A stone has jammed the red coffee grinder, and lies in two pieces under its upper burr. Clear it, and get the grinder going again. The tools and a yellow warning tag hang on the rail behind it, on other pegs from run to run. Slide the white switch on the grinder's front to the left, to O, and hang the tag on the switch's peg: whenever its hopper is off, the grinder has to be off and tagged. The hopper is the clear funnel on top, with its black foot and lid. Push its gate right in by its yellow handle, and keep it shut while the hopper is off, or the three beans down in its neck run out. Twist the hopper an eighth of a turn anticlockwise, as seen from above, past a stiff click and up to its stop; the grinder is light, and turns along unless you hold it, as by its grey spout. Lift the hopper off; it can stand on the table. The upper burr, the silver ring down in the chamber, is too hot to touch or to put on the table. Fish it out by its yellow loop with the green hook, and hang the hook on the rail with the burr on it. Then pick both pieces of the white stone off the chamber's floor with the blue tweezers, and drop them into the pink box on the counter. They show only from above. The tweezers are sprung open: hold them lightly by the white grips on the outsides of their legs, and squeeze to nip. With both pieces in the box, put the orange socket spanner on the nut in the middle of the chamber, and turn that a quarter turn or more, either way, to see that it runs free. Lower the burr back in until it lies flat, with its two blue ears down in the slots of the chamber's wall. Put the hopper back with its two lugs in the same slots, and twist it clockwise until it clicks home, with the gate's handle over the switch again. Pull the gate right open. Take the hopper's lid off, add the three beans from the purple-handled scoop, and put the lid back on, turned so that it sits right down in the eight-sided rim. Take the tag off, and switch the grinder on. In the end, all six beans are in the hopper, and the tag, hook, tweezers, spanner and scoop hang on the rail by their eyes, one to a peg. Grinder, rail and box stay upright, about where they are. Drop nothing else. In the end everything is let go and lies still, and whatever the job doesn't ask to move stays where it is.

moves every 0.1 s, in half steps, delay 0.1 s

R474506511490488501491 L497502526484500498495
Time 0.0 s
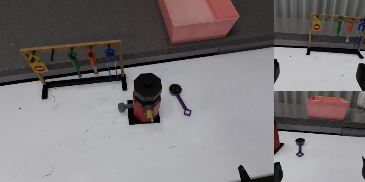C560 R573636279479514597597491523100 L434632259489506599599498511100

R449512521478476501492 L493506550468500498495
R431514531474472500485 L490498573464500497491
R426502537478472501488 L488472587472498498493
R437492534486480502494 L489458583484500500500
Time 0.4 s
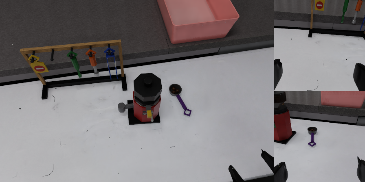C560 R566642281467528590593494536084 L433639264489529595599498512091

R437492536489484505485 L488460587490500501491
R432496537489486505486 L487464593494500501491
R424498540490486503493 L486464601494500499495
R443492533496492501500 L489460581
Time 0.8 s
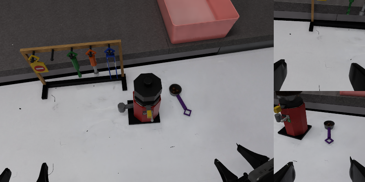C560 R555644285457538582589499546068 L431639276489542590599499513081

R443494535500496500485 L489460583504500501492
R438498538500500500485 L488466589504500501492
R426500542500500500492 L486460603506500501500
R445492535 L489458583508500501500
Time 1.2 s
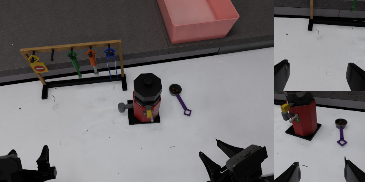C560 R546646289455543578587501549054 L430641286489549586599500513073

R443492535504502503486 L489456583512498502492
R435494536506504501486 L488458591512500502492
R422496540506506503492 L486458603512500502500
R441490532508506503500 L489452583514500500500
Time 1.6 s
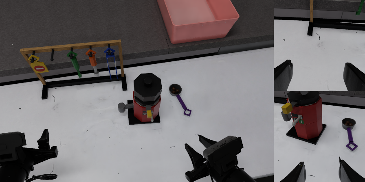C560 R535650295458546578588501547040 L428643299489553584599500513066

R441488532510510503490 L489450583516500502492
R433488533512514504491 L488450591518500502492
R422488538511516506495 L486448605520500503500
R439482530511512506500 L489444583520500503500
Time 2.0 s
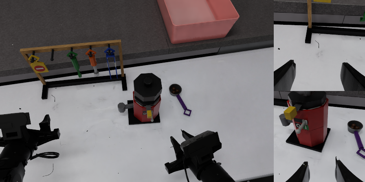C560 R527653300464546581591499541031 L427645309489554584599500513058

R441482530513514508500 L489440583520500503500
R437482534513516508500 L488438591522500503500
R428482539515518510500 L486436605524502503500
R446474529513512508500 L489432581522502503500
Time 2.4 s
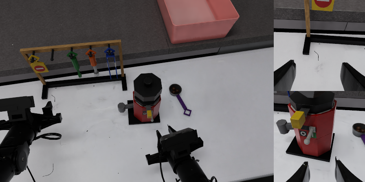C560 R516657306474543586596498530031 L425648323489553584599500513058

R465468522511506508500 L489428579524500503500
R480464515509500507500 L490426577524500503500
R484460514509498509500 L490424577526500503500
R484458514509496509500 L491420569526500503500
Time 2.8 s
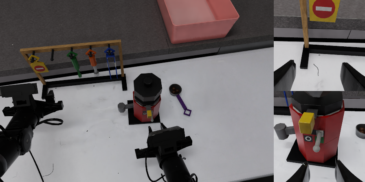C560 R512659309480542589597497523031 L423650332489553584599500513058

R484458512509496509500 L492414559526500503500
R486456512509496509500 L493410552526500503500
R487454510509496509500 L495408538524500503500
R487452508509494509500 L496406528524500503500
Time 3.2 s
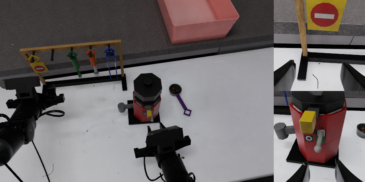C560 R512660310480542589597497523031 L422652340489552585599500513058

R486456514509494509500 L497404522524500503500
R485458520509494509500 L497404522524500503500
R483462522509494507500 L497402522524500503500
R483470520507494507500 L497402522524500503500
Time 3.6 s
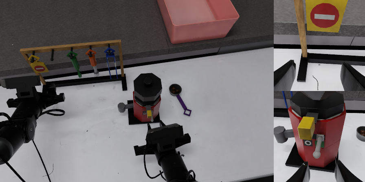C560 R512659311480541589597497523031 L422652340489552585599500513058

R483476518505494507500 L498414516520500503500
R484478516505496507500 L501436508516500502500
R482476512503496506500 L500464502508500501500
R483474506503494506500 L500486500
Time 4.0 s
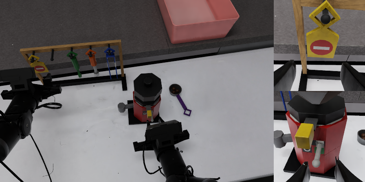C560 R511659314480539590597497523031 L422642343489543589599500513058

R487472504503494506500
R488472502503494506500
R488472500503494506500
R486472500503494506500
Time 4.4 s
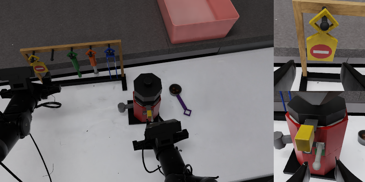C560 R511659315480539590597497523031 L422641343488542590599500513058

R488474500503494506500
R494478501503496504500
R496484501
R500492500
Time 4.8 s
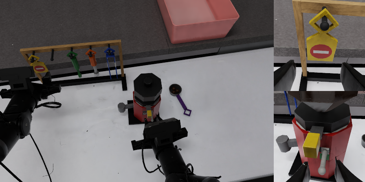C560 R509657315477538590597499525031 L422641343488542590599500513058

hold
hold
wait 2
R492500499 L502506518
R482500498 L503510537502502500500
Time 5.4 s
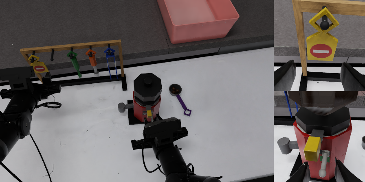C560 R509656315477537590597499525031 L422640343488543590599500513058

R482500498 L504512533
R484504496 L502522533
R485510494 L502524531
R483514494 L502520533
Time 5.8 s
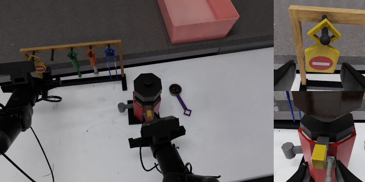C560 R507654315476536590597501525031 L421641349488541590599500513058

R487514494 L503518523
R485512494 L504516513
R479512493 L505512505
R477512493 L506510503
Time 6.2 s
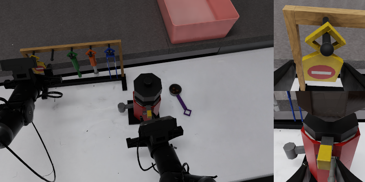C560 R505654315477537590597501524031 L421642352488541590599500513058

R477512493 L506510501
R477510493 L506508501
R475510491 L506508501
R481510491 L506504501
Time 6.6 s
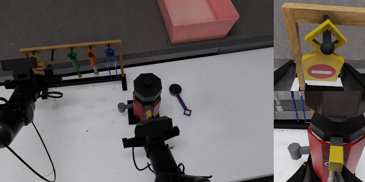C560 R503654315477537590597501524031 L421643352488542590599500513058

R487510492 L504504501
R491510493
R491510493
R491510493
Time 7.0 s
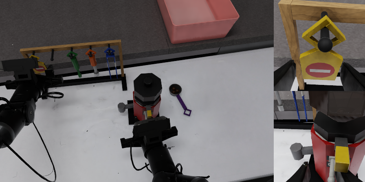C560 R502654315477537590597501524031 L421643352489542590599500512058

R493508493
R495506495
R495504495
R494504497
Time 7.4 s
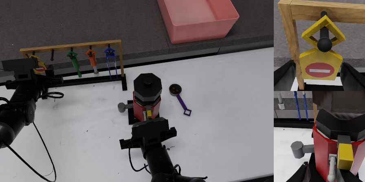C560 R501655315478537590597500524031 L421643352489542590599500512058

R496504497
R496504497
R496502497
R496502497
R496502497
R496502497
R496502497
R496502497
R496502497
R496502497
R496502497
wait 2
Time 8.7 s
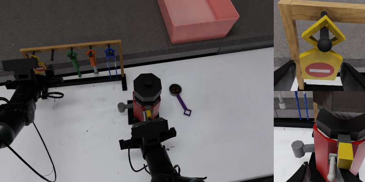C560 R501655315478537590597500524031 L421643352489542590599500512058

hold
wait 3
R510502503 L500500500502500500476
R520504505 L500500500502500500476
R520504505 L500494498500500500488
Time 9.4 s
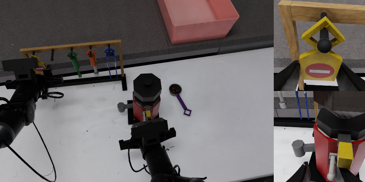C560 R501655315477537590597500524031 L421643352489542590599500512047

R520502505 L503490496498500500495
R526484483500502500500 L503492492498500500495
R536468458498500500500 L503492490498500500495
R544454445500500502500 L504492488500500500506
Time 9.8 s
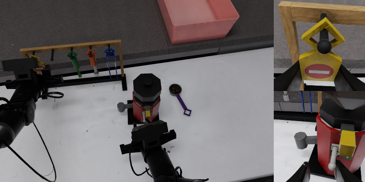C560 R501657311474540588596499529031 L421643352489541590599500512039

R539460467 L502492482
R535474493504508503500 L503492478
R551470509496498497500 L503494476
R569458511488486496500 L503494476
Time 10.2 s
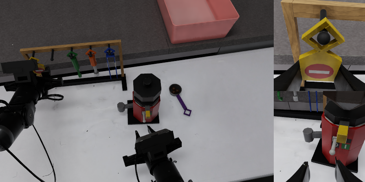C560 R503653304469542586594500534031 L421643350489542590599500512039

R583448515485476494516 L503494476
R582446519487470492516 L503496474
R582448519487466490526 L502496482
R583450515487464488519 L501496490
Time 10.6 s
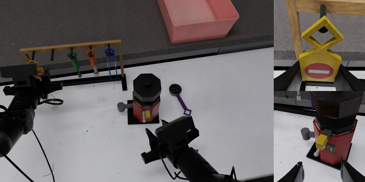C560 R512644304457550575587503548050 L422643347489542590599500512039

R579454513488468486528 L501490496
R569462509490474487519 L500488498
R557464510491480491509 L500490498
R539476509492492497500 L500490498
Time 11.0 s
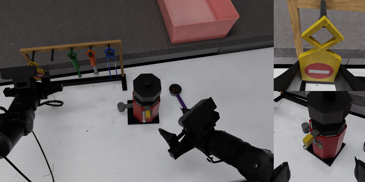C560 R523637305446558561575500566081 L422643346489542590599500512039

R533480510492496499519 L500492498
R531480512494498499519 L500496498
R530480514494498499510
R527480512494498501500
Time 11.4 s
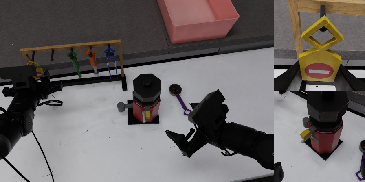C560 R527634305444562555569497573099 L422642346489541590599500512039

R523482511494500503500
R521482511493502505500
R519484511493502505500
R517484510493502505500
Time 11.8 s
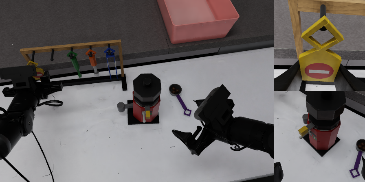C560 R530632305444564552565495576099 L422642346489541590599500512039

R513486510493504507500
R507488509493506509500
R505492511494508511500
R503492510494510511500
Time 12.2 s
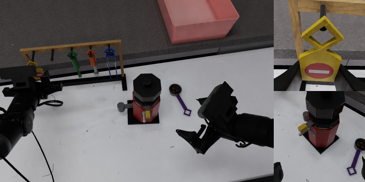C560 R532630305444566549562495578099 L422642346489541590599500512039

R503492510494510511500
R501492510494510513500
R499494508494510511500
R497494506495506509500
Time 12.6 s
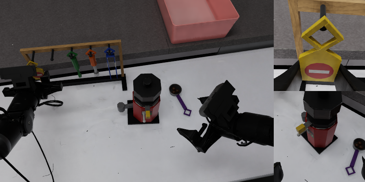C560 R533630306444566550563496577099 L422642346489541590599500512039

R497498504497504508500
R497500504497504506500
R498502500
R500506500
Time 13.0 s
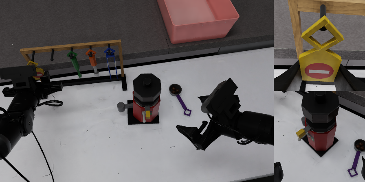C560 R532629307442564551566500575099 L422642346489541590599500512039

R500506500
R500504500
R500504500
R500504500
R500504500
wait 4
L510502473
L519504448498500498500
L542512443498502498500
L561518454501504496500
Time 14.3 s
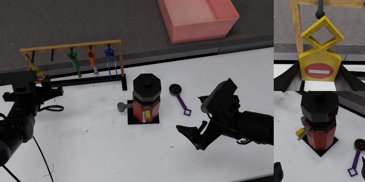C560 R532629307443564551566500575099 L423643342489542590599500512039

L574526461501506496500
L556522473501504496500
L556524475501504496500
L560526474498504498500
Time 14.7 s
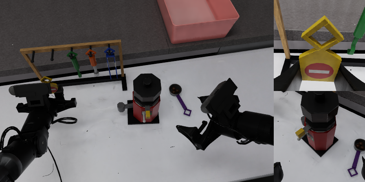C560 R532629307443564551566500575099 L435645334493542591600497509039

L571532467498504498500
L556528473
L554530473498504498500
L560530472
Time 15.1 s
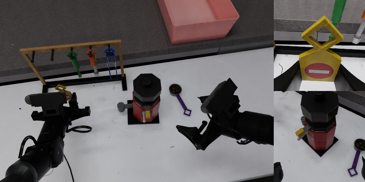C560 R532629307443564551566500575099 L445648329495541591600496507039

L571536465498504500500
L556532471
L554534471496504501500
L561540468494504503500
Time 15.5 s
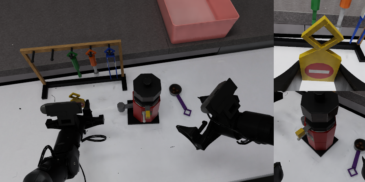C560 R532629307443564551566500575099 L455651324497540591600494506039

L572546463494506503500
L557544469493504505500
L557548469493504505500
L563550468493504505500
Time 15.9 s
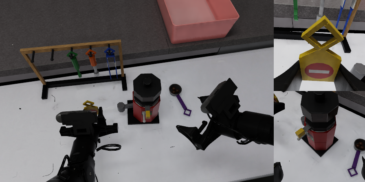C560 R532629307443564551566500575099 L466653320499540592600494504039

L574552463493504507500
L557548469493504507500
L557546469493504507500
L565544470495502507500
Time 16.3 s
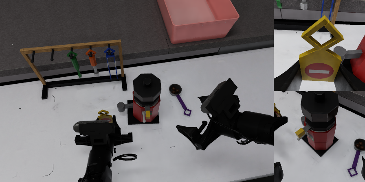C560 R532629307443564551566500575099 L476657314499541591600495503039

L577546468495504507500
L564540476497504508500
L563538478497502506500
L567540479499500506500
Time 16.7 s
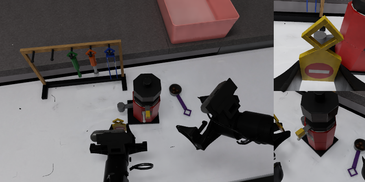C560 R532629307443564551566500575099 L486661310499541591600497503039

L572540477499500506500
L563538478499500508500
L554534489499502508500
L544532500499502506500
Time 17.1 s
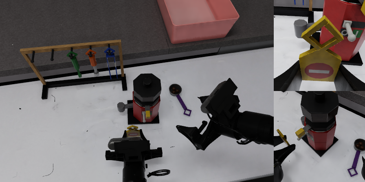C560 R532629307443564551566500575099 L496664306496540592600498505039

L537530507
L533526507
L526524505499504506500
L517520508499504506500
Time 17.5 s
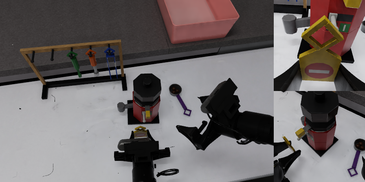C560 R532629307443564551566500575099 L501666307495540592600498506039

L510518513499504506500
L508518517499504506500
L506518519497504504500
L506518515497504504500
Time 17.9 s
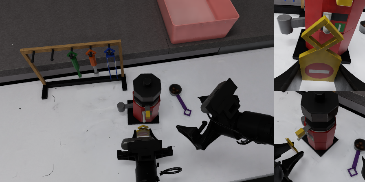C560 R532629307443564551566500575099 L503667308494539592600498507039

L504518515497504506500
L505518511497506506500
L505518507497506506500
L505520505497506504500
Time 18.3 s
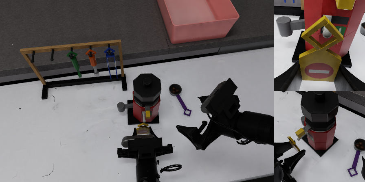C560 R532629307443564551566500575099 L503666310494538592600498508039

L505518505497506504500
L505518505496506503500
L506514503497506504500
L506510501498506502500
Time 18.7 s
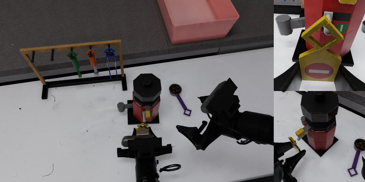C560 R532629307443564551566500575099 L502668310494539592600500507039

L506506501
hold
hold
hold
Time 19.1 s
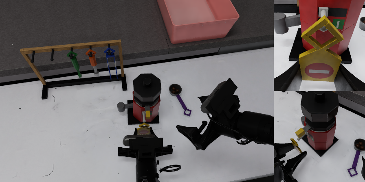C560 R532629307443564551566500575099 L503669310496540592600501504039

hold
L499498504502498498500
L501498510504500499500
L502498518
L500494526
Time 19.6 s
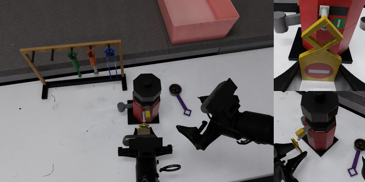C560 R532629307443564551566500575099 L503669311496540592600500504039

L500492528
L500494526
L502496518
L502496516
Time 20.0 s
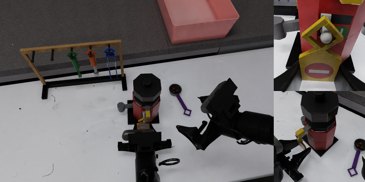C560 R532629307443564551566500575099 L503669315496538592600499505039

L502496516
L502500512
L503506508
L504506503
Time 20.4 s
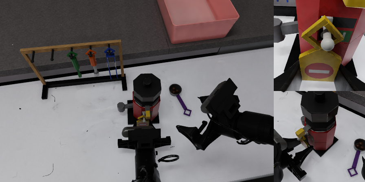C560 R532629307443564551566500575099 L503670317496539592600499505039

hold
hold
hold
hold
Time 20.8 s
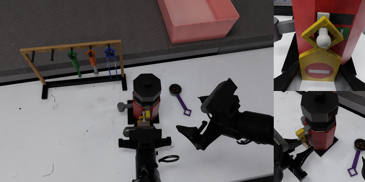C560 R532629307443564551566500575099 L503670317497539592600500504039

L500498502502498500514
L500498502502498500513
L500496500502498500508
L500494500
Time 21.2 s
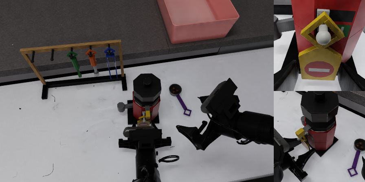C560 R532629307443564551566500575099 L503671317496539592600500504051

L500492502
L500494502
L504484472
L507472444
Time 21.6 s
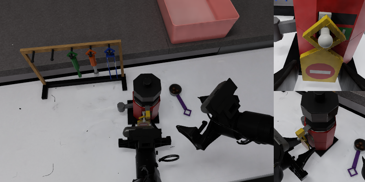C560 R532629307443564551566500575099 L503671317495538592600500505051

L506470438
L508452441498502502485
L505436444497502504485
L507420450497502504465
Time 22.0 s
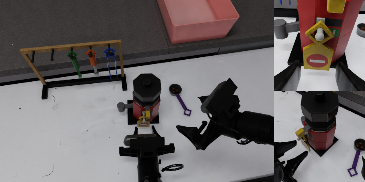C560 R532629307443564551566500575099 L504664309495538593600499506041

L508416453497502504473
L508428471497504504474
L508440485497506504487
L509466493497506504500
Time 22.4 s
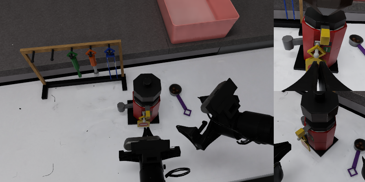C560 R532629307443564551566500575099 L505650304494538592600499507001

L513486496497506504500
L512498502497506504500
L513500508498508502500
L512500514500508502500
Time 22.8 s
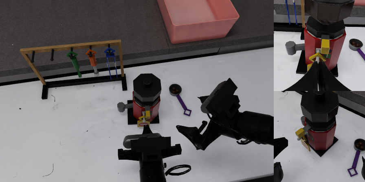C560 R532629307443564551566500575099 L505646304493538592600499508000

L512502516498508502500
L512502516498508502500
L515506510497510504500
L515508506497510504500
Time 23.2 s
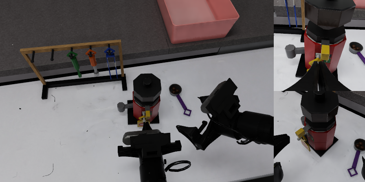C560 R532629307443564551566500575099 L504645306492537592600499509000

L516510502497510504500
L516510502497510504500
L516510502497510504500
L516510502497510504500
L514508502498508502500
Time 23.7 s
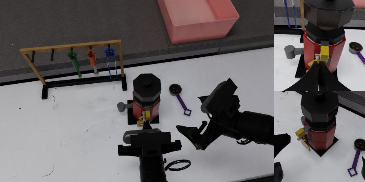C560 R532629307443564551566500575099 L505645306493538592600499508000

L510508501498506502500
L504506501
hold
hold
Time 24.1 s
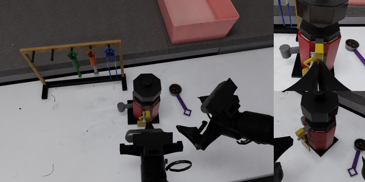C560 R532629307443564551566500575099 L506646306496539592600500504000

hold
L498500514
L497500526
L497498524
L499498522
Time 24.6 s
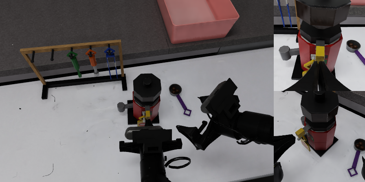C560 R532629307443564551566500575099 L506646308496539592600500504000

L501496520
L503496521
L502496516
L502496516
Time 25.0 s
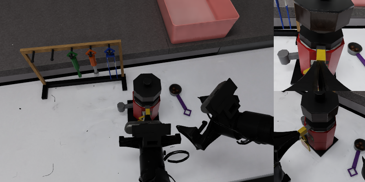C560 R532629307443564551566500575099 L506646311496539592600500505000

L502496516
L501496520
L501496520
L502496514
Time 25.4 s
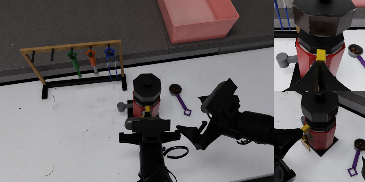C560 R532629307443564551566500575099 L505646314496539592600500505000

L501498508
L501498506
L499498506
L499498506
L501498504
L499498504
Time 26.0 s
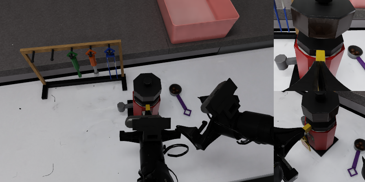C560 R532629307443564551566500575099 L506646315496539592600500504000

hold
hold
hold
hold
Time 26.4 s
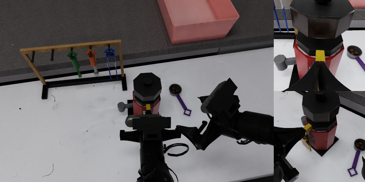C560 R532629307443564551566500575099 L506646315497539592600500504000

L499500480502502500500
L502500458502504500500
L501500460
L502494470
L491486477508512497514
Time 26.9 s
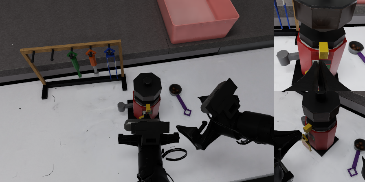C560 R532629307443564551566500575099 L505648313497540592600501503000

L477484475513524496507
R483498508493502495500 L468486482513536494506
R464494513485504492500 L464488495511540493500
R453490520479510489500 L463492503507540493507
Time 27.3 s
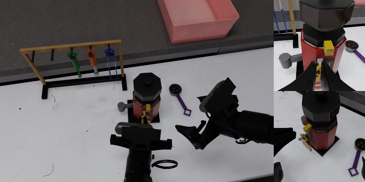C560 R532630307443565550566500575099 L502647310507536593600501492006

R451488522480514487500 L463494507503538492505
R455488522482522487500 L465496507499536492508
R458486525485528488500 L464496509497532494506
R460484527489534488500 L466498512495530495508
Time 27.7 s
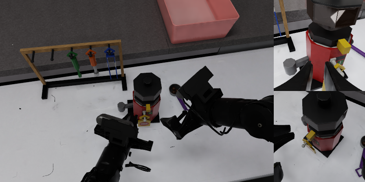C560 R523629311453576544572505569099 L494648313531536588594500467017

R460482527493540489500 L468500514493526495505
R464478529499544490500 L470502514490524497508
R468476530503546490500 L472502516488524498506
R474472531509546493500 L477502521486522502508
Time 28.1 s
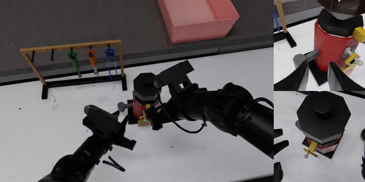C560 R516630314467582546584504554099 L487651315543542580588500453025

R476470529513546496500 L479510523483520504506
R482468530516544498500 L483522522481518506509
R486466528518540498500 L485526518481516506506
R495464526518532498500 L492522515484510502500
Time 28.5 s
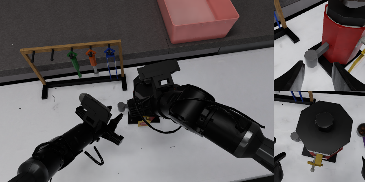C560 R509630317482584552595502530099 L481653318550552569580503440036

R501462522518524498500 L498516512486504500506
R507460521519520496500 L500514512486500498506
R509458519519516496500 L502510512488498498500
R511458520519514496500 L500510512488496496500
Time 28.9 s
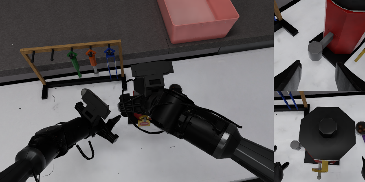C560 R505631318490582556599501515099 L479658320552560561574504433043

R511456520519512496500 L501508510490494497500
R511456520519512496500 L500508512490492497500
R514456518519512496500 L500506512490492497500
R516456516517508496500 L500502512493490495500
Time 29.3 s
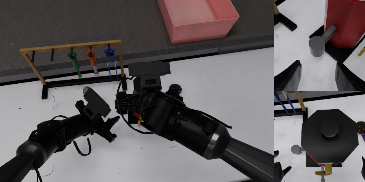C560 R504631319494581558600502508099 L478661321552565556571504429044

R520456517517504496500 L503496510495488493500
R520454515515502494500 L505492509497488492500
R520454515515502494500 L505490509497488490500
R522454515515502494500 L507490509497486490500
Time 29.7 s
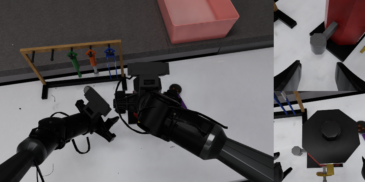C560 R503631319495581559600502505099 L478662321551567553569504428044

R518460513515500496500 L507490509497486490500
R515468510512500498500 L507492509499488490500
R509476505508500499500 L503492506499490492500
R506492501 L506494503501494496500
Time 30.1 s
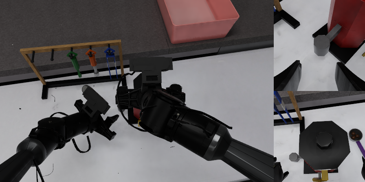C560 R505626321497577564600500505099 L477661322550566555573501432044

L504498499
R500504498 L504500499
hold
hold
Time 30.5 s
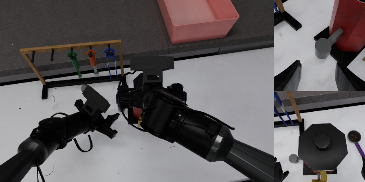C560 R505626321498576565600499505099 L478661323550566557575501433044

hold
R502520518 L511510506
R502532533498498500500 L521516511
R501540540 L526520516498500498500
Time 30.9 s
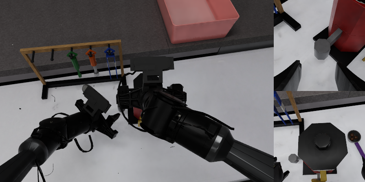C560 R505626322498576565600499505099 L478661323550566556574501433044

R499536534 L518512517
R496536530 L514508518
R493532525 L512506518
R493530525498494500500 L514506518
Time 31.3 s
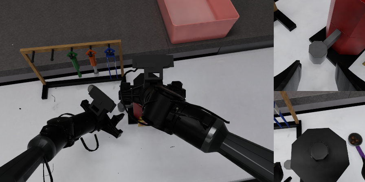C560 R506631326498577564600499504099 L481664324550566556574500433044

R495528524 L512506516
R495524522 L510504513
R493524519 L510502513
R494524517 L510502513
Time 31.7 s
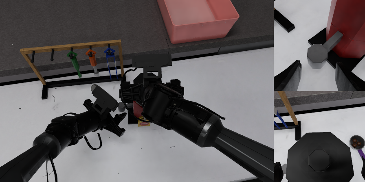C560 R506634329498577564600498506099 L483666326550566556575499433044

R494520517 L508500513
R494516513 L507498511
R494510511 L505496509
R495508509 L505496509
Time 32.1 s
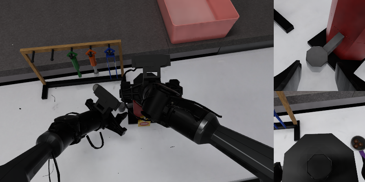C560 R506636331498577564600498506099 L484667327550566556575499434044

R495506509 L505496509
R495506507499498504467 L505494509504500499467
R495506507499498504467 L503494506504500499467
R495506507499498504480 L503494506502500498481
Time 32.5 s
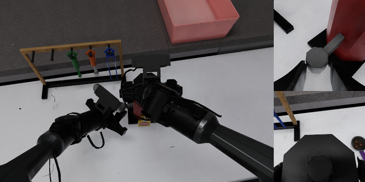C560 R506636331498577564600498506087 L484667327550566556575499434031

R499506506500498502489 L505494505502502498488
R499506506500500502489 L504494503502502498488
R499506504500500502489 L504494503502502500488
R499506504 L504494503
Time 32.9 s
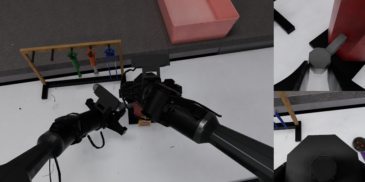C560 R506636331497577564600498507078 L484667328550566557575500434024

R499504504 L504496503
R499504504 L504496503
R497506504 L504496501
R498504502 L502496500
R498504502 L502496500
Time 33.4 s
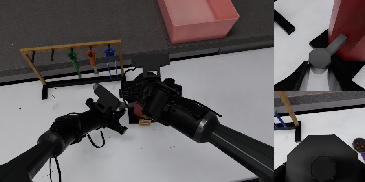C560 R506636332496577564600499507078 L484667328550566557575500434024

R500504502 L502496500
R498504502 L502496500
R498504502 L502496500
R498504500
R498504500
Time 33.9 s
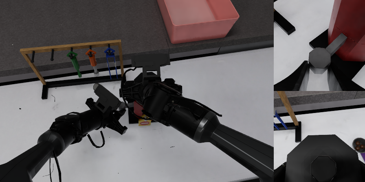C560 R506636332496577564600499507078 L484667328550566557575500434024

R498504502
R498504502
R498504502
R498504500498488500490
R496504499500476500490
R494504501500466500490
R494506499500460500490
R492506497500456498490
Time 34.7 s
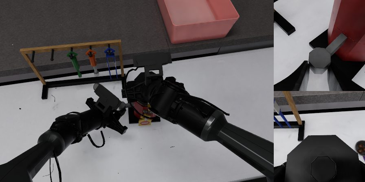C560 R506636332491577563599500514078 L484667328550566557575500434024

R490506497503454496490
R489506494503454496490
R491506495500456498490
R491506495500458498490
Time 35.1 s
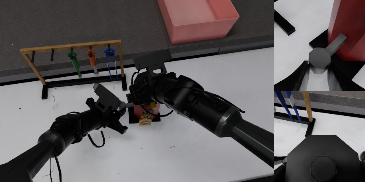C560 R506636332477577560593499536078 L484667328550566557575500434024

R491504495500460498490
R491504493500460500490
R491506493500458500490
R491506493500458500490
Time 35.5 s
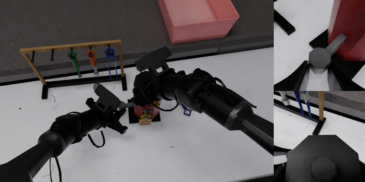C560 R505636332464577553582499557078 L484667328550566557575500434024

R491506493500458500490
R491506493500458500490
R491504493498458500490
R491504493498470500490
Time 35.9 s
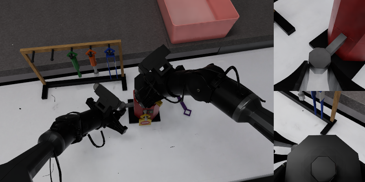C560 R505636332453576544568499573078 L484667328549566557575500434024

R491504493498482500490
R491504493498490502490
R491504495498494502490
R491504495498494502490
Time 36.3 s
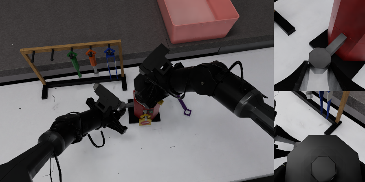C560 R505636332450577541562498579078 L484667328549566557575500434024

R491504495498494502490
R493504495
R493504495
R493504495
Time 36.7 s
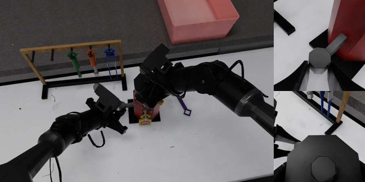C560 R505636332449577540561499579078 L484667328550566557575500434024

R493504495
R493504495
R495502495500502500490 L504504501500502500530
R496500497502510500490 L506506503500502500530
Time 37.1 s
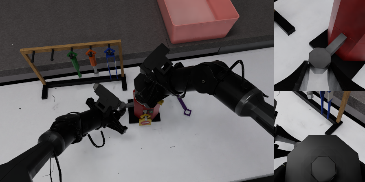C560 R505636332449576540561500579078 L484667328550566557575500434024

R496500497502510500490 L501508504498498500521
R498500500502510502490 L493516507496492499500
R496490497500506502490 L471500490494488501500
R494480499 L453482474494486501500
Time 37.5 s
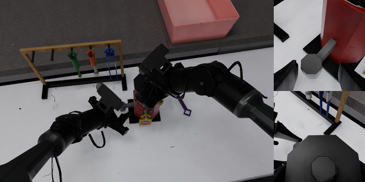C560 R505636332451577541562498578078 L486666328553564556571502430052

R494480499 L455490478492486501500
R494470499 L443486492492472499500
R494460499501506504490 L433480505494458499500
R498440498501506504490 L423474520496446497495
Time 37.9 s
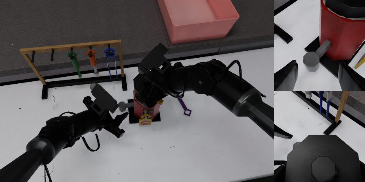C560 R505636332452578540562498578078 L483658324553562558572504430052

R501420494501506506490 L419472535498436498495
R531424492503504506490 L419478544496434499494
R560432492505504509490 L417486545494436499500
R562444492505504509490 L437496534492450499500
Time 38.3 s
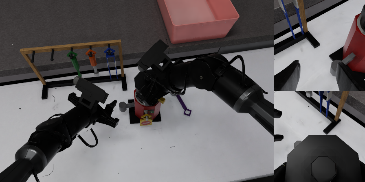C560 R507633332454580539561497579078 L474649329536558573587506452046

R566460489505504511490 L445494533492456499500
R561468484504504513490 L449492532490458499500
R567474481504504513490 L447488535490456499500
R548474488504504513490 L456498524490466499500
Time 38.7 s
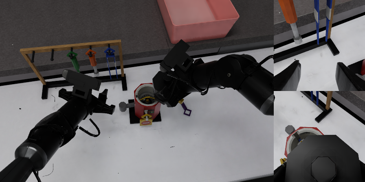C560 R520633330454580538560496580078 L467644334521557579595506470045

R548484488503506510490 L454498526488466496492
R554490487503506510490 L447496531488462496492
R562488486504508513490 L441490536486458496500
R541474493506508515490 L452506526486468498500
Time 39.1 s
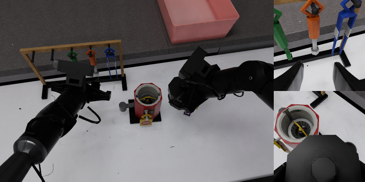C560 R530636328454581536559497581078 L463638338511557582598505483038

R539480493506508515490 L448508527482468498500
R544486490504510515490 L441504534482466496500
R557498483504510513490 L434492544481462493500
R538490489504510513490 L445504531482470496500
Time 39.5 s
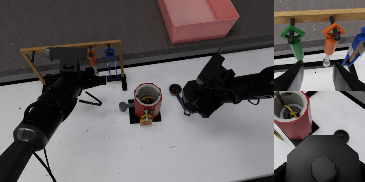C560 R541639327454580538559496581078 L458632344501559581600502497038

R538494489502510512490 L460518515486480498500
R542500489502512514490 L473532502488488500500
R552510485500514514490 L480534501490492501500
R534502488500512512490 L482530502492492501500
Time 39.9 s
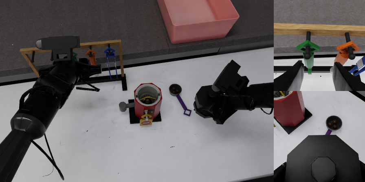C560 R551643325454580540561495579078 L454629347495561579600499507038

R532504488500512512490 L482530502492492501500
R536510485500514514490 L484524502494492501500
R549520480500516514490 L488514502496494501500
R530512486498514514490 L494504501
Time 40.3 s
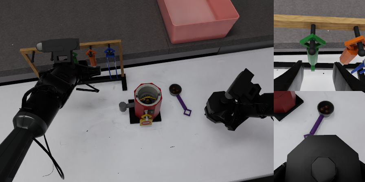C560 R562649322456579542564495576078 L452633347493564576600500510038

R515524490498510514490 L495498505
R503532494498510516490 L495498507
R499544492496508516490 L495500509
R497544492494508515490 L495502507498498500500
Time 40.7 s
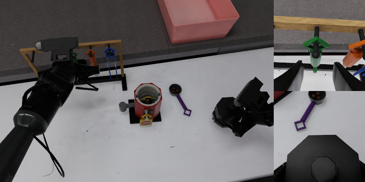C560 R568654321458578546566493574078 L451633348492564576599500511038

R489522494494508515490 L497504510
R478502495496506518490 L498506512
R474492495496504518490 L500512516
R473490494493504519490 L500514518
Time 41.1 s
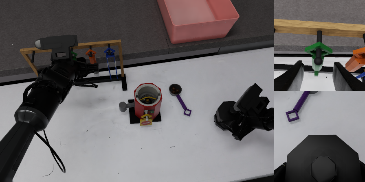C560 R572661321460578548568491573078 L450634350491565576599500512038

R473490492494504517490 L500514516
R473490492491504519490 L500512516
R473492492492502517490 L500508514
R477494493494500513490 L502504514
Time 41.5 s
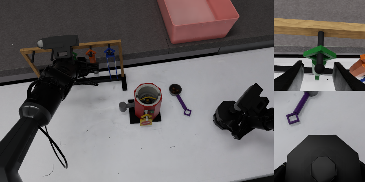C560 R571660321458577548570494571078 L449637353490566575599500513038

R484496496497500508490 L502504514
R492496499 L504500515
R496498499 L505496509
L505492505
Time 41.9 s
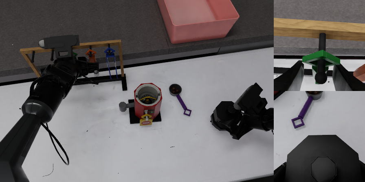C560 R569660320456577547571498571078 L449639355490566574599501513038

L506490503
L506490503
L506490503
L504492503
L504492503
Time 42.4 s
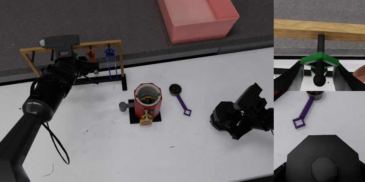C560 R569660320455577546570498571078 L449639355490566575599500512038

L502494500
L502494500
L500496500
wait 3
R498508500498498500490 L500498500502500500471
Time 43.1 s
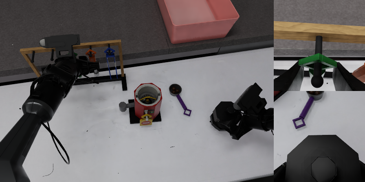C560 R569660320455577546570498571078 L450639355491566575599500512038

R494516497 L500498500502500500471
R494518497 L498492498500500500484
R496518497 L497488496500500500494
R500514498 L499490490500500500494
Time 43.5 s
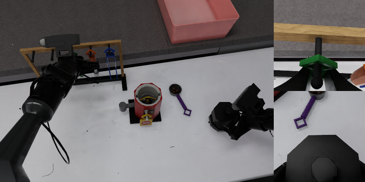C560 R568661320454577545570499572078 L450638356491565576599500511016

R502512498 L502492484500500500494
R504510499 L503498478
R504510499 L503506476
R504510499 L502506484
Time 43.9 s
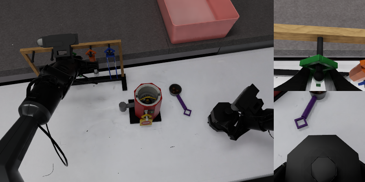C560 R567661320454576545569499572078 L449636354491565576599500512016

R502508498 L504506484
R502504498 L506504483
L506504483
L508504483
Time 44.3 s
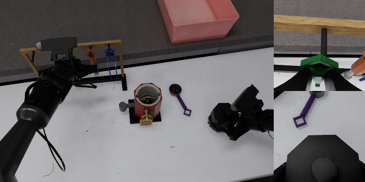C560 R568662320455577545570499571078 L449637351491565576599500512015

L506504483
L508506485
L510506489
L509508493
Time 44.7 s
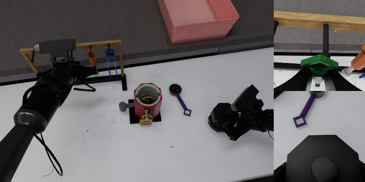C560 R568662320455577545570499571078 L449636349491564576599499513015

L509510495
L509510495
L509510495
L506508497
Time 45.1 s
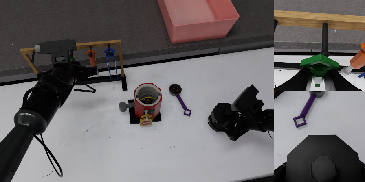C560 R568662320455577545570499571078 L449636349491564576599499512015

L504506499
hold
hold
hold
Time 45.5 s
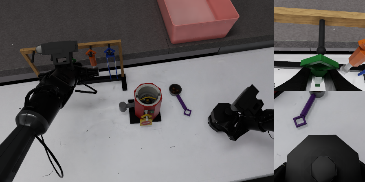C560 R568662320455577545570499571078 L450637349491565576599500512015

R500502498498500498523 L507500479
R500500498498500498523 L512500457498500500490
R512476487498500498515 L536490456496502499490
R523450477 L559478468498502502504
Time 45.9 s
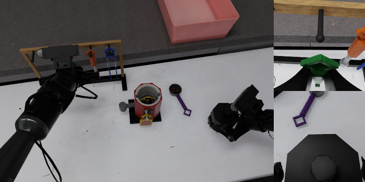C560 R568662320455577545570499571098 L451637345491565575599500512015

R533428468 L572474473
R525444477 L549484482496500501490
R506454483502498502500 L546478488
R492458487502496502500 L553472493497498504504
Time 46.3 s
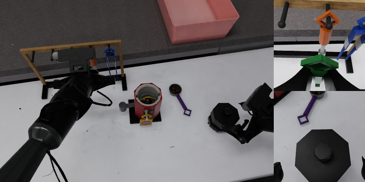C560 R571654316455577545570499572099 L463634341494566575600500508015

R485452488503496504500 L566468491
R464454495503492504500 L578470490
R445460501505488507500 L574480492496498503490
R431464505505486507500 L572486493495496505490
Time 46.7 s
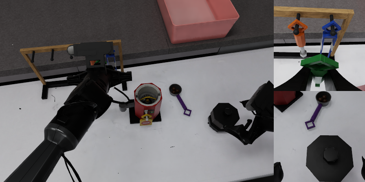C560 R568647314453576545567498574099 L476626339495565576600499507015

R427466506507488509500 L570488493495496505504
R424464510507488511500 L572490491495494505500
R424464512507490511500 L572488491497494506490
R425462516509492511500 L572496490497492506490
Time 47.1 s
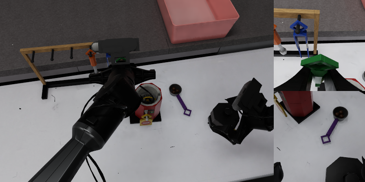C560 R556643313446573541559499580099 L490623338496565576600499507015

R423464516509492511500 L572502490499492506504
R427464518507492511500 L566508489499492506500
R431466521507494511500 L539512493499492506490
R437472522505496511500 L512514498499494506490
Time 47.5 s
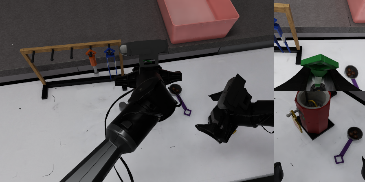C560 R544638313439570538552499586099 L505623336496565575600498507015

R445476521505498511500 L492512503499494508504
R455480520503500508500 L485508506501494508500
R465482520503502508500 L485508506501494508490
R479486519503504506500 L485508504501494508490
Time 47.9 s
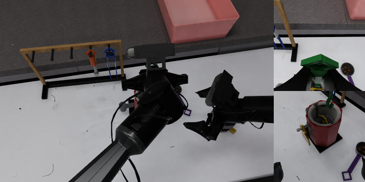C560 R535635313435567536547499588099 L507625336495566575600498508015

R489490519501506504500 L487510504501494508504
R495492520501506504500 L488512502501496508500
R497492520501506504500 L488514502499496508490
R498494518504506503500 L488518502499496508490
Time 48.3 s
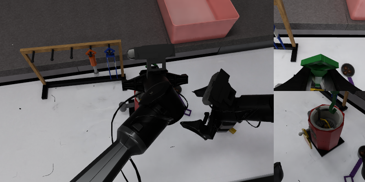C560 R534635313434566535547500588099 L508625336495566575600498509015

R498492518504506503500 L487520504501496508504
R498494516502506502500 L487524504501496508500
R499496510 L487524504501498508490
R499498504 L488520502501498508490
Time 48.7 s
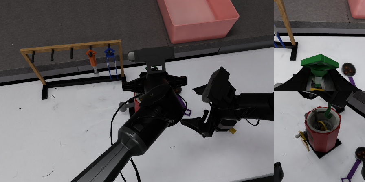C560 R534634315434565537549499587099 L508628336494566575600497509015

L488514502499498508504
L486508502501496508500
L486504502501496508500
L486504502501496508500
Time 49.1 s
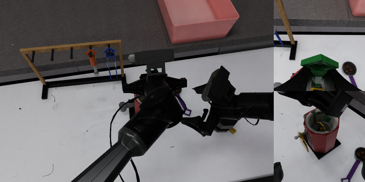C560 R533634316434565538549500587099 L508629336495566575600497509015

L486504502501496508500
L486504502499498508500
L486504502499498508500
L488506500499498508500
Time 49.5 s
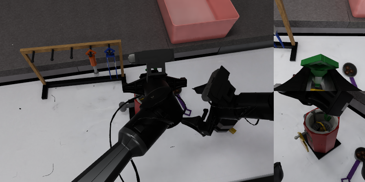C560 R533634316434565538549500587099 L508629336494565576600498509015

L490506501499498506490
L492504501499498504504
L496502499
hold
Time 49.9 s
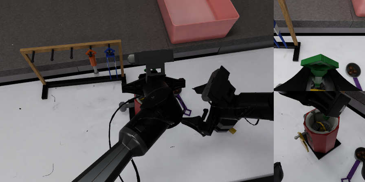C560 R533634316434565538549500587099 L506630336492565576599501510015

L498500500500500500490
L498500500500500500504
hold
hold
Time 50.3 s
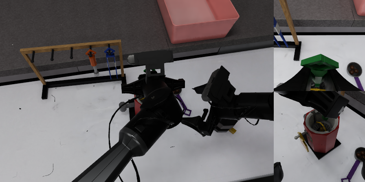C560 R533634316434565538549500587099 L506630336491565575599501510015

hold
L500510502
L499522504
L499532506500498500500
L499536510500498498490
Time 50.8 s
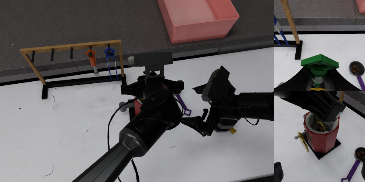C560 R533634316434565538549500587099 L506632336490565575599503510015

L503528506500498498504
L506516501
L506506497
L505500495
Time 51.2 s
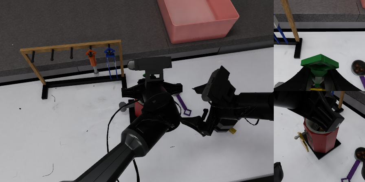C560 R533634316434565538549500587099 L505636336490566575599503511015

L504500486
L507500477
L509488479503502496490
L510474487503502494490
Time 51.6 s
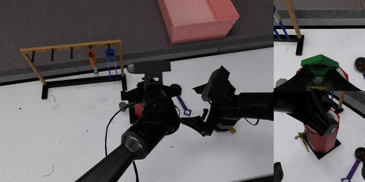C560 R533634316434565538549500587099 L505638335488566574599504512015

L509462491501502494504
L507452493
L503430494
L497414496503498496500
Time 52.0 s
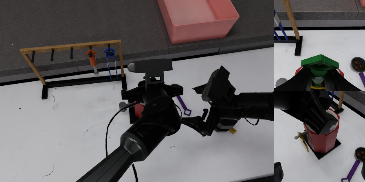C560 R533634316434565538549500587099 L506635334490566575599503511015

L495404495
L495404493
L497432494
L499460496
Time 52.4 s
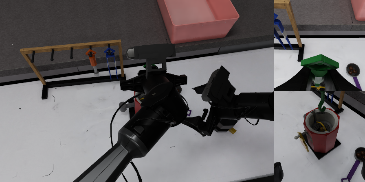C560 R533634316434565538549500587099 L505622334490565575599503511015

L500482498
L502488498
L504490499
L504490501
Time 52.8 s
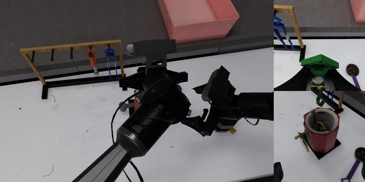C560 R533634316434565538549500587099 L505619333489565575599503511015

L504490501
L502492500
L500494500
hold
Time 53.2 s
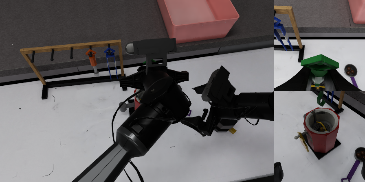C560 R533634316434565538549500587099 L506619333490565575599502511015

hold
hold
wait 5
L471496504
L442492510
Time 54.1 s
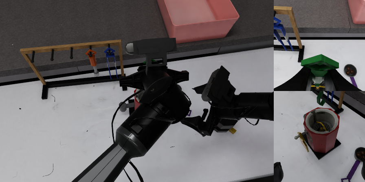C560 R533634316434565538549500587099 L506618333491565575599501511015

L419492515
L440498514
R485502508497502496500 L442510514500498502500
R472504516491506491500 L438518514
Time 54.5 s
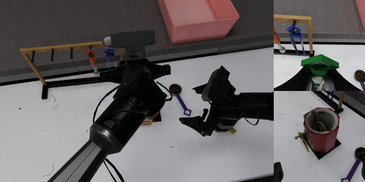C560 R533634316434565538549500587099 L495615335490565576599501512015

R463506523488508486500 L425524516
R477510521491508489500 L444520515
R479512521493510489500 L444526515500498500500
R474510525496512487500 L440536514
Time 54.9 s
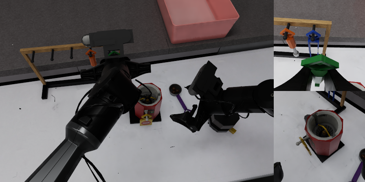C560 R528634317438571535552503585099 L482616337488565575599501514015

R467508532496516485500 L431544515
R478504527497514490500 L448536515
R480504530501516490500 L448538515
R475502533503516490500 L446546515498500500500
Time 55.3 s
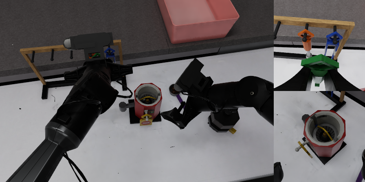C560 R523636319445576534557505582099 L472620338487564575599501515015

R469500538503520490500 L437556516
R479496534505516493500 L454546514
R479494536509518493500 L454548514
R477492537511518493500 L452550514
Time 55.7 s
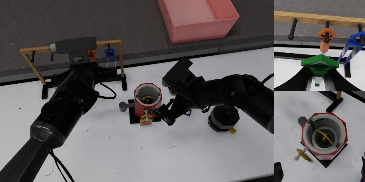C560 R518637321451580535564506577099 L463625340487565575599501516015

R473492539511518495500 L454556512
R475488539512516498500 L454554512496502499490
R476486541514516498500 L467542518
R476484541514516498500 L479536521496502497504
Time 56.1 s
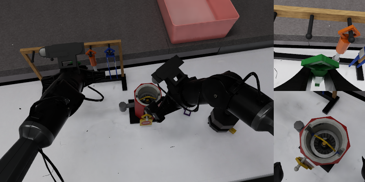C560 R514639323458583537571505570099 L454630342486564575599502516015

R477480539516514498500 L489538525
R481480536516512500500 L495536524497502496500
R484478532516510500500 L497530524499502494490
R486476532516508500500 L499528522499500494490
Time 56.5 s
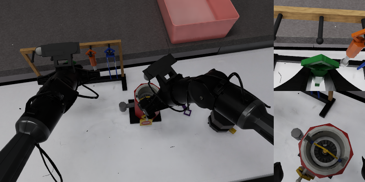C560 R510640325462583540576504564099 L451633344486565575599504515015

R488474531518506498500 L499526520499500494504
R494474527518502498500 L502522514499500494500
R499476522516500498500 L505520511499500494500
R499474522516498500500 L507518511499500494490
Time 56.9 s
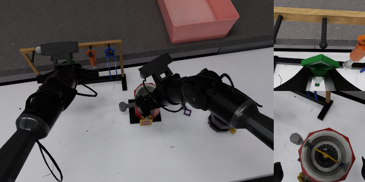C560 R508641327464583542580504560099 L449634346486565575599504515015

R499472522516496500500 L508518513499500494490
R499472522518496498500 L506518515499500494504
R499476520516498500500 L506520515497500494500
R500480514512498502500 L506520513497500494500
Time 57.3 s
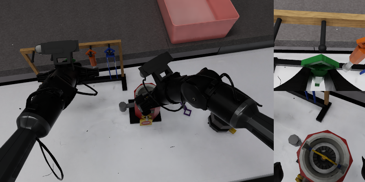C560 R508640328465583544580501561099 L450634347486564575599504515015

R499484508508498503500 L505520509497500494490
R499488504 L503520506497500494490
R500490502 L503520504497498494504
R500494500 L505520505497498494500
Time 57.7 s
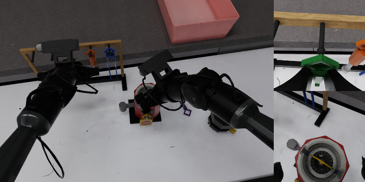C560 R508639330464581547579499561099 L450634347487565575599503514015

L505516505
L503510504
L502502502500500498490
hold
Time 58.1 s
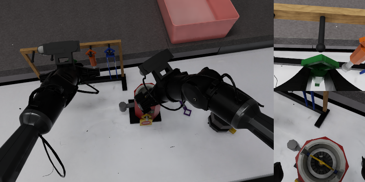C560 R508638330464580547579499562099 L450637348487566574599502515015

L502496502502502498504
L502496502
hold
L500498498500500502490
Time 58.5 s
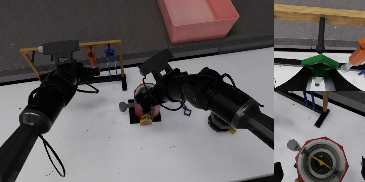C560 R508638330464580547579499562099 L450637348488566574599501515015

hold
L500500498500500502504
R524498489500490500500 L509498481
R545496480500478500500 L517498462
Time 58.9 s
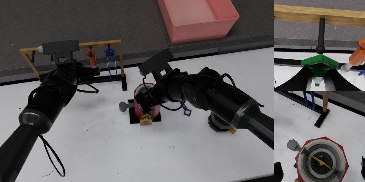C560 R508638329463580547578499562099 L450637348488566574599501515015

R554496475500472502500 L542490455498502500490
R550498476502474502500 L568480457
R542502475501476504500 L582476461496504499504
R524506483499484504500 L557486469
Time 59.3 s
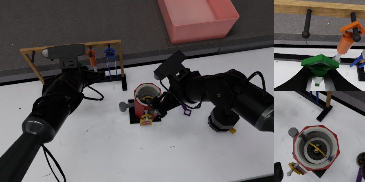C560 R515636326457579543570499571099 L455635344489566575599501514015

R524506483497486504500 L552484471
R527508479497486506500 L558476472498500502490
R536508475497484508500 L573470467498500502504
R523512477495486505500 L556476475
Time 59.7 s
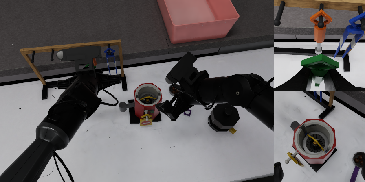C560 R521634324450576541562498578099 L467632339491567574599501512015

R522512475497486508500 L554476473
R524512469494486511500 L556476471500498502490
R531512464496484514500 L567472467
R520512470494486511500 L550480474500498502504
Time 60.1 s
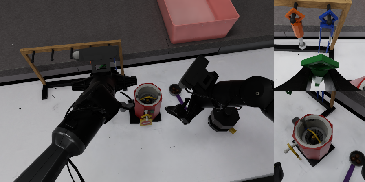C560 R527633322445572542557496582099 L478628335492567574599500510015

R516512468494488513500 L552484477
R519512464496488516500 L558488477
R526514459498486518500 L570490475497498506500
R513514463494488515500 L551498481497500506500
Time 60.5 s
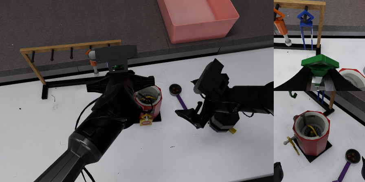C560 R533633320440567543554493584099 L489623332494566575599498510015

R496512471488490513500 L552506487499498506500
R483512476484492512500 L554510491499496506490
R481516475482494512500 L558512490499496506490
R481516475482494512500 L552512489499496506504
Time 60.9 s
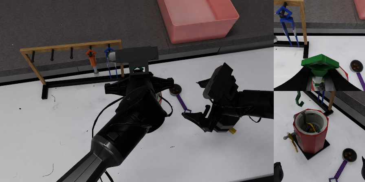C560 R536632319438565545552490585099 L500622330495566575600497509015

R483516476482494512500 L525510493499496508500
R485514480485494508500 L510514497501496508500
R488514484487494504500 L502520498501496508500
R493514491492496503500 L500520498501496508500
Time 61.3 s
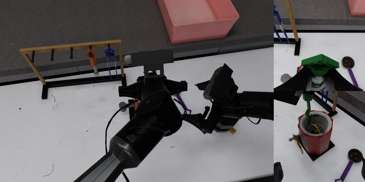C560 R534632317435564542551496586099 L506623329496566575600497508015

R497508496 L500520498501496508500
R498504500 L498522498501496508500
L496524497501498508500
L494526497501498508500
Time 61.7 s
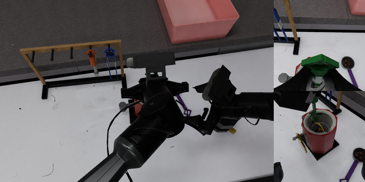C560 R534634316434565539550499586099 L507625329495566575599497510015

L494528497501498508490
L494524497501498508490
L494522497499498508504
L494522497499500508500
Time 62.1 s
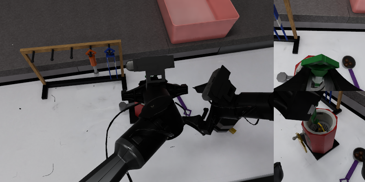C560 R534634316434565539550499586099 L507628329495566575599497510015

L494520497499498508500
L492516497501498508500
L492512497501498508490
L492510497501498510504
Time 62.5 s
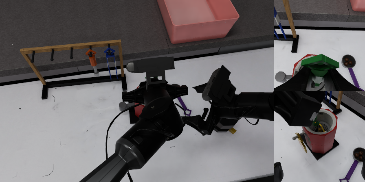C560 R534634316434565539550499586099 L508629330495566575599496510015

L492510497501498510500
L492508497501498510500
L490508497499498508490
L490508497497498506490
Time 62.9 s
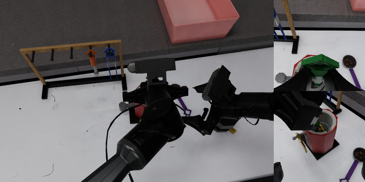C560 R534634316434565539550499586099 L508629330494565575600498509015

L492506497497498504504
L494504497
L496502499
hold
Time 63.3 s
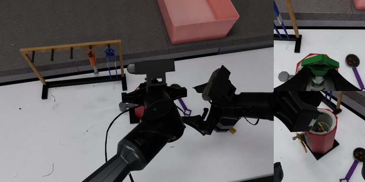C560 R534634316434565539550499586099 L507630329492566575599500510015

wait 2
L500512500
L500524502
L502534502
L505538505
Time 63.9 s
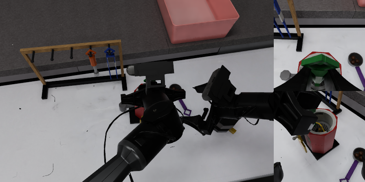C560 R534634316434565539550499586099 L506633329491566574599502511015

L503526506
L501512510503500496490
L499500508503500496504
L499496508
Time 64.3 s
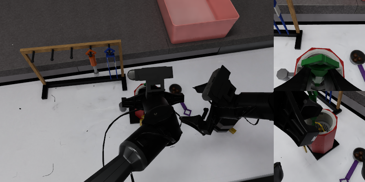C560 R534634316434565539550499586099 L506637329491566574599502510015

L498496518
L498496528
L499490526502498498490
L498486518
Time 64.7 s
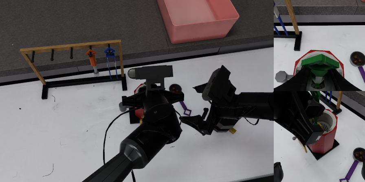C560 R534634316434565539550499586099 L506638330491566574599502510015

L499476508503500496504
L495470505
L496454503
L494438503
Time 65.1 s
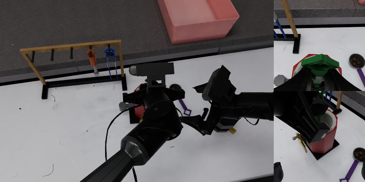C560 R534634316434565539550499586099 L507637332492566575600503509015

L492426503501496496500
L492418501503496494500
L492414501503498494500
L494414501
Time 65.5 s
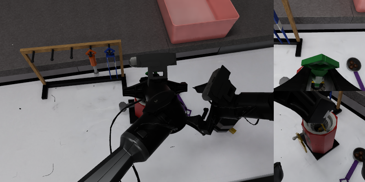C560 R534634316434565539550499586099 L507629332491566574599503510015

L494434501503500496490
L496458503
L497480504503500496504
L499486506503500494500
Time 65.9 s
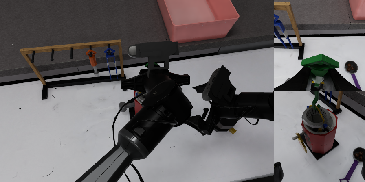C560 R534634316434565539550499586099 L506620332490566574599503510015

L499486506503500494500
L499486506503500494490
L501486506505500495490
L501488504504500497504
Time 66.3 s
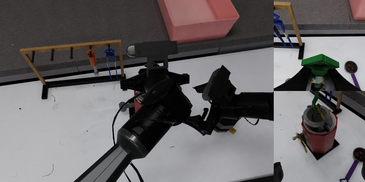C560 R534634316434565539550499586099 L506619332490567574599502511015

L504490503
L504490503
L502492502502502498490
L502494502
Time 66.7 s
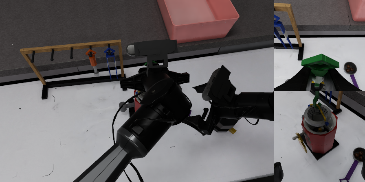C560 R534634316434565539550499586099 L506619332491566574599502511015

L500496500500500498504
hold
hold
L471494504
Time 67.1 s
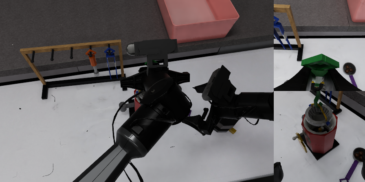C560 R534634316434565539550499586099 L506619333491566575599501510015

L440490510502500500490
L418488513
R485502506495502495500 L411498516502500502504
R470504512491504489500 L413512515
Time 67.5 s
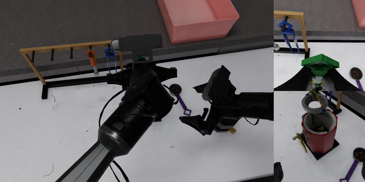C560 R534634317434565539550499586099 L497616335491565576599500512015

R459506517488508486500 L418522513498500502500
R472506512491506489500 L448522509
R475506519496510487500 L451528507
R472504525498514488500 L444536509
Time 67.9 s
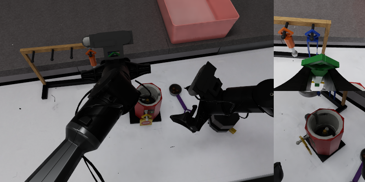C560 R528635317438571534551504586099 L483617337489564576599500514015

R466502530498518486500 L434546509
R478498525501514490500 L450538509498500500490
R478494529503516490500 L452540510
R473492533505518491500 L448544509498502500504
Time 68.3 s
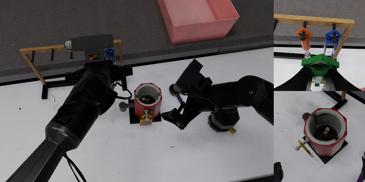C560 R523637319444576533556506583099 L473621339489564576599501514015

R467492538505522491500 L440552510
R478490531509516493500 L453540508
R477486533513518496500 L452542510
R473482537515518496500 L450542509498500500500
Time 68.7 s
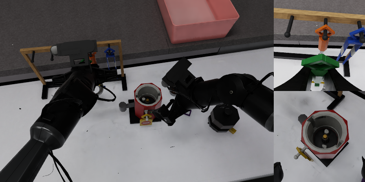C560 R518639321452581533563507577099 L463627340489565576599501514015

R468480540515520496500 L452544510
R473478539516518498500 L455544508
R475476539518518498500 L466536514
R475472537518516500500 L479532519
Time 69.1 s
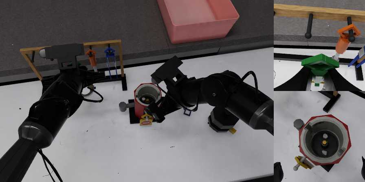C560 R514641323458583536571506571099 L454631342488564576599501515015

R473470537520514501500 L487530520
R477468535520512501500 L495530522495502495500
R479468534520510501500 L497526520497500496490
R482466532520508501500 L499522520
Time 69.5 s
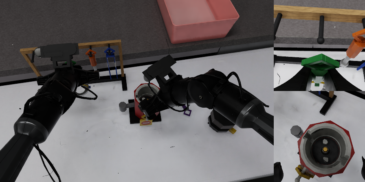C560 R510642325463584539576504564099 L450634344488564576599503514015

R486464528520506503500 L502520516499500494504
R491464523520502503500 L504516513
R493462521522500503500 L507514507499500494500
R495462522522498501500 L509514509499500494490
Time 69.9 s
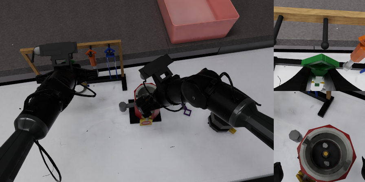C560 R509642327465585540579504561099 L449635346487564576599503514015

R495462522522498501500 L509514511497500494490
R495462522522498503500 L509514511497502494504
R493462519520498505500 L509514507
R494466513516498504500 L507516507
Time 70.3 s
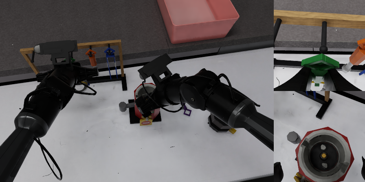C560 R509642328465583543579501561099 L449634347488564576599502514015

R497476508510498503500 L507516507499500496490
R499486504 L507516507
R500494502 L507516505497498496504
L509516505497498494500
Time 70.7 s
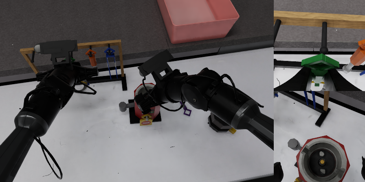C560 R508638329464581547579499562099 L449634347488564576599503513015

L507514505497500494490
L508516503497500494490
L508512501499500496504
L504508501
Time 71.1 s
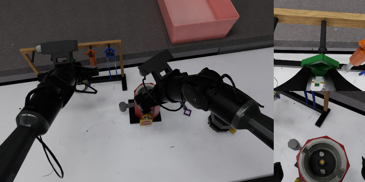C560 R508638329464580547579499562099 L450636348489565575599501514015

L504502501500500498490
hold
L502500500500500500504
hold
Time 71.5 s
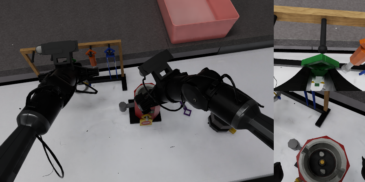C560 R508638329464580547578499562099 L450636348489565575599501514015

L502500500500500500490
L501500504
L501502508500502498504
L500500518
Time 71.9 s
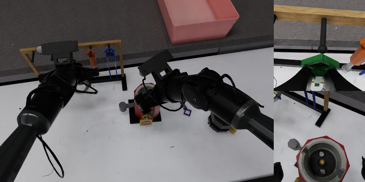C560 R508638329464580547578499562099 L450637348489566575599501514015

L499496524
L497494526502502500490
L493494521
L494496515500500502504
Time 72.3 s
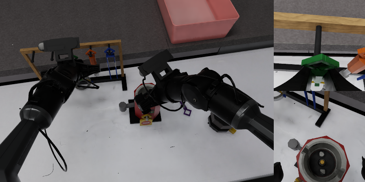C560 R508638329464580547578499562099 L450637352491565575599499513015

L494496513
L494494513
L495500509500498500490
L493506505
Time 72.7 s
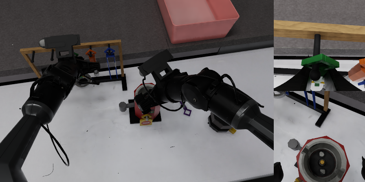C560 R508638329464580547578499562099 L450637355491565575599500513015

L494504501500500500504
L496502499
L498500500500500502490
hold
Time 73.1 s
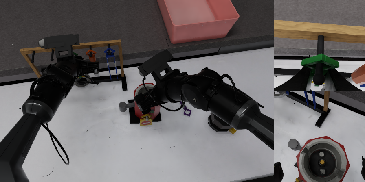C560 R508638329464580547578499562099 L449638355490565575599499513015

L500498498500500502504
hold
hold
L500498498500500500490
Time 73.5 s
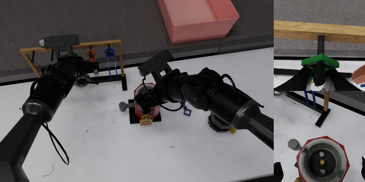C560 R508638329464580547578499562099 L449638355490565575599500513015

L500498498
R504494488511492493500 L498500498500500500519
R507486477524484489500 L498500498500500500519
R510486469532476484492 L507484481500500500513
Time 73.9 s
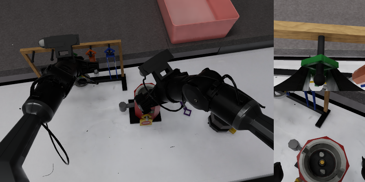C560 R508637328463579549578497563099 L449638355490565575599500513026

R510488467535472480492 L513472461
R510492469535470480491 L512470459
R508492469535470480495 L517474466
R508492471537468481493 L518486474
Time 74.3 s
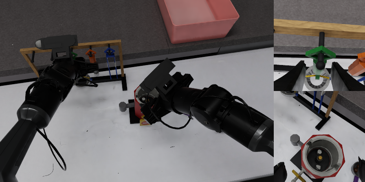C560 R510633323461572557567480571089 L450634351490564576599500514033

R506494471537468481495 L517496478
R506496471537468483493 L521496477498502502500
R504496470537468483495 L527496477
R502496470535466482493 L543496478500504502506
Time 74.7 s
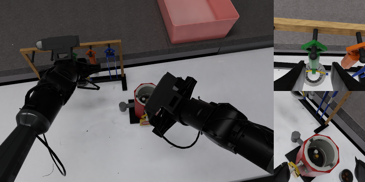C560 R512630318456563564552460575080 L452631348490564576599500513033

R502496470535466482495 L557498479500504502506
R502500472530468484494 L572502490502502502508
R501504476528470486500 L583504497504502503506
R501508480524476487500 L578506502
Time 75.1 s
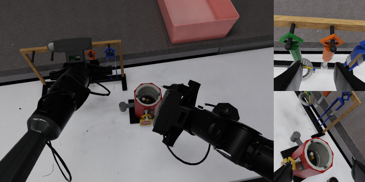C560 R513626314449554567537443574072 L462630346492562578599499511041

R501508476526474487495 L573508516506498503500
R504506472528470488495 L566510523508496503500
R505506466530468490493 L545512522505496505500
R505506464530468490495 L526510516503496504500
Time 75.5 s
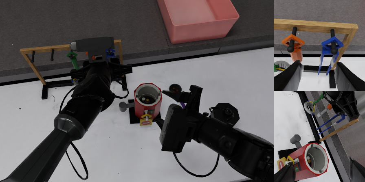C560 R514623309440545566523430568066 L475629348493558581599498510043

R505506462530466488492 L508510513501496506500
R505508462530466488494 L502510514501494504500
R505508460528466490492 L499510510501494506500
R506510456525466491494 L497510506499496506500
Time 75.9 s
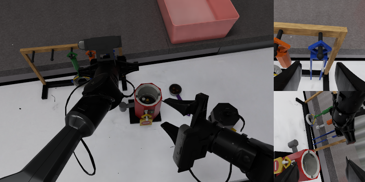C560 R515620303429534562508417555057 L478630351493556583599497511043

R506510456523466491491 L494512511499496506500
R505512460521470493493 L492512517499496506500
R504518470513476494500 L490512517499496506500
R502526486503488494500 L487516518499496506500
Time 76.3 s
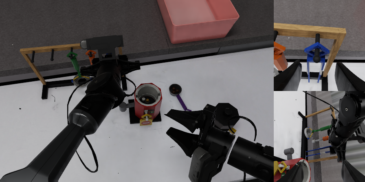C560 R516616295419525553497408539047 L479631353493556583599497511043

R500532500493496495500 L487516520499496506500
R501534508488502496500 L487514520499496506500
R502536512486504496500 L485512520499496506500
R500536512486506496500 L485510518499498506500
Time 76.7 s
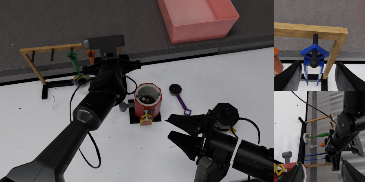C560 R516615293416523549494406534046 L479634356492556583599497511043

R500536512486506498500 L487508518499498506500
R500534512488506496500 L488508517
R501526510490504497500 L488506513
R501516508494504497500 L489504507
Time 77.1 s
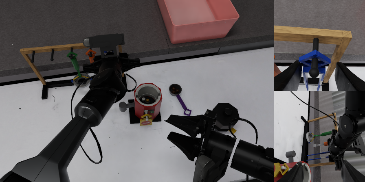C560 R517618293417525549494408538046 L478635358492556583599498512043

R501508504 L490500503
L492498501
L492498501
L492498501
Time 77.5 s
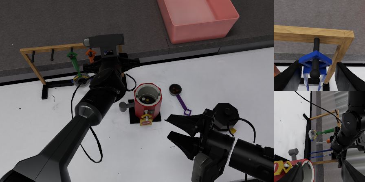C560 R517619294418527550494408539046 L478636359491556583599498512043

L492498501
L492500501
L492502501
L494502499
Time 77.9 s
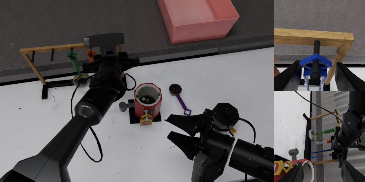C560 R517619294418527550494408539046 L478635359491555583599499511043

L496502499
hold
hold
hold
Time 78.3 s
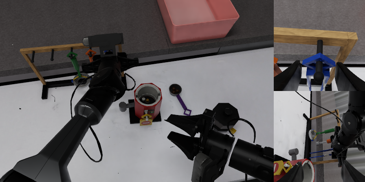C560 R517619294418527550494408539046 L477635359490556582599500512043

L500500500500500500474
L500500500500500500474
L500500500500500500486
L500500500500500500493
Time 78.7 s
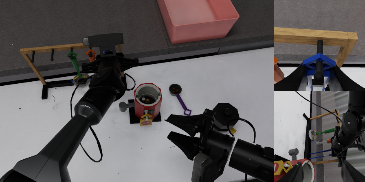C560 R517619294418527550494408539046 L477635359490556582599500512025

L500500500500500500493
L500500500500500500493
L500492498
L499486496
L504488488
L509490479
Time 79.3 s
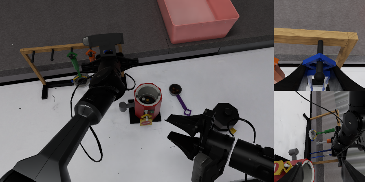C560 R517619294418527550494408539046 L477635359490556582599501512025

L507490479
L505492476
L507494477
L509496477
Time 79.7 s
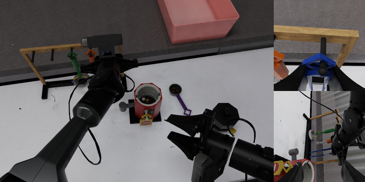C560 R517619294418527550494408539046 L476635357489556582599501513025

L509496477
L509500475
L509500475
L509500481
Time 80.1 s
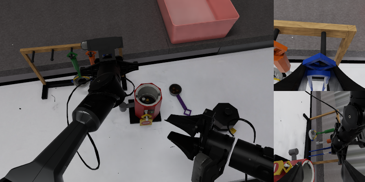C560 R517619294418527550494408539046 L477634354489556582599501513025

L508498487
L509496491
L509496491
L511496493
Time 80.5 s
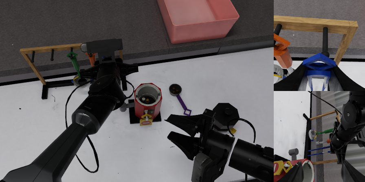C560 R517619294418527550494408539046 L476635353488556582599501514025

L511496493
L509496495
L506498497
hold
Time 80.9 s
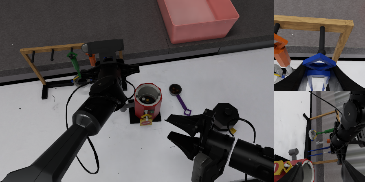C560 R517619294418527550494408539046 L477634352489556582599500513025

hold
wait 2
R479504507 L504498470499508506490
R460508515500498502500 L510494441499516510490
R455508518 L511492437499518510490
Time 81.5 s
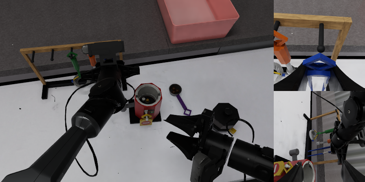C560 R516620295418528550494409541046 L478634350490556582599502511025

R470498514 L511488447500526514490
R485490506 L508490457499532520490
R492486501 L510492459500538526490
R494484499504496503500 L509494461502540529490
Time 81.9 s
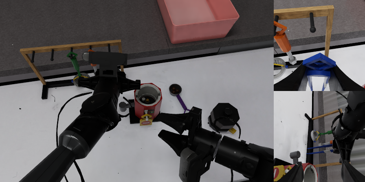C560 R512623297418529550493409541046 L480631341498555583600507498025

R492484499504496503500 L511496461502540527490
R492486499504496503500 L514498459504540527490
R494490497 L516500460506540527490
R497494496 L516502460507540525490
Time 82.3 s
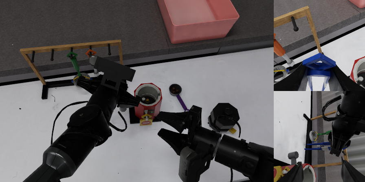C560 R512622297418528550494409541046 L483627332512553584593525471025

R497494496 L516502460509540525490
R496494497 L517502460511540526490
R498496498 L522502457511538522490
L526504455513538520490
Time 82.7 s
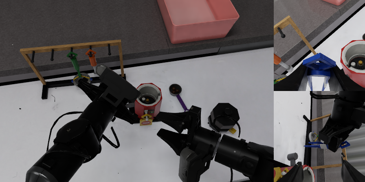C560 R511621297417527549493408540046 L486625324524550583578541453025

L528504455515538520490
L530506456515538520490
L530506456518538519490
L530508456518536519490
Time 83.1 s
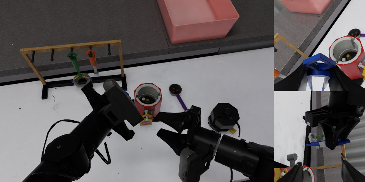C560 R511621297417527549494408540046 L489622316537545581560555442025

L530508454520536517490
L532506454520534513490
L539504453521534511490
L543502453521534509490
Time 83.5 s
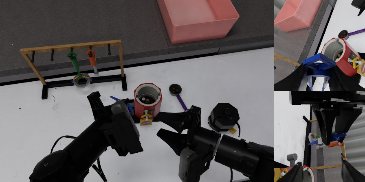C560 R511621297417527549494408540046 L493621307548540578537571440025

L545502452523534507490
L545502452524534505490
L542502455522532503490
L539500463520528501490
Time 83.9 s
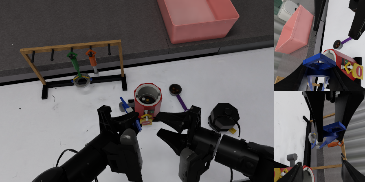C560 R511621297417527549494408540046 L497620299559534573519582446025

L534500472514522498490
L526504485507514495490
L523506491503510492490
L521508493501508492490
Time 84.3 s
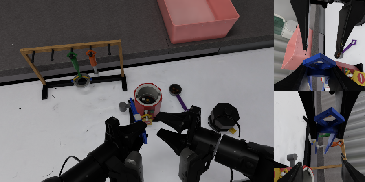C560 R511621297417527549494408540046 L502618292568529567506589456025

L521508493501508492490
L521506495501506490490
L521504497501506490490
L521504497499506490490
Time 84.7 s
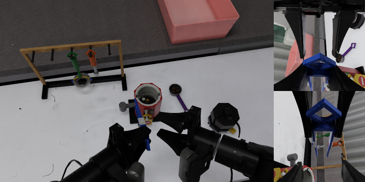C560 R511621297417527549494408540046 L503618289571527565502592460025

L518504498499506490490
L516506504495502489490
L513508508493500489490
L511508512491498489490
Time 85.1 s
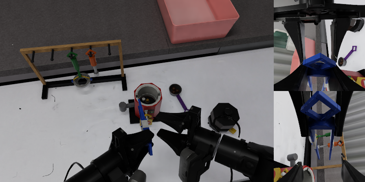C560 R511621297417527549494408540046 L505617287574525563499594465025

L509508511490498487490
L508508513490498487490
L508508513488498486490
L506510513489496488490
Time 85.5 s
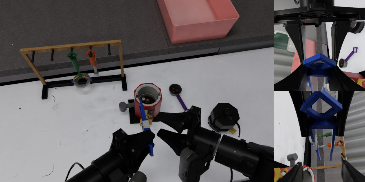C560 R511621297417527549494408540046 L505617287574524563499594466025

L502510512491496493490
L501504510495496495490
L501502504
hold
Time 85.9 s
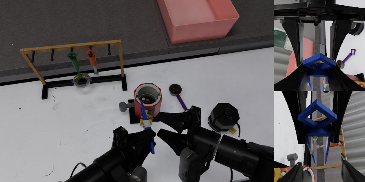C560 R511621297417527549494408540046 L506619288574524563503592461025

hold
hold
hold
R485504508
R474510515
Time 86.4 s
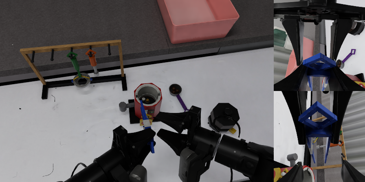C560 R511621297417527549494408540046 L506619288574523563504592461025

R467512520500500502500
R467512520
R472506516
R474502513
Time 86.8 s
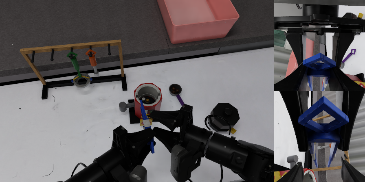C560 R507624299418528550494409540046 L506619288574523563504592461025

R474498511
R477498509501498504500
R477496509
R479494507
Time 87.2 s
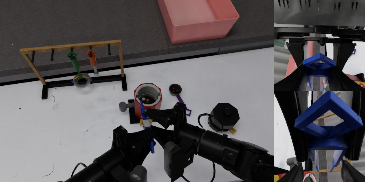C560 R504625301418528550494409541046 L506619288574523563504592461025

R483490504
R486490500503496504500
R488488500503496504500
R488488500503496504500
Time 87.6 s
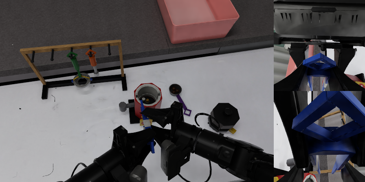C560 R503626302418528550494409542046 L506619288574523563504592461025

R488488498504496503473
R488486498504496503473
R490488499504498503485
R491494495
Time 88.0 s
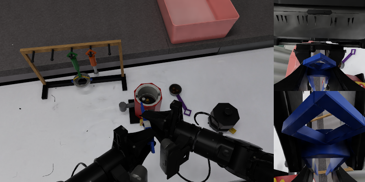C560 R503626302418527550495409541022 L506619288574524563504592461025

R491494495
R493494495
R493494495
R493494495
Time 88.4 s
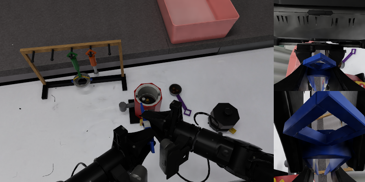C560 R503626302418527551495409541021 L506619288574524563504592461025

R493494495
R495494495
R495494495
R495494495
R494494497
R496496497
R496496497
R496496497
R498496498
R498496498 L500500500500500500521
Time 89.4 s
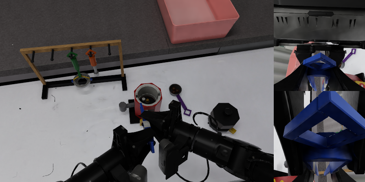C560 R502626302418527550495409541021 L506619288574524563504592461025

R498496498 L500500500500500500521
L500500500500500500514
R515508512
R515510512498506498500
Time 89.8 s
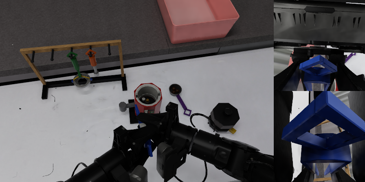C560 R500624300415524548496408539021 L506618288574523563504592461045

R513510512
R511508510
R509508507 L472498486498496500500
R507508505 L445494472496492499500
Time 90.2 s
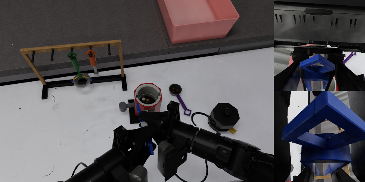C560 R501624301416524549496408539021 L506618288575523563504592461045

R507508505 L430494462494490499500
R506506503 L434504479486478498500
R502504500 L444516497478470495500
R498500512486510500500 L449526517471460494500
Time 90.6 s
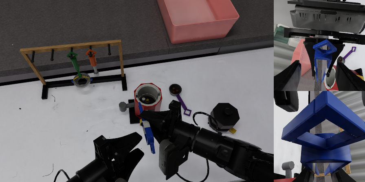C560 R502624302417525550496408539021 L498614283572521566510591460045

R499498526473520502500 L456532524467458492500
R499494538465528507500 L460534527465460491500
R497490540462532511500 L464530527465462493500
R497492540462532511500 L466522526463466491500
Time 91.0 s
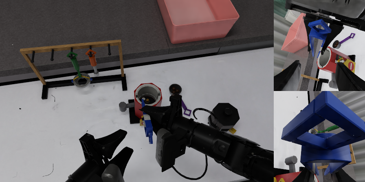C560 R503625306422530554500413549021 L492617285559528576523584450045

R497492538462532513500 L468520526463468491500
R497492536462532513500 L471522524461472491500
R495492534464532515500 L472524525461474489500
R496490532464532515500 L472528525459476486500
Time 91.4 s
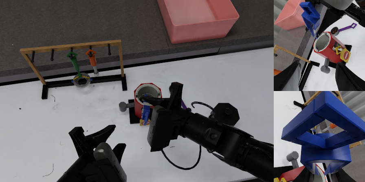C560 R503625313432539562518427566021 L486619289546541579542568440045

R498490530465532518500 L471530524459478486500
R498490530467532518500 L471528524459482486500
R498488530467532518500 L472528525460484484500
R500488530469532520500 L472528525460486483496
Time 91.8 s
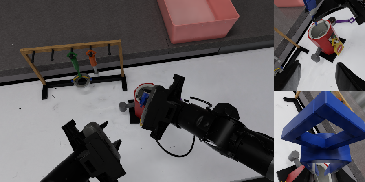C560 R503625319441547565538445574021 L483622291541554574557548433045

R502486531471532518500 L471530522458488480500
R502486531473532519500 L471532522459492478500
R504484531473532519500 L473532519459494474500
R504484531473532521500 L476532517462500471500
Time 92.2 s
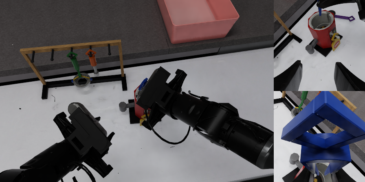C560 R504625323449554567557463574021 L478624296543562565569524432041

R504484531473532521500 L478532515464504465500
R506484533473534521500 L489524507475506474500
R508482533473534521500 L503516496484508486500
R510486534475536521500 L512510487491510493500
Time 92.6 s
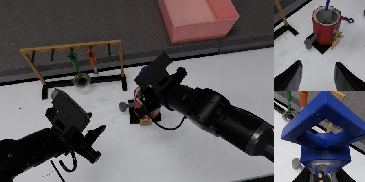C560 R503626327454560566571481567021 L473627300549564559574505433041

R510490534477536521500 L512508485493510495500
R509500525484526514504 L512510483492510497500
R508504517493516509500 L512512483490510497500
R507504511499508504500 L510510485492508497500
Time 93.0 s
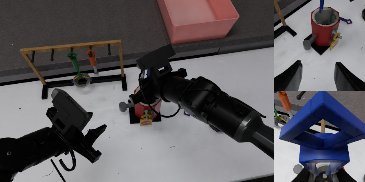C560 R503629332460566564585501552023 L473628300551564557573503432041

R505498509 L507506491494504497500
R505496509504502503500 L503502494
R505494509506502501500
R507494509506502501500
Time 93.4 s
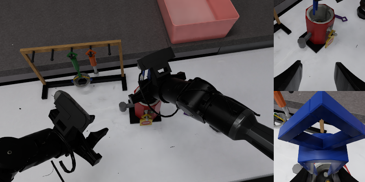C560 R503633333462568563587504549025 L474628298553565554571500430041

R505494507506502501500
R505488507508500499500
R505482505510498497500
R505476505510498497500
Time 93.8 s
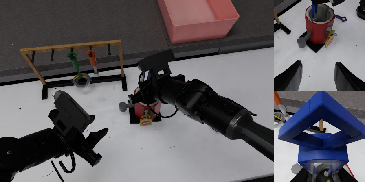C560 R504635334462568562588506547025 L474628298553565554571500430041

R505474505510496497500
R505474505510496497500
R503474504510496497500
R504476503508498497500
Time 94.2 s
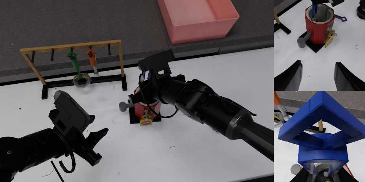C560 R504635334462568563588506546025 L474628298553565554571500430041

R504478501508498499500
R502482500
R500488498
hold
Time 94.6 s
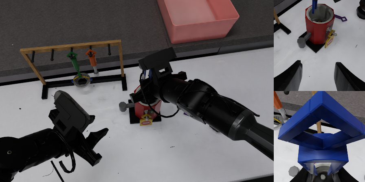C560 R504632334462566565588503548025 L474628298553565554571500430041

hold
hold
hold
hold
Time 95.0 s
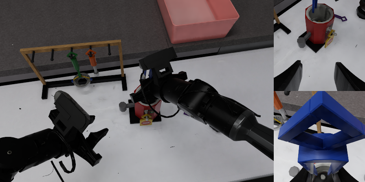C560 R504632334462566565588503548025 L474629298553565554571500430041

hold
R498522502
R497542504
R497556504
R497562504500500498500
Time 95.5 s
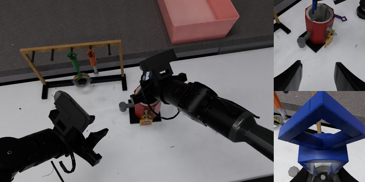C560 R504634334462565566588503548025 L474629298553565554571500430041

R497550504
R497544504
R498540502
R500538502
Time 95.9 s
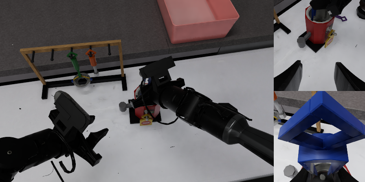C560 R504640335461564567588503548025 L474629298553565554571500430041

R502538500
R502536500
R502534500
R504534503
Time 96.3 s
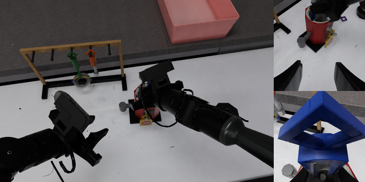C560 R504644335461563567588503548025 L474629298553565554571500430041

R504536503
R506536501
R506530501497502496500
R508524501497502496500
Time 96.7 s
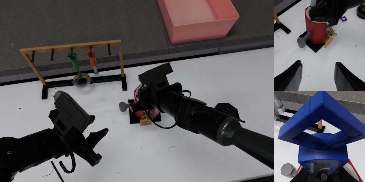C560 R503646335460563567587504549025 L474629298553565554571500430041

R506520501497504496500
R508520501497504496500
R510520501497504496500
R510520501497504494500
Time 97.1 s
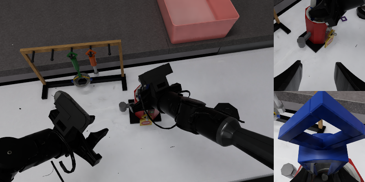C560 R503647335460563567587504549025 L474629298553565554571500430041

R508518501497502494500
R508516501497502496500
R508516501497504496500
R506514501497504496500
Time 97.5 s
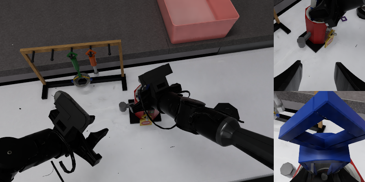C560 R503647335460563566587503549025 L474629298553565554571500430041

R506508501
R506506501
R506504501
R504504501
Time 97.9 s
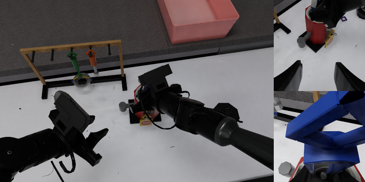C560 R503648335461564566588503548025 L474629298553565554571500430041

R504504501
R502504500
R502504500
R502504500
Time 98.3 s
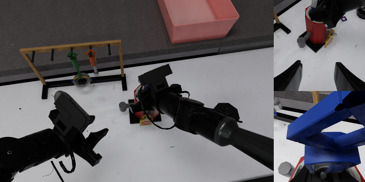C560 R504648335462564566588503547025 L474629298553565554571500430041

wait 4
R502502500500500500495
R502502500500500500495
hold
R496490499
R496488499
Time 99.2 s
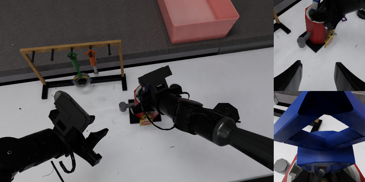C560 R505650335464566566588502547021 L474629298553565554571500430041

R496488499
R496488499
R496488499
R496490499
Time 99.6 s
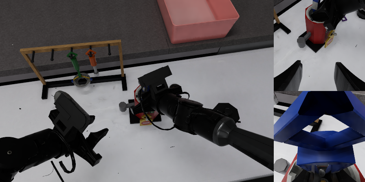C560 R505650335464566566588501547021 L474629298553565554571500430041

R496490499
R496490499
R496490499
R496492499
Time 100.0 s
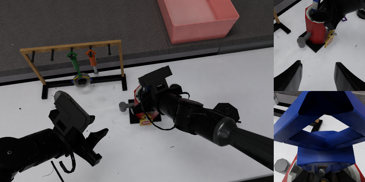C560 R505650335463566566588502547021 L474629298553565554571500430041

R496492501
R496492501
R496494501
R498494502
R498496502
R498496500
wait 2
R498494502
R498492502
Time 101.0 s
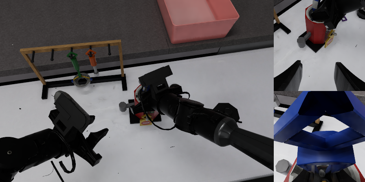C560 R504649335463565566588503547021 L474629298553565554571500430041

R500480500
R500470500
R502446498
R501426494500498498500
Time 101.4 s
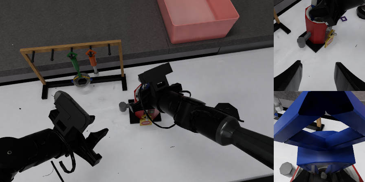C560 R504646335462564566588503547021 L474629298553565554571500430041

R503412492499498496500
R503408490497498496500
R503440492497498496500
R499474494
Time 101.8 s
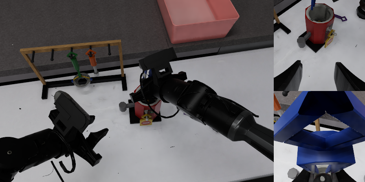C560 R504631335463565566588503547021 L474629298553565554571500430041

R497500496
R496506497
R494506499
R494504499
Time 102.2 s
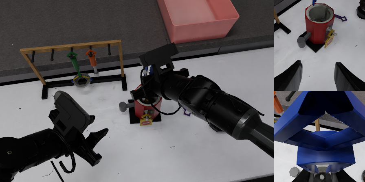C560 R505629334463566565588502547021 L474629298553565554571500430041

R494504499
R494504499
R496504499
R498504502
R498504502
R498504502
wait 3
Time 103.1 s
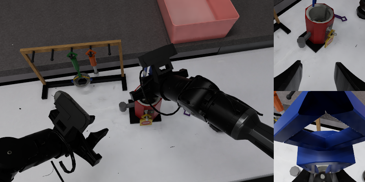C560 R504630334463567565588502548021 L474629298553565554571500430041

hold
R501478494507492495500 L511494493510502513500
R502458486513484490500 L522488487521502527500
R503462478522474485500 L527480481532504535500
R506468473527470481500 L524476483537504537500
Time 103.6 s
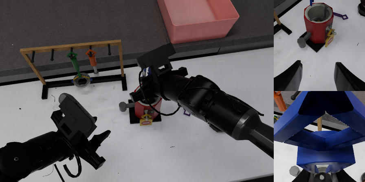C560 R504629334462566565586499551021 L476628297551566556571505429041

R506482471529468480500 L522476487542508534500
R504492470531468478500 L521474493546510532500
R504494472533468478500 L521472495551514529500
R504492472533466478500 L523466497553516525500
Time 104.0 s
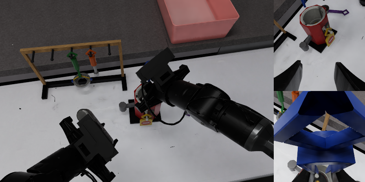C560 R505625329456560567573481565021 L481627292541564565561533428041

R504492470533466478500 L524462499555518524500
R502494470533466478500 L526458500556522520500
R502494470533468480500 L531456498556526518500
R500496468533468480500 L535454497556530516500
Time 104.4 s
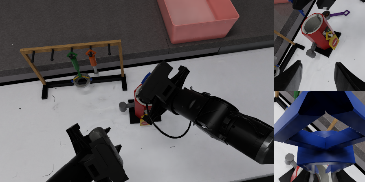C560 R505625325450554568557461573021 L484626289541555573549554431041

R500498468533468480500 L535452497558532516500
R499498466533468482500 L535452495559534514500
R500500468533468482500 L538450491557538512500
R502500468533470482500 L547450484553544509500
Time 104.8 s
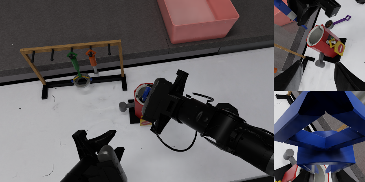C560 R505624320443547567538443573021 L486624287546543578534572440041

R500502468533470482500 L554452477548550506500
R499506466533470482500 L554454473544552506500
R499508464532470484500 L555460467537554507500
R499508464532470484500 L553466463533556508500
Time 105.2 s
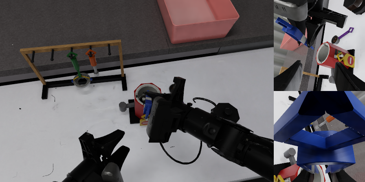C560 R505624315434541564518426565021 L491619286560530575517586452041

R497508465530474488500 L542478469521542507500
R496508469526476489500 L533486478512528502500
R497508475521480491500 L524492489504516499500
R497508479513486496500 L519492494502512498500
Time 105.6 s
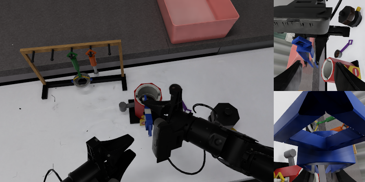C560 R504624309427535559501415553021 L495616282571525566506591460041

R498508482510488497500 L517492496502510498500
R498510484508490497500 L517492496502510498500
R498510484508490497500 L514492498503508496500
R496510483508490497500 L508494499
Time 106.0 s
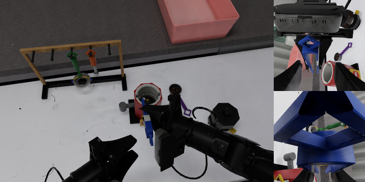C560 R503624306424533556496412546021 L496616282573524564505592460041

R496510485506492497500 L504496501
R499510492
R503510496
R502510498
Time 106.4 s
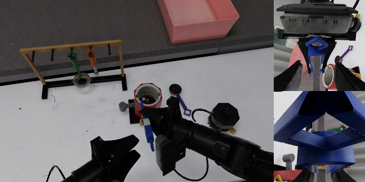C560 R502624304422531554491409540021 L497615282574523563505592460041

R502510498
R502510500
R500508500
R500506500
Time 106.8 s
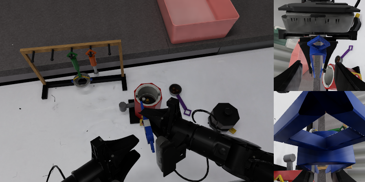C560 R502625304421532553491409540021 L497615282574523563505592461041

R500504502
R500504502
hold
hold
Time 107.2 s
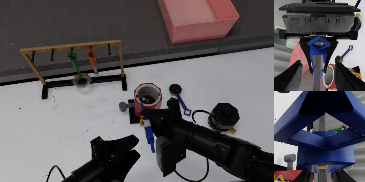C560 R503625304421532553491409541021 L497615282574523563505592461041

hold
hold
hold
hold
hold
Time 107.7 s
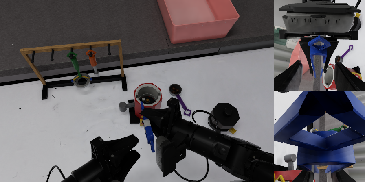C560 R503625304422532553491409541021 L497615282574523563505592461041

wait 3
L513504510
L526506516
L532504520500500498500
L530504518
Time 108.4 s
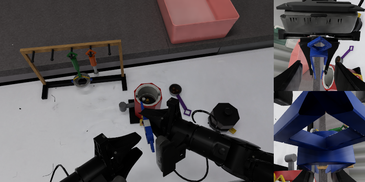C560 R503625304422532553492410542021 L499616284574523563506592460041

L524502515
L521500511
L519498507
L517498506502500498500
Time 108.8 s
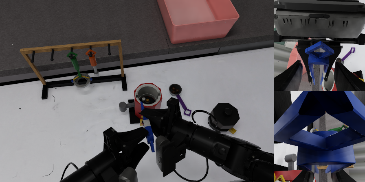C560 R503625304422532553492410542021 L502617287574523563506591460041

L518498504
L514496502
L512492498
L509490495
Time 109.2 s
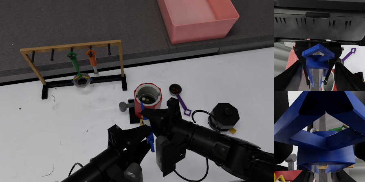C560 R503625304422532553492410542021 L504619289573523564507591459041

L509490495
L509492495
L509492493504504501476
L509490493504504501476
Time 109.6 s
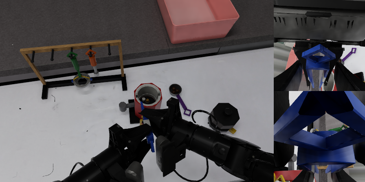C560 R503625304422532553492410542021 L504619289573523564507591459036

L507488491504504499488
L507490491504504499493
L507490491504504499493
L507490491504504499493
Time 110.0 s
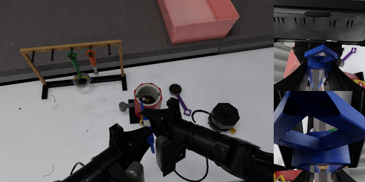C560 R503625304422532553492410542021 L504619289573523564507591459025

L507490493
L507490493
L505492493
L505492493
L505492495
L505492495
L505492495
L503494496
L503494496
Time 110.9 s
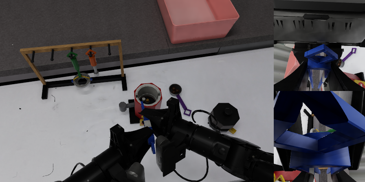C560 R502625304422532553492409542021 L505619289573523564507591460025

L500496500
hold
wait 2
R502502500500500500525
R502502500500500500525
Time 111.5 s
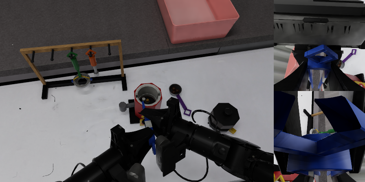C560 R502625304421532553492409542026 L505618289574522564507591460025

R502502500500500500514
hold
R502504498
R502504498
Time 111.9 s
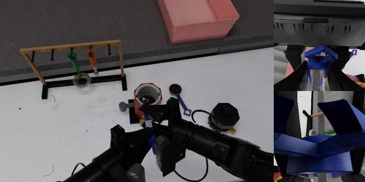C560 R502625304421531553492409541045 L505618289574522564507591460025

R502504498
R507500493500498500500
R513496490502496502500
R516492488504494503500
R511490491504494503500 L496504501
R508484489503494504500 L493512505497496504490
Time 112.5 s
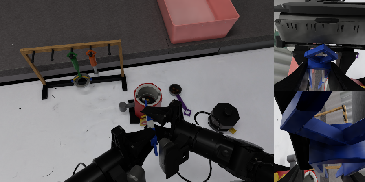C560 R504626303421532552492410542045 L506616288576520562508592462025

R508482487503494504500 L493512507497496504490
R510480485505494505500 L493512507497496504504
R512480485505494505500 L493512507497496504500
R507484491503496504500 L493510505497496504490
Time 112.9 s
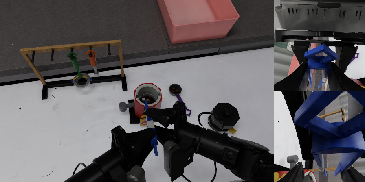C560 R505624301419530550492409541045 L506617288575520563508592462025

R505488495 L495508505
R502490498 L497506504498498502504
R502490498
R502490498 L500502500498500500490
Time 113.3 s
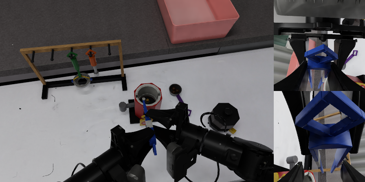C560 R506624300418529549492409540045 L505617288574521563507592461025

R502490498
R500492500 L500500500500500500504
hold
L500500500500500500490
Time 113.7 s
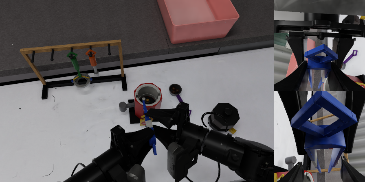C560 R506623300418528549493408540045 L505617288574522563507592461025

hold
R494498501504500501500 L500500500500500500504
R488498502506500501500
R484498502508500501500 L500500500500500500490
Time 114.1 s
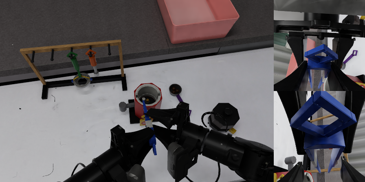C560 R506623300418528549493408540045 L505617288574522563507592461025

R482500502508500501500
R482504502 L500500500500500500504
R486506502
R488506502 L500500500500500500490
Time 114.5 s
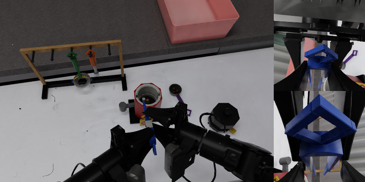C560 R505622300418525551493407535045 L505617288574522563507592461025

R490506503
R490504501 L500500500500500500504
R490502501
R490500501 L500500500500500500490
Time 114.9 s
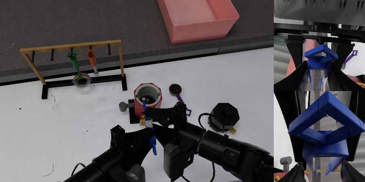C560 R504622301418525551493407535045 L505617288574522563507592461025

R490500501
R492500501 L500500500500500500504
R494500499
L500500500500500500490
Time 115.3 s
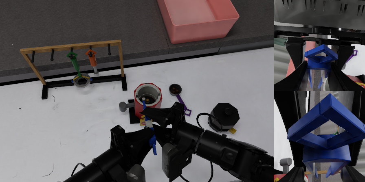C560 R503623301418525551493407535045 L505617288574522563507592461025

hold
L500500500500500500504
hold
R500498500500500500474 L500500500500500500490
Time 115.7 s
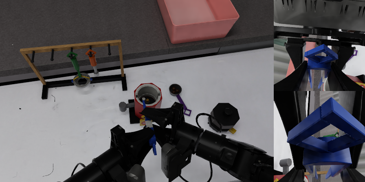C560 R503623301418525551493407535045 L505617288574522563507592461025

R500500500500500500474
R500500500500500500486 L500500500500500500504
hold
hold
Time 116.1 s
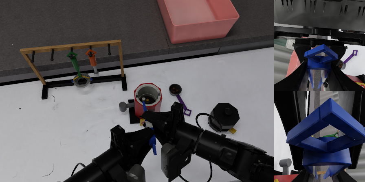C560 R503623301417525551493407535022 L505617288574522563507592461025

L500500500500500500490
L500500500500500500521
L500500500500500500521
L474496484498496500514
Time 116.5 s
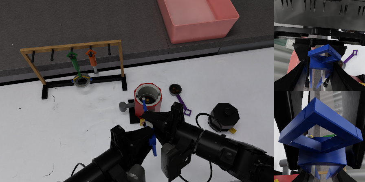C560 R503623301417525551493407535021 L505617288574522564507592461037

L449494471496494499500
L435494459494492499500
R502498514488510500500 L439502474486482496500
R502498531473520502500 L449512489481472493500
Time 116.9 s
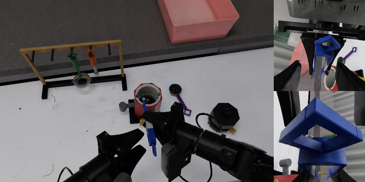C560 R503622301418525551493407535021 L499615284573521566510591460044

R502498543463528505500 L456522510473464492500
R506504545459532507500 L461528519469462492500
R506506543461532507500 L467528522467464492500
R507506541460532509500 L471524522467466492500
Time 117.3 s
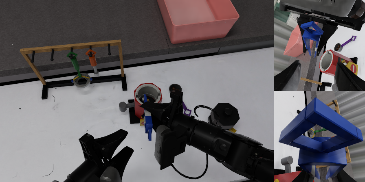C560 R503621306423530556502413549021 L492616285562526574521585453044

R509506540460534511500 L473516523467468490500
R509504540462534511500 L475514523465470489500
R509504538464534511500 L477516523465474489500
R509502536464536513500 L479520521463476489500
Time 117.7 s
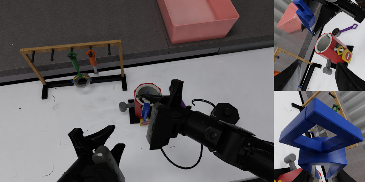C560 R503622312431538562517425564021 L486619288548537580538573443044

R510502534464536515500 L479524521461478487500
R512502534466536516500 L477524523460480484500
R512502532468536516500 L477524523462484485500
R512500532468536516500 L477524521462486485500
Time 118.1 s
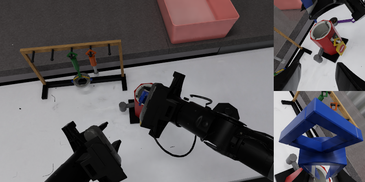C560 R503622318440545566536442573021 L483622291540550577554555436044

R512498530470534516500 L477524521462488481496
R512496530472534514500 L475526523462490481500
R516496532471536518500 L477526521463494477500
R520494535473538519500 L477526519463496475500
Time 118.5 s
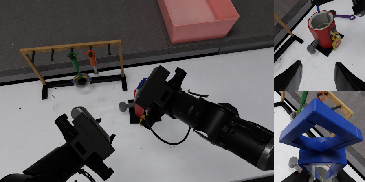C560 R503623323448552568558462572021 L478625295541562567567530432041

R520494535473538519500 L479528517464500469500
R520492533473538519500 L482528516466504465500
R520492533476540517500 L493520505477506475500
R522492533476540517500 L505512495486508486500
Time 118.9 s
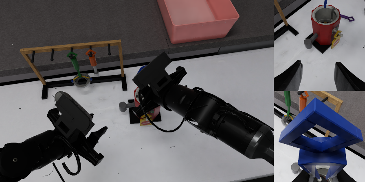C560 R502624328455557569575482564021 L473628300548565559574506433041

R523496535478540517500 L514506488493510493500
R523500535479540517500 L514504486495510495500
R525508528486532512500 L514506486495510495500
R524512519493522505500 L514506484492510497500
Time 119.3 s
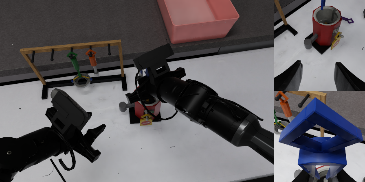C560 R502626332462562568586498550021 L473628300550564558574503433041

R524508513500512498500 L512506487494508497500
R525502511503508494500 L507504491496504497500
R525500509505506495500 L503502496
R525500509505506495500
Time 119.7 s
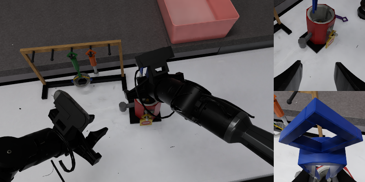C560 R502630334465565567591506541021 L474629299553565554571500430041

R523502511507504495500
R523500511507504495500
R523494509507502493500
R523488507507502493500
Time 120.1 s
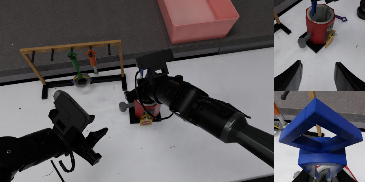C560 R502633335466565567592508539021 L474629299554565554571500430041

R521482507507500493500
R523482507507500493500
R523482507509500493500
R522482505507500493500
R518482504507500495500
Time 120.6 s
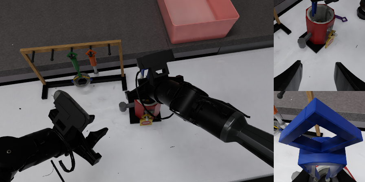C560 R503634335466566567592507539021 L474629299554565554571500430041

R514482502506500497500
R510486499
R506494499
hold
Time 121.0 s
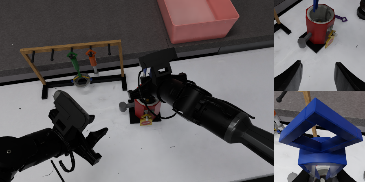C560 R505632336467564570592504540021 L474629299554565554571500430041

hold
hold
hold
hold
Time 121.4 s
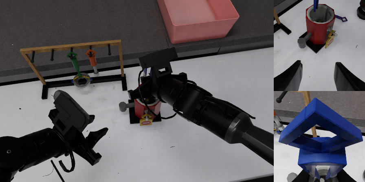C560 R505632336467564570592504539021 L474629299554565554571500430041

hold
R496518499502498500504
R490534499506494501500
R488530500506494501500
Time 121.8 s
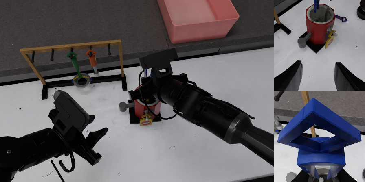C560 R505633335468564570592503539024 L474629299554565554571500430041

R486530500504494503500
R488534502
R490540501
R492540499
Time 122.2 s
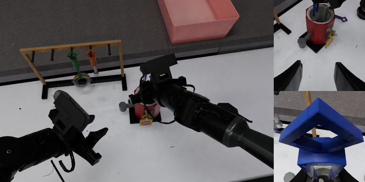C560 R505636336466561571591503541025 L474629299554565554571500430041

R494536499
R494532501
R494532501
R496532501
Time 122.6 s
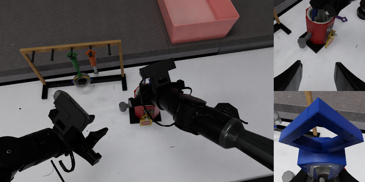C560 R504640335465561571591503541025 L474629299554565554571500430041

R498532500
R498526500
R500520502
R500516502
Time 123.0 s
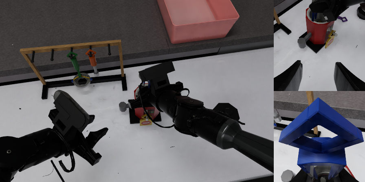C560 R504642335465561571591504542025 L474629299554565554571500430041

R502516500
R502516500
R502516500
R502512500
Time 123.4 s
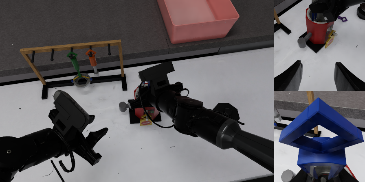C560 R504643335465561571591504542025 L474629299554565554571500430041

R502508500
R502504500
hold
hold
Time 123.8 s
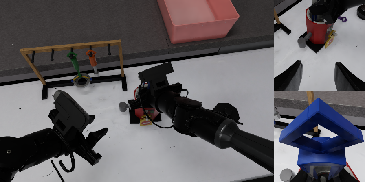C560 R504644335465562571591504542025 L474629299554565554571500430041

hold
R502508500
R502514500
R502518500
R500518500498500500500
R498518502
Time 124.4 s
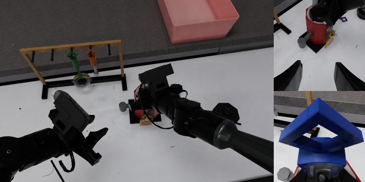C560 R504646335466562571591503541025 L474629299554565554571500430041

R498516502
R500512500
R502506500
hold
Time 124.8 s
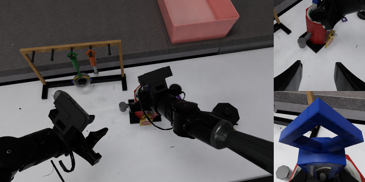C560 R504649335466563570591504541025 L474629299554565554571500430041

hold
hold
hold
hold
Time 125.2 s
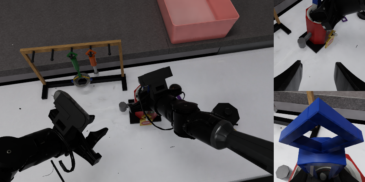C560 R504649335465563570591504542025 L474629299554565554571500430041

hold
R500498502500500500494
R500498500500500500494
hold
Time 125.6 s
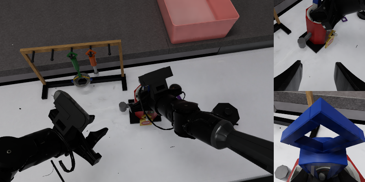C560 R504649335465563570591504541023 L474629299554565554571500430041

hold
hold
hold
hold
hold
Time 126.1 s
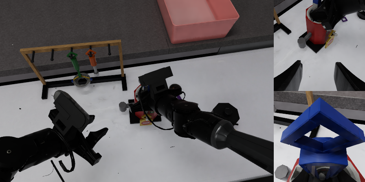C560 R504649335465563570591504542022 L474629299554565554571500430041

hold
hold
R500496502
R500492502
R500478502
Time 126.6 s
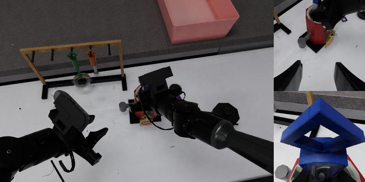C560 R504649335465563570591504541022 L474629299554565554571500430041

R500464502
R498438500
R496416497502498502500
R497398494
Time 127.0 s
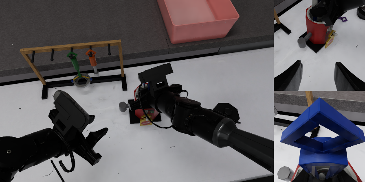C560 R504645336466564569591504541022 L474629299554565554571500430041

R497390492500496500500
R497420492
R495452493
R492478497
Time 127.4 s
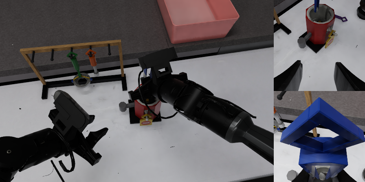C560 R505632335467565568591503541022 L474629299554565554571500430041

R488486500503498504500
R488484500505496505500
R488484502505496505500
R490486503505496505500
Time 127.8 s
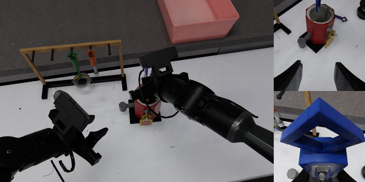C560 R505631335468566568591503541022 L474629299554565554571500430041

R490486503505498505500
R492488501
R494492501
R496494499
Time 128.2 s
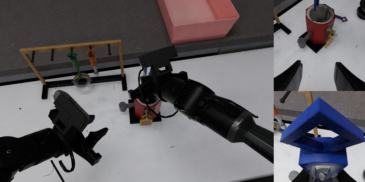C560 R504630335466565568591504541022 L474629299554565554571500430041

R498496500
hold
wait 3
R517478521502504500500
R535454541504506503500
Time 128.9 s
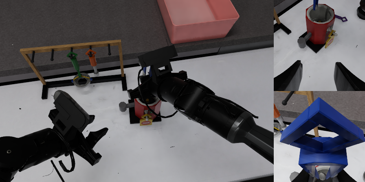C560 R504629335466564569591504542022 L474629299554565554571500430041

R553452556506510501500
R568466562504512501500
R572480562504512501500
R554490546502508500500
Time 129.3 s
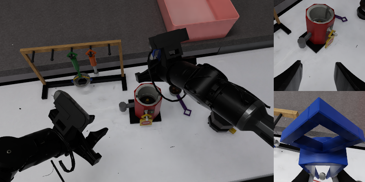C560 R511621344468560573592504538022 L474629299554565554571500430041

R550488545502508500500
R552484549504508503500
R561482557506510503500
R550494545504508501500
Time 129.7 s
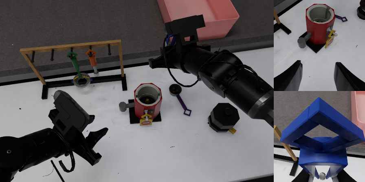C560 R518617350470557576594503534022 L474629299554565554571500430041

R548494549504506501500
R549490553506506503500
R558486562508508503500
R548490551507508505500
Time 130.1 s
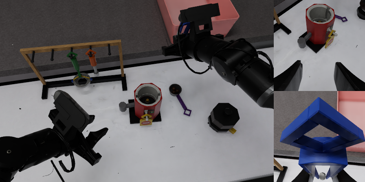C560 R528613359475554580596501529022 L474629299554565554571500430041

R545490553507506505500
R545488558509506505500
R551484569512508504500
R541488556510506503500
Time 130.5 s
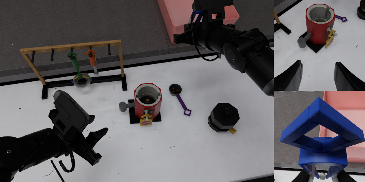C560 R536611367478550583597501525022 L474629299554565554571500430041

R538488560509506505500
R538486566511506506500
R544482577513506506500
R536486559511504506500
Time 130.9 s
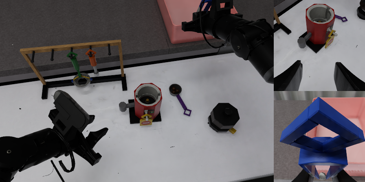C560 R543609377481546587598500522022 L474629299554565554571500430041

R534484561513504506500
R533480569515504506500
R536474579519506507500
R530478561515504506500
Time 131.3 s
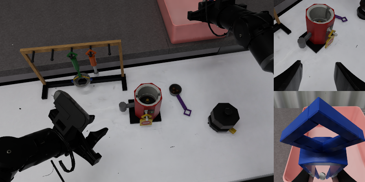C560 R548609387483542589598499520022 L474629299554565554571500430041

R527492552515504506500
R522498547515502506500
R520498547517502508500
R516492534515502508500
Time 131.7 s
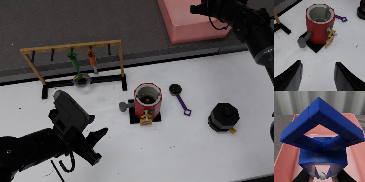C560 R552611398485536592598498517022 L474629299554565554571500430041

R511490520511502508500
R507488509511500508500
R507484505511500508500
R508488503509500505500
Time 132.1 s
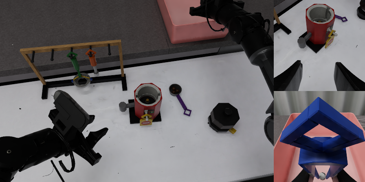C560 R553615401485535592599498517022 L474629299554565554571500430041

R508490501507502507500
R508490501507502507500
R508490501509502507500
R508488499509502505500
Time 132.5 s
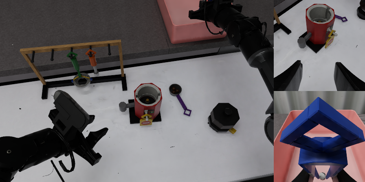C560 R553619401484535593598498517022 L474629299554565554571500430041

R508482499509502505500
R508472499509500505500
R506464499509500507500
R508462499509500505500
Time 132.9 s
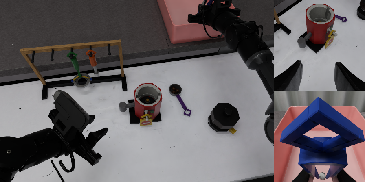C560 R553622401485535593598497517022 L474629299554565554571500430041

R508462499509502507500
R508462499509502507500
R508466499507502507500
R506472499505502505500
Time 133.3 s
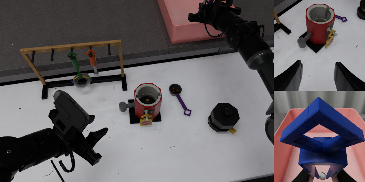C560 R553620402484533593598498517022 L474629299554565554571500430041

R502484498
R500494500
hold
hold
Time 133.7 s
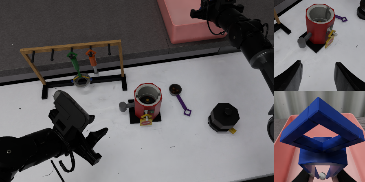C560 R554617401484531594599500517022 L474629299554565554571500430041

hold
R498500500500500498504
hold
hold
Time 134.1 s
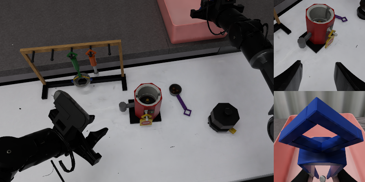C560 R554617401484531594599500516024 L474629299554565554571500430041

hold
hold
hold
hold
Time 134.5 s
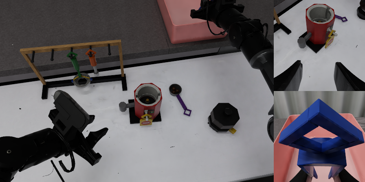C560 R554617402485531594599499516025 L474629299554565554571500430041

hold
R500500500500500500494
R500500500500500500494
hold
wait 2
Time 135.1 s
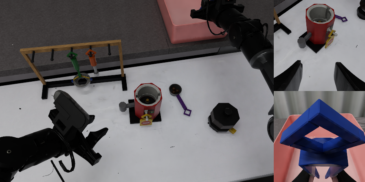C560 R554617402485531594599499516021 L474629299554565554571500430041

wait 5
R499466496
R497430490498498500500
R497440490
R497470492
R478504471486494498500
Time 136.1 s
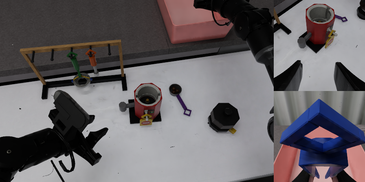C560 R554607401485529595599499516021 L474629299554565554571500430041

R461514448476490497500
R447510432472488496500
R442514424472484496500
R442526422472484496500
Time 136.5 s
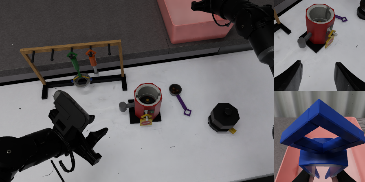C560 R550606394482538591598499520021 L474629299554565554571500430041

R444538422470484496500
R457538442476488497500
R455540442476486495500
R452544437474484495500
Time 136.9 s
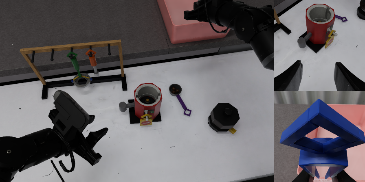C560 R542606382476547585596500527021 L474629299554565554571500430041

R443548426471482494500
R453544441474486495500
R452546439474484495500
R450550435473484492500
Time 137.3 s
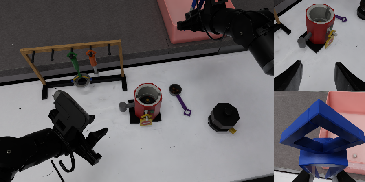C560 R536608373472555579594500534021 L474629299554565554571500430041

R443556426471480492500
R454552439475484493500
R454552437475482493500
R451556433473480490500
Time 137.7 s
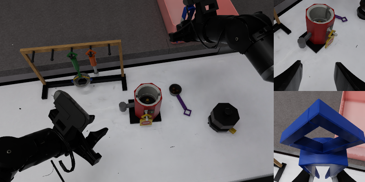C560 R529610364468561572591501540021 L474629299554565554571500430041

R442560422469478490500
R452556435473482490500
R452558435473480490500
R451562431473478488500
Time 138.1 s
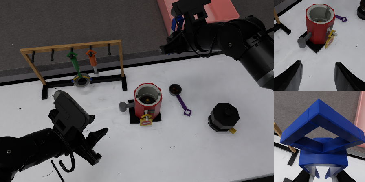C560 R522612354464568563587501549021 L474629299554565554571500430041

R444566420469476488500
R453562431471480488500
R455564429471480488500
R457568430474478486500
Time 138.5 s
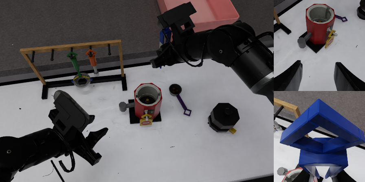C560 R515615345461574554582502557021 L474629299554565554571500430041

R457570428474478486500
R461568432474480486500
R473560448477484489500
R483564461479488491500
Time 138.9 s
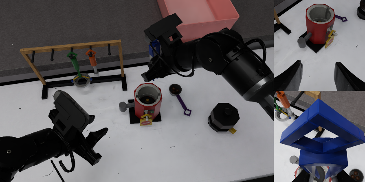C560 R509618337459578547577502564021 L474629299554565554571500430041

R490572470481492491500
R493574475481494493500
R491568477485494494500
R491560479487494494500
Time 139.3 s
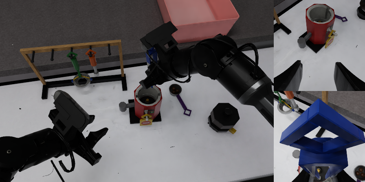C560 R508622335459580544576502565021 L474629299554565554571500430041

R491558479487494494500
R491558479485494494500
R492558481485494494500
R492554481485494494500
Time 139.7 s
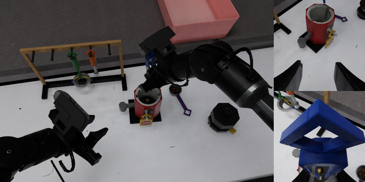C560 R507626334459580543575502566021 L474629299554565554571500430041

R492552481485494494500
R494550481485496494500
R494550481485496494500
R494548481485496494500
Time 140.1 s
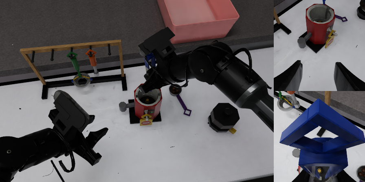C560 R507626334459580543575502567021 L474629299554565554571500430041

R494548481484496496500
R496542483486496496500
R498536488489496494500
R501522492493498495500
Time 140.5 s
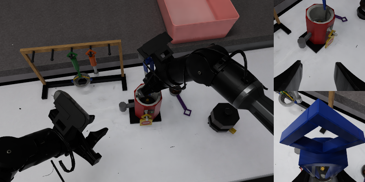C560 R506630333459582540574504567021 L474629299554565554571500430041

R501510494
hold
hold
hold
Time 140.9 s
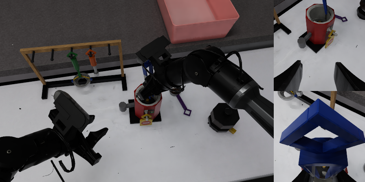C560 R506632332460584537573505568021 L474629299554565554571500430041

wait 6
R500516500503502496504
R500534500503502492500
R500532500503502494500
R501534504
R501536506
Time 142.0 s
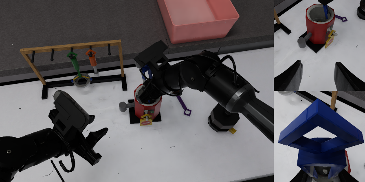C560 R506636331462585537574503568025 L474629299554565554571500430041

R501538508
R501534506
R501530508
R501526508
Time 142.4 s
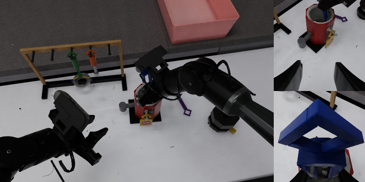C560 R506640331463585537574503567025 L474629299554565554571500430041

R503526508
R505526509
R505526507502502498500
R503520506
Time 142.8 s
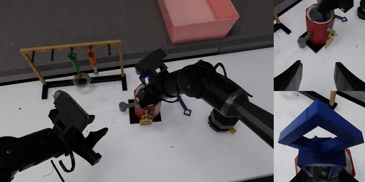C560 R506643331463585538574503567025 L474629299554565554571500430041

R503514506
R503510506
R503508506
R503508506
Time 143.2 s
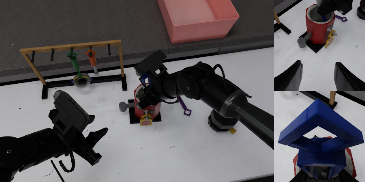C560 R506644331463585538574503567025 L474629299554565554571500430041

R503508504
R503504504
R504502503
hold
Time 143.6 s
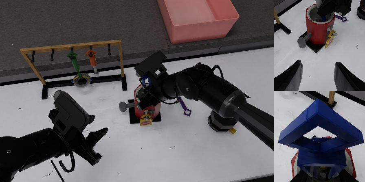C560 R506645331463585538574502567025 L474629299554565554571500430041

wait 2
R500506500
R500512500
R500514500
R500516502
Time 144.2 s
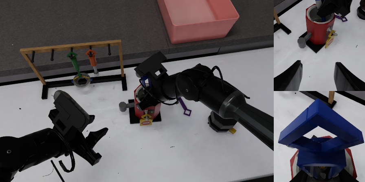C560 R506646331463585539575502567025 L474629299554565554571500430041

R500518502
R500518502500502502500
R500512500
R500506500
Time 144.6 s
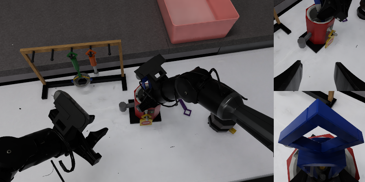C560 R507649332464585539575502566025 L474629299554565554571500430041

hold
hold
hold
R500500500498500502494
R500500500498500502494
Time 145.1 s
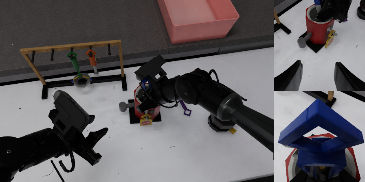C560 R507649332464584539575502566024 L474629299554565554571500430041

hold
hold
hold
hold
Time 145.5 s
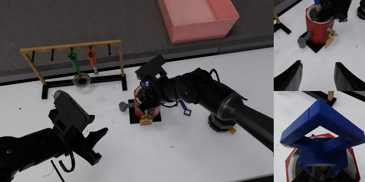C560 R507649332463584539575503566021 L474629299554565554571500430041

R500496500
R498494500
R500482500
R500470498
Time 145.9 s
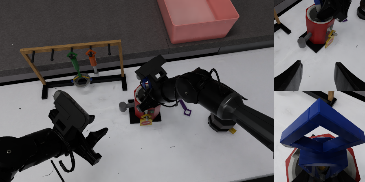C560 R507649332463584539575503566021 L474629299554565554571500430041

R499440496
R497416494502500500500
R499396494506500503500
R501388496509500505500
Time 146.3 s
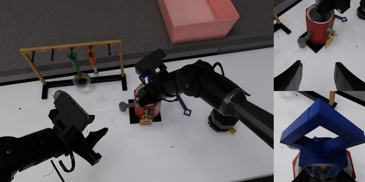C560 R506644332463585537575503567021 L474629299554565554571500430041

R503418496508500503500
R503452494
R503478494
R503486496
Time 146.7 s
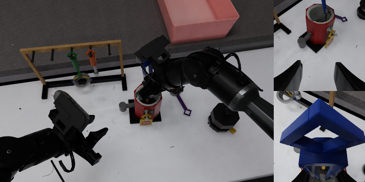C560 R506632332461583540574503567021 L474629299554565554571500430041

R501486496
R501486496
R498486498
R498488498
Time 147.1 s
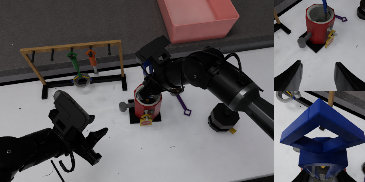C560 R506631332461583540575503566021 L474629299554565554571500430041

R498492500
R500498500
hold
hold
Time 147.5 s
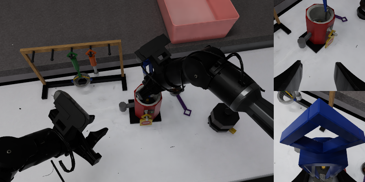C560 R506630332461583541575502566021 L474629299554565554571500430041

hold
R516466528507508505500
R531432557515516510500
R540424574520520515500
R548436581520522515500
R546452581520520513500
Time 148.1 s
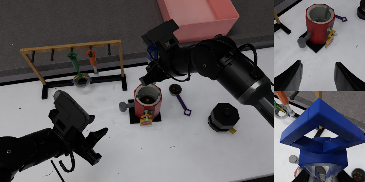C560 R509621339460578549579502562021 L474629299554565554571500430041

R530464565517516510500
R527468568519516511500
R530474575519516511500
R537470588522518513500
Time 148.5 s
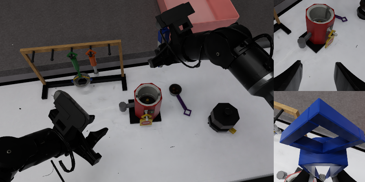C560 R514615347461572558583501556021 L474629299554565554571500430041

R531476573519514511500
R530474575521514511500
R534472579521516509500
R538468590525518511500
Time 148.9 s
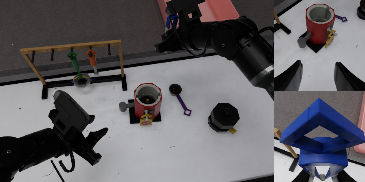C560 R519611358462564567588501548021 L474629299554565554571500430041

R533474573521516509500
R535474573523514509500
R538472580525514509500
R544466591529516512500
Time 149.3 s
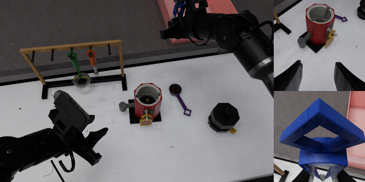C560 R524609369466557575591500542021 L474629299554565554571500430041

R537470574525514509500
R537472574525514509500
R538470578529514508500
R545466587533514510500
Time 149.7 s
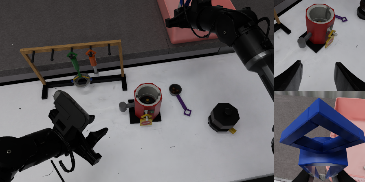C560 R529609380469549581594500535021 L474629299554565554571500430041

R539468568527512508500
R538480562525510507500
R533486557525508507500
R529486554527508508500
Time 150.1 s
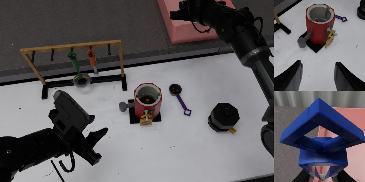C560 R534611391473542587595500530021 L474629299554565554571500430041

R526482544526508505500
R518480529522506505500
R512478518520504505500
R511478512518502504500
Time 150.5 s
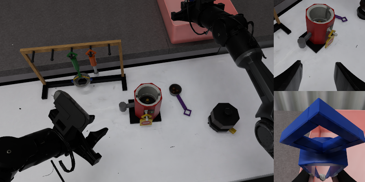C560 R537616397475537590596500527021 L474629299554565554571500430041

R511482508516502504500
R511480508514502504500
R511474506514502504500
R511470506516502504500
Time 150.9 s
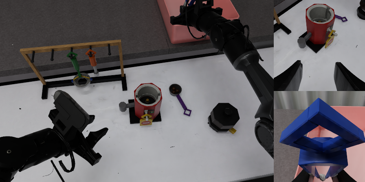C560 R537620397475537590596500527021 L474629299554565554571500430041

R511474506516502504500
R511468506516502504500
R511458506516502502500
R511450506516502502500
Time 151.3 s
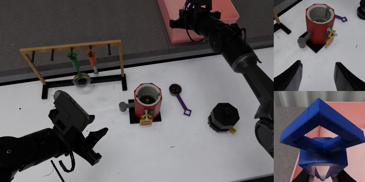C560 R537623397475537590596500527021 L474629299554565554571500430041

R511450506516500504500
R509450505516500504500
R509450505516502504500
R508454503514502504500
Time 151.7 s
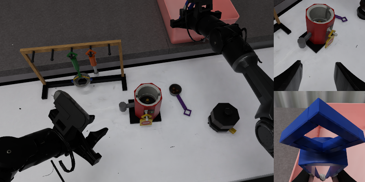C560 R537622398475536590596500527021 L474629299554565554571500430041

R506462501510502503500
R504476501506500501500
R502490500
hold
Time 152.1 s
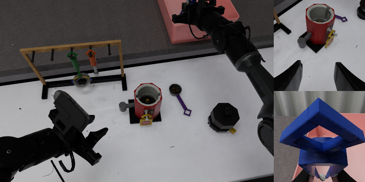C560 R538618398476531592597500526021 L474629299554565554571500430041

hold
hold
R498500500500500500504
hold
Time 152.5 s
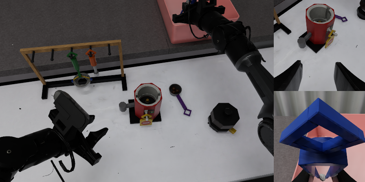C560 R538617398476531592597499526022 L474629299554565554571500430041

hold
hold
hold
hold
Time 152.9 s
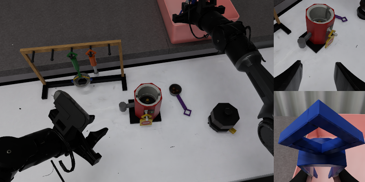C560 R538617398476531592597499526025 L474629299554565554571500430041

hold
hold
R500500500500500500494
R500502500500500500494
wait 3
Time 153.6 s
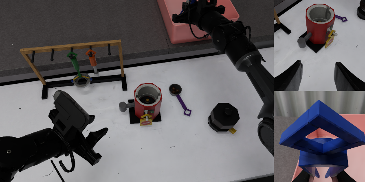C560 R538617398476530592597499526021 L474629299554565554571500430041

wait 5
R498472498500500500488 L497500524494492503500
R495442495500500500488 L494502548489486507500
R493420493498498500492 L487500567485478508500
R495448493496498499493 L485496579487472510500
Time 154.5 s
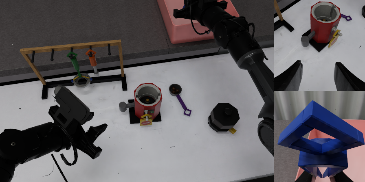C560 R538610398476528593597499525017 L473630303550568553574497433041

R493490495494498497493 L484494587488466511500
R492524499492498499490 L487490569493472509500
R492530501492498499490 L484488573497468508500
R490528501492498499490 L483484580499464508500
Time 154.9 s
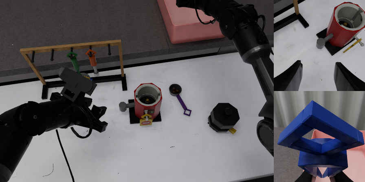C560 R539602398476527593597499525016 L471632314538576552584494446041

R490526501492498499490 L487480565501472506500
R492522501494498499490 L485478569505468507500
R494512501 L484474575507464509500
R498498500 L482470588509456507500
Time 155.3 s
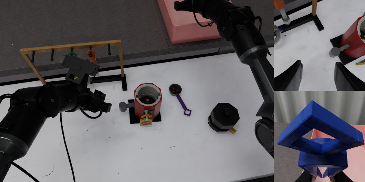C560 R538606398475531592597499526016 L469634324526581553592495462041

R500494500 L480468592513454506500
R500494500 L478464590517454506500
L480460588519454507500
L480456586524456505500
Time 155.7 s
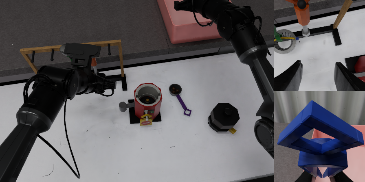C560 R538606398475530592597499526016 L467637338510583555599496488041

L481454580527460506500
L484450562527472506500
L488444541523486507500
L493436523521496507500
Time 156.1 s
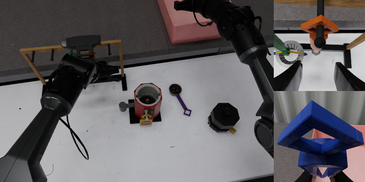C560 R538606398475530592597499526016 L465640347497581558600497509041

L491436521521500507500
L489438525523500507500
L488446533523500509500
L487450537523500509500
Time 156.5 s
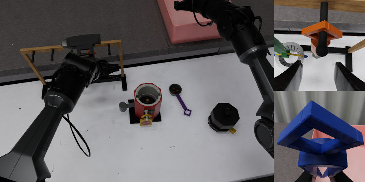C560 R538606398475530592597499526016 L464641349495581558599497513041

L487446537523502509500
L487442535523502507500
L490438533523504507500
L490436531525504507500
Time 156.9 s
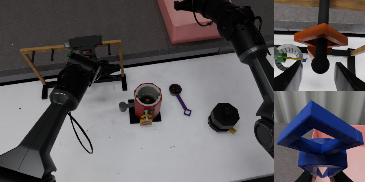C560 R538606398475530592597499526016 L464646352493582557599498514041

L488436531525504507500
L488436533525504507500
L488432531523504507500
L488426527523504507500
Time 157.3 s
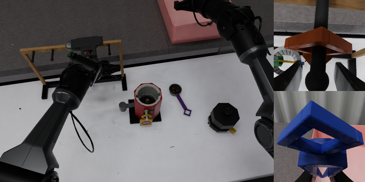C560 R538606398475530592597499526016 L465648354494582557599498514041

L489422523523504507500
L487422518523504507500
L488424517523504507500
L490430515521504507500
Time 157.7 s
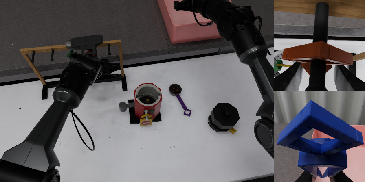C560 R538606398475530592597499526016 L464647355493581559599498514041

L492444511515502506500
L495468505510502503500
L500488502
hold
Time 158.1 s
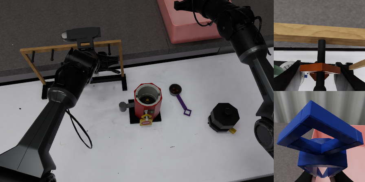C560 R538606398475530592597499526016 L463639357492575565599500512041

L500506498
L500510498
L500506498
hold
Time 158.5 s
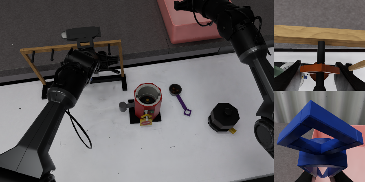C560 R538606398475530592597499526016 L463639357492575566599500512041

hold
hold
L500502500500500500469
L500500500500500500469
L500500500500500500482
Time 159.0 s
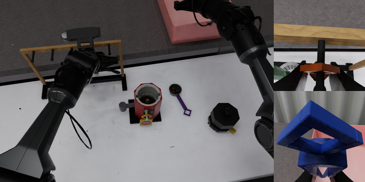C560 R538606398475530592597499526016 L463639357492575566599500512023

L500500500500500500493
L500500500500500500494
L500500500500500500494
L500492500
L500484498
L504486488
L509488481
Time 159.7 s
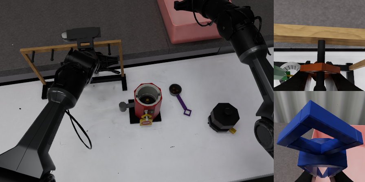C560 R538606398475530592597499526016 L463639357492575566599500512017

L508492483
L506496483
L510498483
L512498483
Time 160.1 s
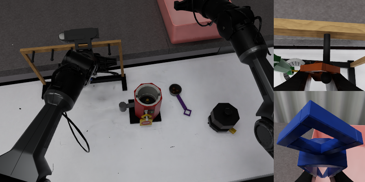C560 R538606398475530592597499526016 L462638354491575565599500512017

L513500482
L511500481
L513500482
L512500489
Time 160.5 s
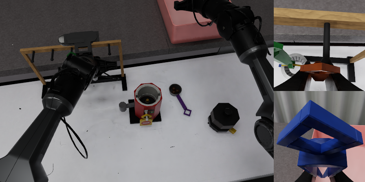C560 R538606398475530592597499526016 L463637351491575565599500513017

L511500495
L508500497
L508502497
L508502499
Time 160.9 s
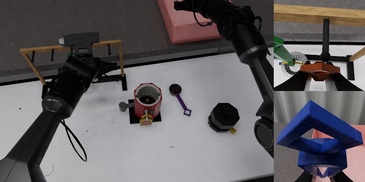C560 R538606398475530592597499526016 L463637350492575566599500513017

L508502499
L506500501
hold
hold
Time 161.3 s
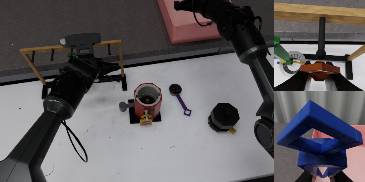C560 R538606398475530592597499526016 L464637350492575566599500512017

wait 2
R481504477494500499490 L500498474498502500490
R459508456490498501490 L501494446496506499490
R443508442488496502490 L502492426496508499504
R438502435490496501490 L498482423498514500500
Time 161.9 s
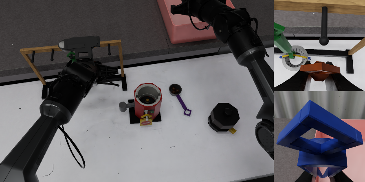C560 R534609394474535590596501527016 L464637345493576565599500511017

R440502435490496501490 L492478424496520499490
R444508438490496499490 L488478426496522501490
R445516440490496499490 L486480427496524501504
R447526440488498498490 L482482427498522500500
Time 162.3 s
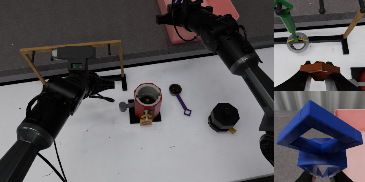C560 R522610383471540587595504530016 L464631332500576565600500500017

R449530443488498496490 L483486429498522500490
R449536445488498496490 L485486429498522498490
R449540445489498494490 L485488429500520498504
R451544447489498494490 L487490432500520498500
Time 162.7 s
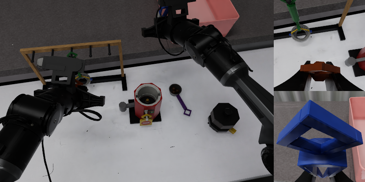C560 R512614374469545584595506532016 L461624319507576565599501487017

R450548449489498494490 L492502457500512498490
R452550451489498494490 L498512484497506496490
R454554451489498492490 L502522500495502495504
R456556454489500490490 L501526506495500495500
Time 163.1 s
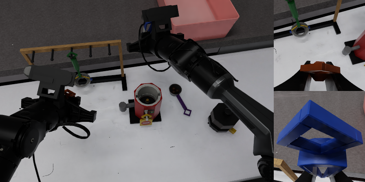C560 R502620365466550580594509534016 L459620312512574567598502480017

R456560456491500491490 L501526506495500495490
R455564460491500491490 L501526506495498495490
R457574462489502490490 L501522506494498497504
R456584466489502488490 L501518506
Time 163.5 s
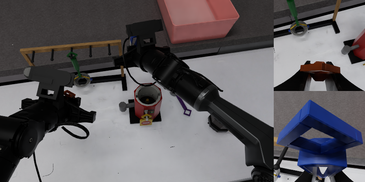C560 R494625358465552578593510535016 L459621311513574566598501479017

R458588466490502487490 L501514504496500499490
R460590468490502487490 L502508502
R465586473492502487490 L500502502500500500504
R471578478494504487490
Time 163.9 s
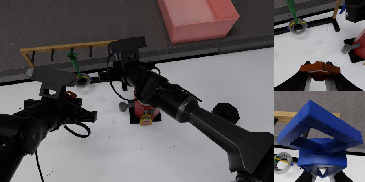C560 R484634351464556575593512536016 L459623312513575565598500480017

R482564485496504485490 L500500500500500500490
R488550498498506488490
R495540507500506488490 L500500500500500500504
R500536514502506488490
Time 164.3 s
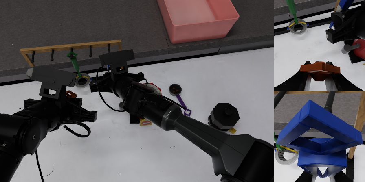C560 R476644347464559572592513536016 L459623312513575565598500480017

R509530511502504486490 L500500500500500500490
R514524516502506486490
R520518519502506486490 L500500500500500500504
R522514517502506488490
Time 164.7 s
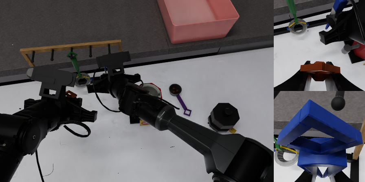C560 R474647348464559572593513535016 L459623312513575565598500480017

R522514519502504488490 L500500500500500500490
R521516521500504488490
R521516521500504488490 L500500500500500500504
R524516519500506488490
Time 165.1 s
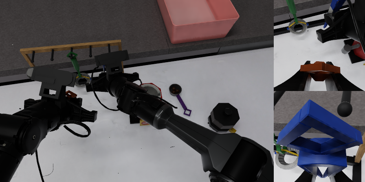C560 R473646349463559572592513536016 L459623312513575565598500480017

R526516518500506488490 L500500500500500500490
R526514516500506488490
R526514516500506488490 L500500500500500500504
R526514516500506488490
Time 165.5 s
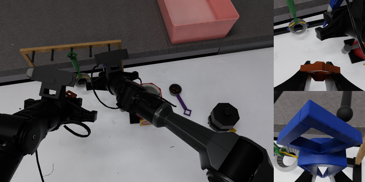C560 R472647351464559572592513536016 L459623312513575565598500480017

R526514514500506488490 L500500500500500500490
R525514511502506488490
R525514509502504488490 L500500500500500500504
R525514509502504488490
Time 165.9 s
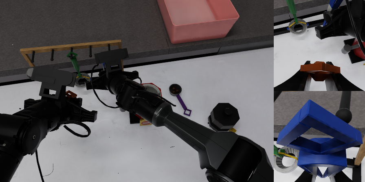C560 R473647351464559572593513535016 L459623312513575565598500480017

R525514509502504488490 L500500500500500500490
R523512509500504488490
R517510506499504492490 L500500500500500500504
R510506503
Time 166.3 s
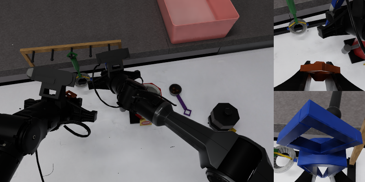C560 R475648352467560573594510534016 L459623312513575565598500480017

L500500500500500500490
hold
hold
R500500502 L500500500500500500504
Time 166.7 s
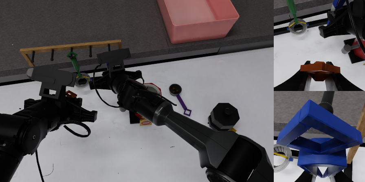C560 R476649352468561573594509533016 L459623312513575565598500480017

R499500506
R499500508 L500500500500500500490
R499500510
R499500510
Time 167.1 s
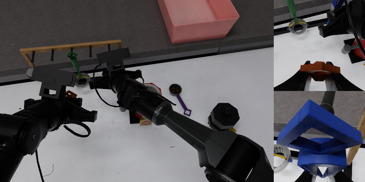C560 R476649353469561573594508534016 L459623312513575565598500480017

R499498510 L500500500500500500504
R499498510
R499498510 L500500500500500500490
R497498510
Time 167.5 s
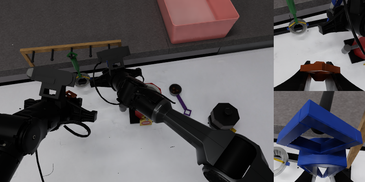C560 R476649355469561573594507534016 L459623312513575565598500480017

R497498510
R495496509 L500500500500500500504
R495496509
R497494510 L500500500500500500490
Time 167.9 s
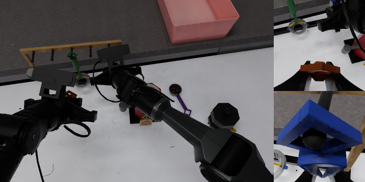C560 R476649357469561573594507534016 L459623312513575565598500480017

R497494510500500502490
R495494509 L500500500500500500504
R494492511
R495498507 L500500500500500500490
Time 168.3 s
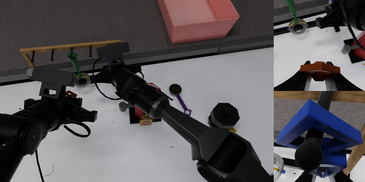C560 R475650359470561573594506533016 L459623312513575565598500480017

R495504505
R496504501 L500500500500500500504
R494498499
R494498499 L500500500500500500490
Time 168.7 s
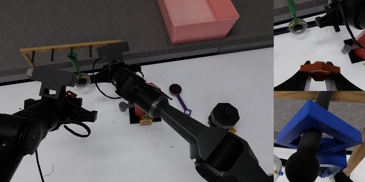C560 R475650360470561573594506533016 L459623312513575565598500480017

R494498499
R494498499 L500500500500500500504
R494498499
R496498499 L500500500500500500490
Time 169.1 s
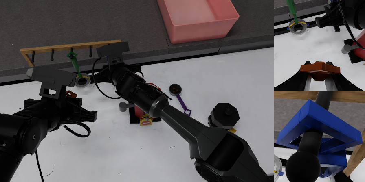C560 R475650360470561573594506534016 L459623312513575565598500480017

R496498499
hold
L500500500500500500504
hold
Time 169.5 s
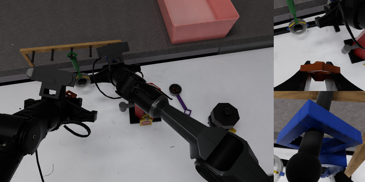C560 R475651360469561573594507534016 L459623312513575565598500480017

R500498500500500500524 L500500500500500500490
R500498500500500500524
R500498500500500500516 L500500500500500500504
hold
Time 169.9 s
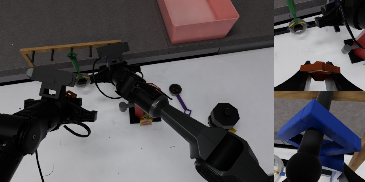C560 R475651360469561573594507534038 L459623312513575565598500480017

L500500500500500500490
hold
L500500500500500500504
R509482477500498500500
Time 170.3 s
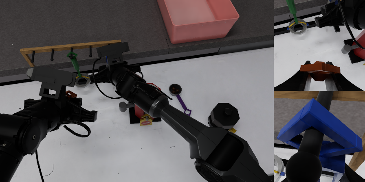C560 R475651360469561573594507534039 L459623312513575565598500480017

R519468452498496498500 L500500500500500500490
R519462452
R508462471 L500500500500500500504
R498476486
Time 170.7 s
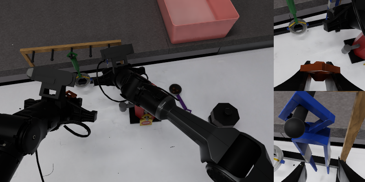C560 R479648355469563571594507534039 L459623312513575565598500480017

R515486478501494496500 L500500500500500500490
R535486466495490491500
R554482457492480487505 L500500500500500500504
R563480452490474485505
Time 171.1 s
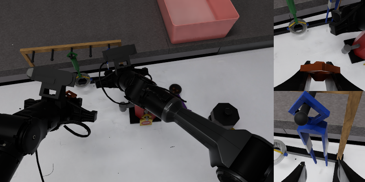C560 R481646351469564570593507536039 L459623312513575565598500480017

R562488460490474485500 L500500500500500500490
R562494460490474487500 L529498510498512500490
R560500458489472488500 L558494520496522501504
R556502457489474490500 L571490526496528501500
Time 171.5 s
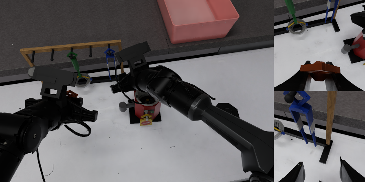C560 R493641344464571561587502549043 L460624313515575564597500478017

R556504457491472493506 L584486523496534501490
R559504453493472495506 L588486522494536501490
R552510457493474495500 L580486519496534501490
R552510457492474497500 L582484517496534499490
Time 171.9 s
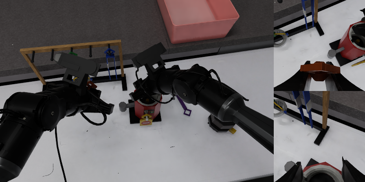C560 R502638338460574554580500561048 L470623319523577559593500464017

R555512453492474499500 L586482518498536500490
R551518454490476499500 L579480513498534500490
R551518450490474501506 L583478513498536498490
R554520447490474503506 L587474514501538496490
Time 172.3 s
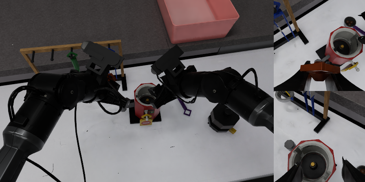C560 R514635331453574547569498572050 L483624325533579552584501446017

R545522452489476505500 L578472508501534496490
R545522448491476509500 L580472505503536494490
R550522444492476511500 L582468505503538494504
R541524447492478511500 L575466500505534495490
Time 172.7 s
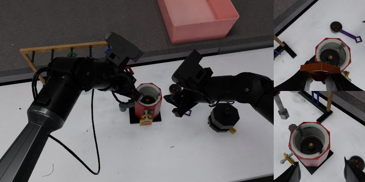C560 R523633326447573543561497579054 L493624329541579546575500434017

R540522445496482516506 L567480495505530493493
R542522439497484520506 L562492492505528493493
R538522443495486522500 L554492491505524493493
R514522459489488519500 L542492489503518492490
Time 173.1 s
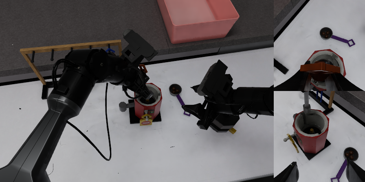C560 R534632320441568544553492584059 L502626333548578541564501423017

R490524472484492516500 L528490484503512490490
R477526479480494515500 L521482483505506491490
R475530478478494515500 L517480482503504490504
R474530480478494515500 L517484482503504492490
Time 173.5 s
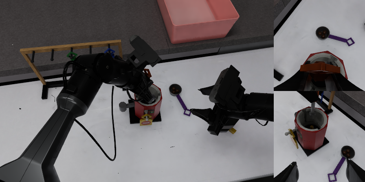C560 R539631317438564545551488585059 L505633334550578538559501419017

R474530480478496513500 L517484482503504492493
R478526485480496511500 L517486482503504492493
R483522488485496508500 L517478480503504492493
R489512490491498505500 L517474480501504492490
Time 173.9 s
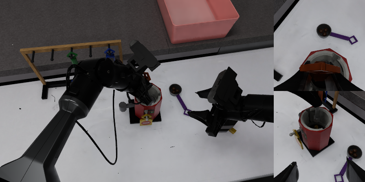C560 R537633316436564541551496586059 L505637334550578538559502419017

R495504495 L517474480501504490490
L517476480501504490490
L517480480501504492504
L517478482501504492500
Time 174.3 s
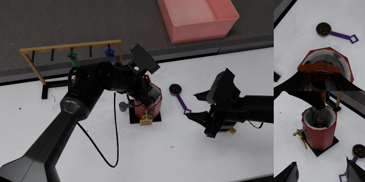C560 R536634315434564539550499586059 L505640334551577538559502419017

L515476480501504492490
L517472480501504492490
L517468480501504492490
L517466480499504492504
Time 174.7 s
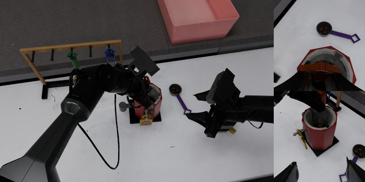C560 R536634315434564539550499586059 L505641334551577539559502419017

L515466478499504492500
L515466478499504492490
L513468480499502494490
L513472482499502494504
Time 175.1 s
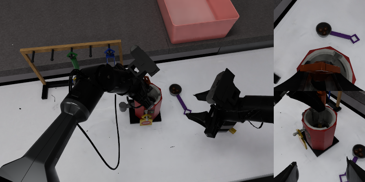C560 R536634315434564539550499586059 L505641334552576539558503419017

L512478483497502496490
L510492489496502497493
L498500500500500500493
L493500507502498500493
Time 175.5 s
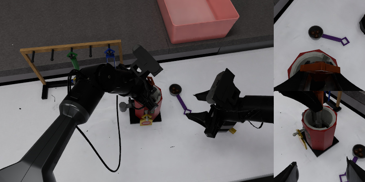C560 R536634315434564539550499586059 L508637331554575537557499418017

L493500509
L493500509
L495500507
L497500506
L497500506
L497500504
hold
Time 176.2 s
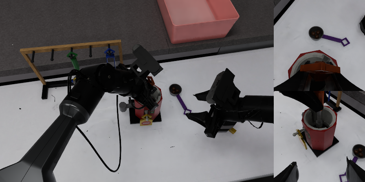C560 R536634315434564539550499586059 L508637331555575537557499418017

hold
L495502505
L491504507
L491506507502498500490
L493508505
L497514504
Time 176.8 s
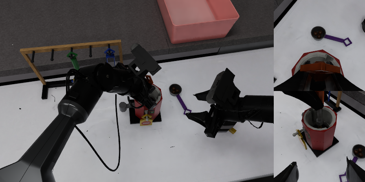C560 R536634315434564539550499586059 L507637332554575538557500418017

L500518500
L500522498498500500504
L498524498
L498520498498500500490
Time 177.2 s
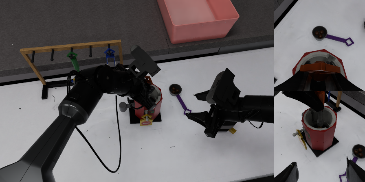C560 R536634315434564539550499586059 L507639332554574539558501418017

L500514498
L498514498498500502504
L499516496
L499514496496500501490
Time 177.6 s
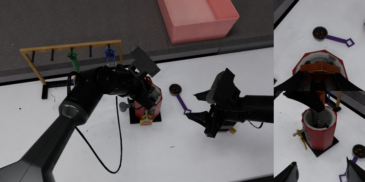C560 R536634315434564539550499586059 L507639333554574540558501419017

L499514496
L499514496496502501504
L499514496
L499512496498502502490
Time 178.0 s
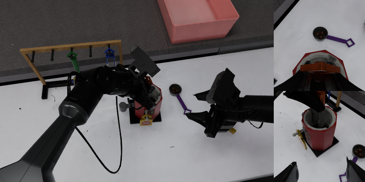C560 R536634315434564539550499586059 L507639333554574540558501419017

L499512496
L499512496498500502504
L499512496
L503498492496502501490
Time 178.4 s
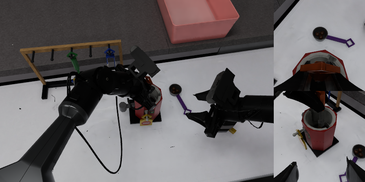C560 R536634315434564539550499586059 L507639333555573540558501419017

L508486489
L508486489496502501504
L505488493
L504488497500502500490
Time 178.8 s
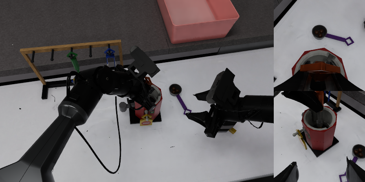C560 R536634315434564539550499586059 L507639332554575539558500419017

L506488497
L504488499
L504488499
L506488499502502500504
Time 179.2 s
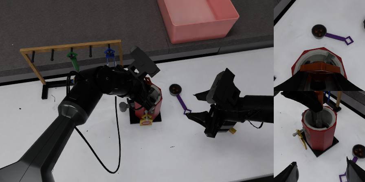C560 R536634315434564539550499586059 L506639332554575538558500418017

L506488501
L506488503502500498490
L506490503
L504490503502498498504
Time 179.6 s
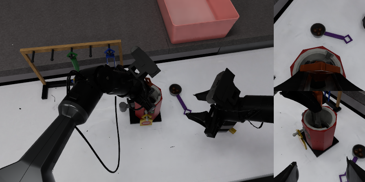C560 R536634315434564539550499586059 L507639331554576537557500418017

L504490503
L502492502502498498490
L499492504
L499494504
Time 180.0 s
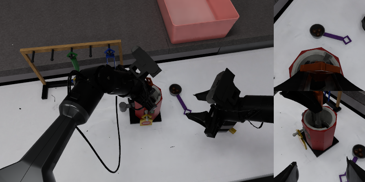C560 R536634315434564539550499586059 L507639331554576537557500418017

L499494504502500498504
L499494504
L498496502502500498490
L498496502
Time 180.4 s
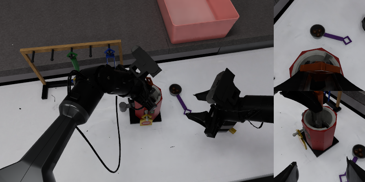C560 R536634315434564539550499586059 L507639331554575538557500418017

hold
L498500500500500500504
hold
L498500498500500500490
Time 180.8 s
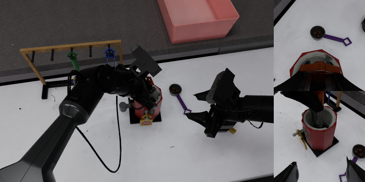C560 R536634315434564539550499586059 L507638332554575538557500418017

L498500500
L500502500500500500504
hold
L500504500500500500490
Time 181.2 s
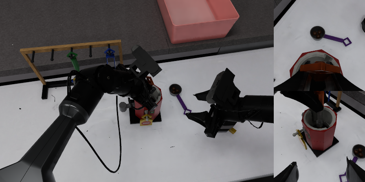C560 R536634315434564539550499586059 L508638332554575538557500418017

L500510502
L500514502
L500518502500500502504
L500520500
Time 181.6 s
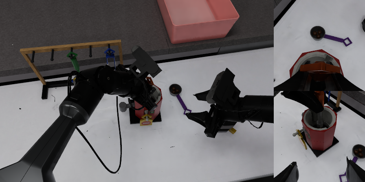C560 R536634315434564539550499586059 L508639332555574538557500418017

L500518500498500502490
L500514500
L500510502498500500504
L500510502
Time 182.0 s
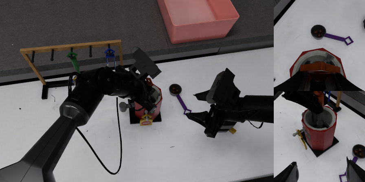C560 R536634315434564539550499586059 L507640332554575539557501418017

L500510500498500500490
L500510500
L500510500
L500508500498500502504
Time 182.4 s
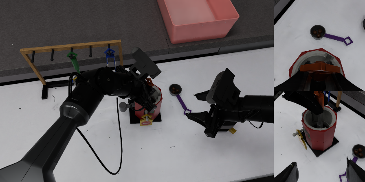C560 R536634315434564539550499586059 L507640332554574539557501418017

L500506500
L500504500500500500490
hold
L500498500500500500504
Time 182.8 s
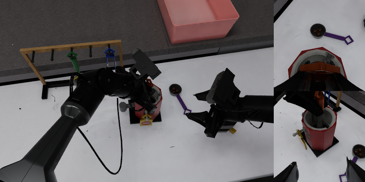C560 R536634315434564539550499586059 L507641332554575538557500418017

hold
L500496500500500500490
L500498500500486500490
L498498502500474498504
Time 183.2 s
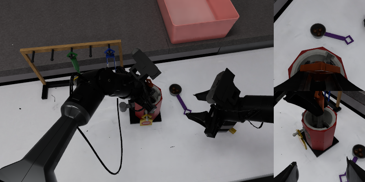C560 R536634315434564539550499586059 L507641332554575538558500418017

L497496504500462498500
L497496504502460500490
L497496504502458500490
L496496503502458500490
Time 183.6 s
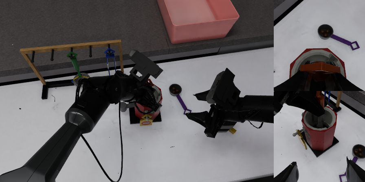C560 R536634315434564539550499586059 L507641332546575547573499431017

L496496503502460500504
L498496502502460500490
L496496501502460500493
L496498501504458501493
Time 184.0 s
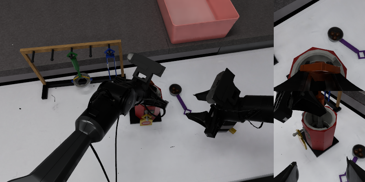C560 R536634315434564539550499586059 L507641333534576556586499450017

L496498501504458501493
L496498501502458500490
L496498501502460502490
L496498501502460502490
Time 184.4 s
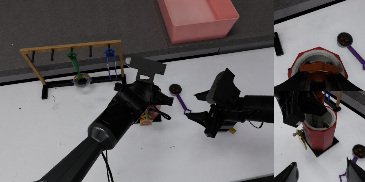C560 R536634315434564539550499586059 L507641333520575563596498471017

L496498501501458504490
L494496501501458504504
L494496501503458504490
L494496501503458504493
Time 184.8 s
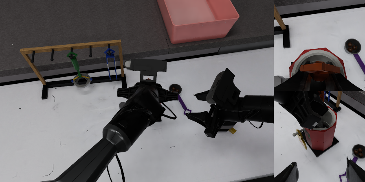C560 R536634315434564539550499586059 L506641333508576565600498491017

L496496499503470504493
L496496499505484507493
L498496500505494507490
L498496502505498509490
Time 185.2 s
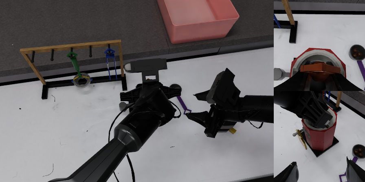C560 R536634315434564539550499586059 L506641333497576564600497509017

L498496502505498509504
L498496502505498509500
L498496502505500509500
L498496502503502506500
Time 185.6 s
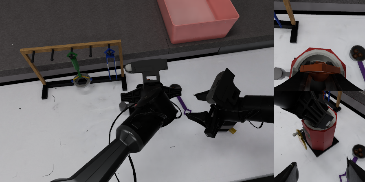C560 R536634315434564539550499586059 L506641333495576565599497510017

L498496502503502504490
L496496501502500502504
L496496501
L496498503502500502490
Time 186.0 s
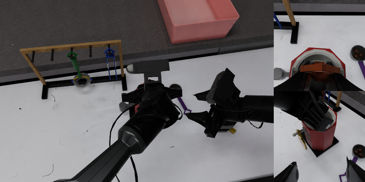C560 R536634315434564539550499586059 L506641332494575566600499510017

L496498501
L496498501
L496498501
L496498501
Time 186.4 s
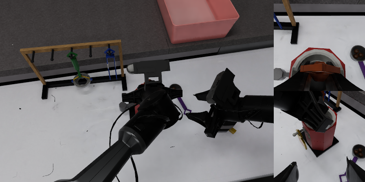C560 R536634315434564539550499586059 L507641332494575566600500509017

L496498501
L498500502
L498498502
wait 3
L496500503500510500490
L495500505500520500490
L498482502500522500490
L498464502500516500490
L498468502500512498490
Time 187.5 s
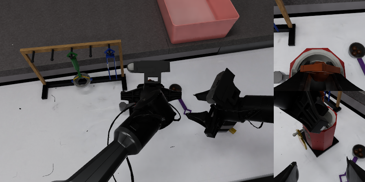C560 R536634315434564539550499586059 L507641332498575566600501502017

L498474502500510498504
L498480502501506496490
L502486502501504496493
L506488501501518494493
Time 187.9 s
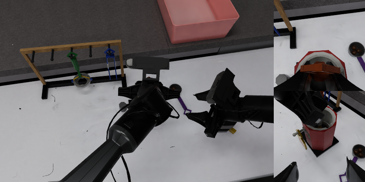C560 R536634315434564539550499586059 L506638333500575566600503496017

L510490499501532494493
L510488501503544494490
L512488502503548494490
L516486502503550494490
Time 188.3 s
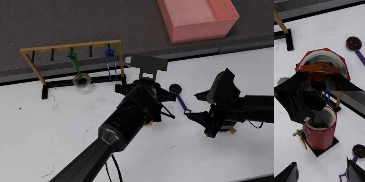C560 R536634315434564539550499586059 L505639332510576564598503481017

L518486502505550493490
L520484503505548491490
L520482503505548491490
L520480503506546489490
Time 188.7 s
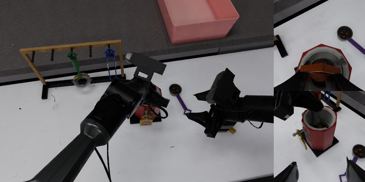C560 R536634315434564539550499586059 L505640332526578557589504454017

L520478505506546489504
L520478505504546486490
L520478505502546486493
L522482505502544486493
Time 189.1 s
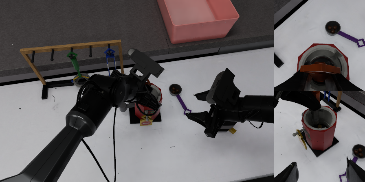C560 R536634315434564539550499586059 L504639331540578548573505432017

L524486503500544486493
L524484501498542486490
L526482500498540486490
L524484499498528484490
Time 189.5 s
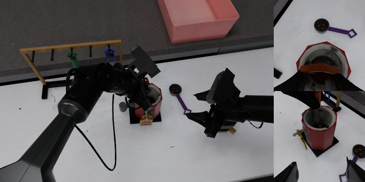C560 R536634315434564539550499586059 L504639332550579536553505415017

L527486498496516481490
L526486500496506481490
L526482500497502479504
L526478500497500479490
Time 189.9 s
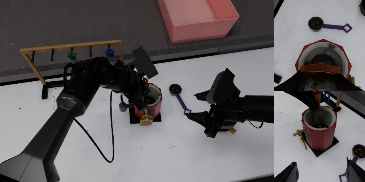C560 R536634315434564539550499586059 L504640332553580530544505410017

L526478500497500479493
L526478500497498479493
L524480499496498481493
L518484500498498486490
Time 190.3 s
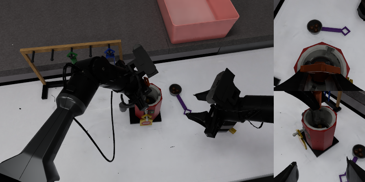C560 R536634315434564539550499586059 L505639332555578530544503410017

L514488500497498490490
L508494501499500494490
L504496501
hold
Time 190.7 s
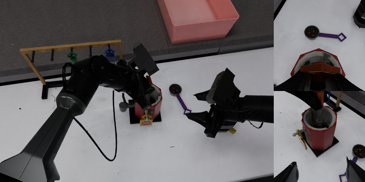C560 R536634315434564539550499586059 L507638332559575529544500410017

hold
hold
L502502498500500500504
L506504497500500500490
L506504497500500500493
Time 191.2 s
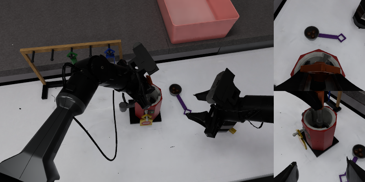C560 R536634315434564539550499586059 L507637332559575529544500410017

L504506497500500502493
L502512498500500502493
L502518498
L502522498
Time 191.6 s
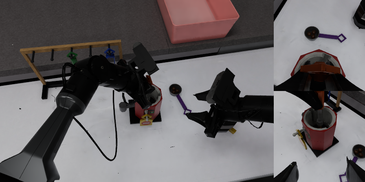C560 R536634315434564539550499586059 L507637332559575530544500410017

L502526498
L502522498
L503516496
L503514496
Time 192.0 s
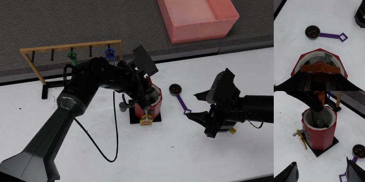C560 R536634315434564539550499586059 L507639332559575530544501410017

L503514494
L503514494
L501514494
L501514494
L501512494
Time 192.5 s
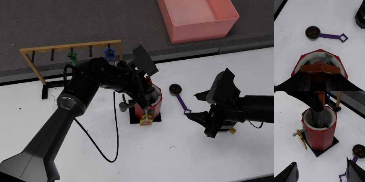C560 R536634315434564539550499586059 L507639332560574531545501411017

L503512494
L503512496
L503512496
L501498494
L501486494
L501486494
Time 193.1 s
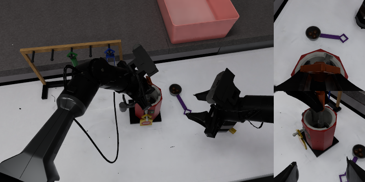C560 R536634315434564539550499586059 L507639332559574531545501411017

L501488494
L500486498
L498482502
L498482502
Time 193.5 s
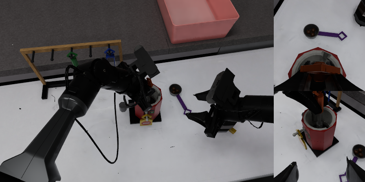C560 R536634315434564539550499586059 L507640331558576529544501410017

L498482502
L498482502
L498484502
L498488502
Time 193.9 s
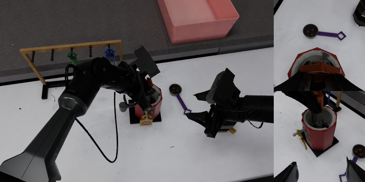C560 R536634315434564539550499586059 L508639331558576528544500410017

L497490504
L499492504
L499492504
L499492504
L499492504
L502494502
L502494502
L502494502
L500494502
L500494502
hold
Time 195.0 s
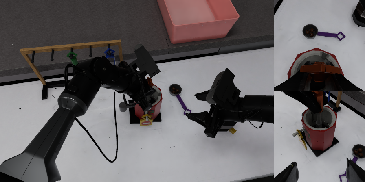C560 R536634315434564539550499586059 L508639331559576528544500410017

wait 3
L500500502
hold
L496502503500498500490
L491504505
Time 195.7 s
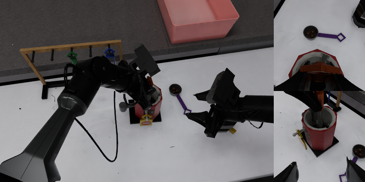C560 R536634315434564539550499586059 L508638331559575529544501410017

L493510505
L494516503
L496520503
L496526501
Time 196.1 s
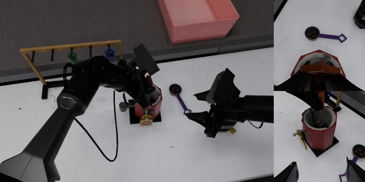C560 R536634315434564539550499586059 L507638332559575530545501410017

L494524499
L494524499
L494520497
L494518497
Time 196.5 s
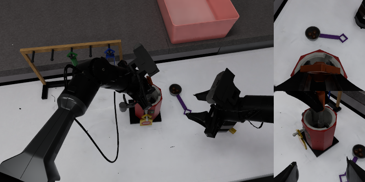C560 R536634315434564539550499586059 L507639332559575531545501410017

L496518497
L496516497
L496514497496500501504
L496514499
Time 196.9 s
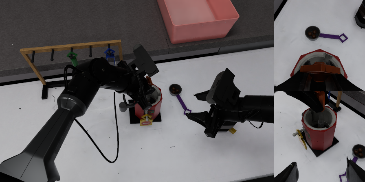C560 R536634315434564539550499586059 L507639332559574531545501411017

L496514497496500501490
L496512497
L498512498
L498512498
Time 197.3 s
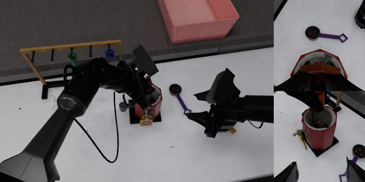C560 R536634315434564539550499586059 L507639332559574531545501411017

L498510498
L498510498
L498510498
L498508498
L498508498
L498508498
L498508498498500502504
L498508500498500502490
L498506500498500502493
L498506500498500502493
L501496494498502502493
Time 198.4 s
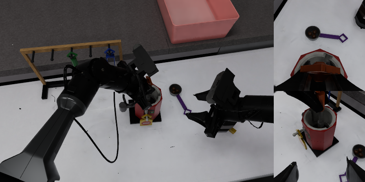C560 R536634315434564539550499586059 L507640332559575530545500411017

L505474495
L505468495
L505470495
L504470497
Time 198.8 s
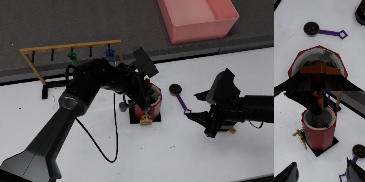C560 R536634315434564539550499586059 L507641332558576528545499411017

L506470497
L506470497
L506470497
L506472497
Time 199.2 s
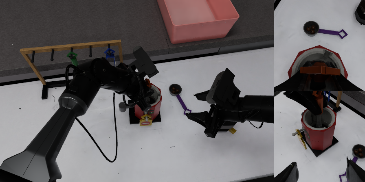C560 R536634315434564539550499586059 L507641332558577528545499411017

L506474499
L504476499
L504480501
L502484500
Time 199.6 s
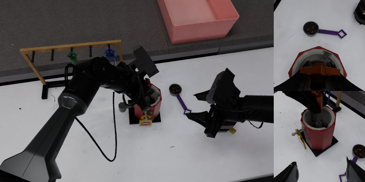C560 R536634315434564539550499586059 L507640331558577528544499410017

L501490504
L501494504
L501498506
L501498504
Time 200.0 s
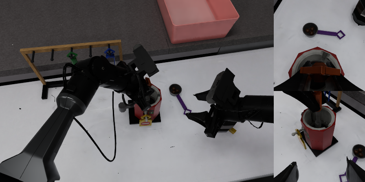C560 R536634315434564539550499586060 L507639331558576528544499410017

L501498504
L501498504
L501498504
hold
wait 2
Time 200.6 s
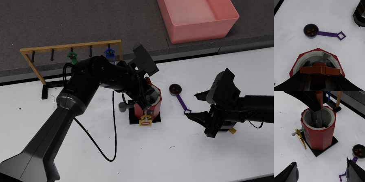C560 R536634315434564539550499586060 L507638331558576529545499410017

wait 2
L500500500500500502490
L500500498
L498502498499500504490
L498510498
L500516498
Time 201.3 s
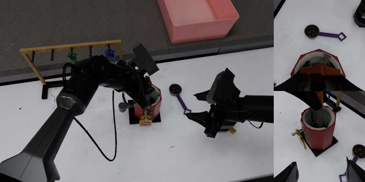C560 R536634315434564539550499586060 L507638332558576529545500411017

L503518496
L503522496
L503522496
L503518494
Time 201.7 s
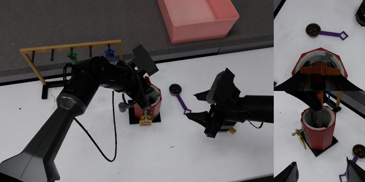C560 R536634315434564539550499586060 L506639332557576530546501411017

L505514495
L505514495
L503514494
L503514494498502502504
L503514494496502501490
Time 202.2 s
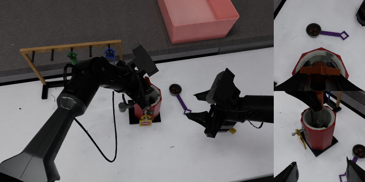C560 R536634315434564539550499586060 L506639332557576530546501411017

L503512494496502501493
L503512494498502502493
L503512494498502502493
L503512494
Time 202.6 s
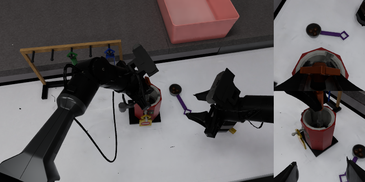C560 R536634315434564539550499586060 L506639332557576530545501411017

L503510496
L503510496
L503510496
L503508496
L503508496
L501508496
L498508498
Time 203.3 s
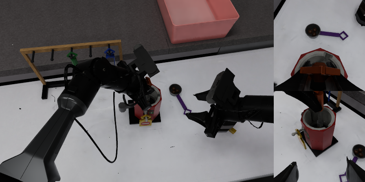C560 R536634315434564539550499586060 L507639332557576530545502411017

L498508498
L498508498
L498496498
L499486496496500499490
L499486496
L499488496
L498480500
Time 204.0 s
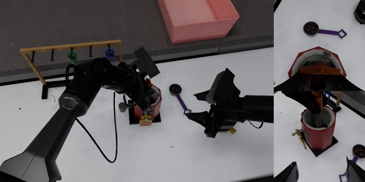C560 R536634315434564539550499586060 L507640331557577528544500410017

L498476500
L498474500
L498474500
L498476500
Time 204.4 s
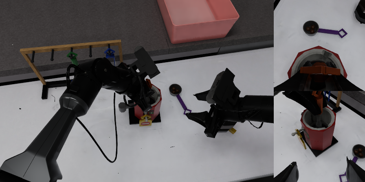C560 R536634315434564539550499586060 L507641331557577528544500410017

L498478502
L498482502
L498484502
L500488500
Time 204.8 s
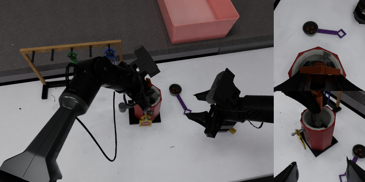C560 R536634315434564539550499586060 L507640331557578527544499410017

L500492502502500500504
L499494506502500500490
L499496508504498501493
L499498508504498501493
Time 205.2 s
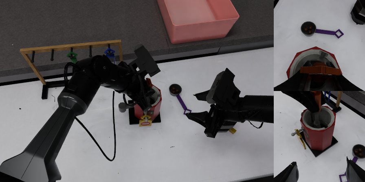C560 R536634315434564539550499586060 L507638330557578526544498410017

L499502506504498501493
L497502506
L497502504
hold
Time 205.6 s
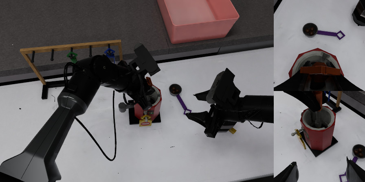C560 R536634315434564539550499586060 L507638331557577528545499410017

hold
hold
hold
L500500500
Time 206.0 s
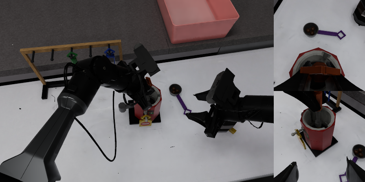C560 R536634315434564539550499586060 L507638331557577528545499411017

L502502500
L502502500500502500490
hold
L500506502
L502512502
L502516502
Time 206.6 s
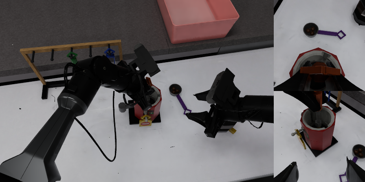C560 R536634315434564539550499586060 L507638331557577528544500410017

L500522502
L502520500
L502514500
L502510502498500500504
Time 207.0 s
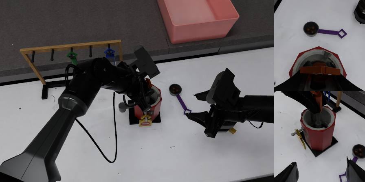C560 R536634315434564539550499586060 L507640331557577529544501410017

L502508500498500500490
L502508500498500500493
L502510500496500499493
L502508500498500500493
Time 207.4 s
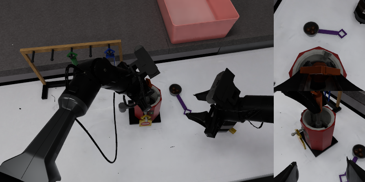C560 R536634315434564539550499586060 L507640331557577529544501410017

L500506500
L500504502
hold
hold
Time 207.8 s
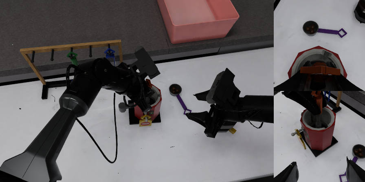C560 R536634315434564539550499586060 L507641331557577528544500410017

hold
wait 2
L500498502500486498490
L498498502500474498490
L497498504500462498490
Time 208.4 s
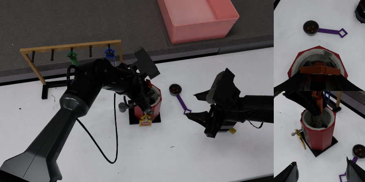C560 R536634315434564539550499586060 L507641331556577529546500411017

L499496504500458500490
L499496504500458500490
L497496504502456500490
L497496504502456498490
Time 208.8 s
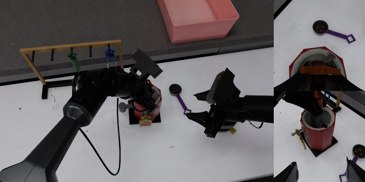C560 R536634315434564539550499586060 L507641331550578539562499422017

L497496504502456498490
L497496504502458498490
L497496504502458500490
L498498502502458500490
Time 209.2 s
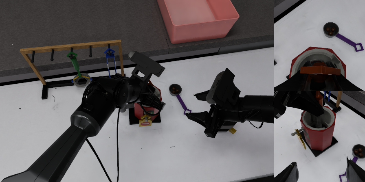C560 R536634315434564539550499586060 L507641332540578549579499438017

L498496502504456501490
L498496502504456501490
L498498502504458501490
L496496501504458501504
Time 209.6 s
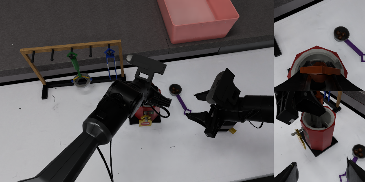C560 R536634315434564539550499586060 L506641332525578558592499462017

L496496501504458503500
L496496501504458503490
L498496502504458503490
L498496502503472504504
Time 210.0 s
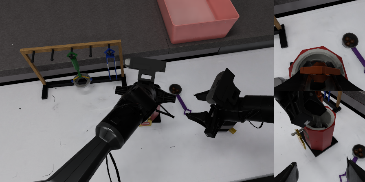C560 R536634315434564539550499586060 L506641332513578561598498482017

L500496502503484504500
L500496502505494505500
L500496502505498505500
L502496502505498507490
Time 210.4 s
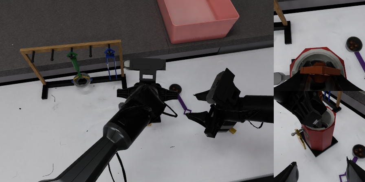C560 R536634315434564539550499586060 L506641332506578562600497494017

L502496502505500507490
L500496502505500507504
L500496502505502505500
L500496502
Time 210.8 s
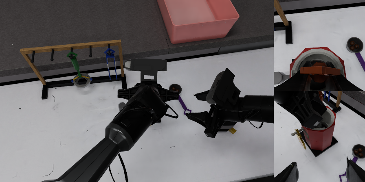C560 R536634315434564539550499586060 L506641332504578563600498495017

L500496502502502502490
L500496502502502502504
L500496502
L500498502
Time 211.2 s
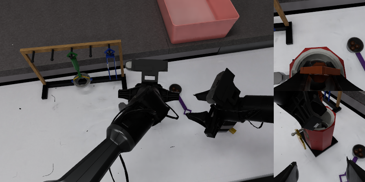C560 R536634315434564539550499586060 L506641332504577563600499495017

L500498502502502500490
L498498502
L500498502502500500504
hold
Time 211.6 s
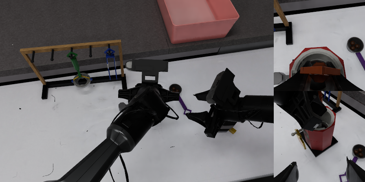C560 R536634315434564539550499586060 L506641332504577563600500494017

L498498502500500500490
hold
hold
hold
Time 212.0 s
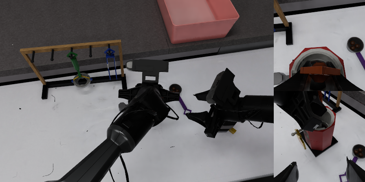C560 R536634315434564539550499586060 L506641332504577563600500494017

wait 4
L497498504500508498504
L495498505500518500490
L497490504502516500493
L500482502502510500494
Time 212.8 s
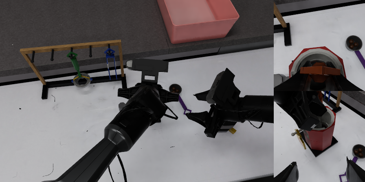C560 R536634315434564539550499586060 L506641332507578563599500489017

L496440499502504498493
L492400499
L492408499
L492442497
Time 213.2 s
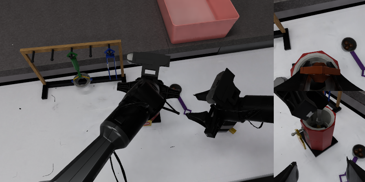C560 R536634315434564539550499586060 L507636332509578562599500485017

L486476498
L482488500496496501490
L454486510498490502490
L431484519500486500490
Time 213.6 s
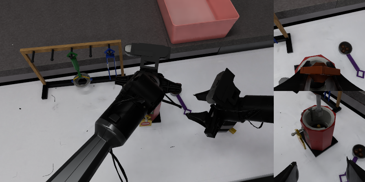C560 R536634315434564539550499586060 L506628332510577563599499485017

L420488522500484500490
L414500521500484502490
L414512521500484502490
L418520521500486502490
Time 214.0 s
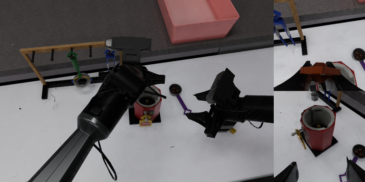C560 R536634315434564539550499586060 L494626335505577564600499493017

L418524523500486500490
L418526525500486500490
L420526524500486500490
L422528524500486500490
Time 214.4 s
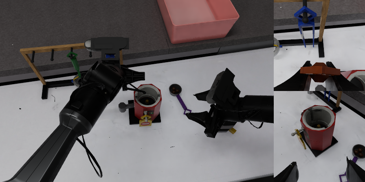C560 R536634315434564539550499586060 L483630338500577563600499500017

L428528523500486500490
L437526522500488500490
L447524517500490502490
L461524521500492502490
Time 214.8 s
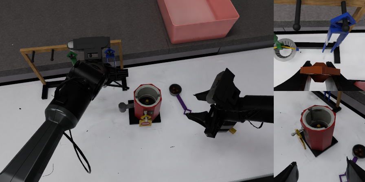C560 R536634315434564539550499586060 L471633342496577563600499508017

L471524524
L478522525
L483514524
L487508522
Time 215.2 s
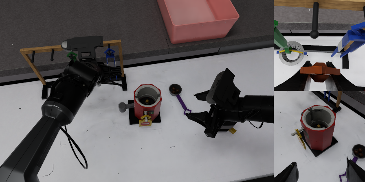C560 R536634315434564539550499586060 L466636345493577563599500511017

L489508521500498500490
L492508515
L492508515
L494506515498498500504
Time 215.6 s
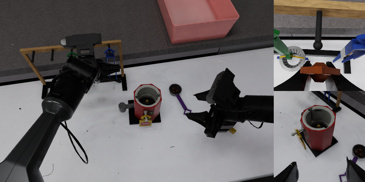C560 R536634315434564539550499586060 L465636348493577564599500511017

L492506511
L493506505498498500490
L494508501
L494508501
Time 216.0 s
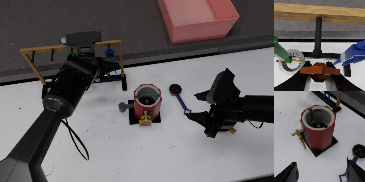C560 R536634315434564539550499586060 L465636349493577564599500511017

L494508501
L494508501
L496506501
hold
hold
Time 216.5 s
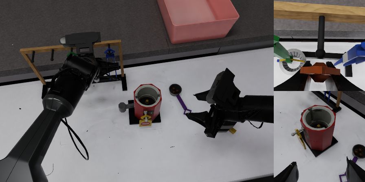C560 R536634315434564539550499586060 L464637350493577563599500512017

hold
hold
L499500504
L497500508
L496500516
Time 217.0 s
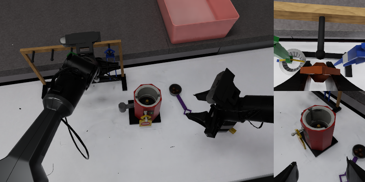C560 R536634315434564539550499586060 L464637350493577563599499512017

L495500522
L497500524
L497500522
L498498516
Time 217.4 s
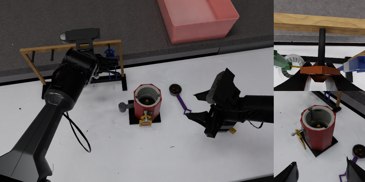C560 R536634315434564539550499586060 L463637353493577563599499512017

L498496514
L498496512
L499500508
L499506506502500500504
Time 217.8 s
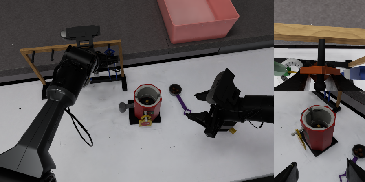C560 R536634315434564539550499586060 L463638356492578563599500512017

L500506502
L502502502502500500490
hold
hold
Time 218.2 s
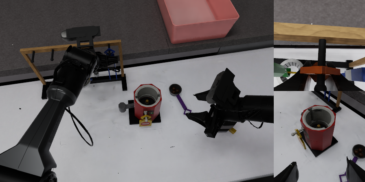C560 R536634315434564539550499586060 L463639356492578562599500512017

hold
L500498502502500500519
L502500502502500500519
L506482485502502500513
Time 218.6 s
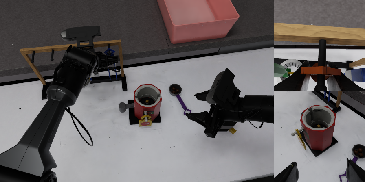C560 R536634315434564539550499586060 L463639356492577563599500513028

L508466467
L505462464
L504458470
L503468474
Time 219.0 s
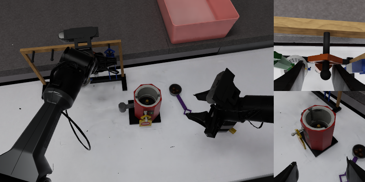C560 R536634315434564539550499586060 L462636353492577563599500513035

L501480478502500500500
L484482472508500501500
L468480467514500502500
L455482476518500502500
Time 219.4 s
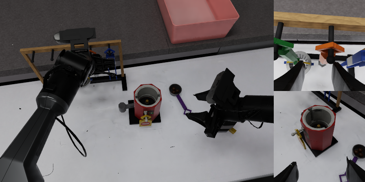C560 R536634315434564539550499586060 L461634349492576564599500513035

L447486487522500503500
L447498503520500503500
L454508514518500502500
L474508515512500502500
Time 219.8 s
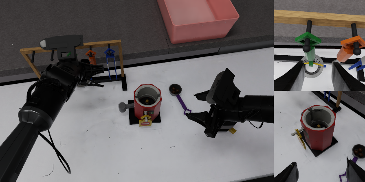C560 R536634315434564539550499586060 L453633347490569572599501513035

L487502508508500499500
L494506515
L495514522
L493518525
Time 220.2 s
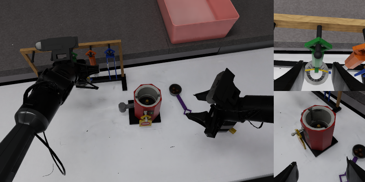C560 R536634315434564539550499586060 L450634349490566575599500513035

L493520525502500500500
L495514520
L497508520
L497506520
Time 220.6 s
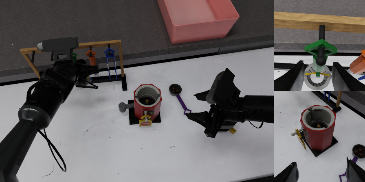C560 R536634315434564539550499586060 L450637351490566575599500513035

L497506522
L497508520
L498508518
L498504514
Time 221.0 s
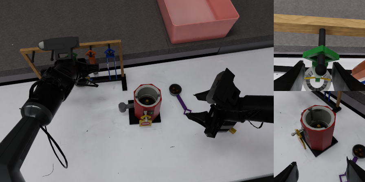C560 R536634315434564539550499586060 L449639353490566575599500513035

L499500510
L499496508
L499496506
L499496506
L501496506
L499496504
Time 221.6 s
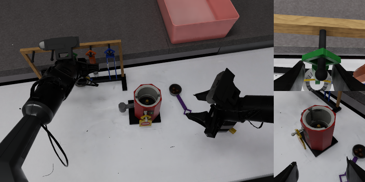C560 R536634315434564539550499586060 L449639354490566575599500513035

hold
hold
hold
hold
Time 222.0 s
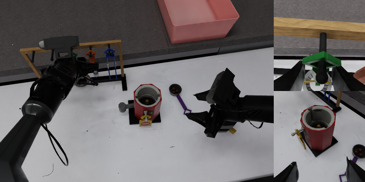C560 R536634315434564539550499586060 L449639355490565575599500513035

L502500500500502500474
L502500500500502500474
L504494499500502500486
L506486497500500500494
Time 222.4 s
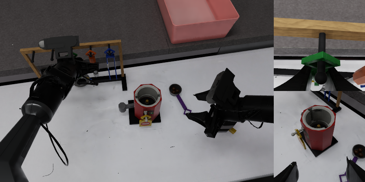C560 R536634315434564539550499586060 L449639355491565575599500512015

L508488489500500500494
L507490481500500500494
L504492482
L505492478
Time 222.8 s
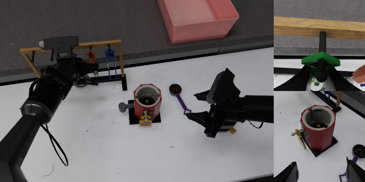C560 R536634315434564539550499586060 L449639354491566575599500512015

L505492478
L507492479
L507494477
L505496474
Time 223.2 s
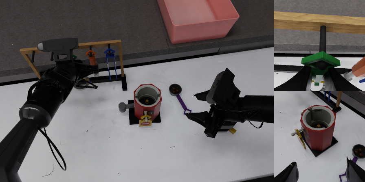C560 R536634315434564539550499586060 L449638352491565575599500512015

L505496474
L504496482
L508494489
L509492493
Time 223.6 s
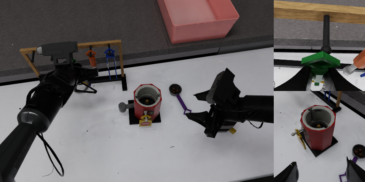C560 R536634315434564539550499586060 L449639349490566574599500513015

L509490493
L509490493
L509490495
L507492495
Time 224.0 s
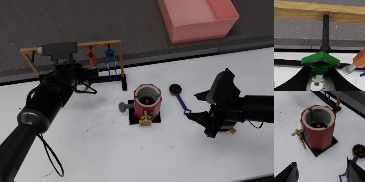C560 R536634315434564539550499586060 L449638349490566575599500513015

L504496497
hold
hold
hold
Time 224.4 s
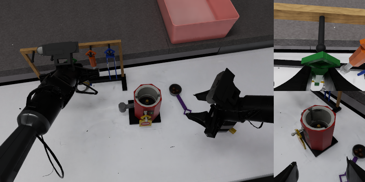C560 R536634315434564539550499586060 L450638348491565575599500512015

hold
L507498477
L517494452
L551470448
L585448457500502500490
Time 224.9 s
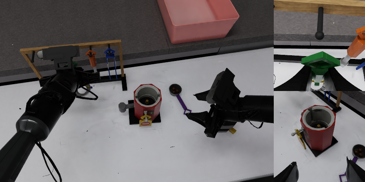C560 R536634315434564539550499586060 L452637344491565575599500512015

L605432468
L609428472498500500504
L594436478
L579450480
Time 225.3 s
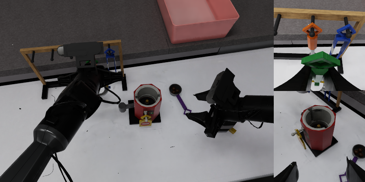C560 R536634315434564539550499586060 L470625339494564577600499509015

L569462483
L542484489494496503500
L544494490494498503500
L554496489494498503500
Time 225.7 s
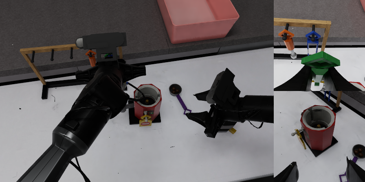C560 R536634315434564539550499586060 L482616336495563577600497508015

L568490487495498505500
L552496491495498505500
L552504491495498505500
L549510493495496505500
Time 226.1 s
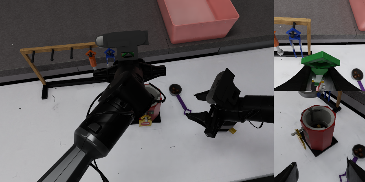C560 R536634315434564539550499586060 L494613334497564577600497507015

L552510491495496505500
L548510490497498506500
L527508496497496508500
L510518501499496508500
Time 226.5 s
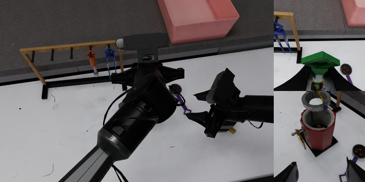C560 R536634315434564539550499586060 L504613332498565576600496506015

L499524504499494508500
L495530505499494508490
L497532504499496508490
L499532504499498508504
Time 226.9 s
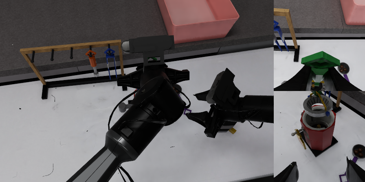C560 R536634315434564539550499586060 L506614331498565576600496507015

L499530504499498508500
L497528506501498508490
L493530507501498508490
L491524507501498508504
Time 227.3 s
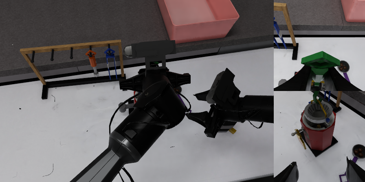C560 R536634315434564539550499586060 L507618331498566575600496507015

L491516507501498508500
L489510507501498508490
L489508505501498508490
L489510505499498508504
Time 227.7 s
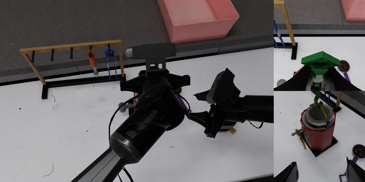C560 R536634315434564539550499586060 L508619331498565576600495507015

L487510504499496508490
L489508505499496508494
L490506503499498506494
L492504501499498504494
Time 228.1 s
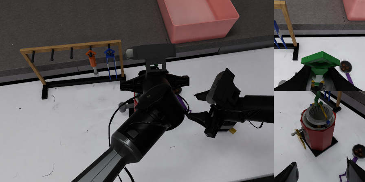C560 R536634315434564539550499586060 L507621332496565576600498507015

L496498499
L496498499
hold
hold
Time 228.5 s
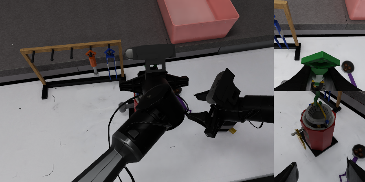C560 R536634315434564539550499586060 L506621332495565576600499508015

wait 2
L500504502
L498510502
L500518502
L500528502
L504530503
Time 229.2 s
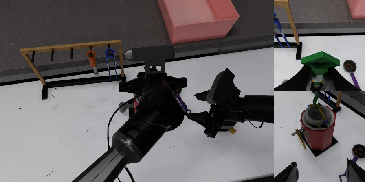C560 R536634315434564539550499586060 L506622332494566575600500508015

L504530503
L504534503
L504538503
L504528503
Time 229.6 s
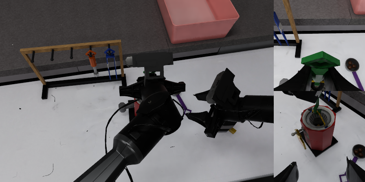C560 R536634315434564539550499586060 L506628332494565575600500508015

L504526503
L502528502
L502532500
L502528500
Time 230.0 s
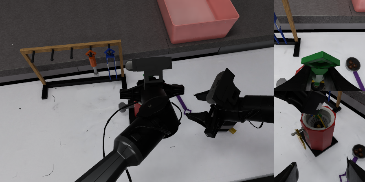C560 R536634315434564539550499586060 L506631332494565576600499508015

L500526502
L498526502
L498528502
L496528501
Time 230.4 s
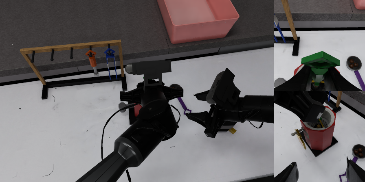C560 R536634315434564539550499586060 L506634332495565576600499507015

L496522501
L496516501
L496512499
L496514499
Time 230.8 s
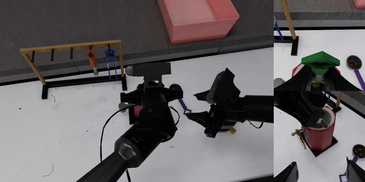C560 R536634315434564539550499586060 L506635332496564577600499507015

L496514499
L496514499
L496512499
L498510500
L498506500
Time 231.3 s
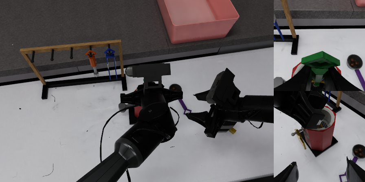C560 R536634315434564539550499586060 L506636332495565576600499507015

hold
hold
hold
R528512500496504497510 L501500494
R557524500495510493510 L504500488
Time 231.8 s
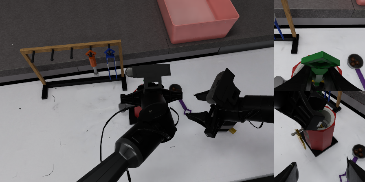C560 R536634315434564539551499586062 L506637332495565576600499507015

R569530497495512493506 L504500484
R576536492493512491511 L504496482
R580534491495512489510 L505496478
R574530490495510491506 L505496476
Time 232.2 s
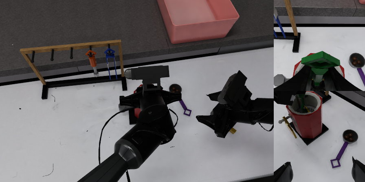C560 R545638316439567542557500582074 L505638331494565576600499508015

R576532490493510491511 L506494483
R578532488493510491511 L506490489
R574532488493510491506 L505484493
R574536488491510491511 L505466493
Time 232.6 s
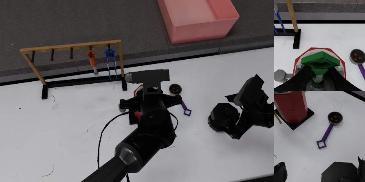C560 R558643316446571545563499577089 L505639329494566575600500508015

R576538488489510492510 L505446493
R573538486489508492505 L503436492
R546532486490504497500 L499424494
R518524484492500499500 L495418493
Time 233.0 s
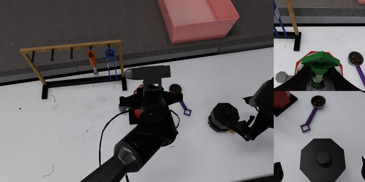C560 R572647316454575548570498571099 L506634329494565575600499508015

R502518486494496501500 L491432495
R498516486494496501500 L486446496
R498516488494496501500 L462468501498500502490
R498514488494498501500 L434482507498502502490
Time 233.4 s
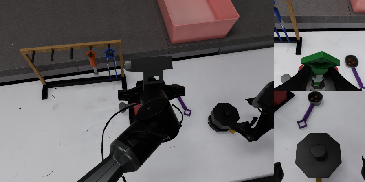C560 R574648316454575547570498571099 L505627329495566575600500507015

R497512490 L418488511496502501490
R499508492 L416498513498504502504
R499504496 L421502514498506500500
L425506514498508498490
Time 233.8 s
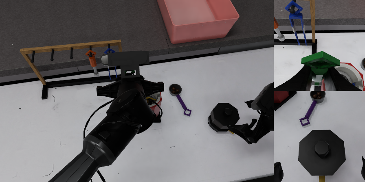C560 R573649314454576545570500572099 L491626331492568573600502509015

L427508514500506498490
L427508516503506496490
L429508515503504496490
L429508517503504496504
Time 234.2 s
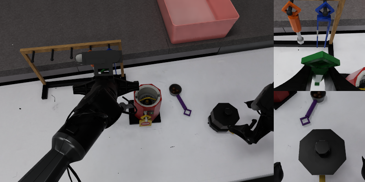C560 R573649314454576545570500572099 L476629333492569572600503508015

L431508517503504494500
L431508519505504495490
L431508519507502495490
L431508519507500495504
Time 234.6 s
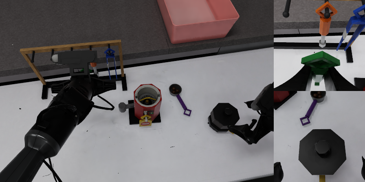C560 R573649314454576545570500572099 L461632335492570571600503509015

L433508521509500493500
L432506523509500493490
L439504522511500493490
L447502521511500493490
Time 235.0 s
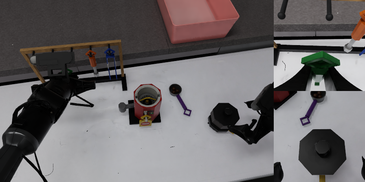C560 R573649314454576545570500572099 L447636337490569572599503511015

L461502521509500493504
L474500527509500493500
L486500530509500493490
L493500533509502491490
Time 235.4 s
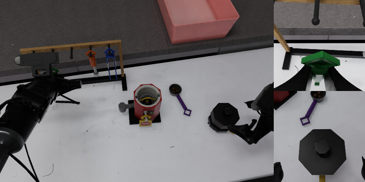C560 R573649314454576545570500572099 L438637338488568573599504513015

L497492534509502491504
L502486533511502491500
L506484533511502491490
L507484535511502491490
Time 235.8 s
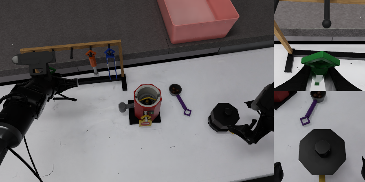C560 R573649314454576545570500572099 L435639340488568572599504513015

L509484538511502491504
L512482532509502491490
L513482524509502493494
L512482518509500493494
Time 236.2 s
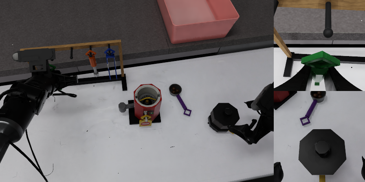C560 R573649314454576545570500572099 L435639343489568573599503512015

L510484515509500493494
L512484518509500493490
L511484520509500491490
L512486518509500493504
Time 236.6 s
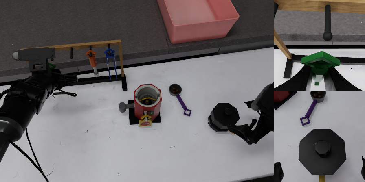C560 R573649314454576545570500572099 L435639344488567573599503513015

L508488513507500495500
L507490509505502495490
L505490509504502497490
L507490507504502497490
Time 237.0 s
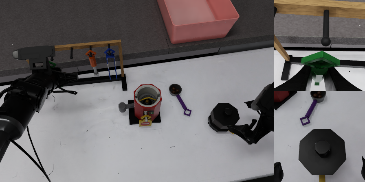C560 R573649314454576545570500572099 L435638345489567574599501513015

L505492507504500499504
L503494504
L501496504502500498490
hold
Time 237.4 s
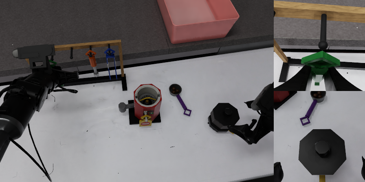C560 R573649314454576545570500572099 L436637346490566575599500513015

L500500500502500500504
L500500500500500500490
L500502498500500500494
L500502498500500500494
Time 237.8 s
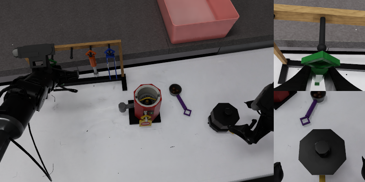C560 R573649314454576545570500572099 L436637346491565576599499513015

L500502498500500500494
R488526511 L500504502
R475548521 L499506504498500502490
R475550523 L499504504
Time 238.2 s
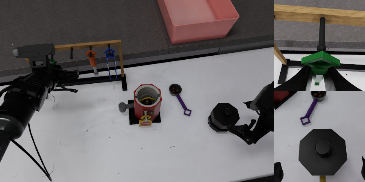C560 R573651315453577544569500572099 L436637346491565576599499513015

R478548525 L499502510498500500504
R480542526 L496498512
R481538524 L496498514498500500490
R483532518 L497500510
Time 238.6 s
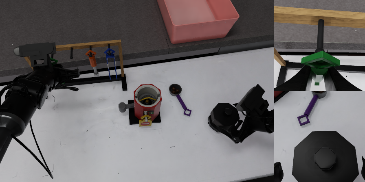C560 R569660318454577544569501572099 L436637348491565576599499512015

R490520513 L495500505
R495510507 L495500509498500502504
R496502503 L494498515
R496498501 L494496515500498500490
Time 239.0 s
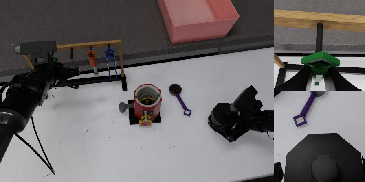C560 R567664320454577545570500571099 L436638350491565575599500512015

R496498501 L494496513
L494496511
R496498501502498500467 L495498507498498500504
R498498500500498500467 L496500503
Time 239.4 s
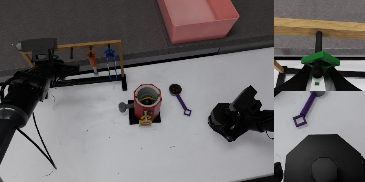C560 R567664320454577545570500571092 L436638352491565575599500512015

R498498500500500500480 L496500501498500500490
R498498500500500500489
R498500500500500500489 L498500500
R498500500500500500489 L498502500500498500504
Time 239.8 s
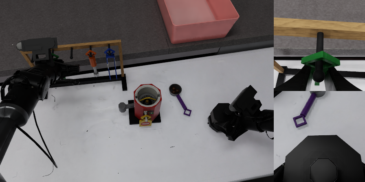C560 R567664320454577545570500572078 L436639353491566575599500512015

hold
L498500500500500500490
hold
L500500498500500500504
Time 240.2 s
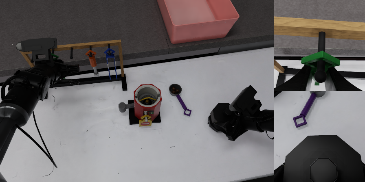C560 R567664320454577545570500572078 L435639353491566575599500512015

R496470501 L500498498500500500519
R494440501 L500498498500500500518
R492416503502498500490 L500500500500500500512
R476400513506494501490 L504490488
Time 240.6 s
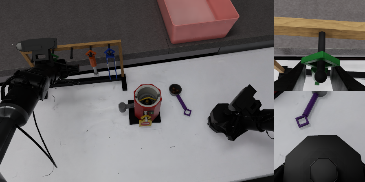C560 R566661320455578543570501572078 L435639353491566575599500512032

R463400519508492501490 L507482477
R455406522508492501490 L510474467
R450412526508494501490 L508474471
R446414527508496501490 L509480477
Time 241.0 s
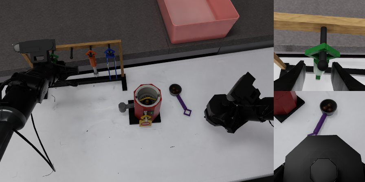C560 R559649321452578541565501576078 L435637350491566575599500513033

R445414531510498501490 L511488479500502502500
R443416533510500501490 L513494482
R441418534510502501490 L515496482
R439422536510502501490 L514496484500504502500
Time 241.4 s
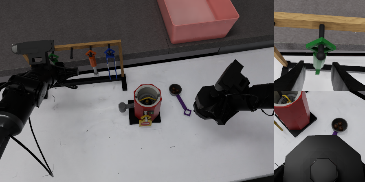C560 R548640323449578537561502579078 L436635347491565575599500512033

R434430538510504501490 L523500479500506502500
R432436539510506503490 L531506476501510504500
R430438539512508504490 L540510475503512504500
R428440541514510504490 L554522473505518505500
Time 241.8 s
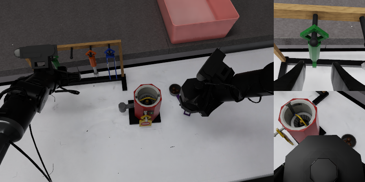C560 R536633324449579534559503581078 L439636344492565575600501510033

R424442540514510504490 L565532470505524505500
R424442540516512504490 L573540467505528505500
R422448540515512506490 L573540467505530505505
R420450540517514506490 L571540469506532503505
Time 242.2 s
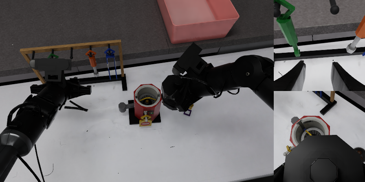C560 R523632326451581532559504580078 L448641339500563578600504497034

R420452540519514507490 L567538471504532503500
R426464539521514509490 L569540467502536502500
R436472540523514509490 L574542463500540502500
R456466544525512511490 L558534472498530500500
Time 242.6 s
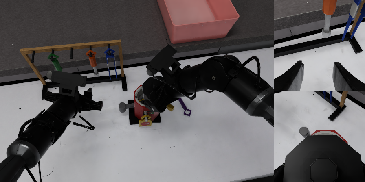C560 R510634326454583532562504579078 L458648334513561578598506479038

R474466541523510511490 L561536470494532497500
R489470539521506509490 L559544468492534499500
R493470535521504509490 L544542472492526499500
R495472536519504507490 L542548471490526501505
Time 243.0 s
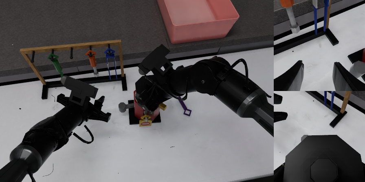C560 R506634327454582535564504577078 L467650330530560575591505460038

R495472534519504507490 L536548475490522501505
R495474534519504507490 L536550475488522500500
R495474534519504507490 L523544481490514501500
R495472534519504507490 L518540484488510500500
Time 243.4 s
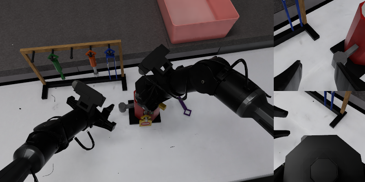C560 R506634327454582535564504577078 L474654326541561568584504445042

R495474534519504507490 L514536486490508501500
R495474534519504507490 L514536488490506501500
R496474530519504507490 L511532491490504501500
R499474524515504506490 L509532493490504501500
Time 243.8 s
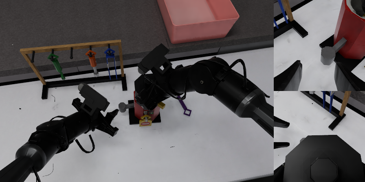C560 R505634328453581536565503576078 L477656324547562563579503439042

R500476518511502506490 L509530493492504501500
R500478512508502503490 L508528497492504501500
R501478508508502503490 L506524501494500501500
R501478506505502505490 L501520504494496501500
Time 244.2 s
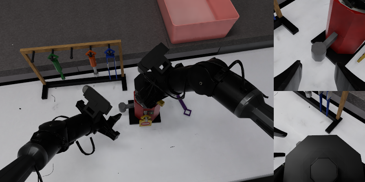C560 R505634330453579540565500576078 L480659321551564558574501433042

R499480506503502504490 L497516506496494501500
R500482502 L497516508496492501500
R498484500 L495514509496492501500
R498486500 L495514509496492501500
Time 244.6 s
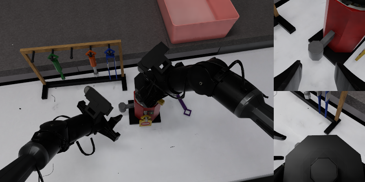C560 R505634331453578541565499576078 L480659321552564557573501432042

R498486500 L495514509496492501500
R498490500 L493514507498492502500
R500496498 L493510507498494502500
L493506505
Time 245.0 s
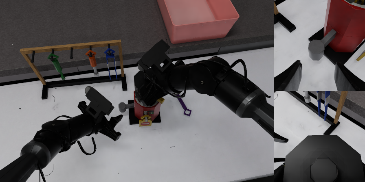C560 R505632331452577542565499576078 L480660321551565557575500434042

L498502502
R500504498
R500504498
R500504498
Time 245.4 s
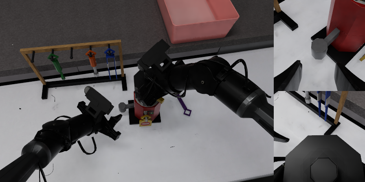C560 R505632331452577542565499576078 L480661322549565557576500434042

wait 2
R506508501502500500490
R512514502
R510518503
R507516507
R503512508 L509508511
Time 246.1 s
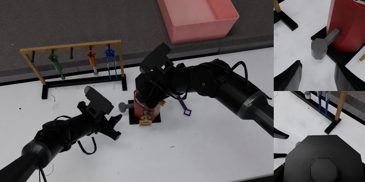C560 R506634330452578541565500576078 L480661322549565557576500435042

R501510508 L516516518
R501512506 L517520521
R503516506 L514520518
R503520504 L512516518
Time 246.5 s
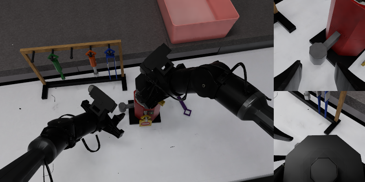C560 R506634330452577542565500576078 L482663324550565557575500434042

R503522504 L510512515
R504524503 L510510513
R504524503 L508510513
R504526501 L507508511504500501500
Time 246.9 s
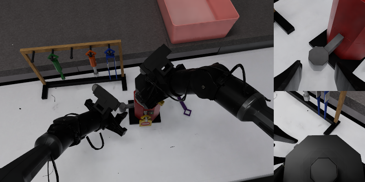C560 R505635331451576543566499576078 L484666326550566557576499435042

R506524501 L505504509
R506522501 L503500506
R504522503 L501498504
R503520504 L501498504
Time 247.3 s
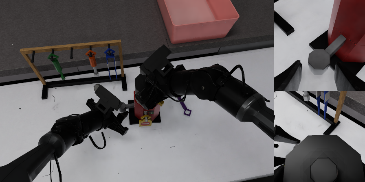C560 R505636331451575543566499576078 L485667327549565557576500435042

R504520503 L502498502500500498469
R504520503 L502498502500500498469
R504520503 L502498500500500500482
R504520503 L502498500500500500488
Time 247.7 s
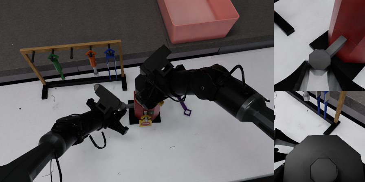C560 R505636331451575543566499576078 L485667328549565558576500435024

R504520503 L502498500502500500488
R504518503 L502498500502500500488
R504512503
R502506500
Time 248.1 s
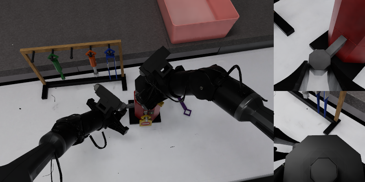C560 R505637331451576543565499576078 L485667328549565558576500435024

hold
hold
hold
R500502500502512500490
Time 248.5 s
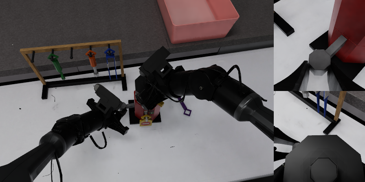C560 R506638331452576543565499576078 L485667328549565558576500435024

R498502498500524502490
R498502500500534502490
R500502500500536500490
R500502500500538500490
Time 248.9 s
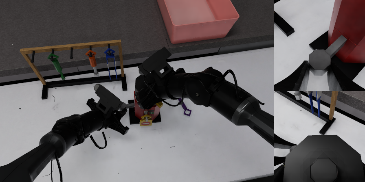C560 R506638332457576548574500567078 L485667328549565558576500435024

R502502500500538500490
R502502500502538500490
R502502498502538500490
R502502498500536498490
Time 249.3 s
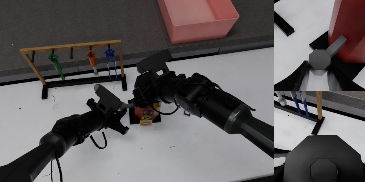C560 R506638332468576556587500549078 L485667328549565558576500435024

R502502500500538498490
R504502501500538498490
R504502501500540498490
R504502501501540496490
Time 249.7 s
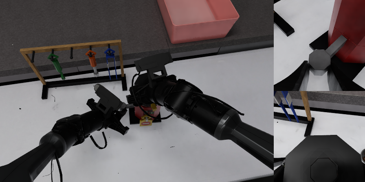C560 R506638332478576561594500534078 L485667328549565558576500435024

R506502501500544498490
R506502501500544498490
R506500501502544498490
R506500501503530496490
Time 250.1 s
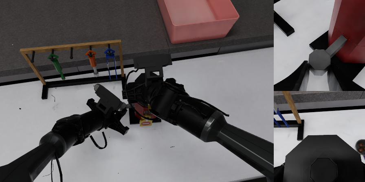C560 R506638332492577563599500511078 L485667328549565558576500435024

R506500499504518497490
R506500499504514499490
R506500501504514499490
R506500501504512499490
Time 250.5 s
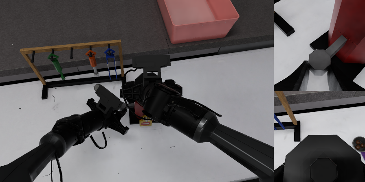C560 R506638332497577564600499506078 L485667328549565558576501435024

R506500501504512499490
R506500501502512500490
R506500503502510500490
R506500503502510500490
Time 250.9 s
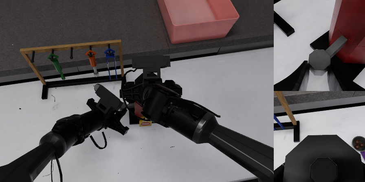C560 R506638332498577564600499505078 L485667328549565558576501435024

R508500503502506500490
R509500505502502498490
R509500505504502499523
R509500505502502498523
R507500505502498498515
R510500503503496492500
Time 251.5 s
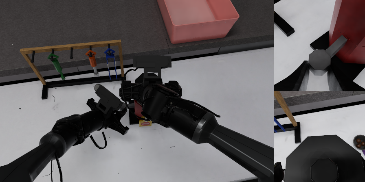C560 R506638332497577564600502502098 L485667328549565558576501435024

R508500503503494492500
R510502501503494490500
R510500501503496492500
R508474485503496494500
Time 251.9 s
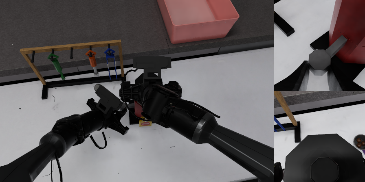C560 R506639332497577564600501503099 L485667328549565558576501435024

R505446466
R505428450
R504442456
R510460453496492497500 L498500502
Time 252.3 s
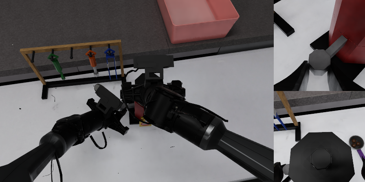C560 R507631328497575566600499505099 L485667328549565558576501435024

R517474448492486497500 L494500501
R527496451491480495493 L496500501498500500521
R530516458491476495493 L496500501498500500521
R537542469490472497486 L484480484500494500514
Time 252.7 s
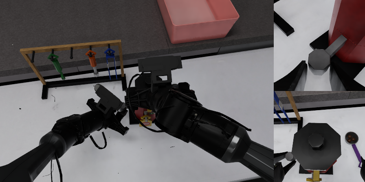C560 R510626320493577564599498513095 L485667327549566557576501435036

R541558477490468499489 L474456466500490500500
R538556485490470499494 L469452460500488500500
R536560499492474501486 L485464464498480502500
R537564511494478503486 L498476467496474503500
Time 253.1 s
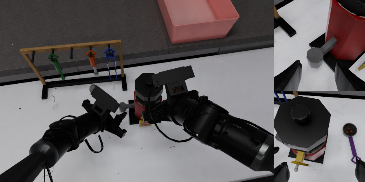C560 R518633316485580558596496529079 L483659323547564560577502437043

R540572519493480505493 L510482469494470503500
R522552515495488505500 L505492480494476501500
R517548524497492508488 L504492482494474501500
R520552535497496510488 L507490481494472501500
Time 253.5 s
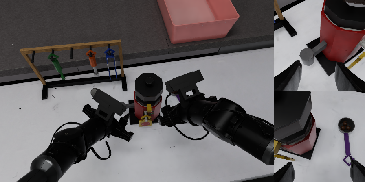C560 R526642319481582555592496539067 L486653319539565565584503446043

R526564546497496510493 L513486476494468503500
R516556534495498507500 L506494483494476503500
R513560538497502506489 L506494485494474503495
R514562546497504508489 L512486487494472503495
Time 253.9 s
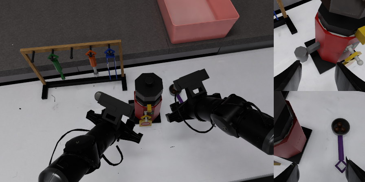C560 R531648324478581554591497541058 L489650315532566569590503456043

R521570557499504508494 L518478484496470503500
R514556542497504508500 L509484491496476503500
R510556544499506508489 L511488493495476505500
R511558552501506508489 L515488496493474505500
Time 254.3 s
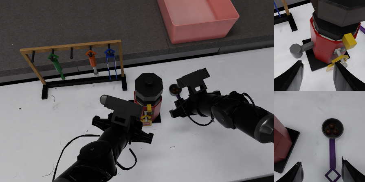C560 R536657331478581554591497542045 L494645311522567571595501469039

R514562560503508508494 L519486494491474505500
R509546552503508510500 L512496498491480507500
R499522534503508510500 L516504502489476509500
R493506521503506510500 L520508505487476510500
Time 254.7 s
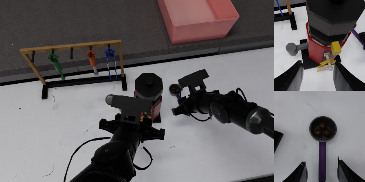C560 R539666337479582554591496542037 L499640310515569571598497482039

R492500517503508510500 L523508507487474510500
R492500515503508510500 L509512507492482511500
R492500515501508510500 L505516511492486511495
R492500515501508510500 L504516515494488511495
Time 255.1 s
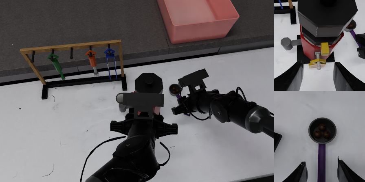C560 R539666338478581554591497542037 L504639309508573568600496494038

R494500511501508508500 L506514515494486511500
R497500508501504504500 L504514515496488512500
R499498504 L502514514496488512500
L500512516497488510500
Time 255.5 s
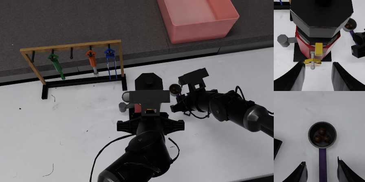C560 R538667339477580555592500539037 L507639310504576565600495499034

L500510516497488510500
L496510514498492512500
L490512513500494512500
L487512510500498512500
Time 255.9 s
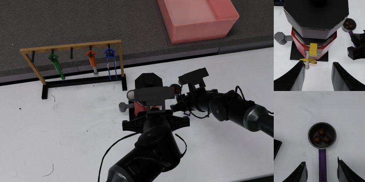C560 R538666339477580555592500539037 L509638311501577563600494505034

L484512512502498512500
L484510512502498512500
L484510514502498512500
L486508512503498510500
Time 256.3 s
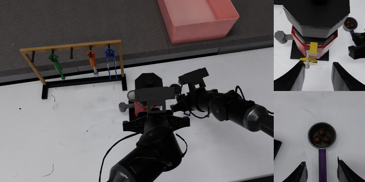C560 R538666339477580555592500539037 L509639311500578563600496506034

L489504509503500506500
L491500505
L494500503
L496500501
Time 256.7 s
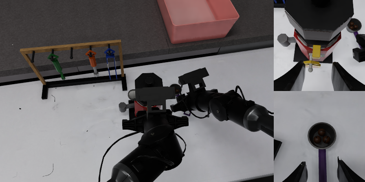C560 R538666339477580555592500539037 L508640312497577564600499505034

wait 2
L496514512
L493528525500498502500
L492538533
L493540535
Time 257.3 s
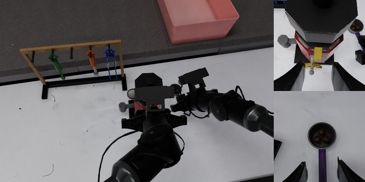C560 R538666339477580555592500539037 L507642314496577563600500506034

L498526528
L502512518
L503502510
L503498506
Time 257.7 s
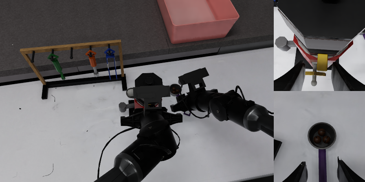C560 R538666339477580555592500539037 L506647317495578563600502506034

L503496506
L503496506501500496472
L503498506500500498472
L503498504500500498485
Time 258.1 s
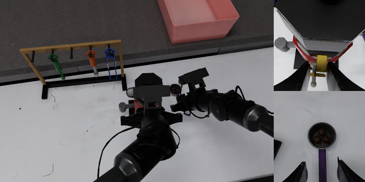C560 R538666339477580555592500539037 L507647317496577563600501506016

L499498504500498500495
L499498504500498500495
L498498502500498500495
L501498494
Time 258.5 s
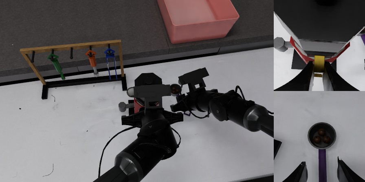C560 R538666339477580555592500539037 L507647318496577563600500506011

L502498486
L503500480
L503500480500500500490
L499500476
L500500472
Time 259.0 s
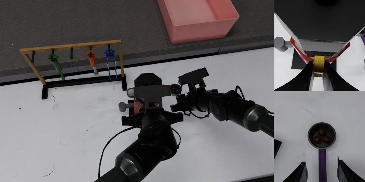C560 R538666339477580555592500539037 L507647317496577564600500507011

L500500468
L500500468
L502500472
L501500478
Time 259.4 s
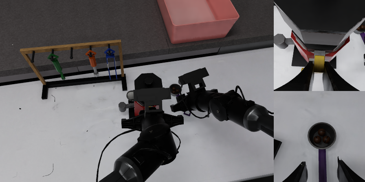C560 R538666339477580555592500539037 L507647315496577564600499506011

L501500480
L500500482
L500500482
L500500482
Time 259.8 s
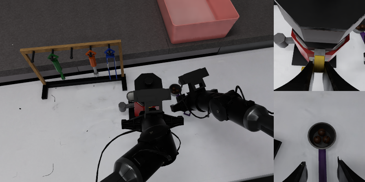C560 R538666339477580555592500539037 L507647315496577564600499506011

L502500486
L501498490
L501500494
hold
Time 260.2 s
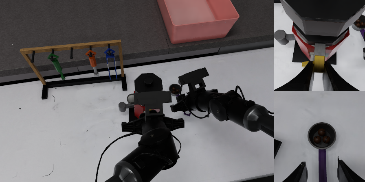C560 R538666339477580555592500539037 L507647313496577564600500506011

hold
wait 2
L500500500500500500529
L502500500500500500529
L500500502500500500521
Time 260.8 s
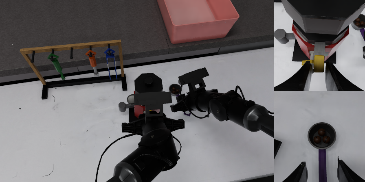C560 R538666339477580555592500539037 L508647313496577564600500506027

hold
L497500504
L497500504
L497500504
L493468491498508500500
L491436477496514501500
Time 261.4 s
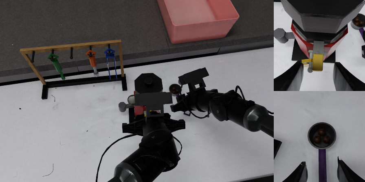C560 R538666339477580555592500539037 L508647312496577564600499506039

L484418486494526501500
L477416503492532501500
L481426522494540499500
L488434529496544499500
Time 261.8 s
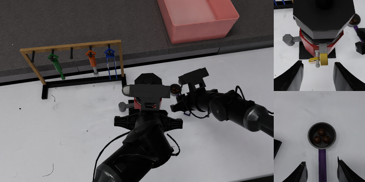C560 R538666339477580555592500539037 L504635310503580560600501493039

L496444532500546498500
L503448535503548496500
L507454539505548495500
L513456542507548493500
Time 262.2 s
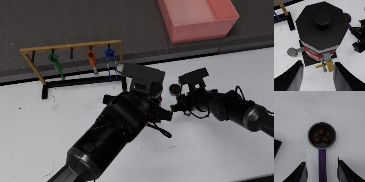C560 R538666339477580555592500539037 L501628314514582555596502473039

L516468545507546491500
L520482543507540491500
L521490539508532489500
L522490529506520489500
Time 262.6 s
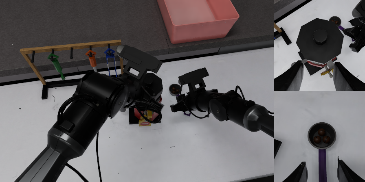C560 R538666339477580555592500539037 L500623320528582550585503447039

L523488527506516487500
L523488527506514487500
L522488531508516487500
L522488531508516487500
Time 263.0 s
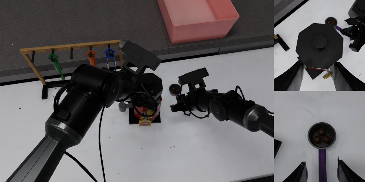C560 R538666339477580555592500539037 L500624323533582547579503439039

L524488531508516485500
L523486527508510485500
L521484521506506485500
L520484515506500485500
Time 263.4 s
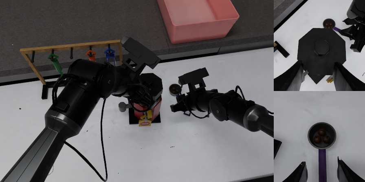C560 R538666339477580555592500539037 L500624325537581545573504432039

L520482513504498484500
L520482513504498484500
L520482513504498484500
L518484513506498487500
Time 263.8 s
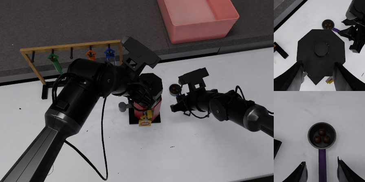C560 R538666339477580555592500539037 L501624326539581545573502432039

L513488512505498491500
L507492509503500494500
L501498504
hold
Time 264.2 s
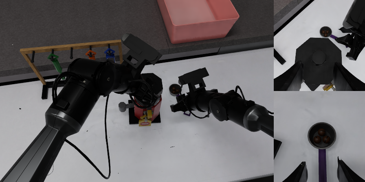C560 R538666339477580555592500539037 L503623327542578546574500432039

hold
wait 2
R497514506 L510510503
R494526511 L515518508
R494532515 L519522511
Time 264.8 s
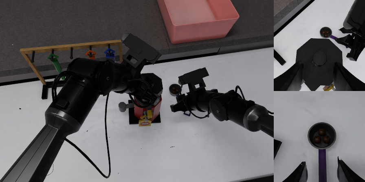C560 R538667339477580555592500539037 L503623328543578546574500432039

R494532515 L517522510
R494526515 L517516506
R494522515 L518510504
R494520513 L518508504
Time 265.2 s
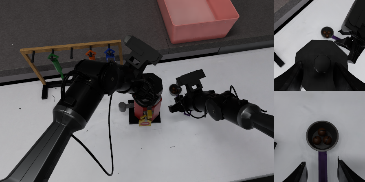C560 R537671341477581554592500539037 L504627330542578546574500433039

R496520514 L516508504
R496518512 L516508504
R497512510 L512504502
R497508508 L510500499
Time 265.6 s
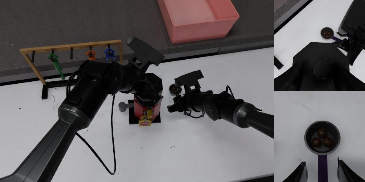C560 R537674342477581554592500539037 L505629331542578546574500432039

R497504508 L510498497
R497504508 L510496497
R497504508502502500471 L508496497500500498474
R499504506502502500471 L508496497500500500474
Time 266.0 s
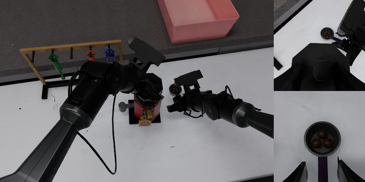C560 R537674343477581555592500539030 L506630331542578546574500432033

R497504504502500502484 L508496497500500500486
R496504501 L502496498502498500492
R498504502 L502496498502500500492
L502498498500500500492
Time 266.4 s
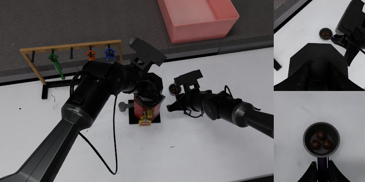C560 R536674343477580555592500539011 L506630331542578546574500433021

hold
L502496498
hold
hold
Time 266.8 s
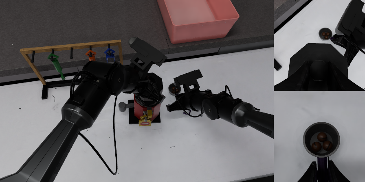C560 R536674344476580556592500539011 L506630331542578546574500433021

hold
hold
hold
hold
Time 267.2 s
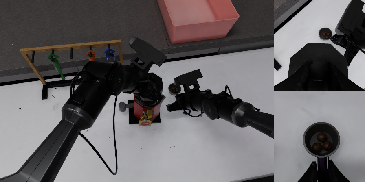C560 R536674344476580556592500539011 L506630331542578546574500433021

hold
R499474496 L500474498
R497446494 L498450498
R495420489 L486452496
R491396491 L471472494
R488404498508496501490 L468494496
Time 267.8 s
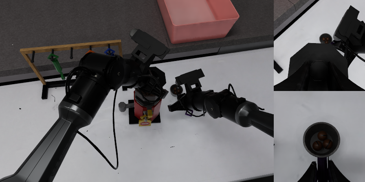C560 R537671341478582553592500538011 L507623331544577547573500432021

R484402496508494501490 L445498489
R481402489506494501490 L422502483497500504490
R481406489506494501490 L420504481
R477398489506494501490 L416506483
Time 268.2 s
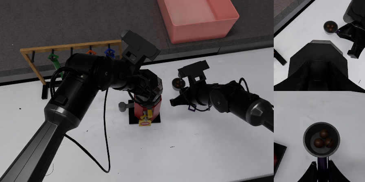C560 R537659340477582553592500539011 L500621328543578545573500432021

R475396489506492501490 L414508480
R477404489506494501490 L422510481
R474402486506492501490 L420510481
R470400484506490503490 L416512479500496498490
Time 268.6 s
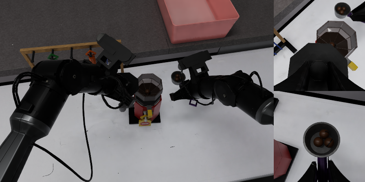C560 R534647338476581553591500541011 L488621324542578546573500432021

R470408484506490501490 L424516482
R462406479506488503490 L451516489
R453408474506488503490 L476516497
R455418474504488503490 L490516499
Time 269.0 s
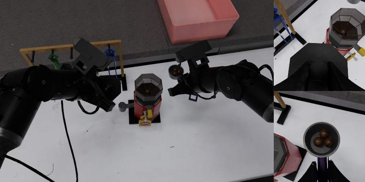C560 R531636336474581552589499545011 L478620322542577548574502433021

R446424467504484503490 L494518499
R442434464504484503490 L494518499494500499490
R441440462506482503490 L494518499494500499490
R457452472506488503490 L496516499
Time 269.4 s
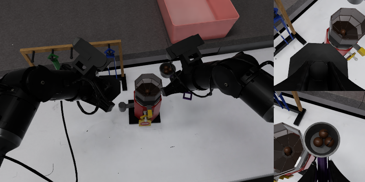C560 R523628332470581550585499552011 L478620322542577548574502433021

R465462477506490503490 L496516499
R467470477504490503490 L498514500
R465472477504490503490 L498510500
R467472477505490505490 L500508500
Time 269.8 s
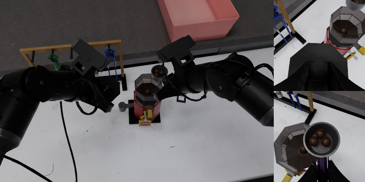C560 R518626328468582548583499556011 L477621322542577547574501433021

R470474482505492505490 L500506500
R474476484506492503490
R476476485506492503490
R476476485506494503490
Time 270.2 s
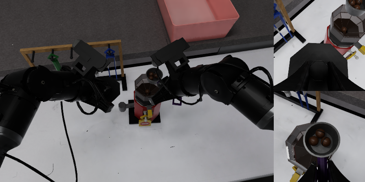C560 R515626326466582547581499559011 L477622322542578547574500433021

R476476485503494504490
R479476489503496504490
R485476494503496504490
R489476494503498504490
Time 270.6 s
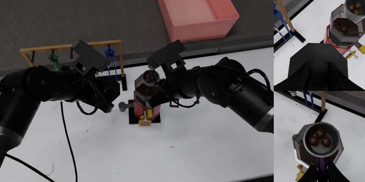C560 R513626325465581546579499561011 L477622322542578546574500433021

R490476497506498503490
R490476497506498503490
R490476497504498503490
R492478497
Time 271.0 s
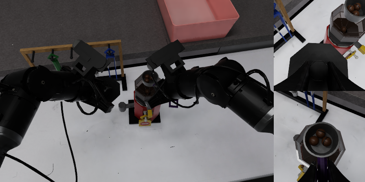C560 R512625324464581546579499562011 L477622322542578546574500433021

R496484497
R498492498
R500496500
hold
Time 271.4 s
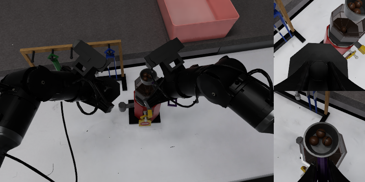C560 R511623324463580547578499562011 L477622322542578546574500433021

hold
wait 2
R500518500499506506490
R500536498499512510490
R496534497498518518490
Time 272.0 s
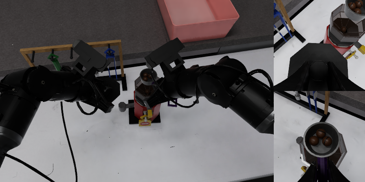C560 R511624324463580547579501561011 L477622322542578546574500433021

R490522499497522526490
R486504500495526534490
R482496500495530540490
R480496499494532544490
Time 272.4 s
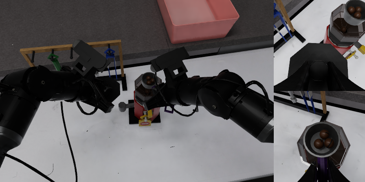C560 R511627323460577550585511551011 L477622322542578546574500433021

R476498499492532545490
R478496499492530545490
R478494499492528545490
R480492501492528545490
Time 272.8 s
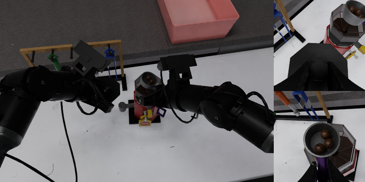C560 R508627322453570554588533534011 L477622322542578546574500433021

R477492503492528547490
R479492505492528547490
R479490505492528547490
R481488506492526547490
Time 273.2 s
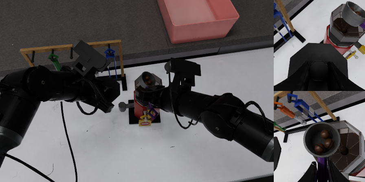C560 R506627321448562558583554517011 L477622322542578546574500433021

R481486506492524547490
R483486508494522548490
R485486508493524550490
R487486508491524549490
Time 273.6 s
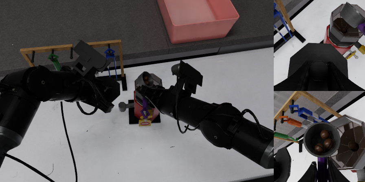C560 R503627321443554562569572501011 L477622322542578546574500433021

R489484509491524549490
R488482511491522549490
R490484511491522549490
R490486511494520548490
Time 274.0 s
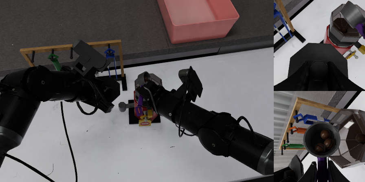C560 R501625322439544566547587485011 L477622322542578546574500433021

R491488509494518546490
R492490511494518548490
R492492511492518547490
R494494511492516547490
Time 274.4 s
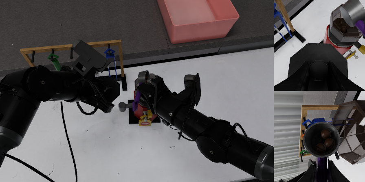C560 R500623322438535570526594477011 L477622322542578546574500433021

R496492512492516547490
R498492512493516550490
R499490510494514548490
R501490508494514548490
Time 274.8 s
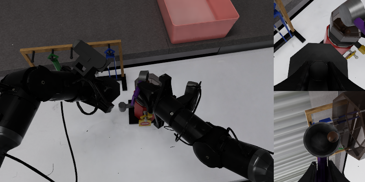C560 R500622323437524574498595467011 L477622322542578546574500433021

R503490508496512548490
R503494506499508534490
R501496506504506519490
R499498504507502505490
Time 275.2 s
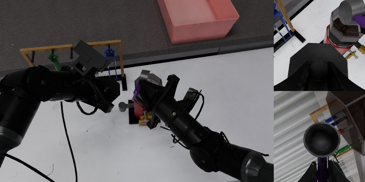C560 R500620324438514578471588462011 L477622322542578546574500433021

R500498502508502501490
R499500504508500499490
R499500504508500499490
R500500502508500499490
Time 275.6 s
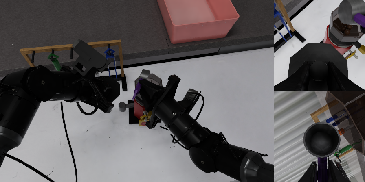C560 R500620324439512578469587462011 L477622322542578546574500433021

R498500500506500499490
R498498500
hold
hold
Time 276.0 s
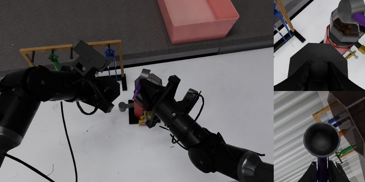C560 R500620324439510579469588465011 L477622322542578546574500433021

hold
R513476492495498489490 L502500498
R528452486492498481490 L504500497
R546456474488496470490
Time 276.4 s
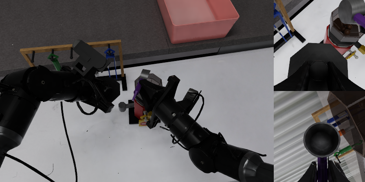C560 R500620324439512578471589464011 L477622322542578546574500433021

R557466469484494466490
R563488466481490463490
R562502462477488461490
R558506461478486465490 L527490508
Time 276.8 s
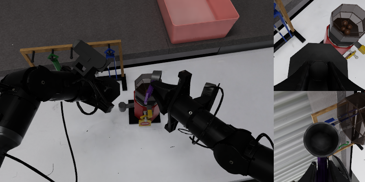C560 R508614319439527574490590458011 L477622322542578546574500433021

R551508463480484467490 L554482517502502498490
R540508469483484474490 L566480519
R539508467481482479490 L574486520
R537508463478480481490 L576490522
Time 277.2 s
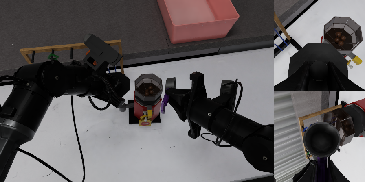C560 R517614313440544566511587452011 L484620324543577547573500432021

R533508464478482483490 L570492521
R534508460476480483490 L570500521
R534510456472478484490 L573506524500496502490
R530512456474478486490 L566506521
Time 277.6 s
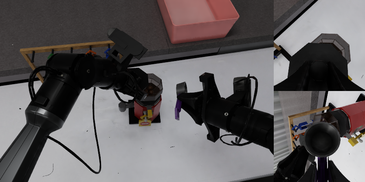C560 R523613309440555558526582449011 L496619327544578546573499432021

R531512450471474488490 L548514515
R529512447469472490490 L529516512
R523510449469474494490 L517510510
R515510450470476498490 L509500511508498501490
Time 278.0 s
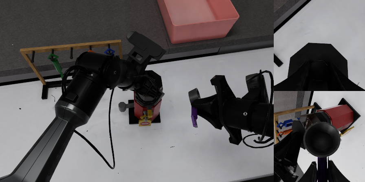C560 R531614305441566547541574447011 L505624329542580544574498432021

R508508453471478502490 L503492508508498501490
R502508456471480504490 L501490508508498501490
R498506457473482506490 L499490506506498501490
R493506459473482508490 L499490506506498501490
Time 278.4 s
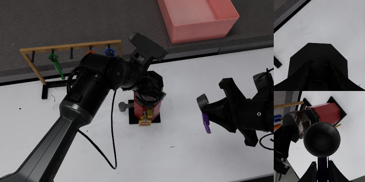C560 R537614301442572538550568447011 L506626330542580544574498433021

R493506459473484508490 L499490506506498499490
R489506462472486510490 L499488506508498499490
R482506465474488511490 L499486504508498501490
R478506469476490513490 L500488502506500501490
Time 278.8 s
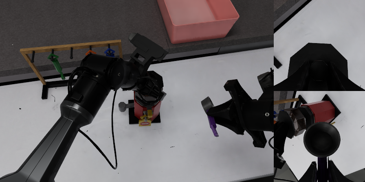C560 R540614299442574533554566447011 L506627331542579545574499433021

R476508471476492513490 L500492500
R477508473476492513490 L500496500
R477508473476492513490
R479506475478492511490
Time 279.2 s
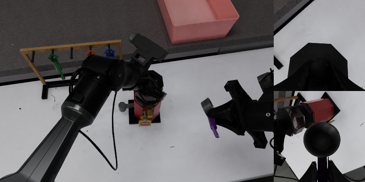C560 R539614298441574531554565446011 L506627331541579546575500434021

R483504479485494508490 L500494500
R490502487491496505490 L500492500
R495502491496498503490 L500494500
R497502496 L500494500
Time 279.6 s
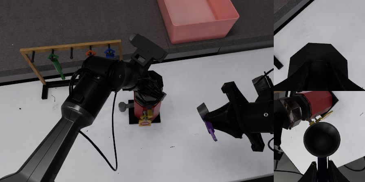C560 R537614296437574525553563444011 L506627331541579546575500434021

R499502496
R500504498
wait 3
L500506498
L498512498500498498490
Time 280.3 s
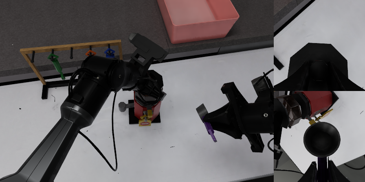C560 R537614296437574523553563443011 L506626331541579546574500433021

L498514500
L500516500
L500514500
L500514500
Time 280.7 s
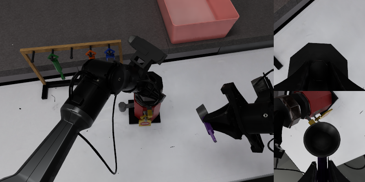C560 R537614295437574523553563443011 L506628331541578547575500434021

L500510500
L500506500
hold
hold
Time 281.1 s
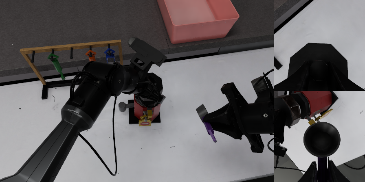C560 R537614295437574523553563443011 L506630331541578547575500434021

hold
R470498498 L500502500500500500521
R440496494502502498490 L500502500500500500521
R446496497 L500502500500500502514
R471494506504504499490 L490480485502500502500
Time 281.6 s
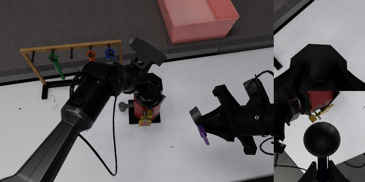C560 R531615294436574521553562443011 L506629331542578547575500434040

R494492511506504499490 L482456469504500503500
R500490512506502499490 L480452467
R502490512506504499490 L496460453518506502500
R502490512506502499490 L511474437528510504500
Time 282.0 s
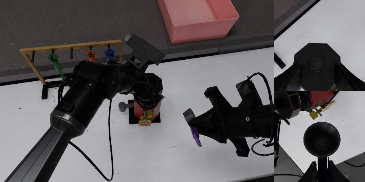C560 R529615294437574522553562442011 L504622327542575550575502434041

R501494508506502499490 L523486431538514505500
R501496506 L531486438546516504500
L528486445548516502500
L527488449548518500500
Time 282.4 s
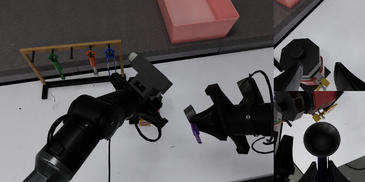C560 R530614295437574524553563443011 L508618314546565560569516430041

L527488449550518501500
L529488449551518499500
L531488450549518496495
L531488450549520496495
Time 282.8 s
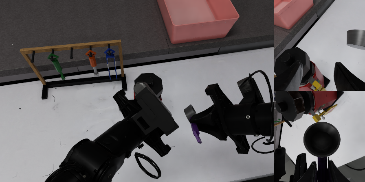C560 R530614295437574524553563443011 L511616304554548570562533429040

L533488450551520497500
L535488448551520495500
L533490450549520495500
L530490458541518493500
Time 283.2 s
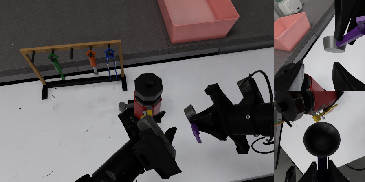C560 R530614295437574524553563443011 L515613294563527573556549433036

L529492466535516495500
L525496479525512497500
L522500483520510499500
L521502483516508498500
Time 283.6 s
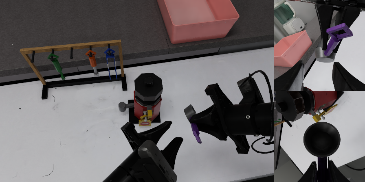C560 R529614295437574524553563443011 L517611288568513572554557438036

L521504483516508498500
L522504485516508498500
L520504487516508498500
L520506487514508498500
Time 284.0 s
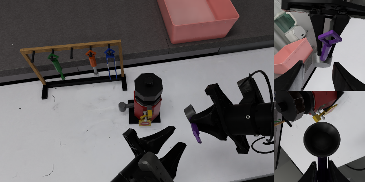C560 R529614295437574524553563443011 L519610285571507570553561441036

L520508487514508498500
L519510491510508499500
L519514496508506503500
L518516500503506504500
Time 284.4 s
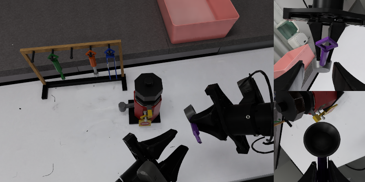C560 R529614295437574524553563443011 L519609283572501569554563444036

L518518502503504504500
L516518502
L516518504
L514516502
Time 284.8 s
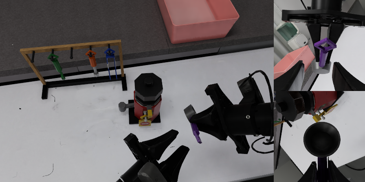C560 R529614295437574524553563443011 L520609283573500569553564444036

L510512501
L506504501
hold
hold
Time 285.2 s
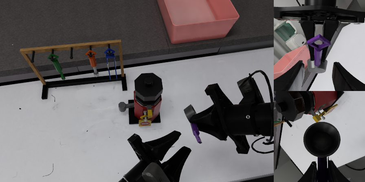C560 R529614295437574524553563443011 L521611283574501568551565443036

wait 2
L513496512
L521496521
L525494524
L521496521
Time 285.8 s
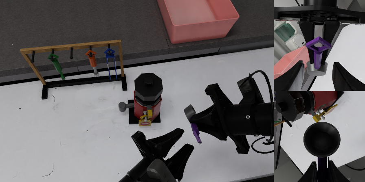C560 R529614295437574524553563443011 L523611285574501568551565444036

L515496520
L514498518
L510496517
L508496517496498499500
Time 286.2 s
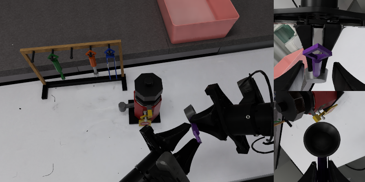C560 R529614295437574524553563443011 L527611288574501567551566444036

L506496517
L502498512
L499498510
L497498508
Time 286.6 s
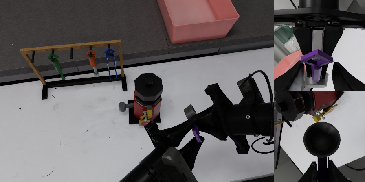C560 R529614295437574524553563443011 L529611289574501567550566444036

L497498508
L497496506498498498470
L495496505498498498470
L493496505498498498483
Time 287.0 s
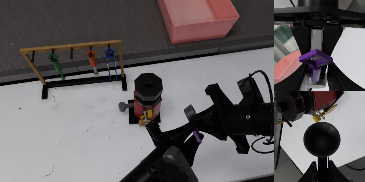C560 R530614295437574524553563443011 L529611290574501567550565443023

L496498501498498500495
L496498501498498500495
L496498501498498500495
L496498501
L496498501
hold
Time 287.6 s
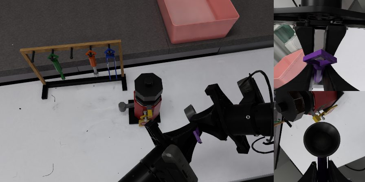C560 R530614295438574524553563444011 L529611290574501568551565444011

hold
R498500498498500500529
R500500500498500500529
R526486501508498499522
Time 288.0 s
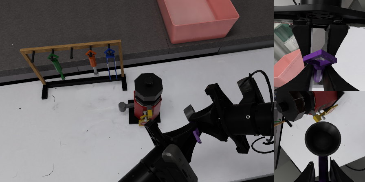C560 R529614295437574525553564444027 L529611290573502568551564443011

R554476503517494496500 L500492500
R548480500515492496500 L500490498
R536498503517488494500 L474504497502500498490
R523512507519486494500 L448518495498498498490
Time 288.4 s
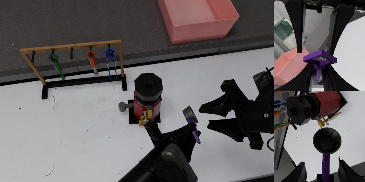C560 R535610296437572530553568449039 L529612291573504568551564442011

R522520513521484493500 L428530494496498497490
R517522512515488494500 L446522495
R514524514517490494500 L448516513488496496490
R514526516521488493500 L445512533480490497490
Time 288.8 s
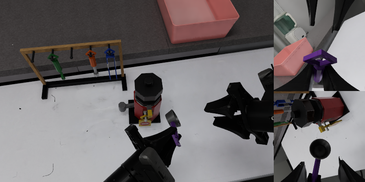C560 R539611298437570534559572463039 L518616290572505570552563442011

R516528518523486493500 L440516542474488497490
R516528518526484489500 L435524550468484498490
R514530518526484489500 L435524552466482497490
R512530516522486489500 L443520547470482498490
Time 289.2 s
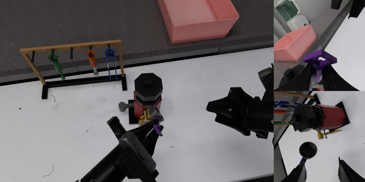C560 R541613301437567539564573478039 L508619296566513574557555439011

R510530515524484489500 L443516551470480496490
R510532515524482487500 L438516554470476496490
R509532511520484489500 L447514547474478497490
R507534511520482487494 L445518549473476494490
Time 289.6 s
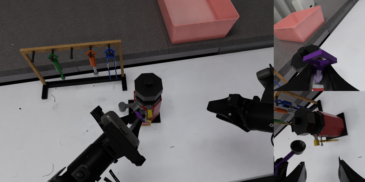C560 R543616304438565544570571496039 L498621304557524578565544439011

R504540513522482485494 L440522553471474494490
R503536510518484488500 L449520546474478495490
R502542512518482486494 L445528547473474494490
R502544512518480484494 L440532553469470494490
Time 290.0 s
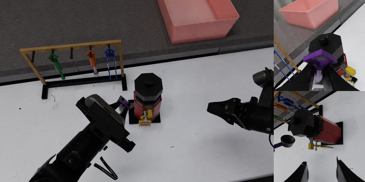C560 R543619306438562548575565513033 L490622311548531582574535443011

R501540508514484488500 L450528544474474495490
R499542506514482486494 L443530547473470494490
R495546505517480482494 L439532550473466492490
R496542501512482485500 L450528542476472495490
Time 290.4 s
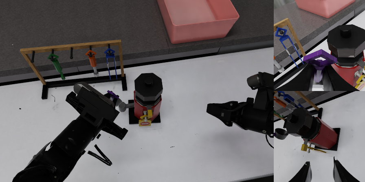C560 R544622308439561551578555528025 L482624317537540584583526451011

R494544501512480483494 L444530543477468493490
R490546501515476482495 L437530548475464491490
R490542499510480485500 L449524537481470493490
R490544497512480483495 L442526539479466491490
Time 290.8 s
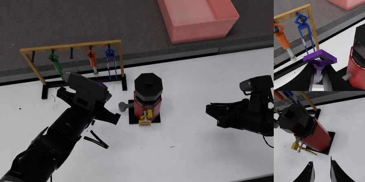C560 R544626310440561553580543542019 L473627324526547584591517463011

R488546496515476482495 L438528542479462489490
R486552496517472476493 L429530551480454487490
R484556496520470474495 L420530554481450489490
R485554494518470474495 L418526552483450490490
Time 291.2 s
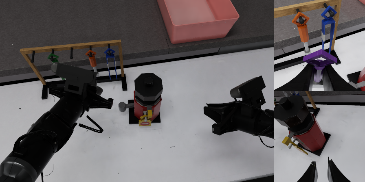C560 R544631311442561554579527555011 L465630332514553584598507480011

R485550494515472478500 L421522546487454492490
R485542490511476481500 L431520535488460496490
R485538488506478485495 L443516531490468499490
R486534486504480488495 L454510528494476503490
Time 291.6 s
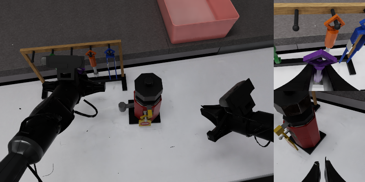C560 R543636313444561555574508567002 L457633339501557582600499500011

R486534486499482490500 L459506523496482503490
R486532484499484492500 L463504517496484503490
R486530484497486494500 L464502513495484505490
R486528482497486496500 L466502512493484505490
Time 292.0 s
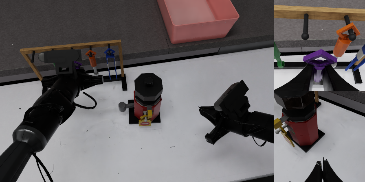C560 R542638313444562555570499571000 L455634344497558582600498505011

R486526482494488497500 L469500508495486505490
R487524480492490499500 L471500508495488505490
R489522480492492501500 L473500508495490507490
R489520480492492501500 L473498506495492507490
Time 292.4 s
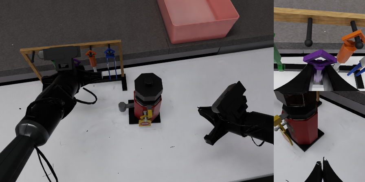C560 R542639313445562556568496573000 L454635347495558581600496509011

R489520480490492501500 L474498500495492507490
R489518480490492503500 L474496495495492507490
R490516483492494501500 L477496493497492508490
R492512485494494501500 L477496493497492508490
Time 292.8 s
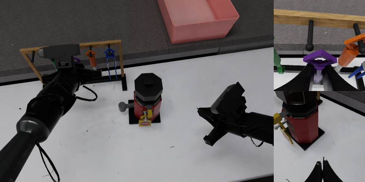C560 R542640313445563555568496573000 L453635348495559581600496509011

R493506489 L477496493497492508490
R495502493 L481496493497494508490
L486494496499496504490
L492492499
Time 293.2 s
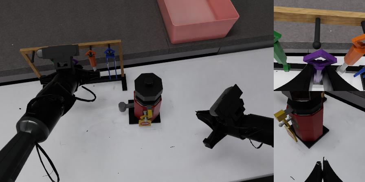C560 R541641311443564552566498575000 L451636347491560579599499511011

L496490499
L500492500
L500492500
L500496500
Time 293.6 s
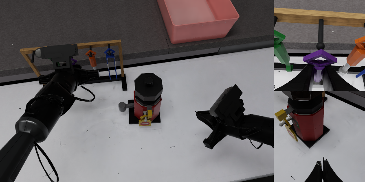C560 R541641311443564552566498575000 L450635347491560580599500512011

hold
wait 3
L500500502
L499498506
L498498514
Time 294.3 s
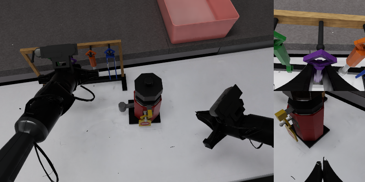C560 R541641311443564552566498575000 L450635347491560580599500512011

L497500522
L497506526
L497514524
L499512520
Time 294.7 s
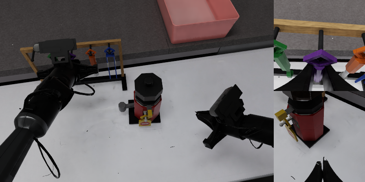C560 R541641311443564552566498575000 L450633350490559580599499512011

L500510518
L498510518
L498516514
L499520510
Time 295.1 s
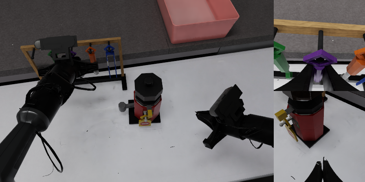C560 R541641311443564552566498575000 L449633353490559580599500512011

L501516506
L503512506
L505510505
L507510505
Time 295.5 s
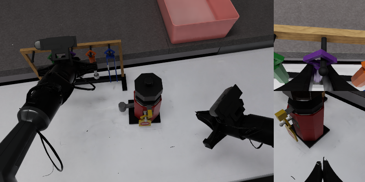C560 R541641311443564552566498575000 L448635353489560579599500513011

L507510505
L507510505
L506506503
L504504503
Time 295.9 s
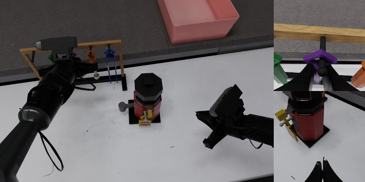C560 R541641311443564552566498575000 L449635354490560580599500513011

hold
hold
hold
hold
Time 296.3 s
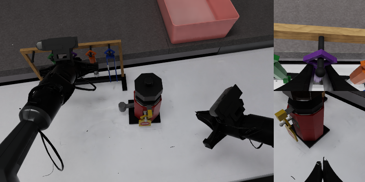C560 R541641311443564552566498575000 L449636354491560580599500512011

hold
hold
hold
hold
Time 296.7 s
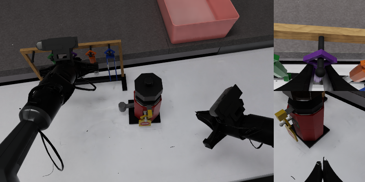C560 R541641311443564552566498575000 L449636354491560580599500512011

hold
hold
hold
hold
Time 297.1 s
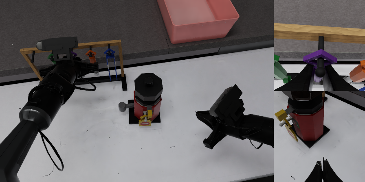C560 R541641311443564552566498575000 L449636354491560580599500512011

hold
hold
hold
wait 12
L500500500500500502518
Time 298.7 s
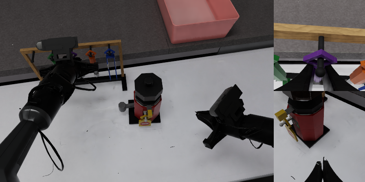C560 R541641311443564552566498575000 L449636354491560580599499512011

L500500500500500502518
L507486475500502500514
L513472449
L510476455
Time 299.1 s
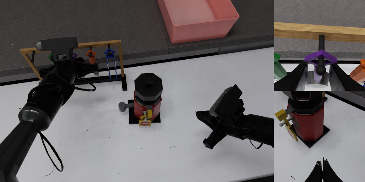C560 R541641311443564552566498575000 L449636353491560580599500512028

L510482473
L513498476498504502500
L517508466496506501500
L523514461494512499500
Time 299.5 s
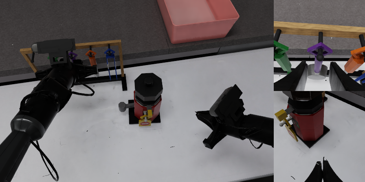C560 R541641311443564552566498575000 L450631348491559581599499511028

L529514462496514497500
L543528453497520496506
L554540445497524494506
L563550440497528492500
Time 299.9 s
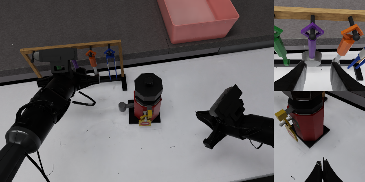C560 R541641311443564552566498575000 L454633341499560580600497504032

L548538458499522494500
L548536458501518492505
L553540455501518490505
L560550444502520488500
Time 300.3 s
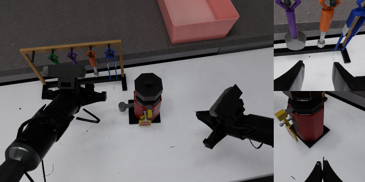C560 R541641311443564552566498575000 L461638333510560579599494492037

L548540458501514492500
L546538462503510492500
L534528474503504494500
L541536465505504495500
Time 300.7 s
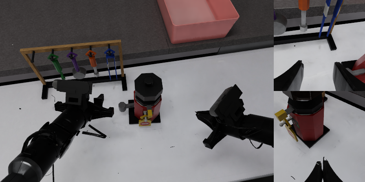C560 R541641311443564552566498575000 L468644326520559578598490483038

L548544458505504493500
L539536467505504495500
L541538465507502495509
L547542464507498495509
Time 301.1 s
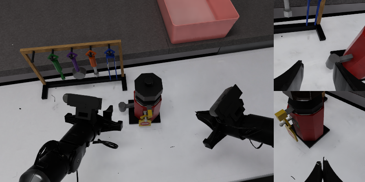C560 R541641311443564552566498575000 L474649320524557579597488479040

L556552455509498495505
L538546469504496499500
L538552473504492503505
L544558470505488505505
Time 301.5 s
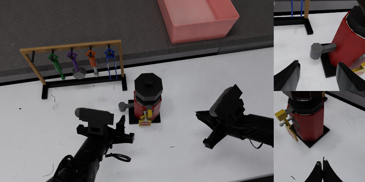C560 R541641311443564552566498575000 L482652314526552581597486478047

L549562466507486507500
L553564469509480511500
L556562475510476515500
L549550482508478515500
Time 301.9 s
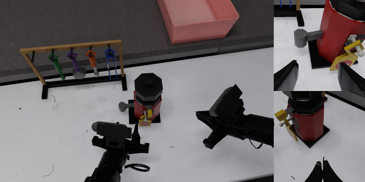C560 R541641311443564552566498575000 L491658310521549585598489483051

L551542497510472515500
L550534505512470514500
L544532506510472513500
L520530515507480511500
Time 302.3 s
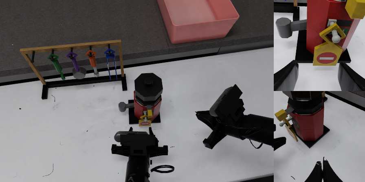C560 R541641311443564552566498575000 L502665309504544590600495498051

L503528525505488509500
L497526526503494508500
L495522526503496508500
L493520523503498506500
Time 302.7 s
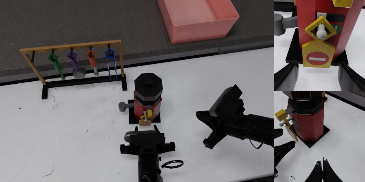C560 R541641311443564552566498575000 L505668312497542591600497504051

L491518521501498506500
L491516519501500506500
L495514520501502506500
L498516518501502506500
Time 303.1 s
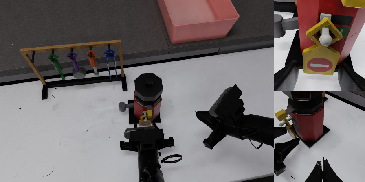C560 R541641311443564552566498575000 L504669315495542591600497507051

L498516512501504506500
L499516506501504506500
L500514502499504506500
L500512500499504506500
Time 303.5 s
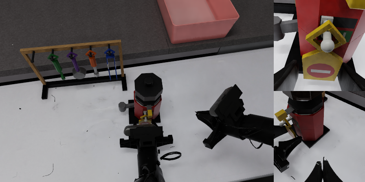C560 R541641311443564552566498575000 L504670317495541591600498507051

L500512500499504506500
L500510502
L500510500
L500506500
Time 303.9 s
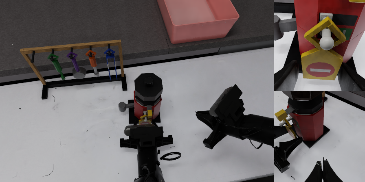C560 R541641311443564552566498575000 L504671317495542591600499506051

hold
hold
hold
L500502500500500500483
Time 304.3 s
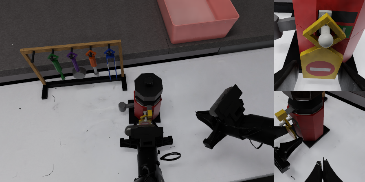C560 R541641311443564552566498575000 L504671317495542591600500505051

L498502500500500500483
L498500500500500500491
L500500500500500500495
L500500498500500500495
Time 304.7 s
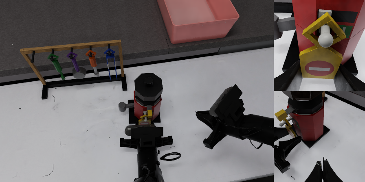C560 R541641311443564552566498575000 L504671318495542591600500505039

L500500498500498500495
L503494496500500500505
L507486495
L506488487
L505490480
L506490483
L505490480
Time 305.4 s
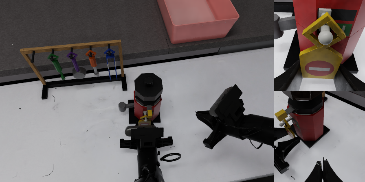C560 R541641311443564552566498575000 L504671317495542591600502505039

L505490478
L505490476
L505490476
L505492474
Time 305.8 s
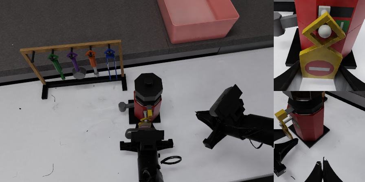C560 R541641311443564552566498575000 L504671315495542591600502505039

L505494474
L504494482
L504492488
L499490494
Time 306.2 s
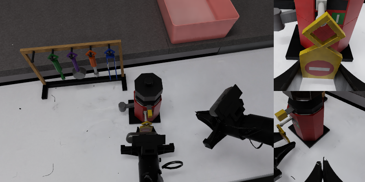C560 R541641311443564552566498575000 L505671312495542590600502504039

L499490494
L499490494
L499488496
L499490496
L498494498
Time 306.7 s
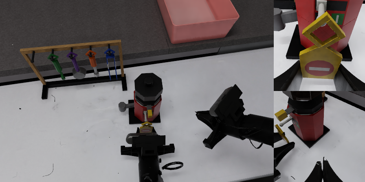C560 R541641311443564552566498575000 L505670311495542591600501505039

hold
hold
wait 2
L499498480
L495496459
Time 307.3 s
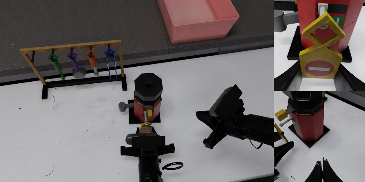C560 R541641311443564552566498575000 L505670311495541591600501505039

L483492463498502500500
L468490480
R482508498500510500514 L447484503
R462514497500520500509 L433482519498504500500
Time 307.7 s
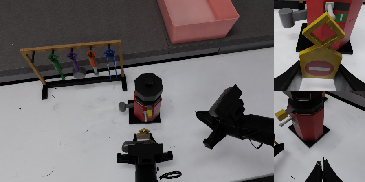C560 R540641311443564551566498575002 L502668305496542591600501504039

R452520498500530500506 L421482530
R468518500498530502500 L440490524496504499500
R470518500502530502508 L442490525
R466520499504532503507 L436488528496504497500
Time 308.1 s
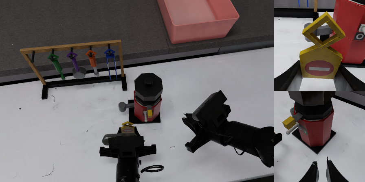C560 R532643309448564557573499568011 L490663309496541591600500504039

R460522499506534501500 L427486531
R473518502506528499500 L440492526
R475514503512528502509 L442492528496500499500
R471512504518526500509 L437490532496498499500
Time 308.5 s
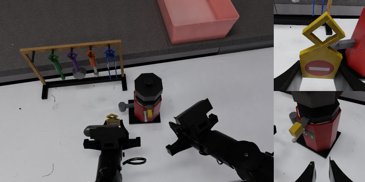C560 R524647308455563564583502556018 L480660313498542591600498503039

R463510503522528501505 L429486535498498498500
R475502509520522499500 L440492528
R478496513524522501506 L440492528
R476488517528524504506 L433488531498498500500
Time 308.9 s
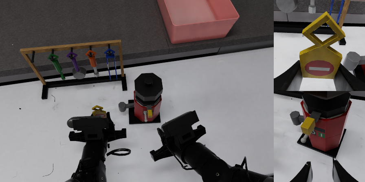C560 R517651305462561570588501547024 L470656318497541591600497504039

R467486518533528508500 L426484537
R475480519531522506500 L439488530
R477476523533522507500 L441486532498496500500
R474474527535520509500 L436480538
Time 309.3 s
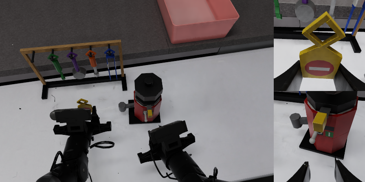C560 R511656305470555578594500535030 L459654322497542591600497505039

R470474528539522509500 L429472545502494498500
R476468525535516509500 L438476538502494498500
R488460527531512506500 L439476536
R498454528528506504500 L430474537502494500500
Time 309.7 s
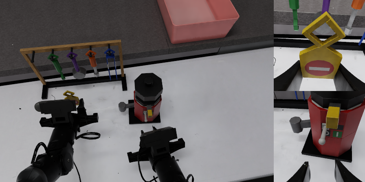C560 R506659306477548585597500526030 L449651327495542591600496507039

R502452529526504503500 L424470542502494500500
R502452527526504501500 L435474536502494500500
R500450528526502501500 L435472536502494500500
R500450530526502501500 L429474535502494502500
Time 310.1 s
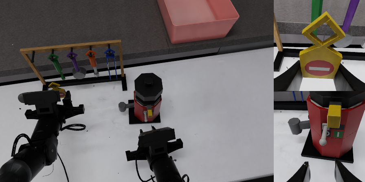C560 R506660307479547586597501523030 L439647331493541591600497509039

R500450530524500501500 L426472537502492502500
R502450531526500501500 L431476533500492502500
R501450534526500501500 L445486535500494500500
R499452536526500501500 L459496535
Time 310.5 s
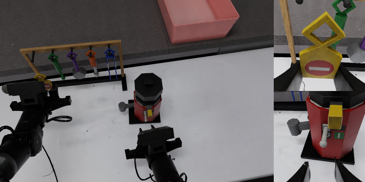C560 R505661308479547586597501523030 L430642336491540591599499511039

R497450538524500501500 L467498534498494500500
R499450536524498501500 L472500530498494500500
R499450534524498501500 L472498529
R498452530524496499500 L472498525500494498500
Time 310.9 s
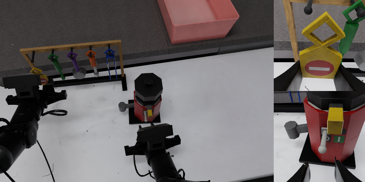C560 R505662311480546587598501522030 L426642340490541591599500511039

R496452528522498501500 L473496523500494498500
R497450524522498501500 L479496521
R497448522522498501500 L481496520
R499448520522498501500 L484498516
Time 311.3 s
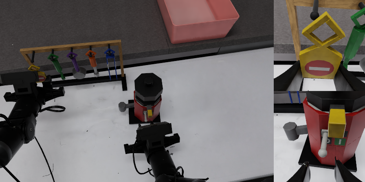C560 R505662312480546587598501522030 L424642342489541591599500512039

R501448520522498501500 L486498512
R501448520522498499500 L486498514
R502452518522498501500 L486496516
R502458514518500500500 L486496516
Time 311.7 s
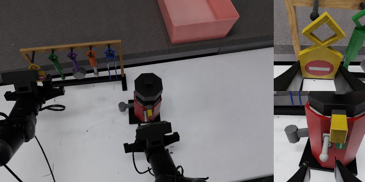C560 R504661313479544587597500523030 L424642342489541590599500512039

R503468508512500502500 L484496512
R503482504506500501500 L487496510
R504492501 L487496510
L485496510
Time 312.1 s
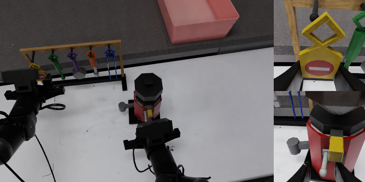C560 R504656315478537590597500523030 L424642343489541590599500512039

R502504498 L487496506
R502504498 L492498503
L496498501
hold
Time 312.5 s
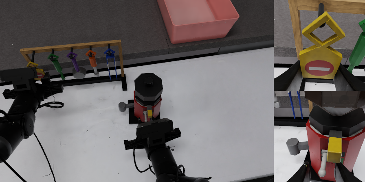C560 R504656315478537590597499524030 L423642344488541590599500513039

hold
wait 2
R508500501 L497500504
R516502502500502500500 L497502510
R522500503 L496502518
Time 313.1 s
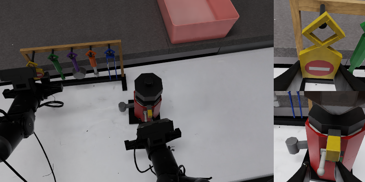C560 R505656315479537590597499524030 L423642344488541590599499513039

R524500501 L497500522
R524498501 L499500524
R524498503 L499498524
R522500505 L500498518
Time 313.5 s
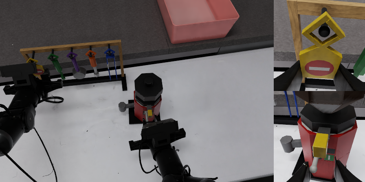C560 R508656314478537590597498524030 L422642348488541590599499514039

R522500505 L500496512
R522500505 L501496510
R522500505 L501494508
R518500504 L499498506
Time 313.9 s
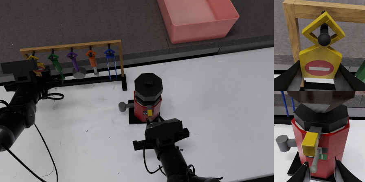C560 R511656315478537590597498524030 L421643351488541590599499514039

R512500504 L500500502
R510500503
R508500503 L502496500
R507500505 L502498500
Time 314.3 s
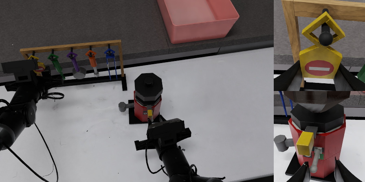C560 R512656315478537590597498524030 L421644351488542590599499514039

R507500505 L502500500
R505500505
R506500503
R504502503
R504502503
R504500503
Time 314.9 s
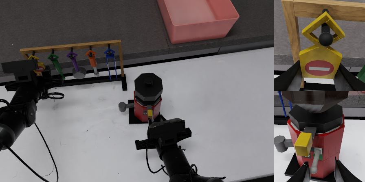C560 R512656315478537590597499524030 L421643351488541590599499514039

R504502503
hold
hold
hold
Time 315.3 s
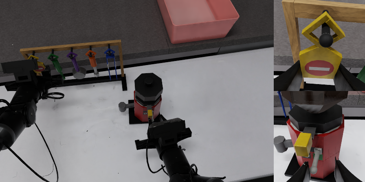C560 R512656315478537590597499524030 L421643351488541590599499514039

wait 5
R490500497 L500500500500500500514
R480500495 L500500500500500500514
R480500495 L504490472500500500509
R483500494 L507482450
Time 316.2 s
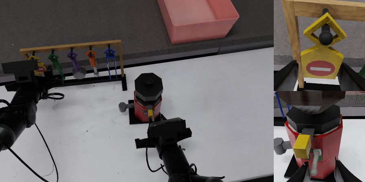C560 R512656316480537591598500521030 L421644351488541590599499514052

R483502492500494498500 L506478452
R485496474500492498500 L505470464
R489492462500492498500 L505474474
R492488455500494498500 L505480476
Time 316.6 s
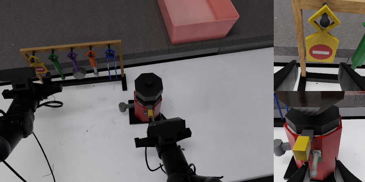C560 R512656316481537591598500520030 L422642344488542590599499514052

R492486455500494498500 L505484480
R491488458500492498500 L504488484
R491490464500492498500 L504490486
R488494468498492498500 L504490488
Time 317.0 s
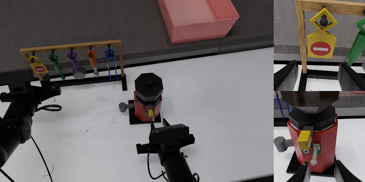C560 R514654310482536591598501519030 L423640340488541590599499514052

R488494468498492498500 L504492488
R486494468499490496500 L503492490
R486496468501490496500 L505492491
R485498474501490496500 L505494495
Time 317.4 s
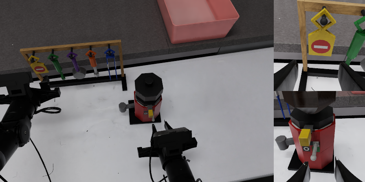C560 R515652308483537591598501518030 L423639338488541590599499514052

R485500480500490498500 L504496499
R484502484498490498500 L504498501
R482502483498490498500 L504500501
R482504485499490496500 L504500501
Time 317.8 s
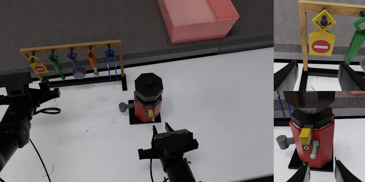C560 R515651307483536592598501518030 L423638338487541590599499514052

R482504485499490496500 L504498501
R483504488498492498500 L504498501
R487504490498494498500
R491504493
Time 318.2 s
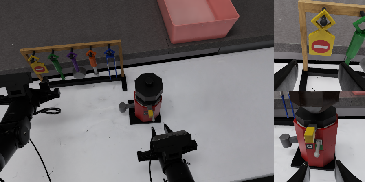C560 R514652305481536591598500521030 L423638338487541590599499514052

R495502495
hold
hold
hold
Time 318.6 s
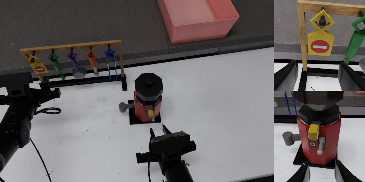C560 R513652305480537591598499522030 L423638338488541590599499514052

hold
hold
hold
hold
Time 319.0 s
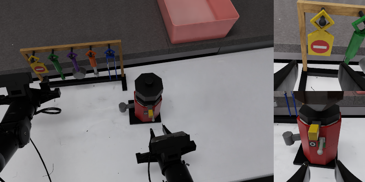C560 R513652305480537591598499522030 L423638338488541590599499514052

hold
hold
hold
hold
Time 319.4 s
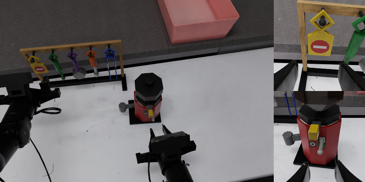C560 R513652305480537591598499522030 L423638338488541590599499514052

hold
hold
hold
hold
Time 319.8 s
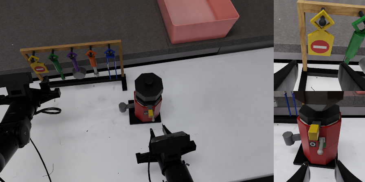C560 R513652305480537591598499522030 L423638338488541590599499514052

done
